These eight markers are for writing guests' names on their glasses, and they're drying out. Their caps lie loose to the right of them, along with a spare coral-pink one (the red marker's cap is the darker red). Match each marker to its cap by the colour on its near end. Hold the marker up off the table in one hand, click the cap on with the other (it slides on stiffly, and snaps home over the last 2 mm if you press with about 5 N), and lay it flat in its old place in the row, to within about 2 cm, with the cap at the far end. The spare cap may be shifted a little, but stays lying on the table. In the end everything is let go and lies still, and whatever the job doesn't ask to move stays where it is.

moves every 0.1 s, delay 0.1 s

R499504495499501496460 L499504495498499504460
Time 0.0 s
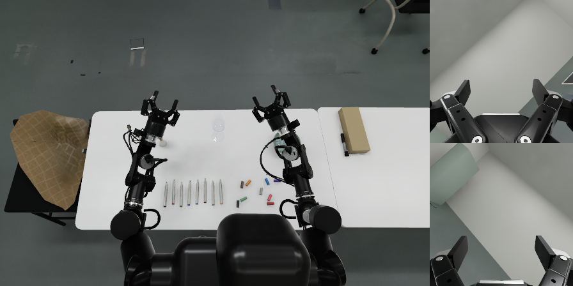C567 R545719396456473586569428512088e582742279 L453716391532464587427432499088e423739272

R498507490498501493460 L499508490497498508460
R497514480496502487460 L498515482495497515460
R497519474494503482473 L498520476492496519468
R496523467494501477485e530505477 L496524469491496524480
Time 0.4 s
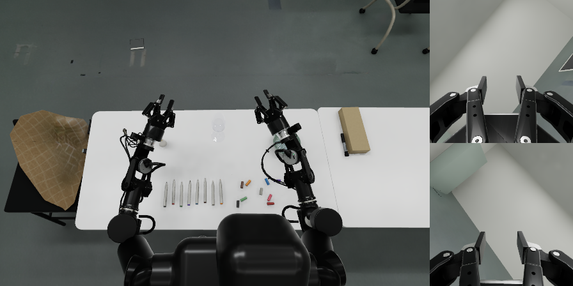C567 R543724390456486589556418515036e587744274 L451721385533477592441419501034e417739265

R495525464493501475494e533500478 L497526466490497527491
R496527463493500474500 L496528465489498528500
R494526462493498474500 L497527465490500527500
R496527463493497474500 L497528465490502527500
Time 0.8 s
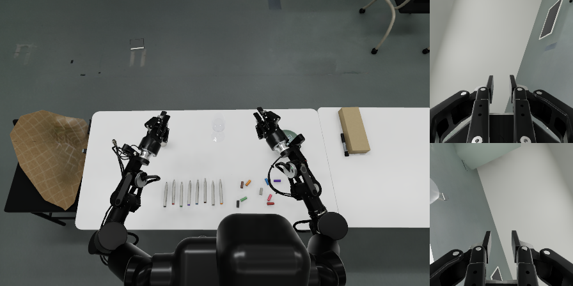C567 R541734375455512589523406525030e598744267 L450731372534504594476404512026e405734254

R495525462493496475500 L497529465489503528500
R495526463493495475500 L496528465489504527500
R495525463493493475500e527469508 L496528465489506527500
R495524464492492476500e525463513 L496529466489508526500
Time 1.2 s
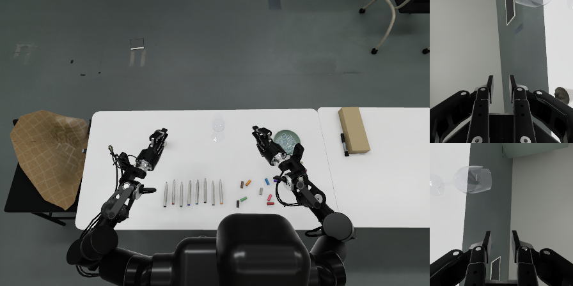C567 R537748358458542581482409538030e608733268 L449745356532535588520407530026e395722247

R497523466493491475500 L496529466489508526500
R495522467493490477500 L496529466489510525500
R497522468493489477500 L496527466488511524500
R498519470494488477500 L495528467488512524500e493469506
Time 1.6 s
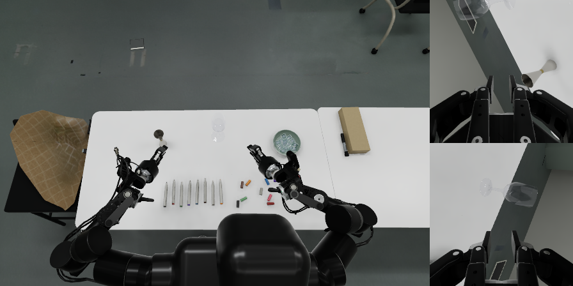C567 R535759345464562569453424544030e613716276 L447756344527557578552423538026e391712246

R497519470494487478500e486439530 L497528468488514523500e495471509
R495519470493485480500 L495529468488515522500
R492519471493484481500 L496528468488515520500
R492524468492484482500e465464524 L496530467487516519500
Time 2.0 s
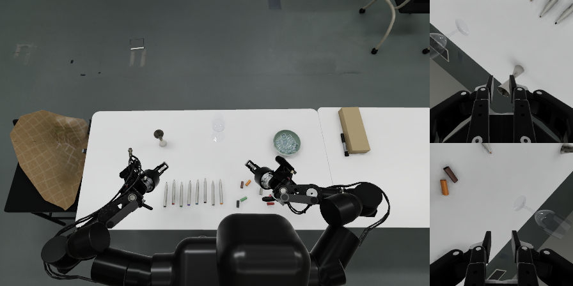C567 R534771329474582551423451540030e605696287 L445771328519579558582455535026e390701252

R492526468491483482500 L495529469487517519500
R492528470491483484500 L495530471487517517500
R492531470490483485500 L495531472486518516500
R494536468489484486500e458494516 L495534472486518515500
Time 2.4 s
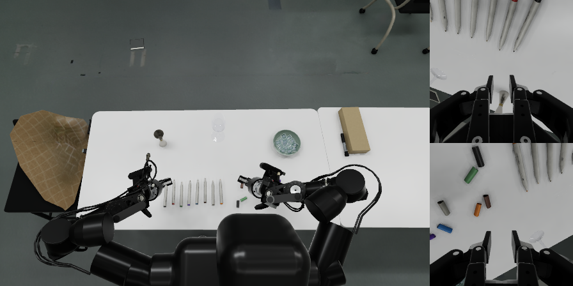C567 R531782317482592535408472527030e593689294 L444783316512591539595479521026e393693261

R494537470489484487500 L494536473486518514500
R494536475490486490500 L495537477488515510500
R496536479492489492500 L496537481490512508500
R498530487495493496500e472508505 L498531487494507504500e516507522
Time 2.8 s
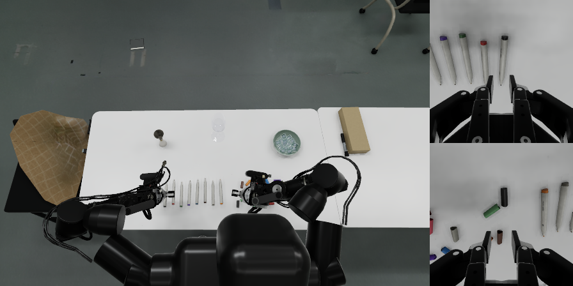C567 R529798306491598518401489511030e578691299 L442800306504598520600496501026e399693272

R499524492497497498500e476503503 L499525492497503502500e515502519
R500511500 L498511499
R499504500 L500503500
hold
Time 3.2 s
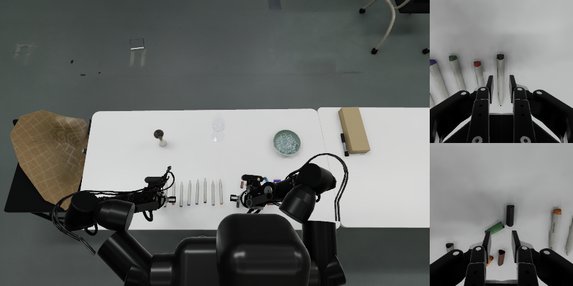C567 R529803305493598517401491509030e573693300 L442804305502598519600498499026e403694277

hold
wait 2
R495501493 L500506500
R489501486 L500512500
R488509483 L499515499
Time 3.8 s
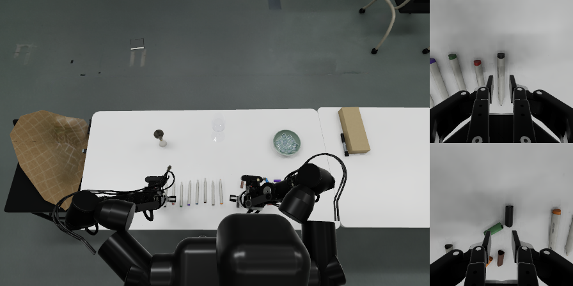C567 R527803303493598517401491509030e570694300 L442807305502598519600498499026e404695278

R490517485e476508500 L499514499e511501512
R495517491e478505500 L499511499e512497512
R497511498 L499506500
R499506502 L499504500
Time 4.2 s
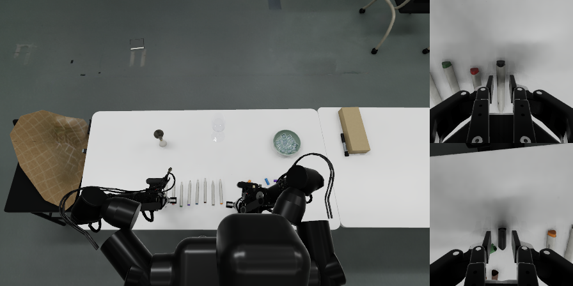C567 R525809300493598517401491509030e565697300 L442811305502598519600498499026e407696281

R500504500 L500503500
L500502500e506497506
Le506496505
R500500500500500500478 L499499501500501500482
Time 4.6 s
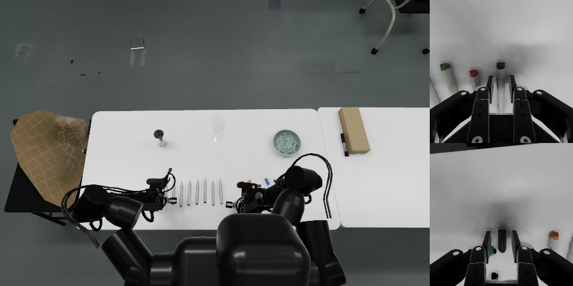C567 R525810300493598517401491509030e564697300 L442811305502598519600498499026e408696282

R500499500500500500478 L500499500500500500482
R500499500500500500486e495496500 L499499500500500500489
Re495496500 Le504497503
Le504497503
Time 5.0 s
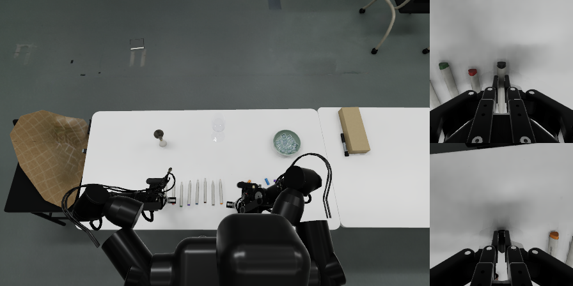C567 R525810300493598517401491509010e564697300 L442811305503598519600497499011e408695283

hold
L501500499500500500505
hold
hold
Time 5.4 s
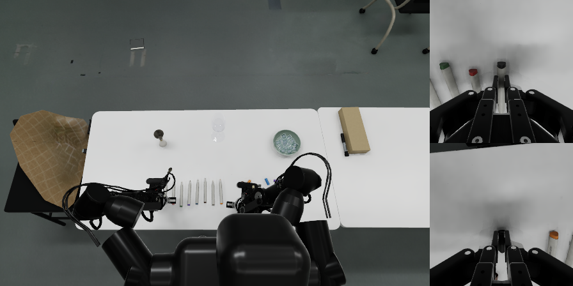C567 R525809300493598517401491509010e563696300 L442811305503598519600498499011e409694283

hold
hold
hold
R500490500 L500494500
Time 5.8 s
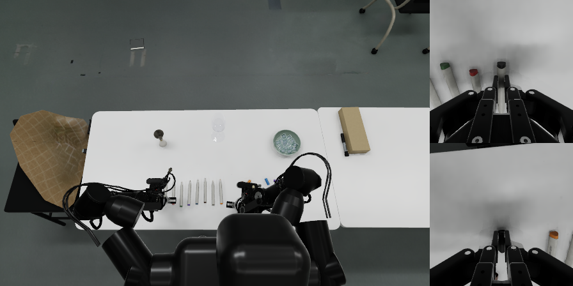C567 R525809300493598517401491509010e564695300 L442811305503598519600498499011e409693283

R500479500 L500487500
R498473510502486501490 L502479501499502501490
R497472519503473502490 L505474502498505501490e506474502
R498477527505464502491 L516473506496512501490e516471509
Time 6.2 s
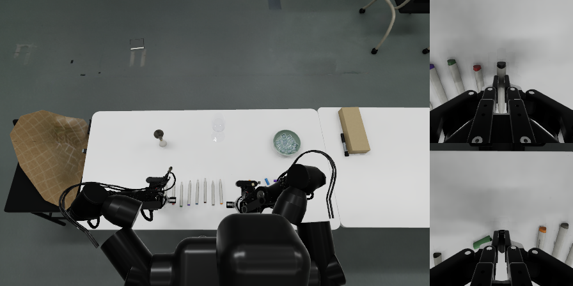C567 R524801301488598515401490488010e565688299 L443804304503599517600498496011e410688283

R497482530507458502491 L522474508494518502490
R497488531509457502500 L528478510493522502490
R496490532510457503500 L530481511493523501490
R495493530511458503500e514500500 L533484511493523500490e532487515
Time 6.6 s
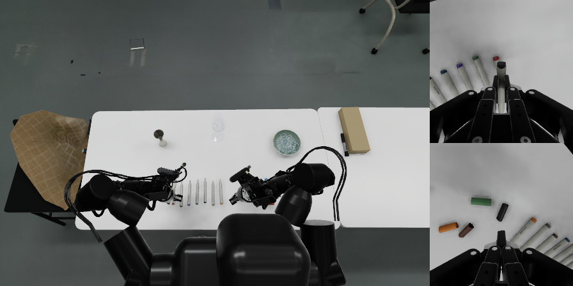C567 R521795313473595513436492424000e567680298 L455794306504600502593497464011e418680287

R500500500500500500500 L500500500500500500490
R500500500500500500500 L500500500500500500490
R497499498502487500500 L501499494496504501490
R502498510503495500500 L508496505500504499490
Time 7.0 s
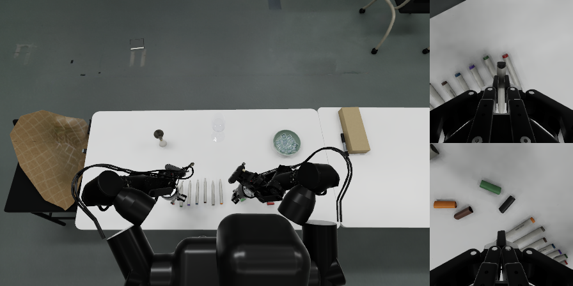C567 R521795314471595513443494418000e569680298 L457794306505600500592496460011e422679289

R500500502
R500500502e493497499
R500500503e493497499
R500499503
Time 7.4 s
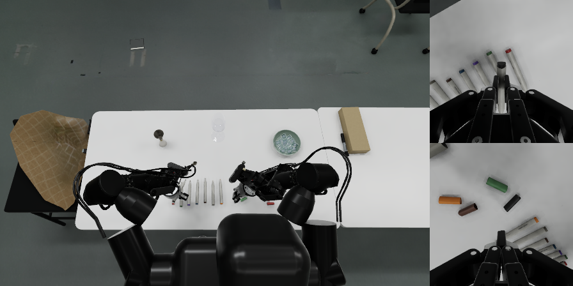C567 R521795314471595513443494418000e568679298 L457793306505600501592496460011e422678290

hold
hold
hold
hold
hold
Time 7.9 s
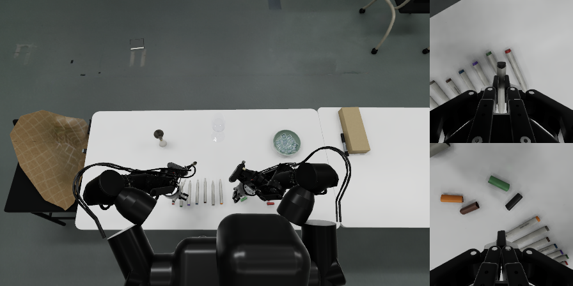C567 R521795314471595513443494418000e568679297 L457793306505600500592496460011e422678290

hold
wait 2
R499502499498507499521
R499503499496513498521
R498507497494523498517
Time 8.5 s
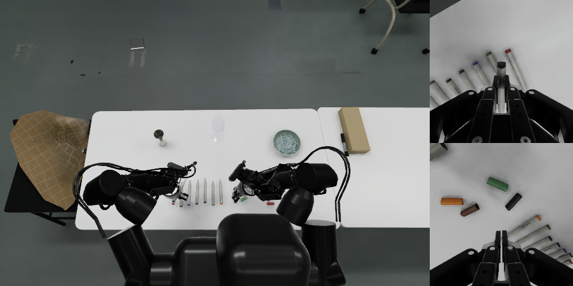C567 R521795314475596514431492428019e568681298 L457793306505600501592496460011e422678290

R498510496493532497500e506520505
R497512493493533497500e505524505
R498514492493533498500
R499515495495522498500
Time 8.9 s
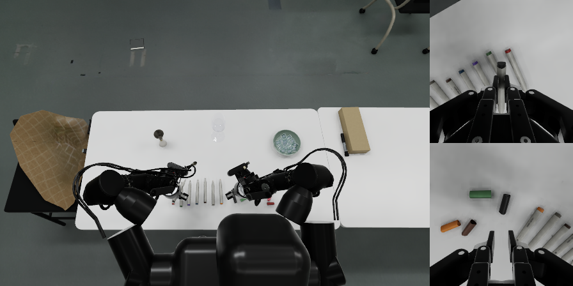C567 R520799313485598515407491465021e567686299 L457793306505600501592496460011e422678290

R498515496497512499500
R499509499499505500500
R499503498
hold
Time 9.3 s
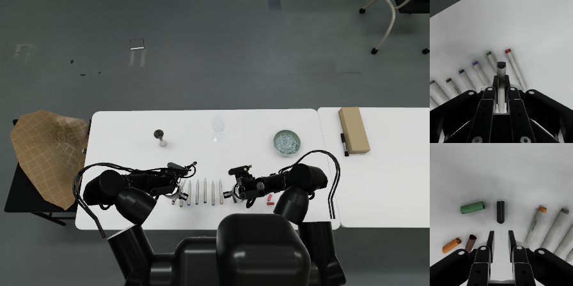C567 R520803312487598514404491474021e566691300 L457793306505600501592496460011e422678290

hold
R501501491
R503502483
R505511481
R505518485
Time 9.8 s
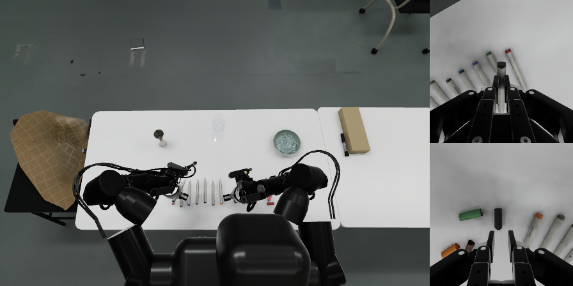C567 R520804309486598514404490474021e566692300 L457793306505600501592496460011e422678290

R503517490e492511500
R501512494e493508500
R500507500
R500505499
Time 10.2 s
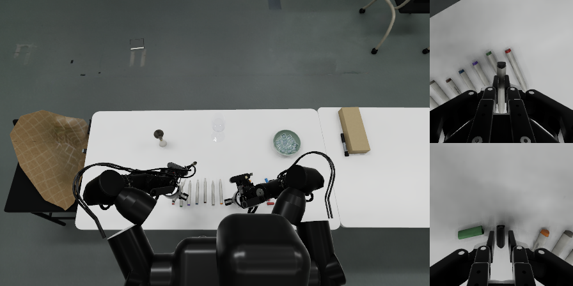C567 R521809306487598514404490474021e565695300 L457793306505600501592496460011e422678290

R500503500
hold
R500500500500500499487
R501500499500500499487
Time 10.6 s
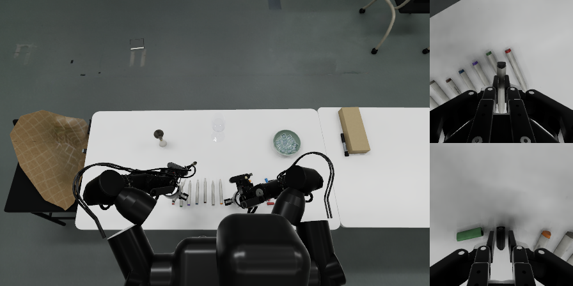C567 R521810306487598514404491474017e564696300 L457793306505600501592496460011e422678290

R500499499500500500492
R500499500
hold
hold
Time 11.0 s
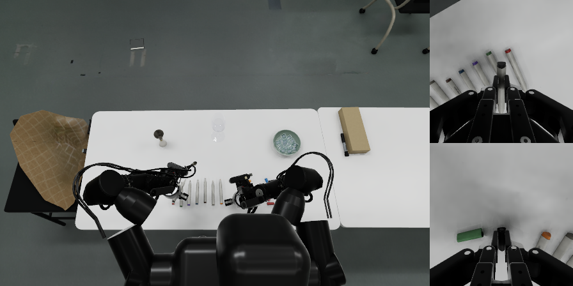C567 R521810306487598514404491474011e565694300 L457793306505600501592496460011e423678290

hold
R500489500 L503500501499502500490
R500479500 L505499502499504500490
R499473508502487501490 L509497503498506500490
R498472516504473502490 L511496503497508500490
R498477524507464502491 L515495506497511500490
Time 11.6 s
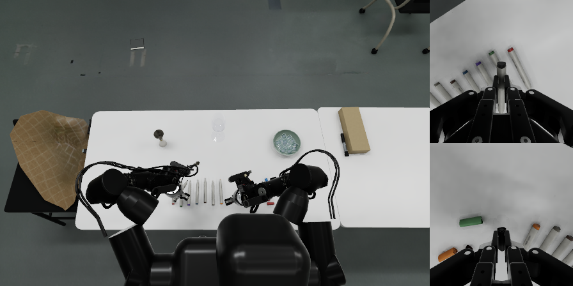C567 R520801308482598512411489456011e567688299 L460793307505600497588494453011e425679291

R498483526509459503491 L517495506497513499490
R498489527511458504491e515495499 L520493507496515499490
R497491527512458504491e515501500 L521492507495516499490
R495494525513460504491 L523492508495516498490
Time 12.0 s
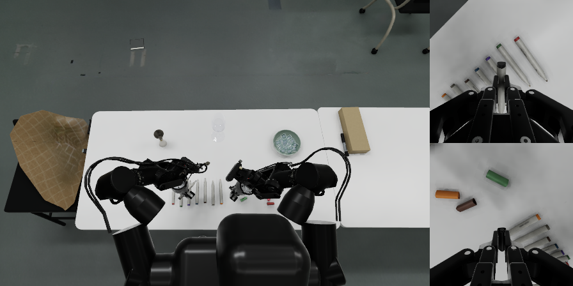C567 R518795317468594511457497410011e569683298 L467790308504599489576490436011e431679294

R494496525516459504491 L523493507495516497490
R491497522518459505491 L521495506495514497490e527498506
R488498520518459505491e500511502 L518495505496512498490e531494505
R481500512516466504491e498513503 L511495507498511500490
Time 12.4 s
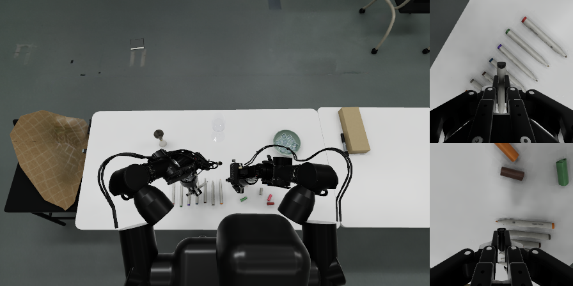C567 R515793326455589511517521404011e569684299 L475787310505598480560481422011e439681296

R475500506514474504491 L511496506498509499490
R473501495507486502491 L508498503498506499490
R477501491502497500491 L507499502499504499490e516496500
R486500493e499504501 L503499501e512495500
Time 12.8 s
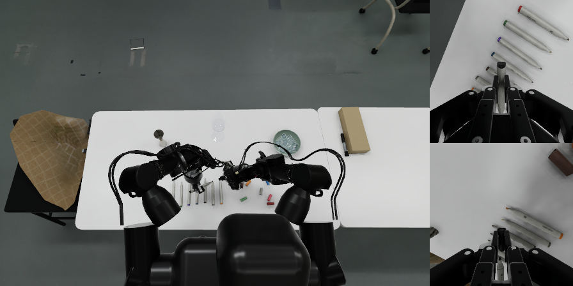C567 R506793326450586511536533413011e567687299 L479786311505597477552478418011e445680297

R495500496e504504501 L500499502
hold
hold
hold
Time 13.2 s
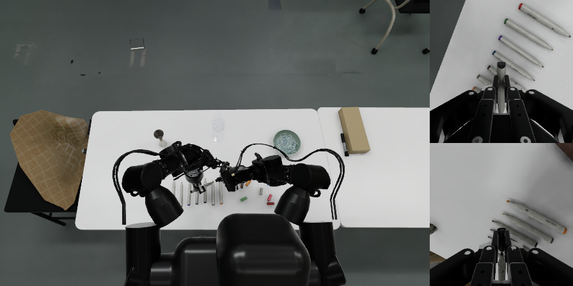C567 R504793326450586511537533413011e567688299 L479786312504597478552479417011e447679297

hold
R498500499
R496500499
R492498497
R490497495e503503501
R487496493e504504501
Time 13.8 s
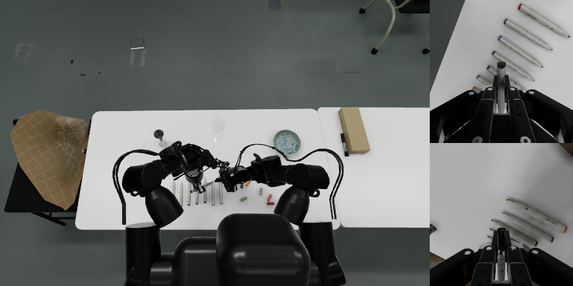C567 R502793325450586511537533413011e566688299 L479786312504597478552479417011e447679297

R487496492
R486496492
R483495491
R484495491
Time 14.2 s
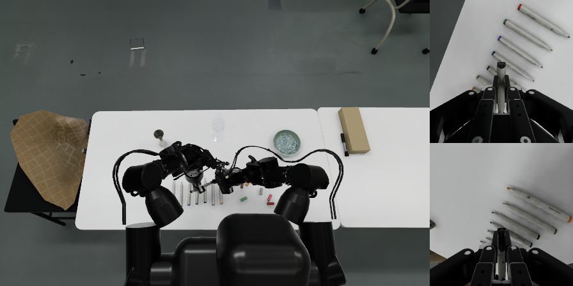C567 R497791322451586512536533413011e566689300 L478786312504597478552479417011e447679297

R488496493e503505501
R491497494e505506501
R492497495499499503491
R493497495499499503491
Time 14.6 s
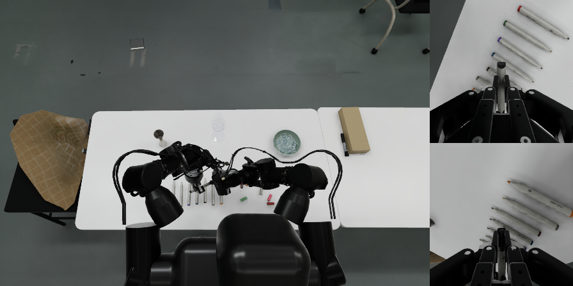C567 R496791322451587512537533413011e566690300 L478786312504597477552479417011e447679297

R493497495
R493497495
R493497495
R493497495
R493497495
R496498497499499502521
R499499499499499502521
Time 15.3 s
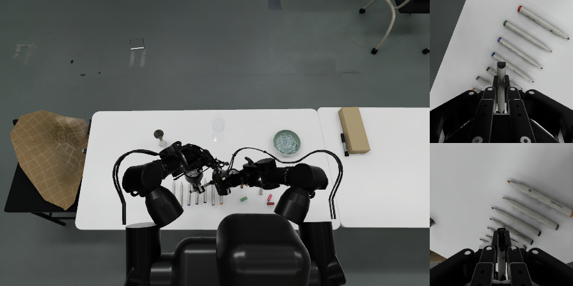C567 R496791322450586512536533413014e567690300 L478786312504597477552479417011e447679297

R503499500499499501516
R508499503
R514494506501500500492e517499499 L495500497
R519490507501500500492e522495498 L490500495e498493498
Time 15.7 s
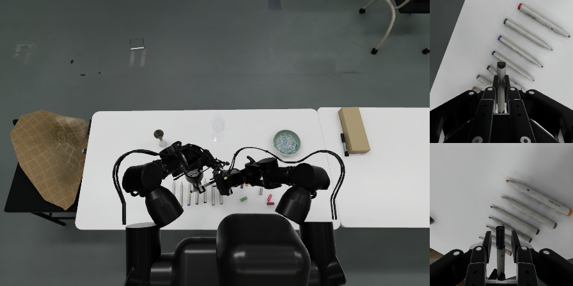C567 R498790322450586511538533414027e571689299 L478786312504597478552479417011e446678296

R528490504493512500494 L482500491500497501490e493489496
R534490500486522499500 L475501490501495502490
R536494497482531498500 L471503490503490503490
R535497495480537498500 L470505489505485503490
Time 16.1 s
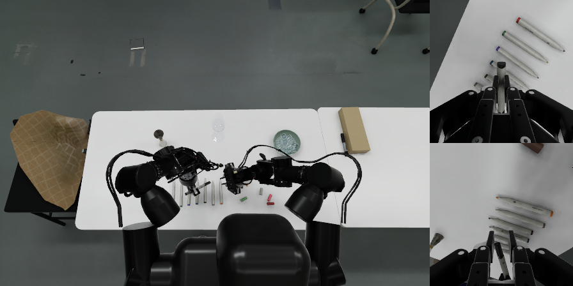C567 R511787322454588510511516402022e581687298 L470787309505598481559482421011e442675295

R533500492479539498500 L468506489507481503490
R532501491480540497500 L468507490507479504490e481490491
R531502491481541497500 L470508492507477503490e483493492
R530503490482541497500 L471509493508477503490
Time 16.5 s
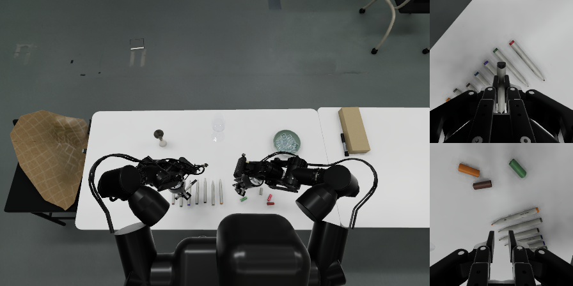C567 R525787318464593507447485417022e592688294 L458790307504600496583494445011e432672291

R531504490483542496500 L472511493508476502490
R530505489483542496500e521508491 L474513493507476500490
R530505490485542496500e519506491 L474517492507476499490
R530506489486543496500 L475519493507476499490
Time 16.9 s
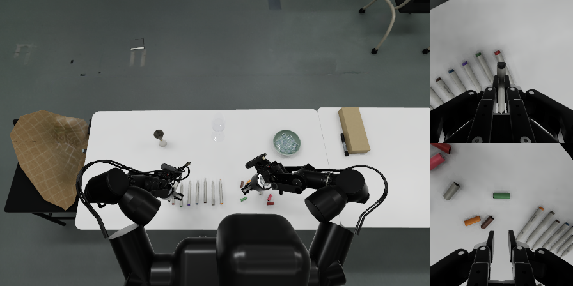C567 R535789314471596505411475462022e598689292 L449795307504599509596499472011e425674289

R529506489487544495500 L479522492506479499490
R529507489488544495500 L482525493506481498490
R529508489490544495500e505493496 L488526492503488499490
R529508489490545494500e503492497 L492526493500494500490
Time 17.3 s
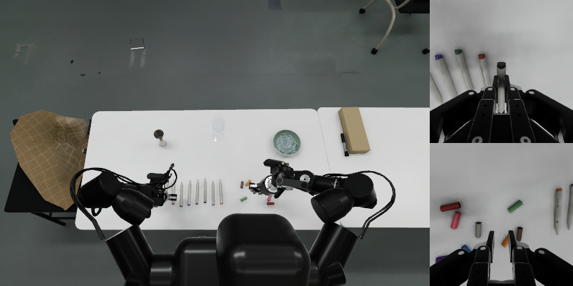C567 R548792309481598502409482537022e604690289 L442805306502598519600498498011e419682289

R529507491492544493500 L497519497e497519502
R528508491493544494500 L500514497e497514501
R528511487494545494500 L500509498
R528513487495545494500e507506495 L500507499
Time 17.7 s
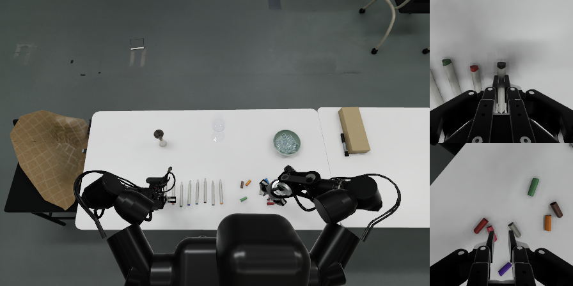C567 R560796306492600502451494587022e606691287 L441810305502598519600498500011e418687289

R524515487496540495500e505507497 L501504500
R524516491497535494500 L501503499
R515516494498523496500 L501501499500500499514
R509518496499513498500 L501501499500500499514
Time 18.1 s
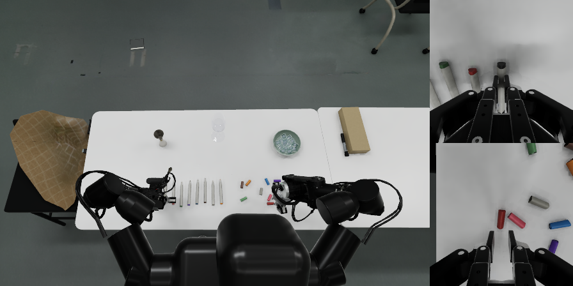C567 R567802303498600501491499600022e608694286 L442811305502598519600498500017e419688290

R503511498500506499500e495503504 L500500499500500500512
R501504498e494497504
R500499503
hold
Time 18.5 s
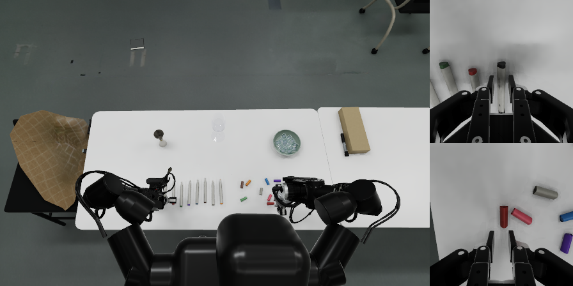C567 R568804302499600501494499600022e608696286 L441811305502598519600498500024e418688290

hold
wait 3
R501508500 L501492501
R503516500 L501484501
R503517498 L515484506500499500500
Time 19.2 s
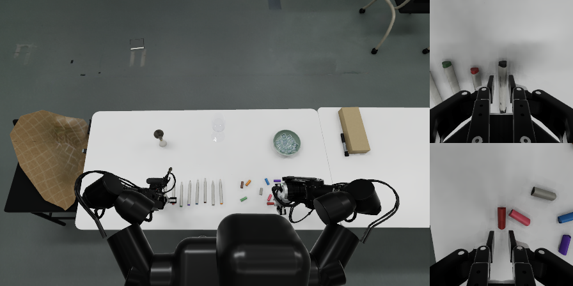C567 R568807302499600501494499600022e606697287 L443807305502598519600498500024e420687290

R501514498e489501508 L529489510500497500500
R500509499e488496509 L527503508
R501504503 L515515505
R496501502 L504516500
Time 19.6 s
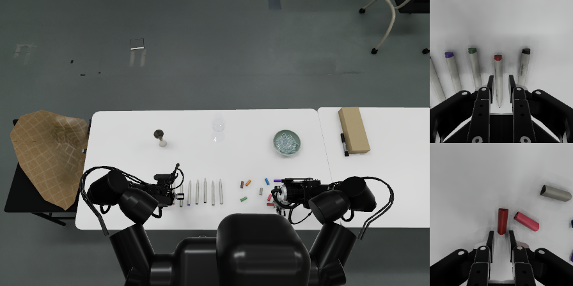C567 R569810302499600501494499600022e603698289 L451809308502598519600498501024e423687292

R492501500 L502512500
R490501499e487496508 L499507500
R490501498e484494510 L499505500e507501503
R494500501 L500502500e507499503
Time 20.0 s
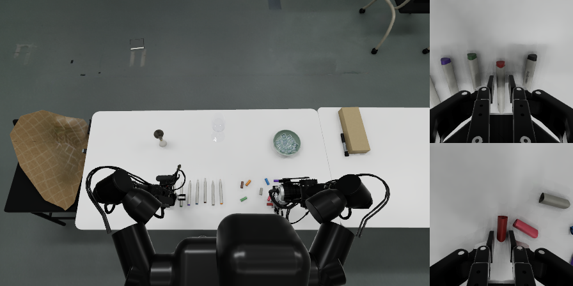C567 R566811302499600501495499600022e601697291 L452811308502598519600497502024e425690293

R497500501 L498501501
R500499500499499500486 L498500501500499500484
R500499500500500500486 L498500500500499500484
R500499501500500500492 L498500499500499500490
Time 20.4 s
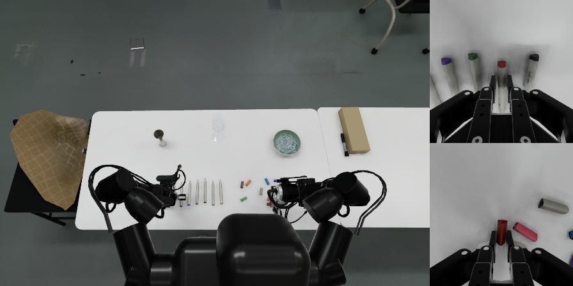C567 R565811302499600501494499600011e599696292 L452811308502598519600497502011e426690294

Re496496502
Re496496502
R500500502
hold
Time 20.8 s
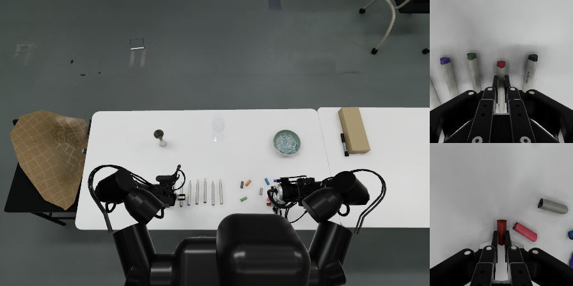C567 R565811302499600500494500600011e598695292 L451811308502598519600497502011e426690293

hold
hold
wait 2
R500490500 L500493500
R500481500 L500486500
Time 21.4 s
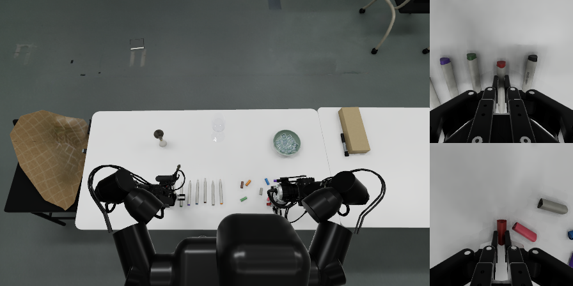C567 R565808302499600500493500600011e598692292 L451810308502598519600497503011e425687293

R489473508502497503490 L503477502499504501489
R478469517503495506490e491471501 L507471502497508501489
R463474527505492509490e483476505 L515470505495516502490
R456480533507489509491 L522472507493522502490
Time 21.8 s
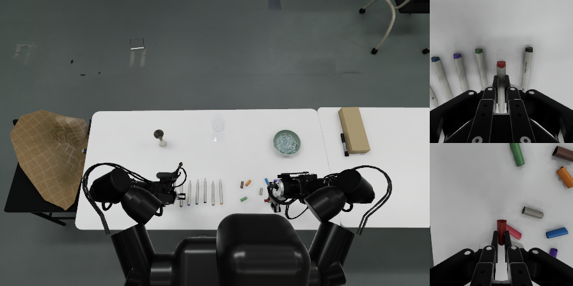C567 R557799308491600503488496599011e596687293 L454801307502599513600499491011e427681292

R451487533508489510491 L527477510492527501490
R450491532508489510491 L528480511492528501490
R450494530507489509491 L528483510491528500490
R449496528507489509491 L529485509491529498490
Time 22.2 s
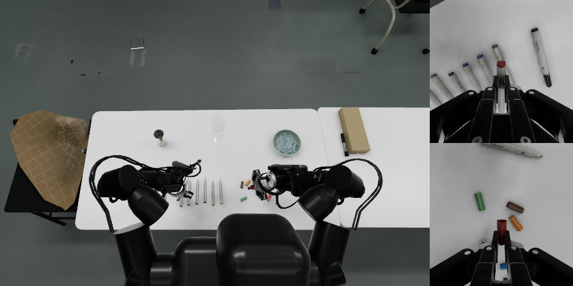C567 R534794323474596513472480594011e587687296 L465792309504600495586494449011e436676294

R446498524508490509491 L528487509492528497490
R445500521508491509491 L528489508491527497490
R447501510505492507491 L524492506492522497490
R452501501504495504491 L521494505494518496490
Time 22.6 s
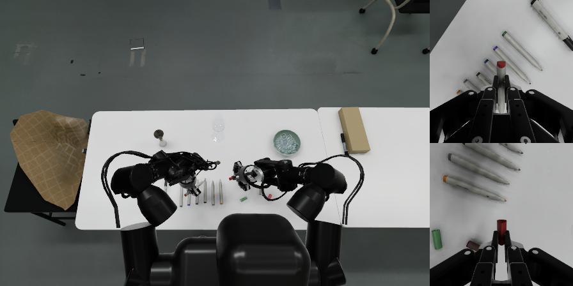C567 R516794330463591518465468588011e579691299 L474788311504598483564484425011e442677295

R464501493502497502491e485514503 L514496503496513497490e520502503
R475501489e491513502 L511497503497509498490e519499501
R489502492 L503498505499505500490
R496501496 L501500503
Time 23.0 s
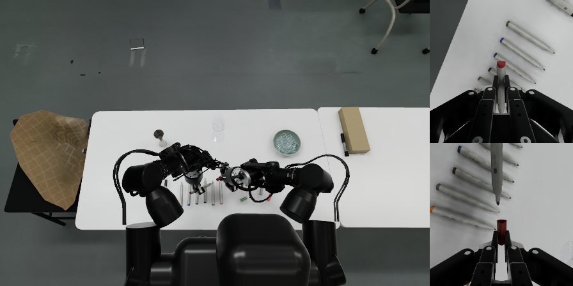C567 R505794328461590519463466587011e574695300 L479786311505597477552477418011e448679297

hold
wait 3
R497500497
R495500496
R491499493
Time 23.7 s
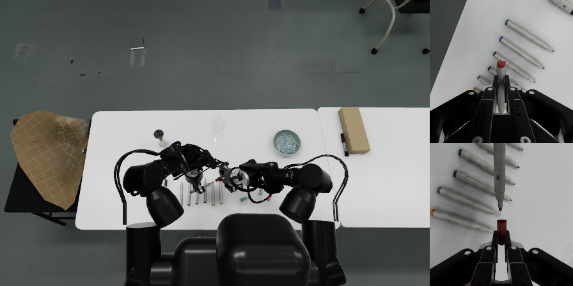C567 R504794327462590519464466587011e573695300 L478786311505597477552478418011e448679297

R490498493
R487496492
R485495492
R483495491
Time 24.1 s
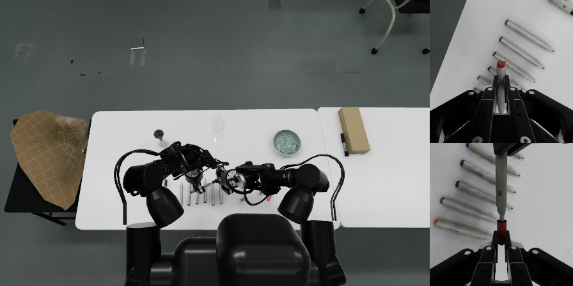C567 R500793325462590519464466587011e570695300 L478786311505597477552478418011e448679297

R483495490
R485495491
R489496492
R491497494
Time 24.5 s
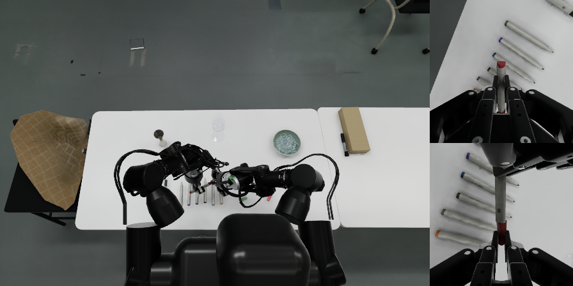C567 R497792323463591520464466587011e568695300 L478787311504597477552478418011e448679297

R492497494 L502499501
R492497495 L502499501
R492497495 L502499501
R493497495 L502499501
R493497495 L503499502
R493497495 L503499502
R493497495 L503499502
R496498497499499502520 L503499502
R500499499499499502520 L503499502
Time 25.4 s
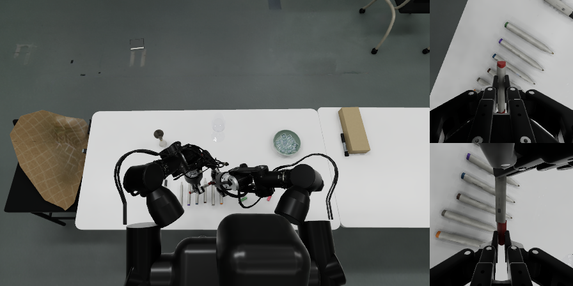C567 R496792323463591520464466587014e567695300 L478787311504597476552478418011e448679297

R503499500499499501516 L502499501
R509500502
R510496502 L492500495
R511494503 L483500491501499500490
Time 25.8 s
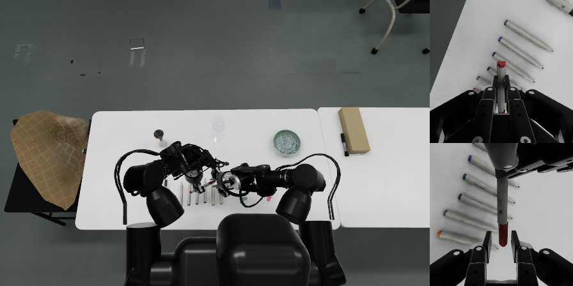C567 R498791323461590518464467587029e570694300 L477786311505597477552478417011e446678296

R516490504 L472503489504489503490
R521489504 L466505488506480504490e478484491
R528491501499500496500 L463509489509472505490e477485490
R533494496497500493500 L463512493512466506490
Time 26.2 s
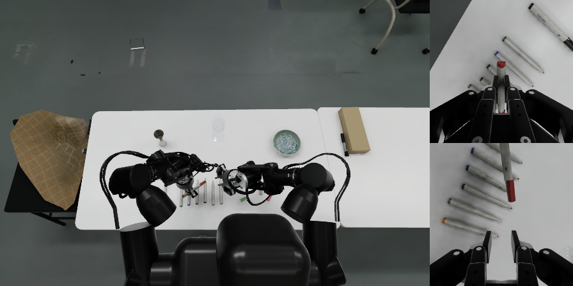C567 R505788323463591517463468587030e575690299 L466789308506599489573488433011e438674294

R535499491496499491500 L467515493512463504490
R535503489496499489500 L470518494512463502490
R533507486495499489500 L474524495511464500490
R531508485495499489500 L477530495511466499490
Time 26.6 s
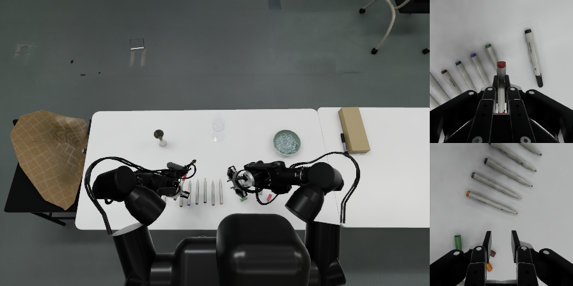C567 R519789319476597511458480589030e577686298 L456796309504599511598499479011e430676292

R531512484495499488500 L484533494507477499490
R529515484495499489500e487494500 L491535492502487499490
R525518484495499490500e483497501 L497526496501494499490
R521518487496498491500 L499517497
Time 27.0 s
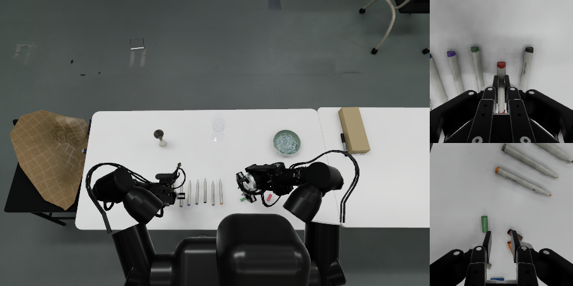C567 R531795312491600503456493589030e574685299 L451808308501598519600498503011e426686293

R514519491497499493500 L500509499
R511520493498499495500 L500506500
R506517495 L500503500500501500516
R503514497 L500501500500501500516
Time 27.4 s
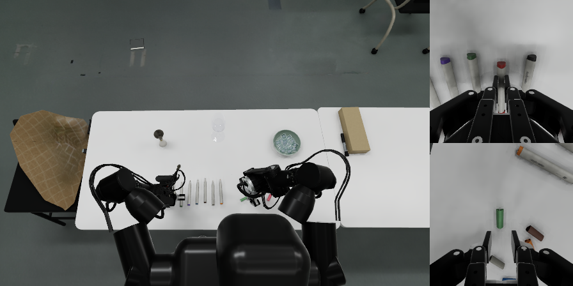C567 R535802309499600500454499589030e571687299 L451811308502598519600498502012e427689294

R500508499 L500500499500500500513
R500503500e494499500
Re495497500
R500499502
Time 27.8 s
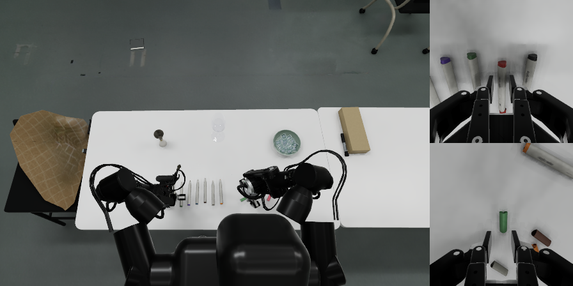C567 R535804309499600500454500589030e569689300 L451811308502598519600498502025e427689294

hold
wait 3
R497503499 L501492500
R493506497 L501484500
R494511496 L516484498
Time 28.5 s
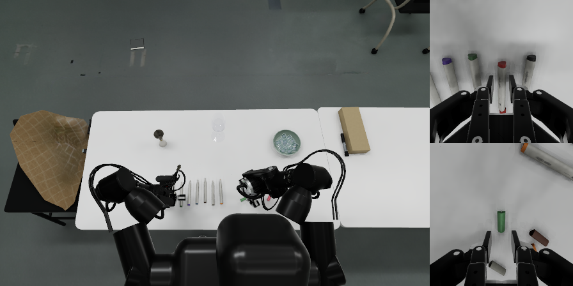C567 R534805309499600500454499589030e568690300 L451808307501598519600498502025e428688294

R495514496 L531488494
R498513497 L530502494
R500511498 L517514497
R501508499 L505516498e515511506
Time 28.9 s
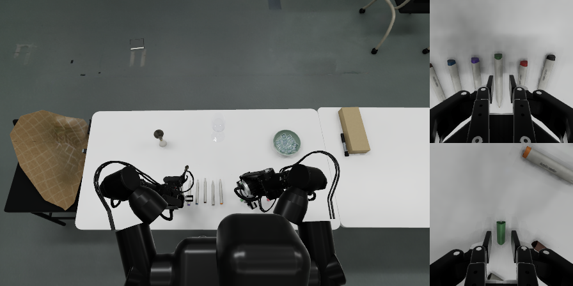C567 R532810308499600500454499589030e566694300 L461809305502598519600498503025e432688296

R501506499 L502512499e513506504
R500504499 L499507502
R500503499 L500504502
hold
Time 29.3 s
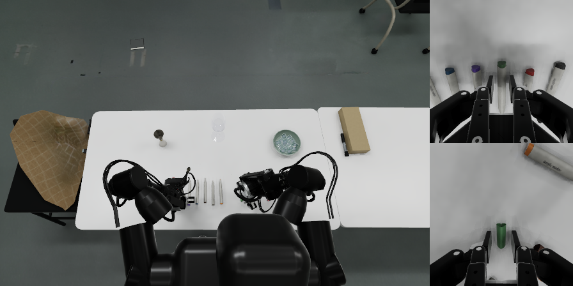C567 R532811308499600500454499589030e566695300 L461811305502598519600498502025e435690297

hold
R501500500500500500478 L500500500499500500482
R501500500500500500478 L500499500499500500482
R500500501500500500487 L500499501500500500489
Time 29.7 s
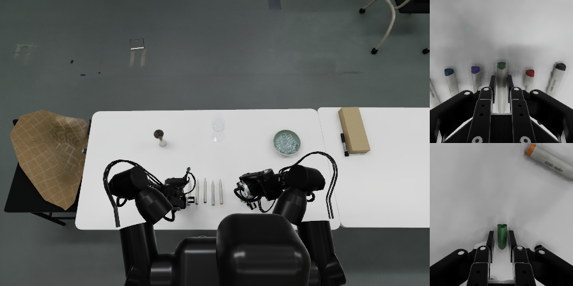C567 R532811308499600500454499589011e566695300 L461811305501598518600498502012e435691297

R501500500
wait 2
L500500500500500500505
R501490499 L500490500
R501480499 L500479500
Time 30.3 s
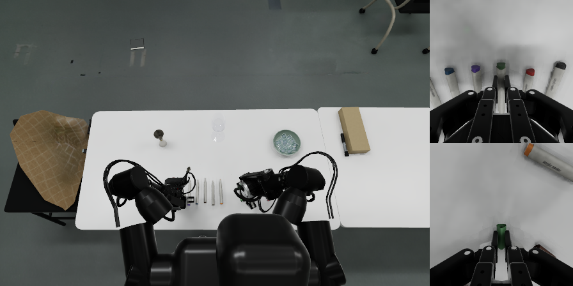C567 R533809308499600500454500589011e567692300 L461809305501598518600498503012e435687296

R494470511502501504490 L506469503496510501490
R488464522504501508490 L513464505493519502490
R480470534507502513490 L520466512491529501490
R474478540509502517490 L523471515489536501490
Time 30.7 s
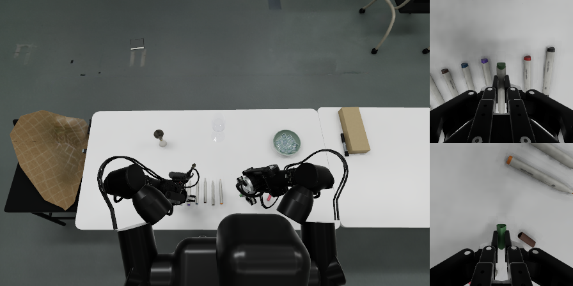C567 R528798315488599505455490589011e571688299 L465798305503600506597498477011e437678295

R469486541509502518490 L525476516489538499490e521488500
R465491538508502518490 L526479515488538497490
R461496522506502514490 L522483513489534496490
R460499508504502510490e496520502 L521487512490530495490
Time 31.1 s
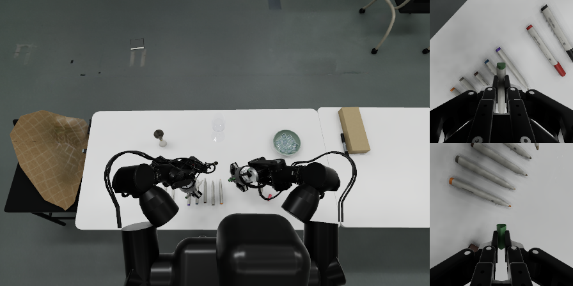C567 R515794330466592517462469587011e574689299 L474789310504599487570487430011e444675295

R465500494502500505490e493516502 L516492507492521496490
R475500490 L512495505495514497490
R487500492 L505498502498507498490
R494500496 L503500501
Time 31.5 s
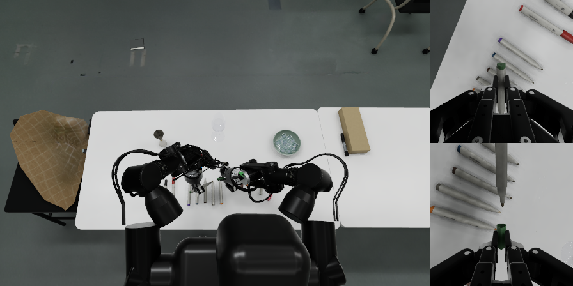C567 R505794327462590519463466587011e572694300 L478786311504597477552478417011e447679296

R499500499 Le505499500
Le505499500
hold
hold
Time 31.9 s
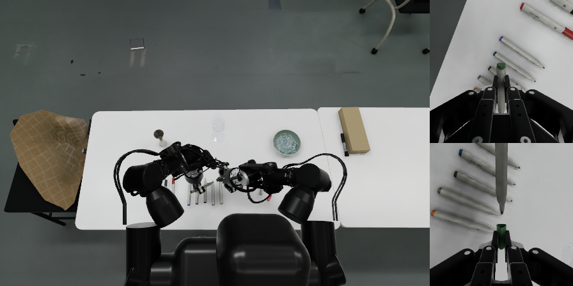C567 R505794327462590519463466587011e572694300 L479786311505597477552478417011e448679296

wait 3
R496497498
R494496497
R490495496
R489495495
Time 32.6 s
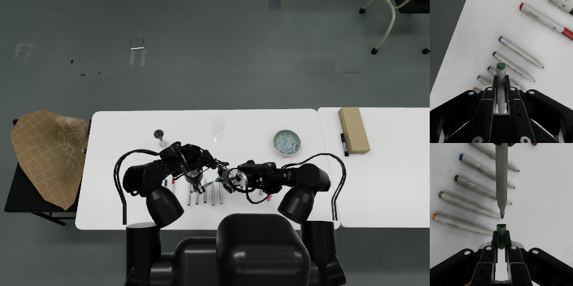C567 R503793326462591519464466587011e571694300 L478786312505597477552478417011e448679296

R487495493
R486496493e496504500
R485495492e495504500
R483496490
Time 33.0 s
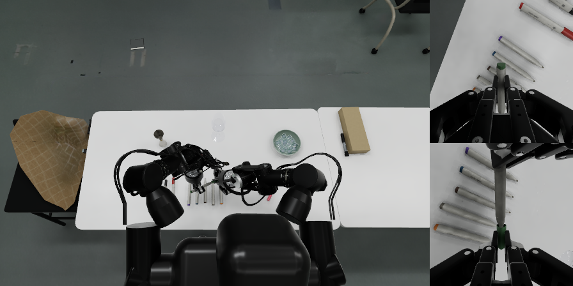C567 R498791324462591520464466587011e568694300 L478786312505597477552478417011e448679296

R486496492
R489497493
R491497495
R492497495
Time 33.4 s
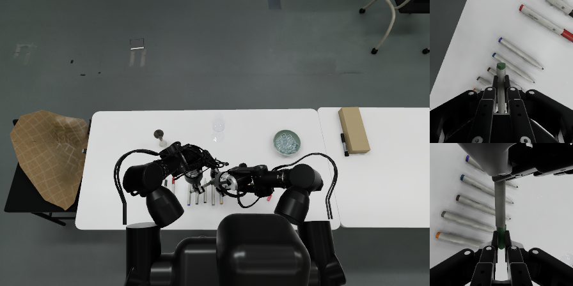C567 R495791323464591520464466587011e566695300 L478786311504597477552478417011e448679296

R493497496499499502490 L502500501
R493497496499499502490 L502500501
R493497496499498502490 L502500501
R493497496499498502490 L502500501
R493497496 L502500501
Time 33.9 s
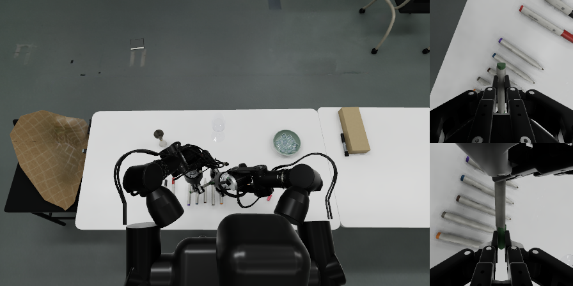C567 R495791323464591520464467587011e566695300 L478786311504597477552478417011e448679296

R493497496 L503500501
R493497496 L503500501
R496498498499499502521 L503500501
R500499500499499502521 L503500501
R504499501499499502516 L502500501
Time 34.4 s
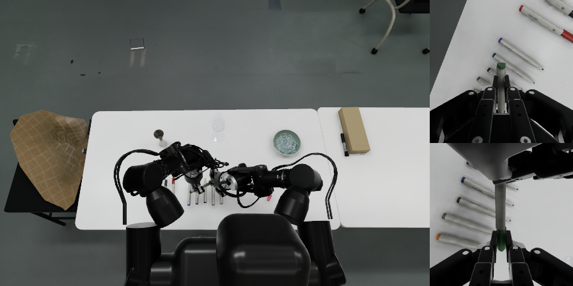C567 R494790322461590518463466587029e567694300 L478786311505597477552478417011e448678296

R509499503
R514495504 L495500498
R519490505 L490500495
R530488508504492496500 L483501492501496502490
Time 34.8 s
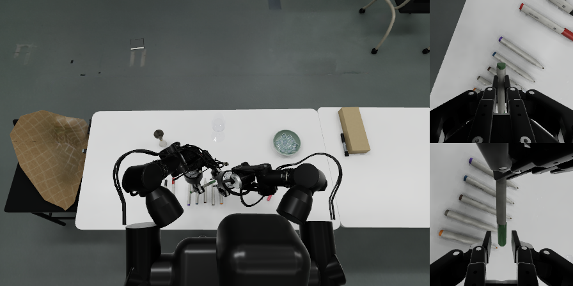C567 R499788323461590518463467587030e571691300 L477786311505597477552478417011e446678296

R538490508506483493500 L479503491503492503490
R543494508509474491500 L479505490505485503490e490487494
R545496508510469489500 L480507490506479504490e492487494
R545499505509466488500 L479509492508476506490
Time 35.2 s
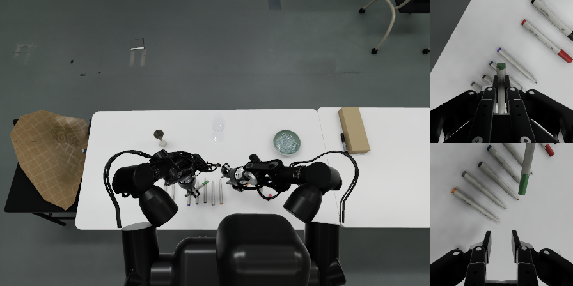C567 R514786325466593515431465563030e576683298 L470789308505599486569486429011e442674295

R543500506509465488500 L482511492509474505490
R543503505509465489500 L484513492509473503490
R542503505508465490500 L485514493509473502490
R542504503506464490500 L487517492509473501490
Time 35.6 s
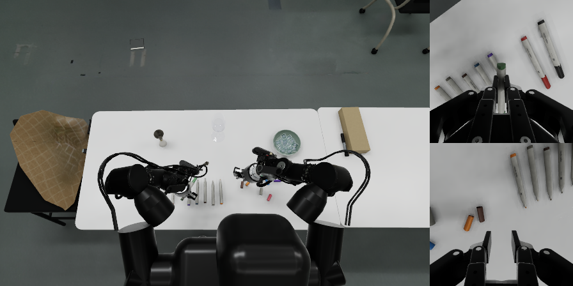C567 R533788326475596510404474506030e580678296 L465795307504600505594498465011e438675294

R541504505506464490500 L489518492509474500490
R540505506506464490500e514502497 L490521492507476499490
R540506504505463490500e515504498 L492524493506478498490
R539508503503463492500 L495525494504485498490
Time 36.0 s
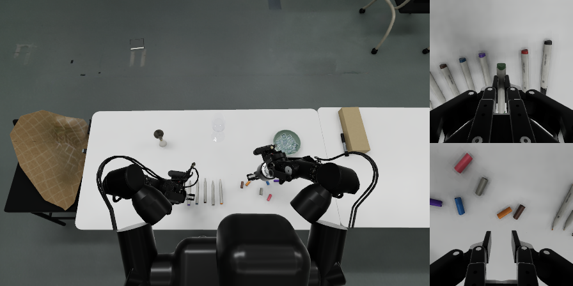C567 R546790327483598507411488457030e583677295 L462802307502599517600499496011e435680295

R540509503502464492500 L497524494502492499490
R541510503502464492500 L500518497501497499490
R540511502501463492500 L500514497
R539512502500463492500 L500509499
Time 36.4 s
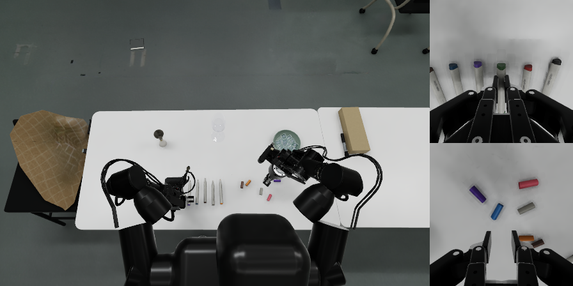C567 R562794328492600503447498415030e585679295 L461809305502598519600497502011e435688296

R538514503500462493500 L499506499e507503502
R533516502499467494500e500514504 L499504500e508501502
R530518501498472494500 L498503501
R519518500499482497500 L499501501500500501515
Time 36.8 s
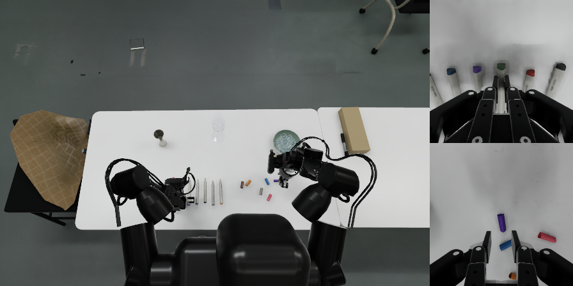C567 R575799329500600500494500400030e584683296 L461811305502598519600497502011e437689297

R512518500499491498500 L499500499500500500515
R505511500500497499500 L499500499500500500512
R503504500
hold
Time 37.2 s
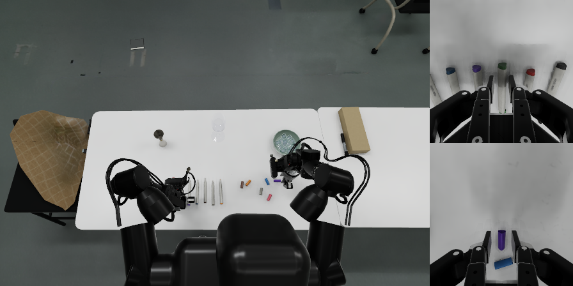C567 R578804329501600500502500400030e584687297 L461811305502598519600497502024e437689297

R502500500
R502500500
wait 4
R495501500 L501492500
R489502500 L501484500
R483507499 L516484504500501500500
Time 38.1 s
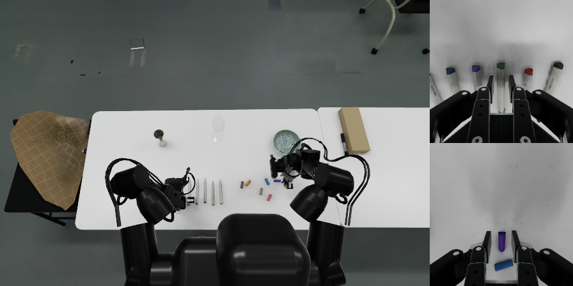C567 R576804329502600500502500400030e582688298 L461808305501598519600498502024e438688297

R481512499 L531488508500503500500
R488514499 L528501507500504499500
R495513500 L516513505
R499510500 L506516500
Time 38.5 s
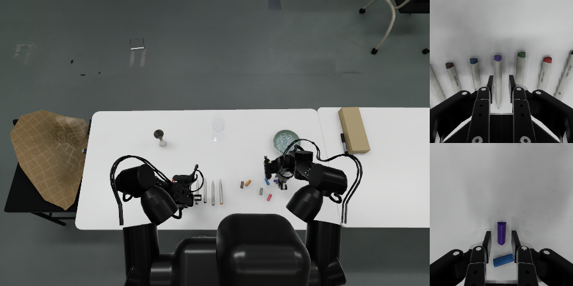C567 R573809328502600500502500400030e580691299 L469809307502598519600498499024e442688298

R498507500 L504512499
R497505500 L502507501
R497503500e493503501 L501504501
R497502501e493501501
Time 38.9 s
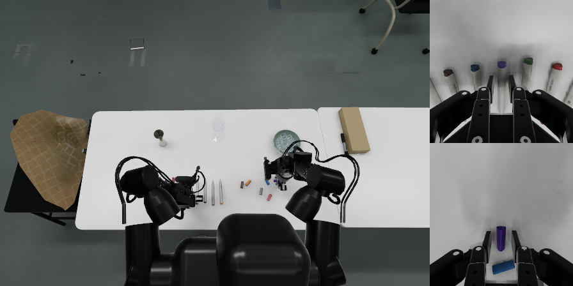C567 R573811328501600500501500400030e580693299 L470811307502598518600498499024e443691298

R499500502
R499500501500499500478 L501500500500500500483
R499499500500499500478 L501500500500500500483
R498500500500500500486 L500500500500500500490
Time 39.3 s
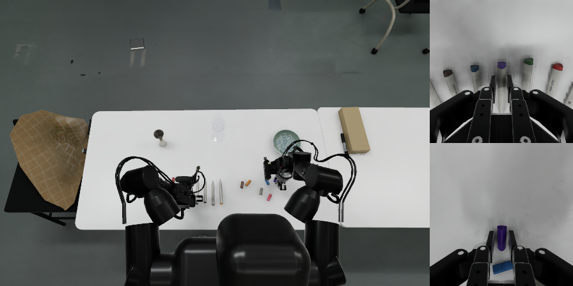C567 R573811329502600500502500400011e578693299 L470812307502598518600498499011e443691298

hold
hold
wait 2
R499490500 L500496500
R499481500 L500493500
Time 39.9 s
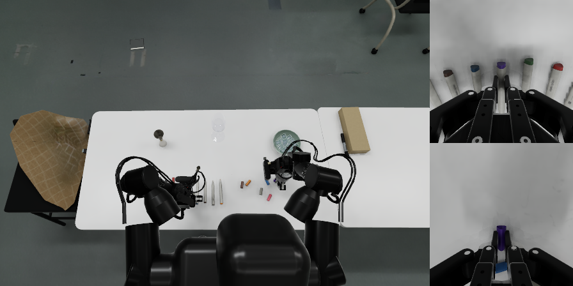C567 R572810328502600500502500400011e579691299 L470811307502598519600498499011e443690298

R493475502501511502490 L500488500500500500489
R486474503501522504490 L501486500500500500489
R477478504501532506490 L502483500499503500490
R473484504501538506490 L503482500497506500490
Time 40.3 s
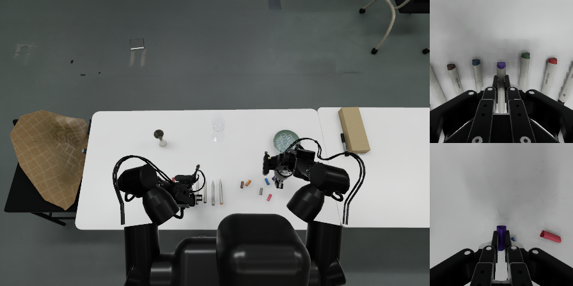C567 R566801329497600501473500404011e581685298 L470806307502598518600498497011e443686297

R471489502500540507490 L504481503496510501490
R471491502499540507490 L505482505496514501490
R472493501498540508490 L507483507495516501490
R471495500497540509490 L506485506494517501490e509485497
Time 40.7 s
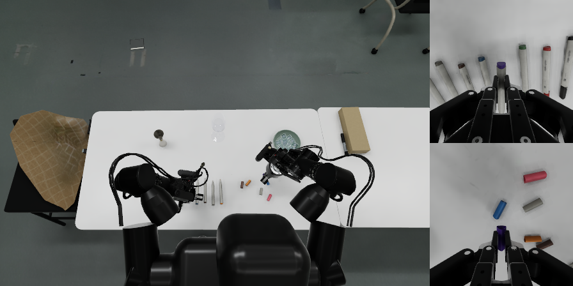C567 R552796331486599506419492442011e584684297 L472799307503600508597499476011e444678296

R472497499496540509490 L507486507494519501490
R470497500496539509490 L506487506494519501490
R470497500495538509490e506511500 L506487506494519500490
R469498499494538510490e504513501 L506488505493519499490
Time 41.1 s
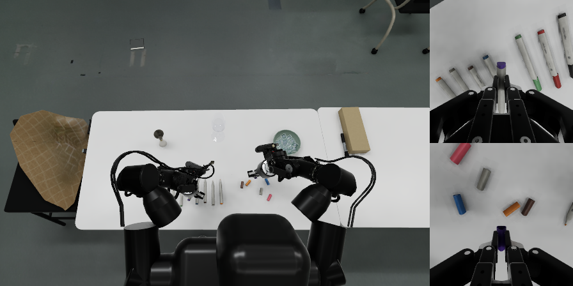C567 R539794332477597511403477498011e585687297 L474794308503600497586495450011e446675295

R468499498492539511490 L507489506493519498490e494504501
R469500498492538510490 L508490506494518498490e494507502
R466500498491537511490 L508491504494516497490
R465500496490536512490 L508492503494516497490
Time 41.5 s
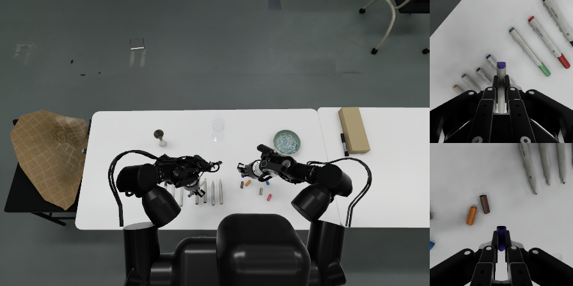C567 R526794332468594515422466553011e585693298 L476789310504599487570488429011e445677296

R464500496490535511490 L506493503494514497490
R463501495490534511490e490516503 L506494503495512497490
R462501491492526510490 L505496502496509498490e512500501
R464501489494518507490 L505497501497508498490e514498500
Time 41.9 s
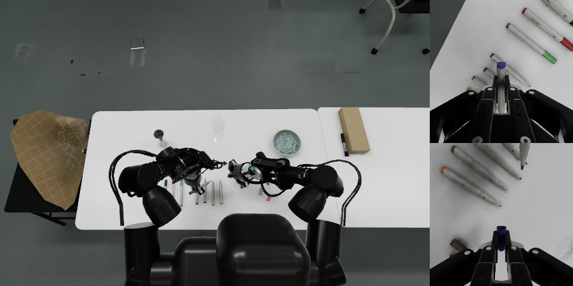C567 R513793331463591518456465583011e582698299 L478787310505598479558480421011e446678296

R470501487496509504490 L501497503499507499490
R477502488 L501498503499505499490
R488501494
R495500497
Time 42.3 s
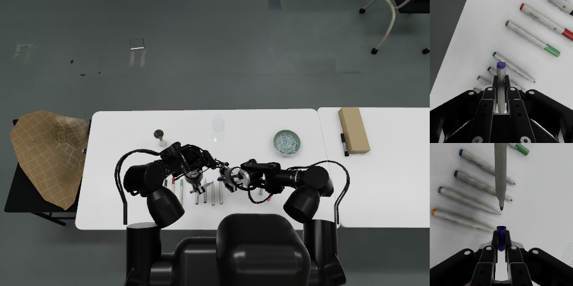C567 R504794327461590518463467587011e578701299 L478786311505597477552478417011e449678296

hold
hold
hold
R497498499
R494497498
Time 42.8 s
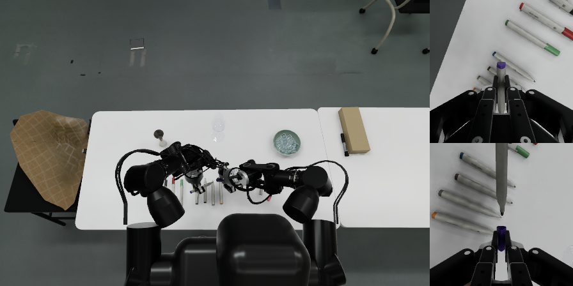C567 R503794327461590518464467587011e576702299 L478786311505597477552478417011e449678296

R489496496
R487496495
R486495493
R486495493
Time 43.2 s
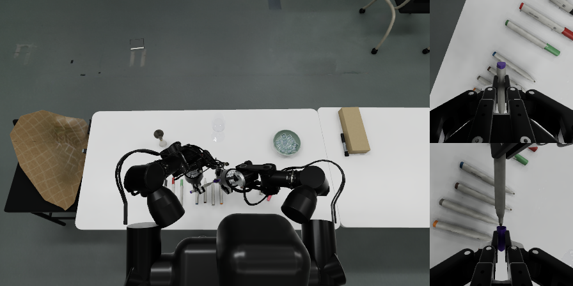C567 R499792325461590518464467587011e574701300 L478786311505597477552478417011e449678296

R484495492
R483495492e485494501
R485495493e486492501
R490496495
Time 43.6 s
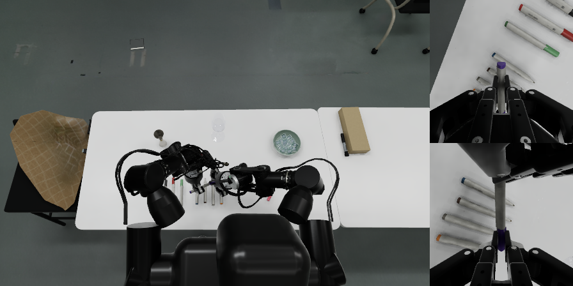C567 R495791322462591518464467587011e570701300 L478787311504597477552478417011e449678296

R492496497
R493497497
R493497497 L502499501
R493497497 L502499501
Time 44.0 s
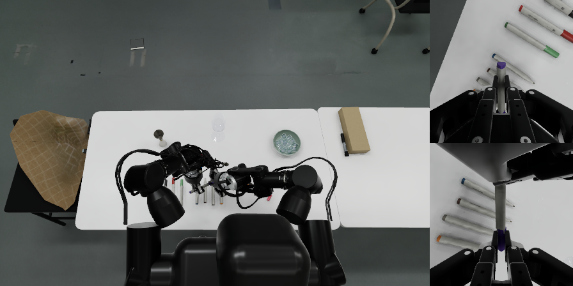C567 R494791322463591519464467587011e569700300 L477787311504597477552478417011e449678296

R494497497 L502499501
R494497497 L502499501
R494497497 L503499501
R494497497 L503499501
R497498499500499501521 L503499501
R499498500500499501521 L503499501
R502498501500499501517 L502499501
R507498503
R514494505 L492500496500499501490
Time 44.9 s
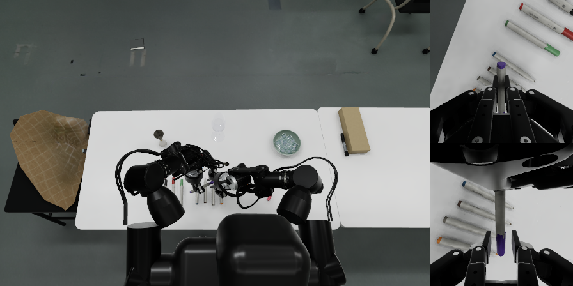C567 R495790322461590518463467587031e571698300 L478786311505597477552478417011e447677296

R518490506 L485501492500498501490
R530488509503494497500e517475498 L481505490504488503490
R539489510505488494500e518470496 L481509490508478504490
R547492513509481491500 L485514489510471505490
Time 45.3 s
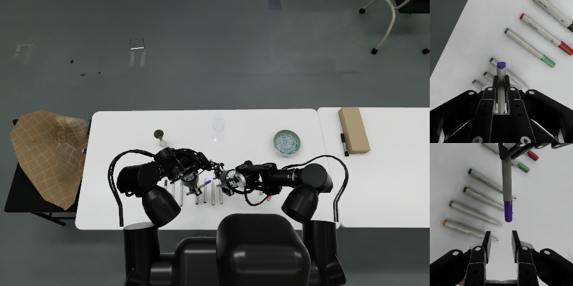C567 R507787324464592517450465580031e577691299 L473789309506599487570487430011e444676295

R549497512510475489500 L488517491512466505490e496496498
R550502510509472487500 L490520492512465504490
R548503511509472487500 L491522493512464502490
R547505510508471487500 L494526492511467500490
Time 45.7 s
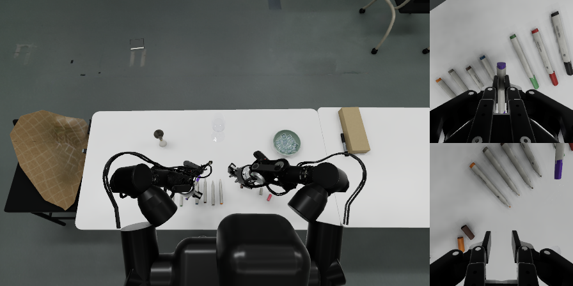C567 R523787328472594517421467552031e581684297 L471796309504600507595498469011e441677295

R547507508508470487500 L496529491510470498490
R546509509507470487500 L499529492506481498490
R545511508506470487500 L499529491501490499490
R544513509505470487500 L500521496500496500490e509517504
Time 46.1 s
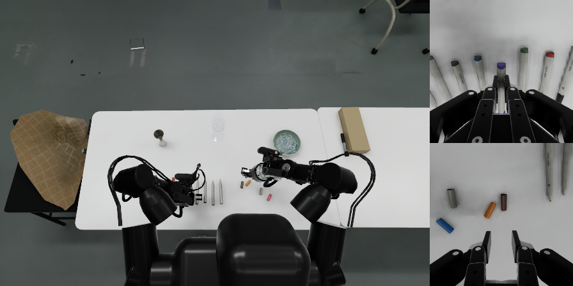C567 R544792330484597516401484501031e583681296 L470808307503598519600498499011e441687297

R543515508504471487500 L500514497e509509502
R537519507502475489500 L498507499
R531522504501478491500 L498505499
R520521502501487494500 L498503500500500500516
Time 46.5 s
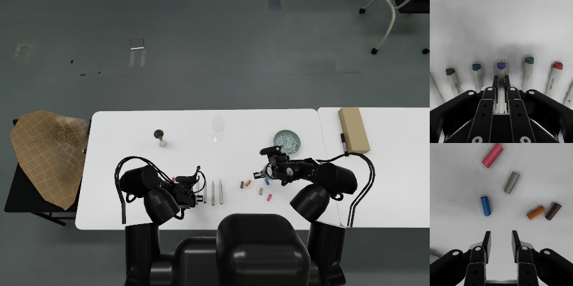C567 R557800333493599515406498467031e582683297 L470811307502598519600498499012e443690298

R511519500500494497500 L499501499500500500516
R503511500 L498500499500500500513
R502504500
hold
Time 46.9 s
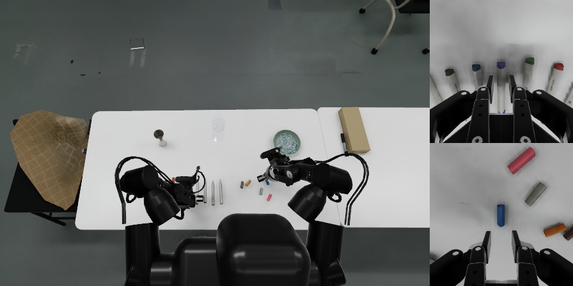C567 R558803332494599515407499463031e582686298 L470811307503598519600498499025e443690298

hold
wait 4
R503501496 L501492500
R505502490 L501484500
R507507485 L516484504
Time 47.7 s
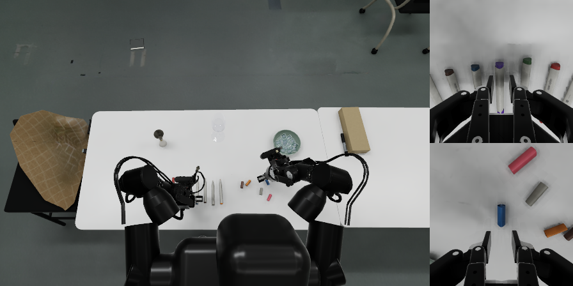C567 R560804330494599516407500463031e582687298 L470808307502598518600498499025e444689298

R507511485 L531488506
R505514489 L529502505
R502513494 L516514503
R500509498 L505516500
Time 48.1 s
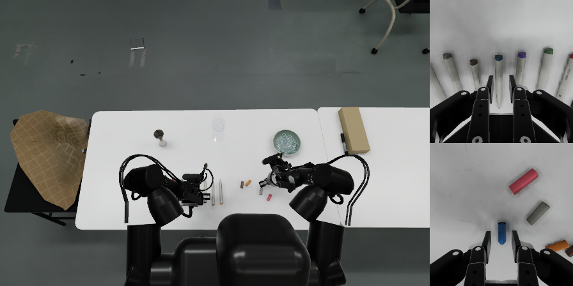C567 R561808327494599515407500463031e583688298 L479808308503598519600498499025e447689298

R500507499 L502511500
R500505499 L500506500
R500503499 L501504500
L501502501
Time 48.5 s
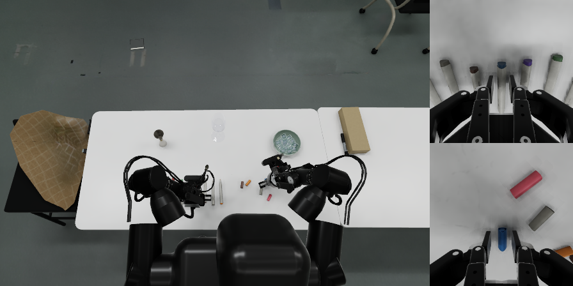C567 R561810327494599515407500463031e583690298 L479811308503598518600498499025e449692299

hold
R500500500500500500477 L500500501500501500482
R500500500500500500477 L500500501500501500482
R500500500500500500486 L500500501500500500489
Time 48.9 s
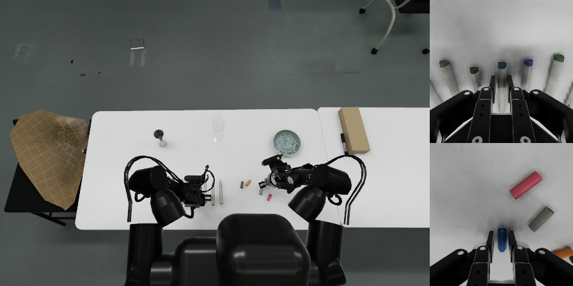C567 R561810327494599515407500463011e583691298 L479812308503598518600498499011e449693299

hold
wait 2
L500499500500500500505
R500490500 L500494500
R500480500 L500490499
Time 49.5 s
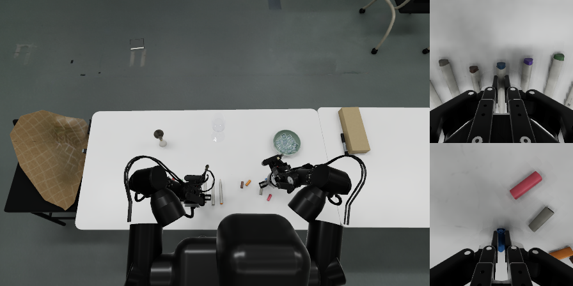C567 R561809327494599515407500463011e583689298 L479811308503598519600498498011e449691299

R491472503501490501490 L500484500499501500490
R482470505501479503490 L501479500499503501490
R471475506503470504491 L501477503497510501490
R467482507505465505491 L501478503494516501490
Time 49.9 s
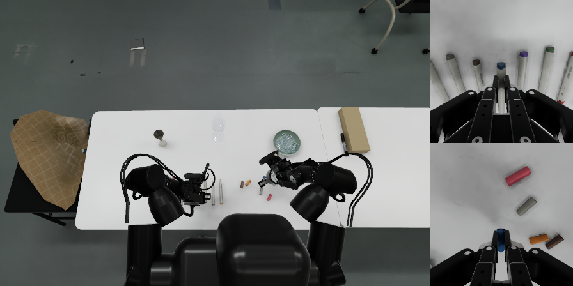C567 R552798328484598514425498434011e582682297 L479803307503599513599498488011e448684298

R463488504506463505491e494497501 L499479506493520502490
R464491506507463505491e494501502 L499480507492523502490e503481495
R461493504509464507491 L499482508492524501490
R461495504510465506491 L499483509492524500490
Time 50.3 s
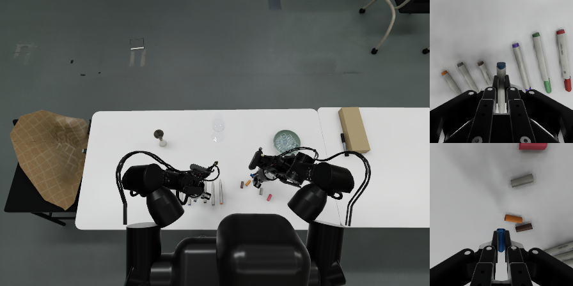C567 R539795330471595513465502406011e578681297 L479796308504600501591497459011e448678296

R460496501511465506491 L499484507492525499490
R459497502513466506491 L499485507492524498490e489504500
R459499499513468505491 L501487506492522497490e489507501
R457499498514469506491 L502490505492519496490
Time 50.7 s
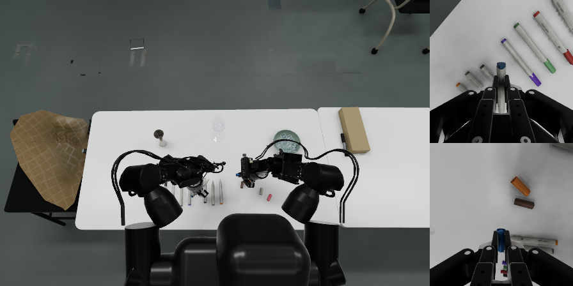C567 R521794331455589512519522404011e572684299 L478789310503599486568487427011e446678296

R457500494512475505491e487512503 L501492503493516496490
R458501490509482503491e489511502 L501494503494513496490
R466500489504492503491 L501496502496509497490e510498500
R475500489 L501497502498506498490e513495500
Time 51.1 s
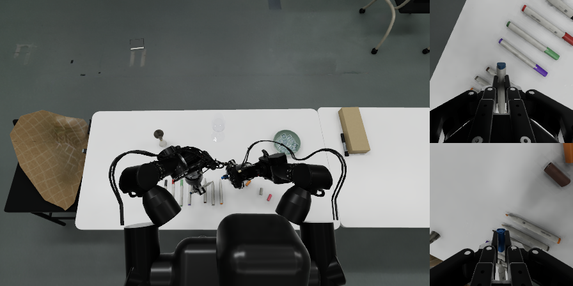C567 R507794327449585511537533413011e567687299 L479787311505597477553478418011e446680297

R488500493 L498498503500504500490
R494499496 L499499502
hold
hold
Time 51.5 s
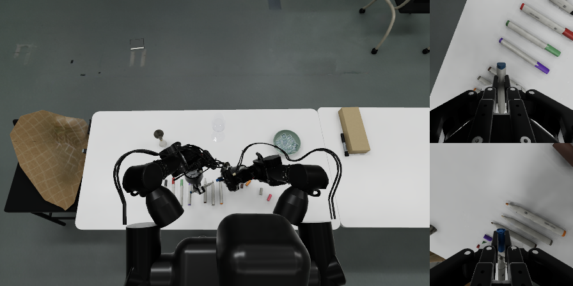C567 R505794326449585511537533413011e565687299 L478786311505597477552478417011e448679297

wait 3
R497499498
R495498497
R491497494
R489496494
R487496493e505503501
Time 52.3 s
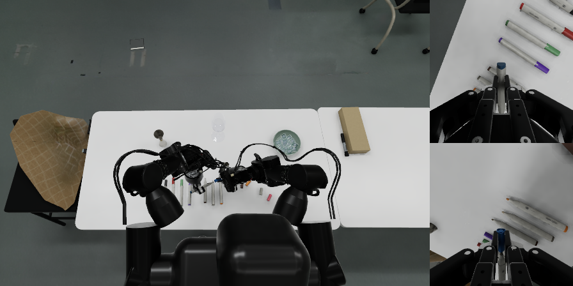C567 R501792324449585511537533413011e565687299 L478786311505597477552478417011e448679297

R487496493e507505501
R487496491
R484495490
R486496492
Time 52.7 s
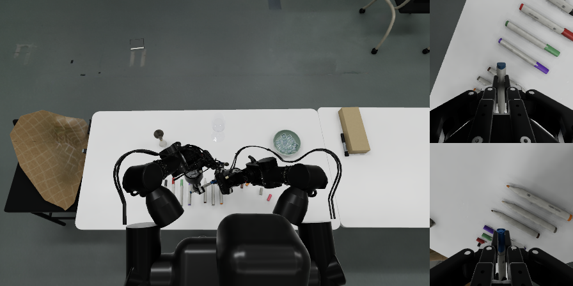C567 R497791322450586511536533413011e565688299 L478786311504597477552478417011e448679297

R489497494e503505501
R492497495e506506501
R493497495 L502500501
R493497495 L503500501
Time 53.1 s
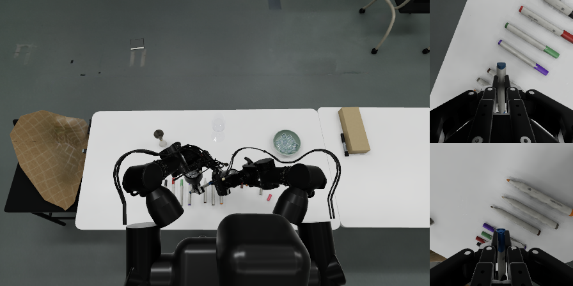C567 R496791321451586512537533413011e565689299 L477786311504597477552478417011e448679297

R493497496 L503500501
R494497496 L503500501
R494497496 L503500501
R493497496 L503500501
R494497496 L503500501
R497498498499499502520 L503500501
R500499499499499502520 L503500501
R504498501500499501516 L502500501
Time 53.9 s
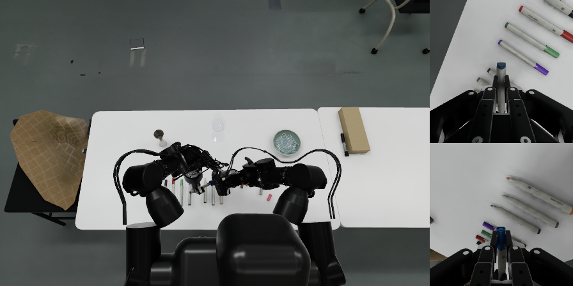C567 R495791321449585511537533413026e566689299 L478787311504597477551478417011e448679296

R509499504
R515495504500500500492e518500500 L494500497500499500490
R520491506500500500492e524497499 L486500493500498501490
R528490507492512499494 L486505490504487503490
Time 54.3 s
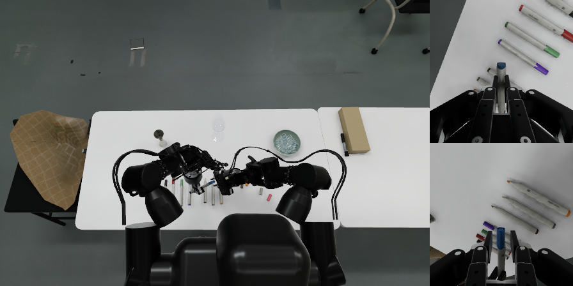C567 R500789322449585511537533413023e571688299 L476787310505597477552478418011e446678296

R532491506486522497500 L489510491508477505490
R530495506482532496500 L496515491510470505490e500491497
R527500503479538495500 L500517494513466505490e507496499
R523504500479541495500 L500520495513466504490
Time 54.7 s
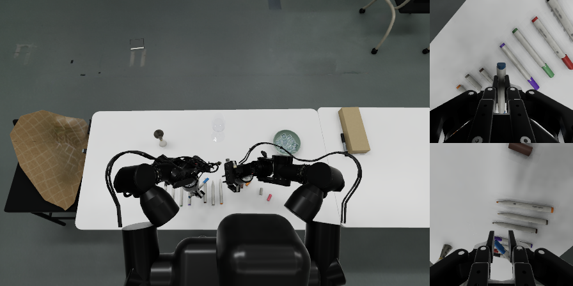C567 R512787323460591508489504401021e579687298 L476794309505600499587495451011e444678296

R522506500480542494500 L504522493512466502490
R521508499482543494500 L507526493511468499490
R520509500483544493500 L509528493510471498490
R519511499485544493500 L505528494506481498490
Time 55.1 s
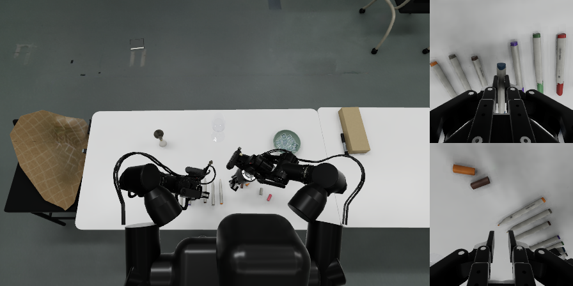C567 R519789323471596505437484424021e581689298 L478802309503599517600499491011e446683297

R518513500487544493500e501514501 L504526494502491499490
R516515498488544493500e496512502 L501519498500497500490e508515502
R516517498489545492500 L499513498
R515520499492540492500 L498507500
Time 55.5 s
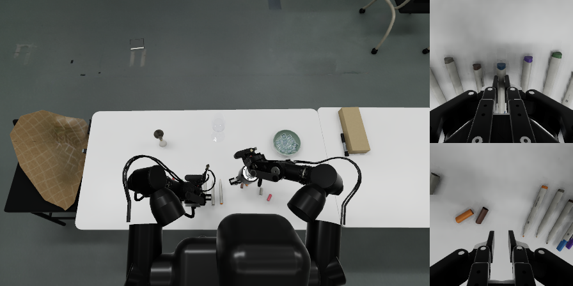C567 R526794323483599502403484483021e580694299 L480810308502598518600498498011e449691299

R513522499494534493500 L499505499
R508522498496522496500e484506502 L500503500500500500515
R505520500499510497500 L499501500500500500515
R502511502500504498500 L499500500500500500512
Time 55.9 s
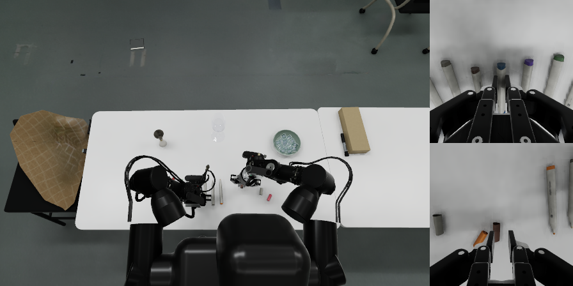C567 R529803322490600501402490517021e576697300 L480811308502598518600498499022e449692299

R500504500
hold
hold
hold
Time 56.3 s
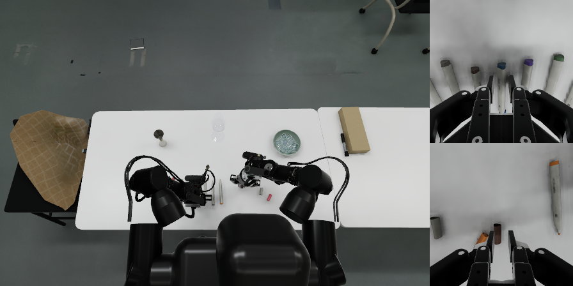C567 R529803322491600500402491519021e574698300 L479811308502598518600498499024e449692299

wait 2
R500508495 L500494500
R499515490 L500488500
R499516491 L510484503
R499514496e486500501 L520483504500498499500
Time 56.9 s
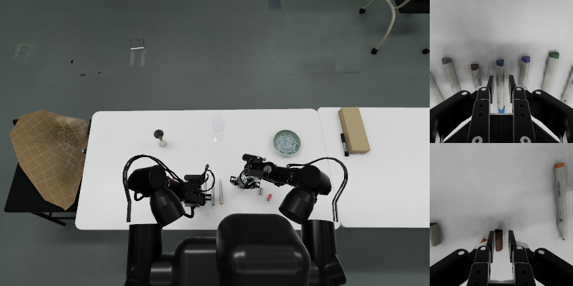C567 R529809320491600500402491519021e573699300 L481807308502598518600498500024e450690299

R500510500e484495501 L526495505501498499500
R500504503 L525507505501498500500
R499501506 L515513502
R501501509 L506513500
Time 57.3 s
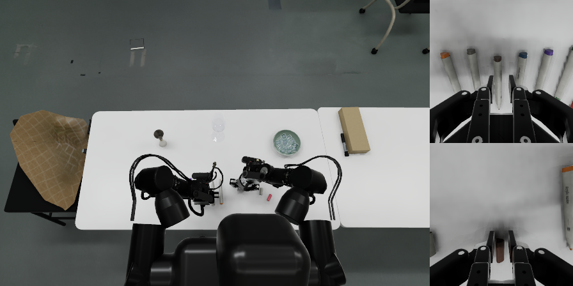C567 R529810320491600500402491519021e569699300 L488808310502598519600498502024e454691299

R502501510 L501510499
R502501510e492497500 L500508499
R502501509e491496500 L500505500
R503501512 L500504500
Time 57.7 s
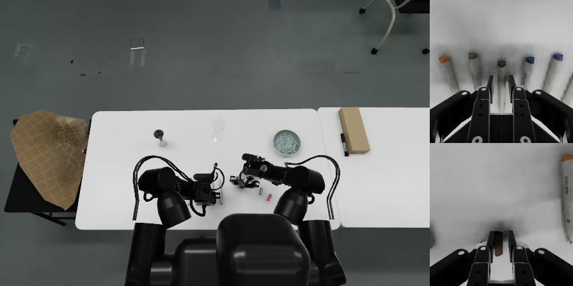C567 R529810324490600500402491519021e568699300 L488811310502598519600498502024e455694299

R500500500 L500500500
R500500500 L500500500
R499500496
hold
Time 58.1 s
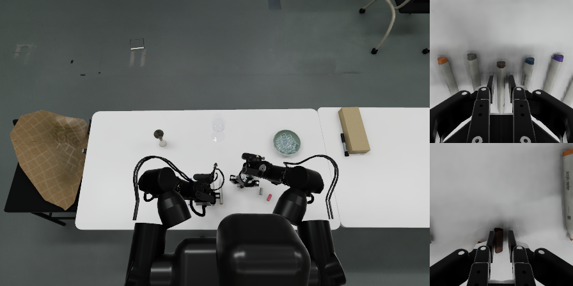C567 R529810324491600500402491519021e568698300 L488811310502598519600498502024e455693299

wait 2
R501491501499500500505 L500492500
R501483501499500500505 L500483500
R499478503 L501479500
R499479501 L501480500
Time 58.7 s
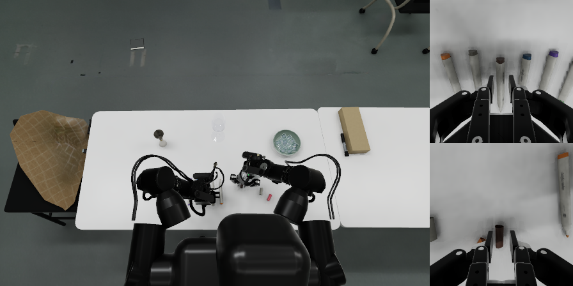C567 R529806324491600499402492519026e568696300 L488806310501598519600498502024e454691299

R500487501e497485499 L501488499
R500495502e496491499 L501495500e503493499
Le504496499
hold
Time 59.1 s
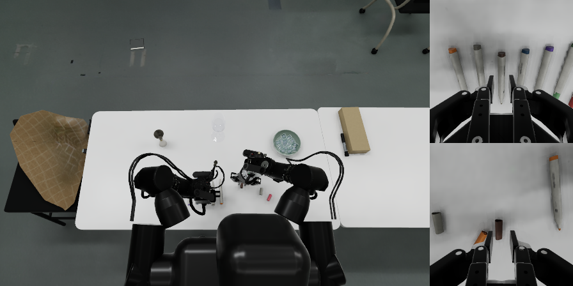C567 R529803324491600499402492519026e568692300 L489803310502598519600498502024e454687298

hold
hold
R498503494501500501496 L500503498
R498507488 L499506498
R500514487 L499510499
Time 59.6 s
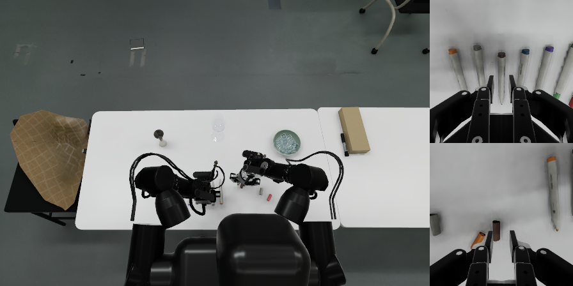C567 R528803322490600501402490519023e568693300 L488804309502598519600498502024e455688298

R501519492 L499512500
R500516495 L500512500
R500511497 L500510500
R500507500 L500508501
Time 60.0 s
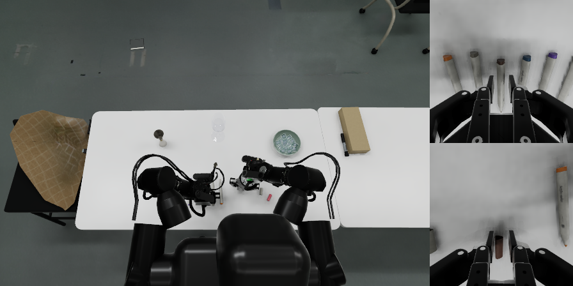C567 R528809320490600500402490519022e567696300 L488809309502598519600498502024e455691299

R501505500 L499507501
R501503503e495500500 L499505501
R502502507e495500500 L500504501
R502501510 L500503502
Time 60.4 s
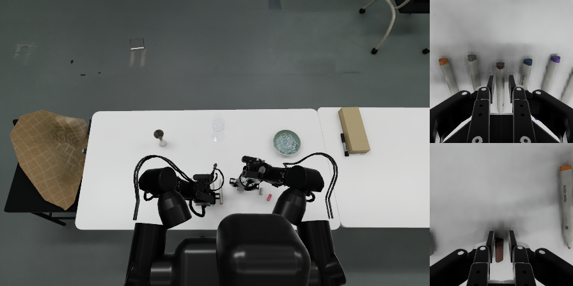C567 R529810322490600500402490519022e566697300 L488811309502598519600498502024e456693299

R503501510 L500502501
R502501508 L500502501
R503501509
R502501505
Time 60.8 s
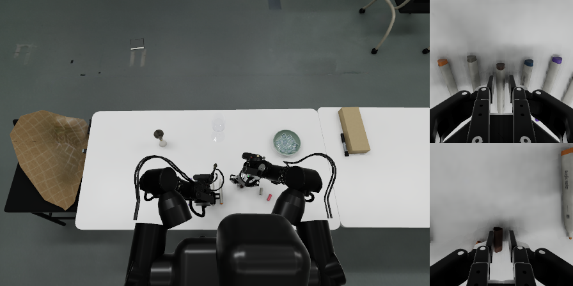C567 R529810325490599500402490519022e565698300 L488811309502598519600498502024e456694299

R502501501
R501501499500500499486 L500500501500500500483
R502500499500500500486 L500500501500500500483
R501500499500500500491 L500500500500500500490
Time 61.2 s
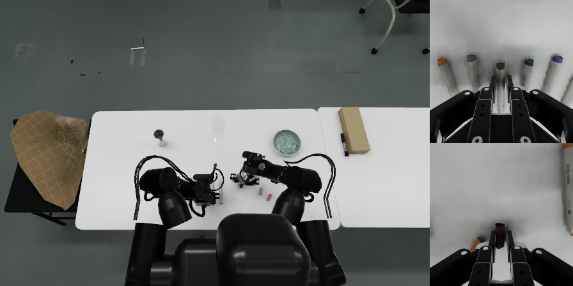C567 R529810325490600500402490519011e565698300 L488811310502598519600498502011e456694299

hold
hold
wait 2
R500490500 L500490500
R500480500 L500481500
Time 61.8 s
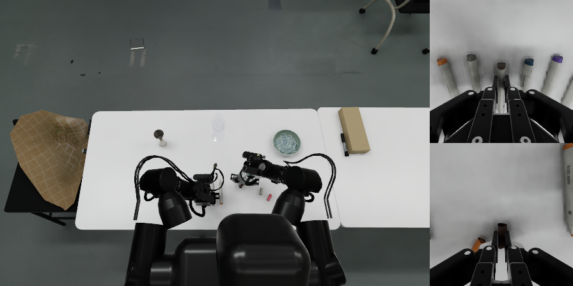C567 R530808325491600500402491519011e567695300 L488809309501598519600498502011e455690298

R493471505501511504490 L498471502496509501489
R487467509502522508490 L495467502493519502489
R481473511502531513491 L491467508491529501490
R477480511501537515491 L489471507488535501490
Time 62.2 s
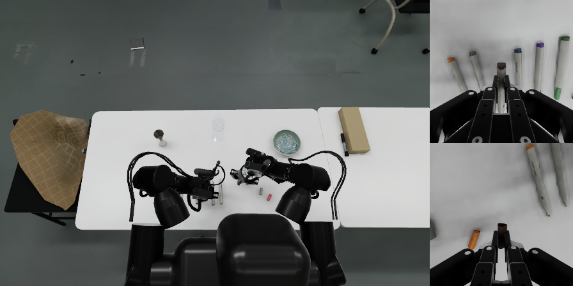C567 R524797329479597508417478551010e572691300 L486798308504600504595498468011e452682297

R474487508497538517491 L486474509488536500490
R471490505496537518491 L487477509487537498490
R468494499496530515491 L488482507488533496490e479507501
R464497491496522512491 L492485506489527495490e484510502
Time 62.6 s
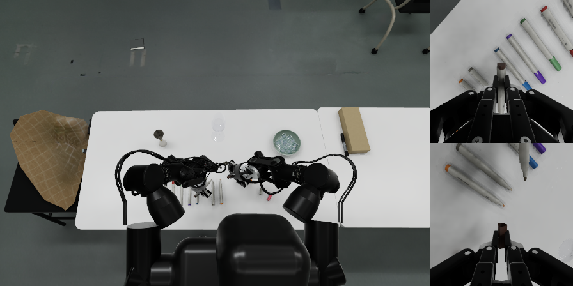C567 R514793331465592517454467582010e576693299 L480790310503599487569488428011e448678296

R468500488497510507491 L495490502492519495490
R475501486498502502491 L497493503495513496490
R486500493 L499496502497506498490e505498500
R494499498 L501499502e506497500
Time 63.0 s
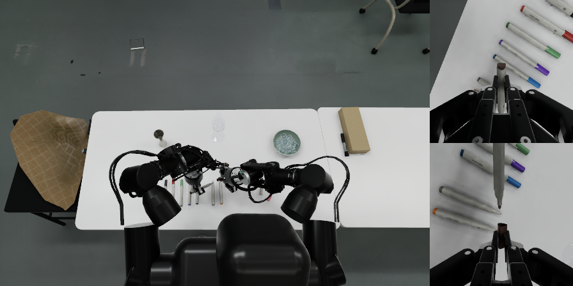C567 R504793327461591518463467587010e575696300 L478787311505597476552477417011e445681297

hold
hold
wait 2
R498501499
R497502498
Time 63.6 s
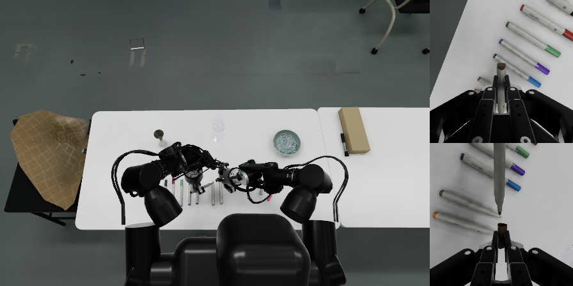C567 R504793327461590519464467587010e574697300 L478787311504597477552478417011e446680297

R495501495
R493500495
R491499494
R491498494
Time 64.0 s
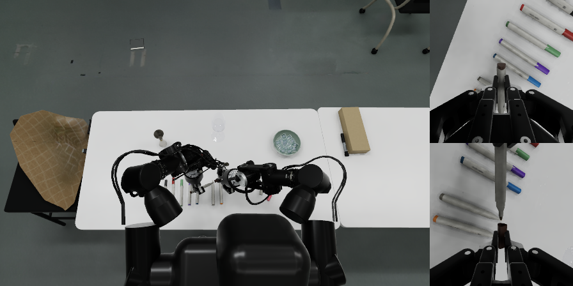C567 R502793326462590519464467587010e572697300 L478787311504597477552478417011e446680297

R488496493
R486496492
R483495491
R483495490
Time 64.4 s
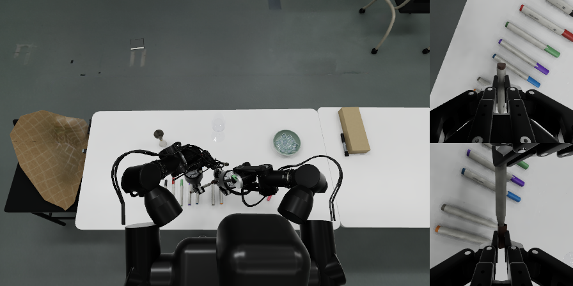C567 R497792323462590519464467587010e570697300 L478787311504597477552478417011e446680297

R486496492
R488496493
R490496494
R490496494
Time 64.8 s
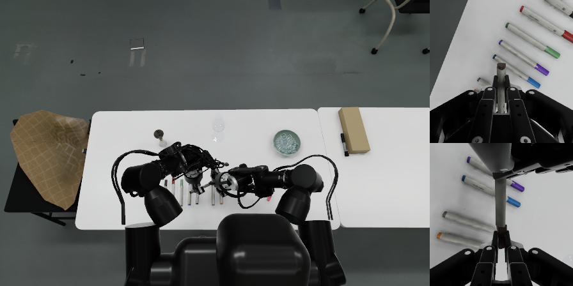C567 R496792322464591520464467587010e568697300 L478787311504597476552478418011e446680297

R491497495500498502491
R491497495500498502491
R491497494499498502491
R491497494499498502491 L502500501
R491497494499498502491 L502500501
R491497495499498503491 L502500501
R495498497499498503521 L502500501
R499499499499498502521 L502500501
R504499500500499501517 L502500501
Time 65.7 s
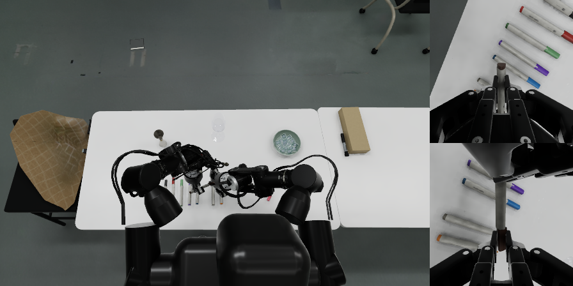C567 R494791322461590518463467587027e569697300 L478787311504597477552478417011e446680297

R509499503
R511495503 L493500496501499500490e500492498
R514492504 L485501491501498500490e495488496
R524490504501497498500 L485505491505487504490
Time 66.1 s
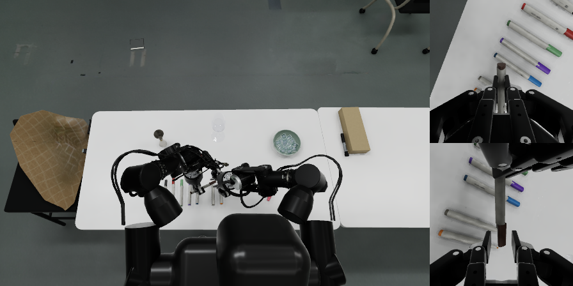C567 R498790323461590518464466587031e572694300 L476787310505597478553478418011e446678296

R531489504501495496500 L495510493508475506490
R539492503502489493500 L505514493510469506490
R544496501503484490500 L511517496512466505490
R546501498502482488500 L513519496513465504490
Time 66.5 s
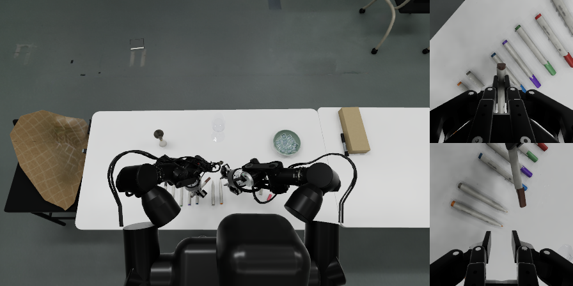C567 R513787323467593515447469579031e578688298 L479792309506600496585493448011e447677296

R544503497502481488500 L515521497512466503490
R543506496501480488500 L517525496511469500490
R543508495500479488500 L518528497510471498490
R542510495500478489500 L511529495506480498490
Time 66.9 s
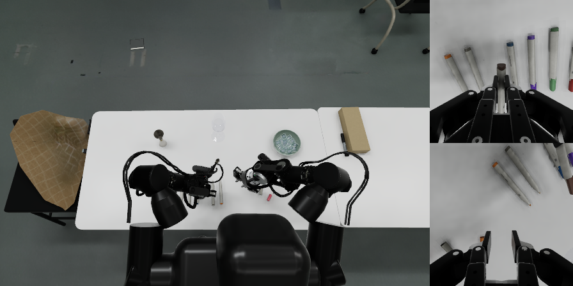C567 R530790321480598508422479559031e580682297 L486802310502599516600499493011e453683297

R541512495499479489500e491489499 L507528496503490499490
R540515495498480489500e487493500 L502521497501496500490
R537516497499478490500 L499515498
R530519496498483492500 L498508500
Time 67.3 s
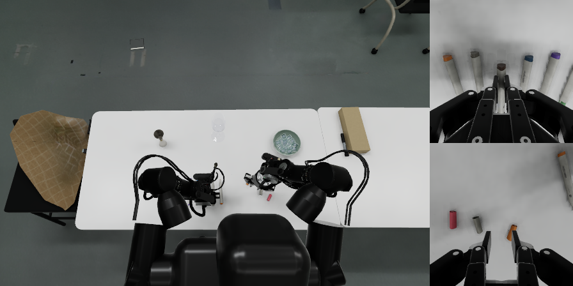C567 R548796318494600502404494529031e577681297 L489810310502598519600498502011e456692299

R524521495497487493500 L499505500
R513520496498492496500e489512504 L499503499500500500517
R506517498499497499500e490511504 L499501499500500500517
R501510498 L498500500500501500514
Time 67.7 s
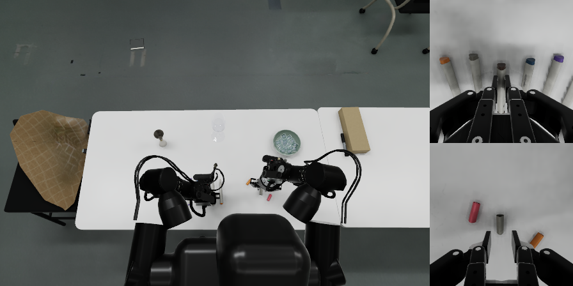C567 R552803317498600499402499520031e575683298 L489811310502598519600497502024e456693299

R501504499 L498501499
L498501499
hold
hold
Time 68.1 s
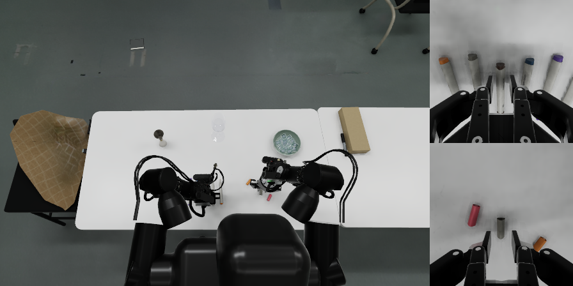C567 R552804317499600499402499519031e574685299 L488811309502598519600498501027e456693299

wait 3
R500504500 L500492500
R500508500 L501484500
R501512500 L517483497
R501513500 L531487493500499500500
R500511499 L528501493
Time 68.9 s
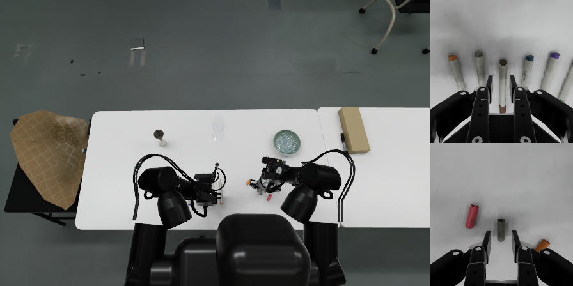C567 R553808317499600499402499519031e574688299 L493806307501598518600498502027e458691298

R500508499 L516513498
R500505500 L506515499
R500504500 L502511500
R500503500 L500507501
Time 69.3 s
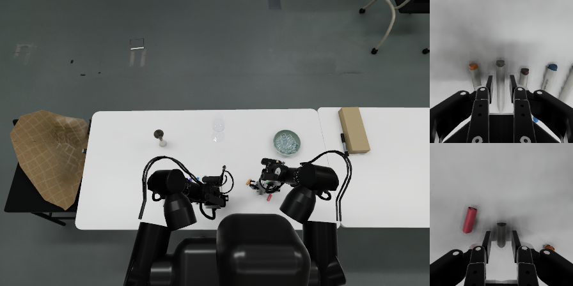C567 R552810317499600499402499519031e573690299 L497810307502598519600498502027e462695298

R500502500 L500505500
L501502501
hold
R500500500500500499477 L501499501500500500481
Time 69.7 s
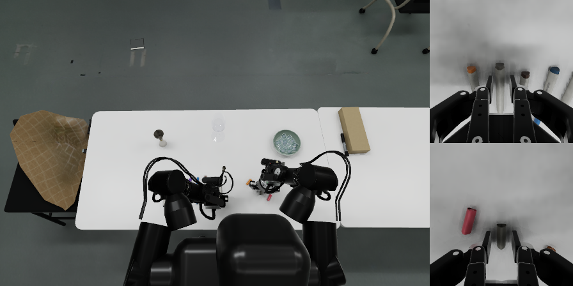C567 R553811317499600499402499519026e573690300 L497812307502598519600498502023e462696298

R500499500500500499477 L501499500500500500481
R499499500500500500486e504501500 L501499500500500500488
R500498499e505503500
hold
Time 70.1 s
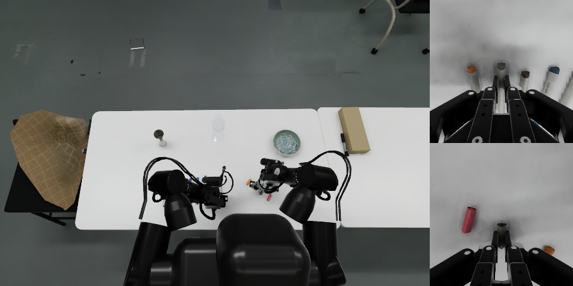C567 R552810317499600499402500519011e573690300 L497812307502598519600498502011e462696298

hold
L501500500500500500505
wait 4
R499489500 L500492500
R499479500 L500484500
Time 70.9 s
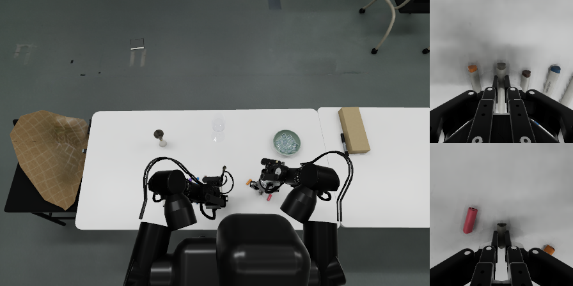C567 R553809317500600499402500519011e575688299 L498811307502598519600498502011e461694298

R487470507502509504490 L496474502498505501490
R476467513503518508490 L493469502496511501490
R465474519504525512490 L487469507493521501490
R460481520504529514490 L482472507490528502490
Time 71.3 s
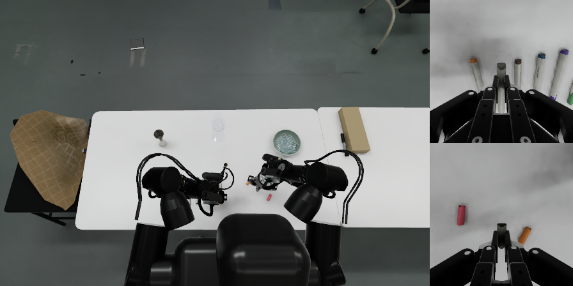C567 R544797321490599504409489541011e577683298 L495800306503599511599498484011e458685297

R456488518502529515490 L477477510490530502490e486475496
R454492516500529516490e499509502 L478480511489531500490e482486497
R452496515499528516490e497515504 L476482510489531498490
R450498513498527516490 L478484509489530497490
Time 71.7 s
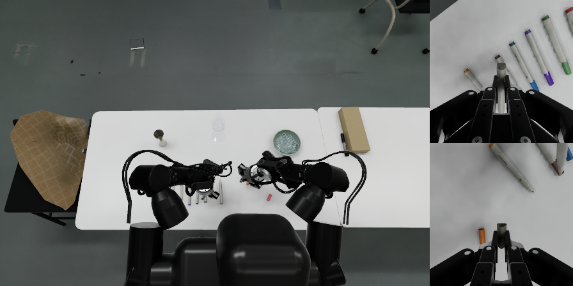C567 R523792329469594515444469577011e577686298 L485790309504600491576491436011e449679297

R449500503497521513490 L482488506490526496490
R451501496497516510490 L485491505491521495490
R461501490498507506490 L490495502493514496490
R473502487 L494497502495509497490e508496500
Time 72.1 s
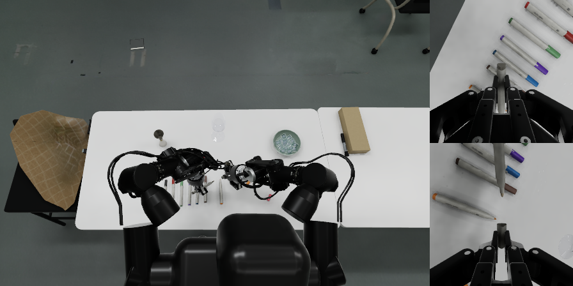C567 R507792329461590519463466587011e575691299 L479787311504598479556481419011e444681297

R487502492 L497498501497505498490e511493500
R494501496e500506500 L495499503
Re503505500
hold
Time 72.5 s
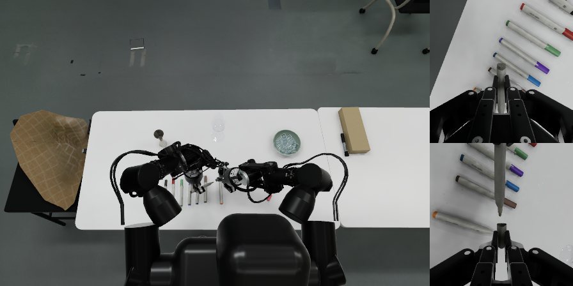C567 R504792327461590518463466587011e572693300 L478786311505597477552477418011e445681297

hold
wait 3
R499502500
R498503499
R495502497
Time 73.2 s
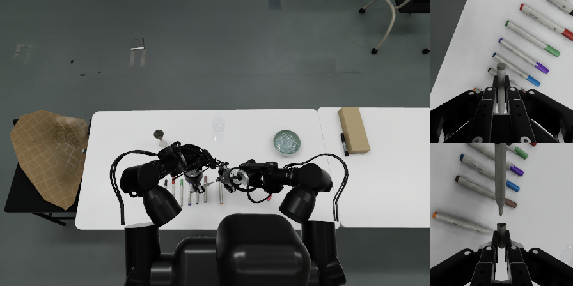C567 R504793327461590518463466587011e572694300 L478786311505597477552478418011e445680297

R494500496
R492498496
R491497496
R488496493
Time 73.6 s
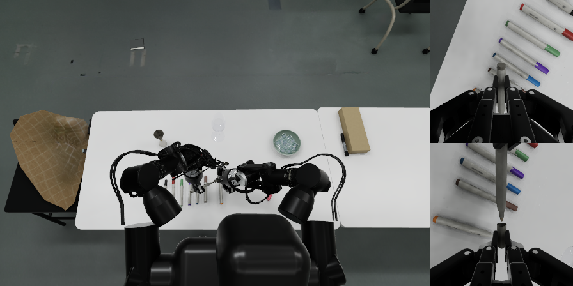C567 R502793326461590518464467587011e571695300 L478786311505597477552478418011e445680297

R485495492e495504500
R483495490e493504500
R482496489
R484496490
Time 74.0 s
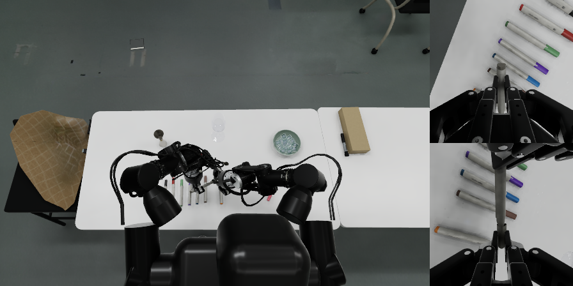C567 R496791323462590519464466587011e569695300 L478786311505597477552478417011e445680297

R488496493
R491497494
R492497495
R492497495 L502499501
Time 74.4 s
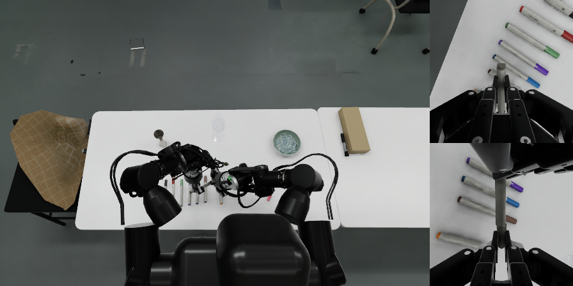C567 R496791323463591519464467587011e567695300 L477786311504597476552478418011e445680297

R492497495 L502499501
R492497495 L502500501
R492497495 L502500501
R492497495 L502499501
R492497495 L502499501
R496498497500499502520 L502500501
R500499499500499502520 L502500501
R503499500499499501516 L502499501
R508499503 Le508495499
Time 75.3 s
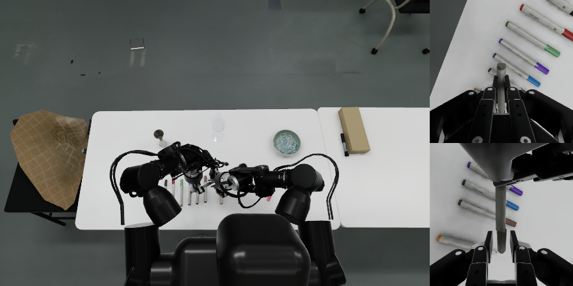C567 R496791322461590518464467587029e569694300 L478786311505597476552477418011e445680297

R513493504 L495500498e505492498
R519488506 L487500496
R526488507506486496500 L488502491502494502490
R529490508510473492500 L490504489504488503490
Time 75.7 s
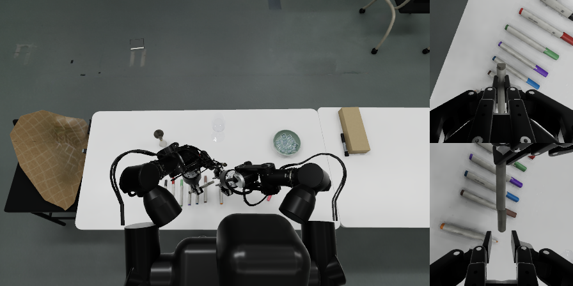C567 R502788324461590518456465583029e572690299 L475787310505598479555480419011e445678296

R529494507513464489500 L500506488506482504490
R527496507515458488500 L510508491508477504490e513489498
R525500505514455487500 L516510493509476504490e521493499
R523501505514455487500 L515511496509475505490
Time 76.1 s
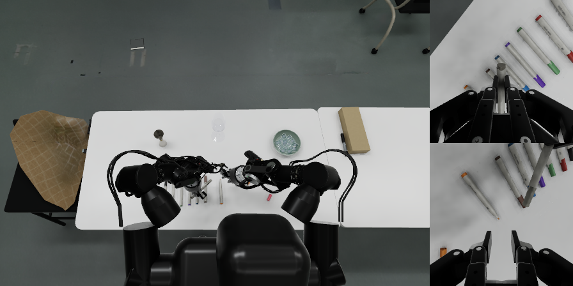C567 R514787326468594514410465527029e573682298 L480791307505600493582492443011e448675295

R521502506514454488500e498493498 L518512496509475503490
R520502504512454488500e501497499 L521513497509476502490
R520504505511455489500 L522516497509476501490e517516504
R520505504510454489500 L522518497509476500490e517520504
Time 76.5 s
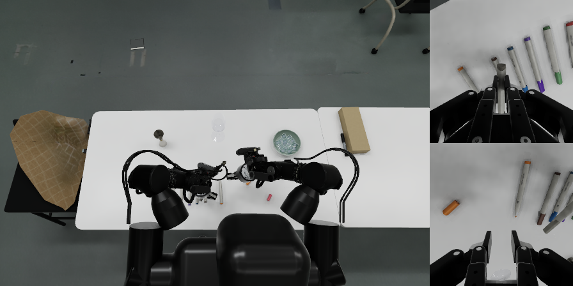C567 R523788328475596512412483457029e571679297 L490796307503600509597499476011e456679296

R519506504509453489500 L521521495507477498490
R518506503509453489500 L520523496507480498490
R518507503508453490500e501504501 L513524498505486499490
R517508503507452490500e501505502 L507525498502492500490
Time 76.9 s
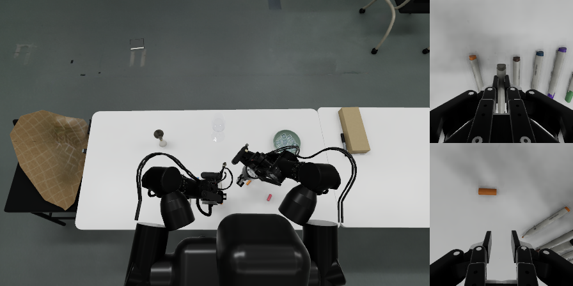C567 R530791329483598510461503408029e569679297 L498805307503598518600497499011e461688297

R518510503506452491500 L501520499501496500490
R518511502505452491500 L498515499
R517512502504452491500 L497510501
R517513503504452491500 L497507501
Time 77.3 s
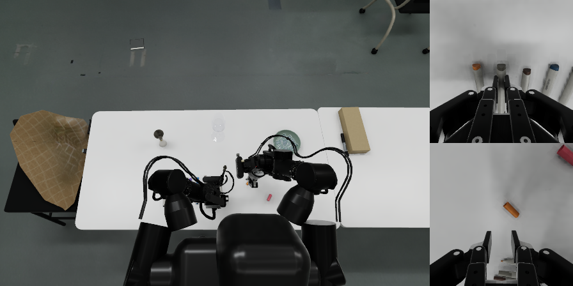C567 R538795331489599508532511406029e567681298 L498810306503598518600497502011e462694298

R515515502503457492500e495512503 L497505501
R513517500501462493500e497515503 L498504501
R507518499500476496500 L498502501501499501516
R505519499500487497500 L498500501500499501516
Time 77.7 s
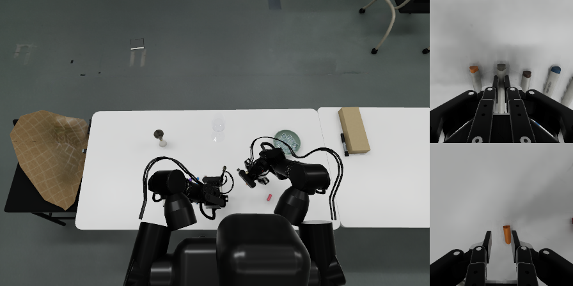C567 R543801332494600507570509429029e564685299 L498811306502598518600498502013e462695298

R501512498500494499500 L499500500500500500513
R500505498
L498500501
L497500501
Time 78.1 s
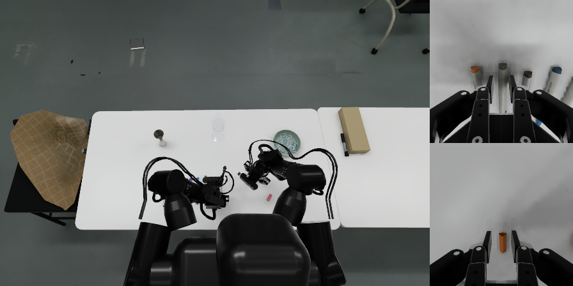C567 R544804331495600507573508432029e563688299 L498811306502598518600497502026e462696298

hold
hold
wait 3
R496500496 L501492500
R492500492 L501484500
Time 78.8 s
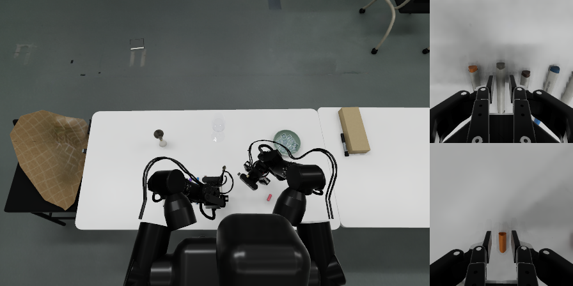C567 R543804331495600507573508432029e563688299 L497810306502598518600498502026e462695298

R487505488 L516483503498499496500
R486510487 L529487506496497492500
R491513491 L526502506497498493500
R497513496 L516514504498499496500
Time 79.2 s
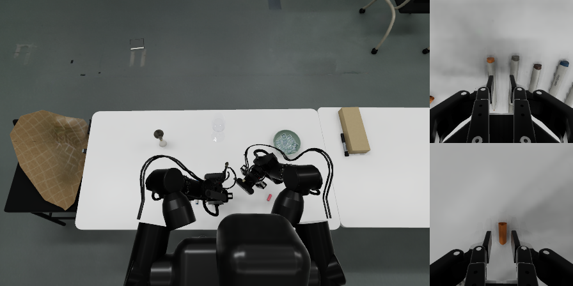C567 R539807326495600506574508433029e561689299 L505806309509598515599490505026e461693298

R499510501 L507516499
R500507501 L502512500
R500504501 L501508499
R500503501 L502505498
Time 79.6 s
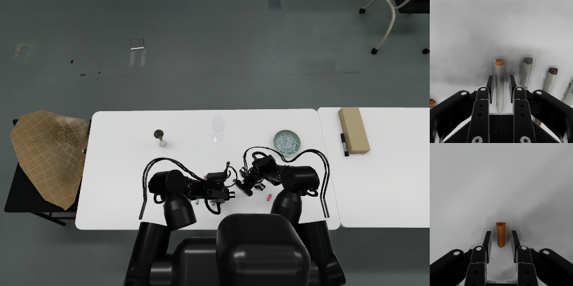C567 R539810326495600506573508433029e560692299 L506811308510599514599490505026e461698298

Re505503501 L502502499
Re505502501
R500501501500501501478 L501500500500500500482
R501500501500501500478 L501499500500500500482
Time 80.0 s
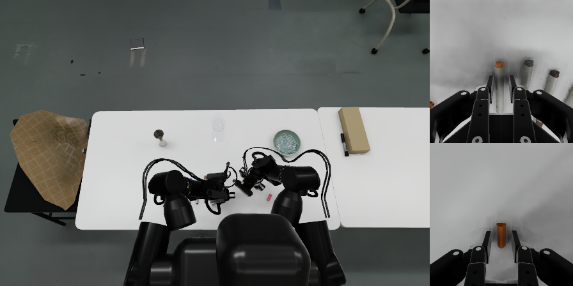C567 R539810326495600506574508433023e561692300 L506811308510599514599490506019e461699298

R500498501500501501486 L501499499500500500489
R500497501
R500498501
R499499501
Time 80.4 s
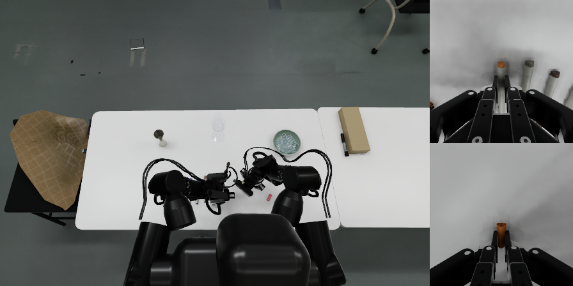C567 R539810326495600506573508433011e562691299 L507811308510599514599490506011e461699298

R499499501 L500500500500500500505
R499499501
R499499501
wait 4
R500489501 L500496500
R500479500 L500492500
R497474503500516502490 L500487501500500500490
R494475503499532504490 L500484501
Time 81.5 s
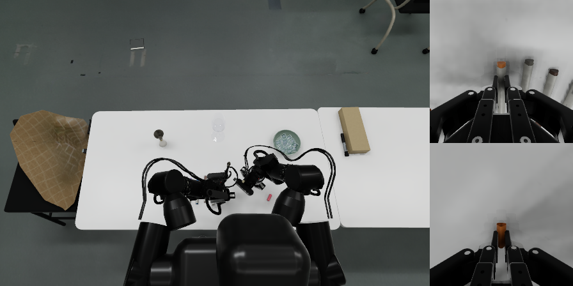C567 R538802326493600507561509421011e565687299 L507808308510599514599490505011e460696298

R492481504498542507490 L497480501499504500490
R491486504497547508490 L493479501498507501490
R491491503496550509490 L488480503497511502490e499472498
R490494502495550509490e530514500 L486481503496515503490e500473497
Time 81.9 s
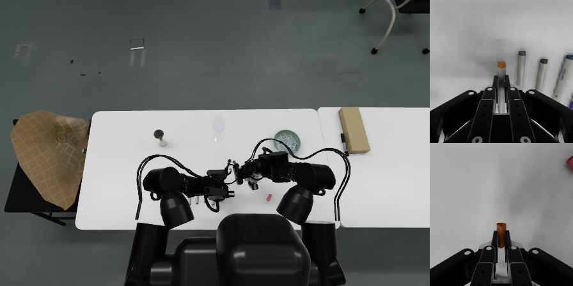C567 R533796328487599510494509401011e573686299 L504800308510599508599491492011e458688298

R490496501493549509490e531519500 L481483506496517504490
R490497500492549511490 L481485506496518503490
R490498501491549511490 L481487506496518502490
R490499501491549511490 L481488505495518501490
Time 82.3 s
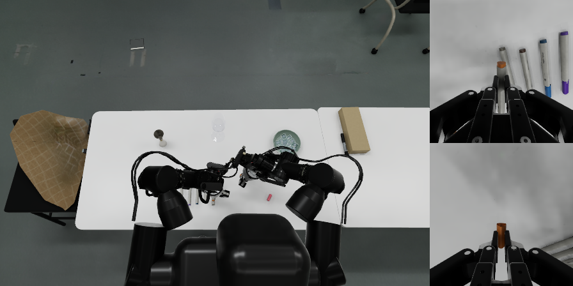C567 R528794329480597511435495424011e581691298 L498795308507600500595494469011e456682297

R489499501490549511490 L481490505494518501490
R489500500489548511490 L481491505494518501490
R488500501489547511490 L481491505494519500490
R487500500488547511490 L481492504494518500490
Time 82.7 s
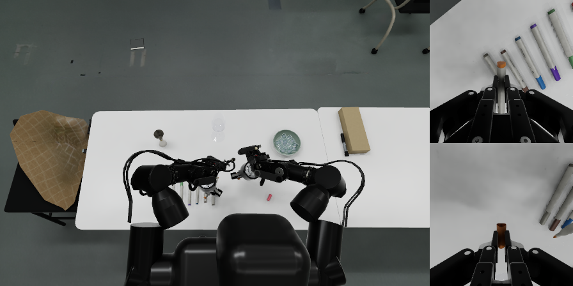C567 R522793331472595514404472497011e585697298 L489790310504599489580491440011e451681297

R486501499487547512490 L483493503494517499490
R485501499486547513490e500509500 L484494502493517498490
R484502497485546513490e498508500 L486495502493514498490
R482501499486545512490 L488496501494512498490e497502500
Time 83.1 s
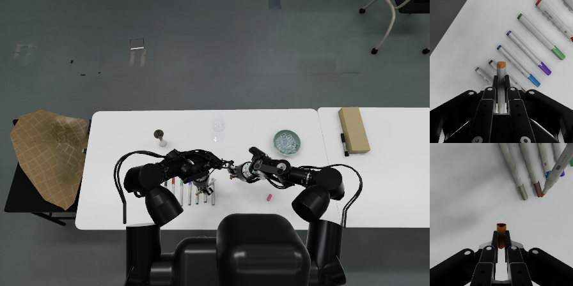C567 R517793332466592517427462557011e586702297 L482788311501598481564485425011e447683297

R475501493487537511491 L491496500495510498490e504496500
R471503488488530510490 L490497502497509500490
R472502486494515505490e485507503 L493498503498506500490
R476503485498503501490e481497505 L495499501498504499490
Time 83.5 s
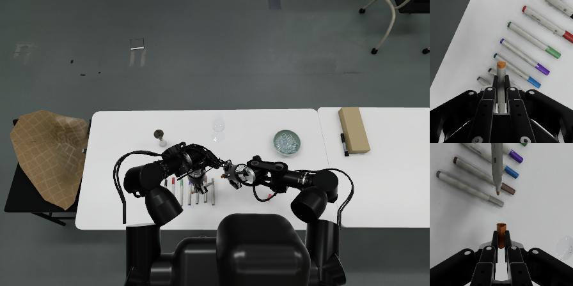C567 R507793329461590519465467587011e584707297 L479786311500597475553479418011e447683297

R487500493 L497499501e507494499
R495500498 Le507494499
L498500502
hold
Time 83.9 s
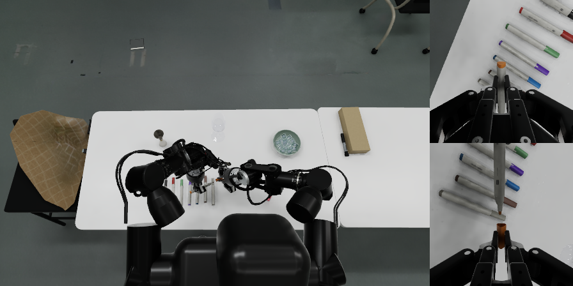C567 R504793327461590519463466587011e581707298 L478786311500597474552478417011e448682297

hold
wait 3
R497500499
R494499497
R491498495
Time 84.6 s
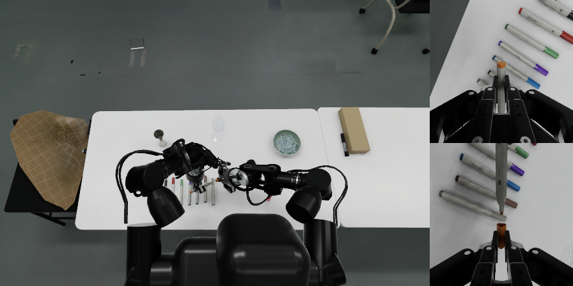C567 R503793327462591519463466587011e579706298 L478786311500597474552478417011e448682297

R489496495
R486495493e487490503
R485495492e485488504
R484494493
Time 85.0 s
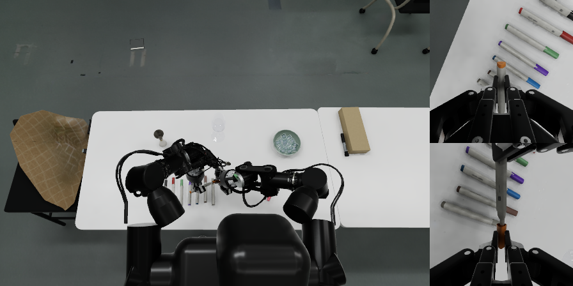C567 R499792324462590519464466587011e576705299 L478786311500597474552478417011e448682297

R483494491
R485495492
R489496494
R491497495e493493501
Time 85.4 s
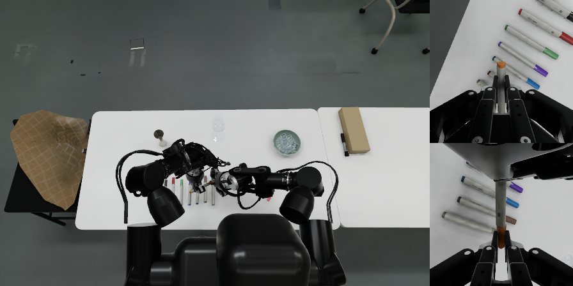C567 R495791323463591520464466587011e572703300 L477786311500597474552478418011e448682297

R492497495e495493501
R493496496 L502499500
R493497496 L502499500
R493497495 L502500500
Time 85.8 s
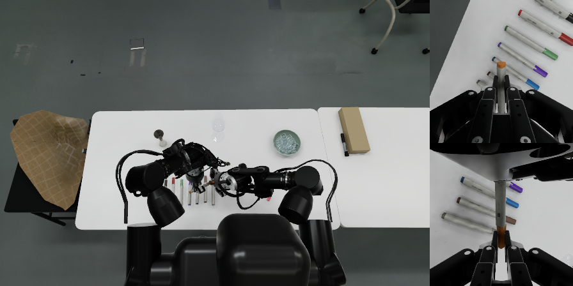C567 R495791323463591520464466587011e571702300 L477786311499597474552478417011e448682297

R493497495 L503500500
R493497496 L503500500
R494497496 L503500500
R497498497499499502521 L503500500
R500499499499499502521 L503500500
R503499500500499501516 L502500500
R508499503
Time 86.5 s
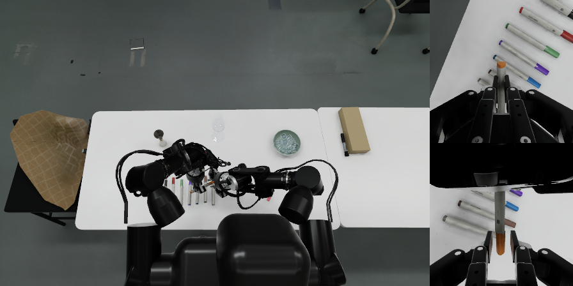C567 R495790322462590519464466587030e572702300 L478786311500597474552478417011e448681297

R510496502 L490500495501499501490e500490498
R512493503e507484500 L482501490501497501490e494485496
R517489504e511479499 L491504488505485503490
R522485508 L508507488509472504490
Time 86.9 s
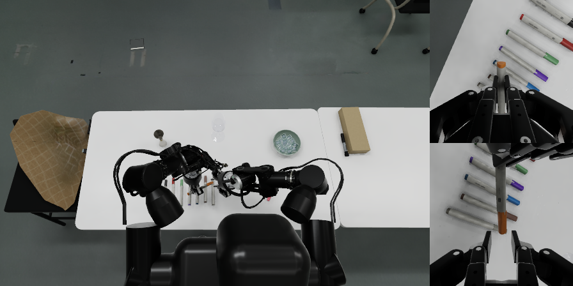C567 R501787323462590519463466587030e577697299 L477788309503598480564482425011e449677296

R531484508 L526510489511466503490
R539485506 L533513493513462503490e525494499
R544485505 L537517496512460503490
R546486504 L539519496511460501490
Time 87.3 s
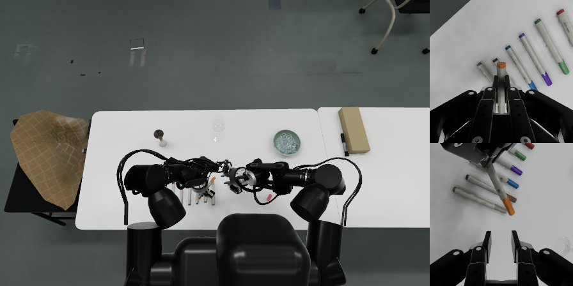C567 R513782325461590519463466586030e587691296 L489792308508600496591491459011e453677296

R548488504 L540523497509466498490
R549489504 L539527497508470496490e518535505
R549491503 L529532498505479497490e513540505
R548493503 L520535495502487497490
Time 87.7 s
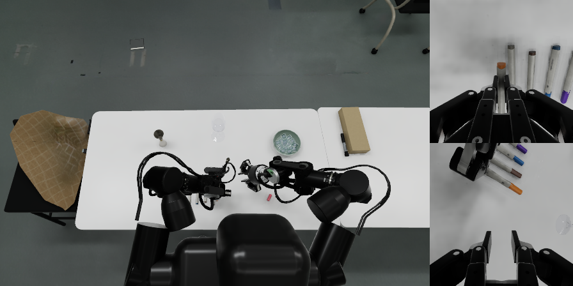C567 R532779326461590519463466586030e601685289 L505802309510599513600490500011e461687297

R546498502 L508527497501494499490
R543501502 L503518496
R534507501 L501510499
R527512501e507499493 L500506499
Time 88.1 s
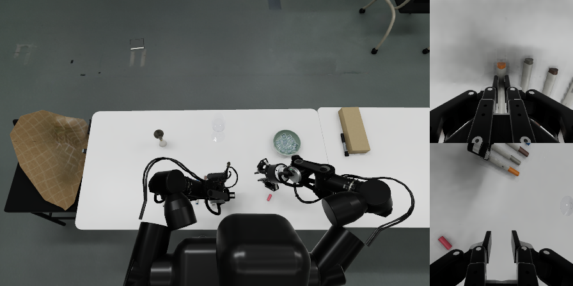C567 R549780326461590519463466586030e609683283 L507811308510598514599489505011e462698298

R516514500e500500500 L500503499500500500515
R507511501 L500501500500500500515
R501506501 L500500500500500500512
R500503499
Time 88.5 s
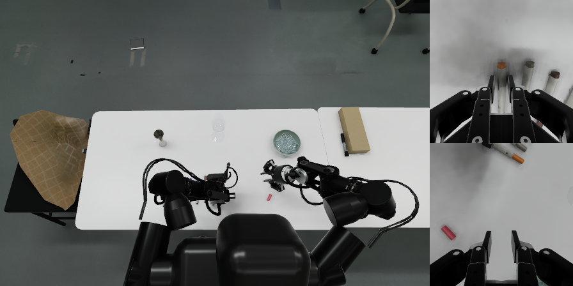C567 R552783326462590519463466587030e610684282 L507811308510598514599489505024e461699298

hold
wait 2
L500491500
L500481500
L497467506
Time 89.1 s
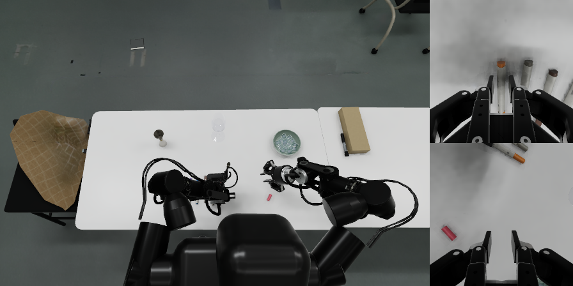C567 R552784326462590519463466587030e610684282 L506806308510599514599490505024e459694298

L493458512
L488459521
L484464527e491463495
L485475524e497470494
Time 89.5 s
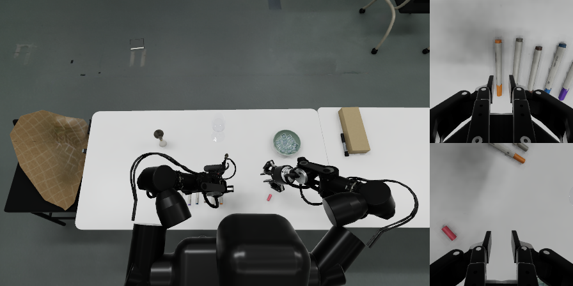C567 R552784326462590519463466587030e610684282 L502793314510599513599489505024e455684298

L488483521
L494493510
L497498504
hold
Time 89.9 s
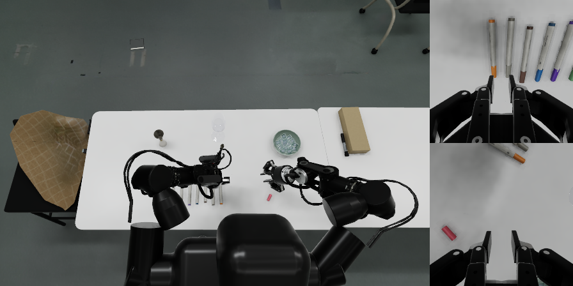C567 R552784326462590519463466587030e610684282 L500788319510598514599489505024e454678296

hold
hold
hold
hold
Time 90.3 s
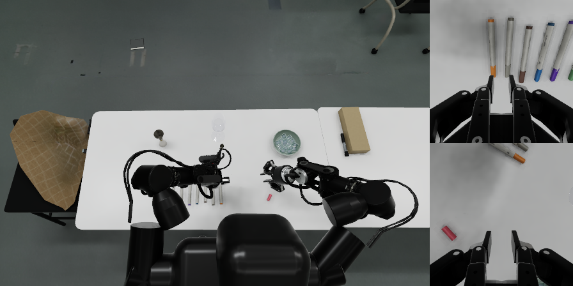C567 R552784326462590519463466587030e610684282 L499788319510598514599489505024e454678296

hold
hold
hold
hold
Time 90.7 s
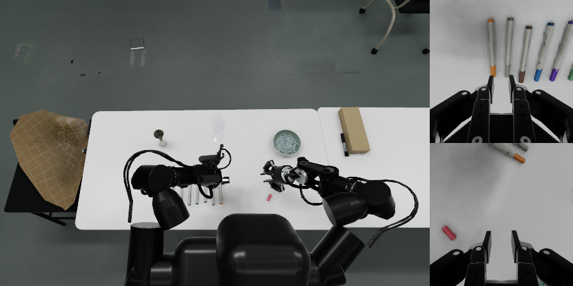C567 R552784326462590519463466587030e610684282 L499788319510598514599489505024e454678296

hold
hold
hold
hold
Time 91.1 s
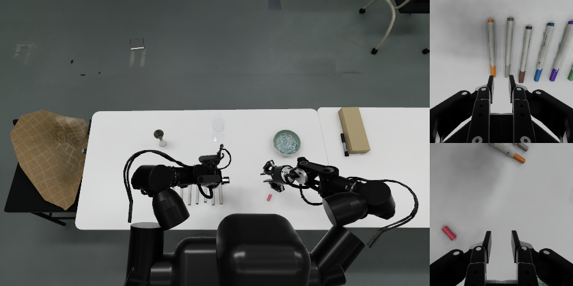C567 R552784326462590519463466587030e610684282 L499788319510598514599489505024e454678296

done
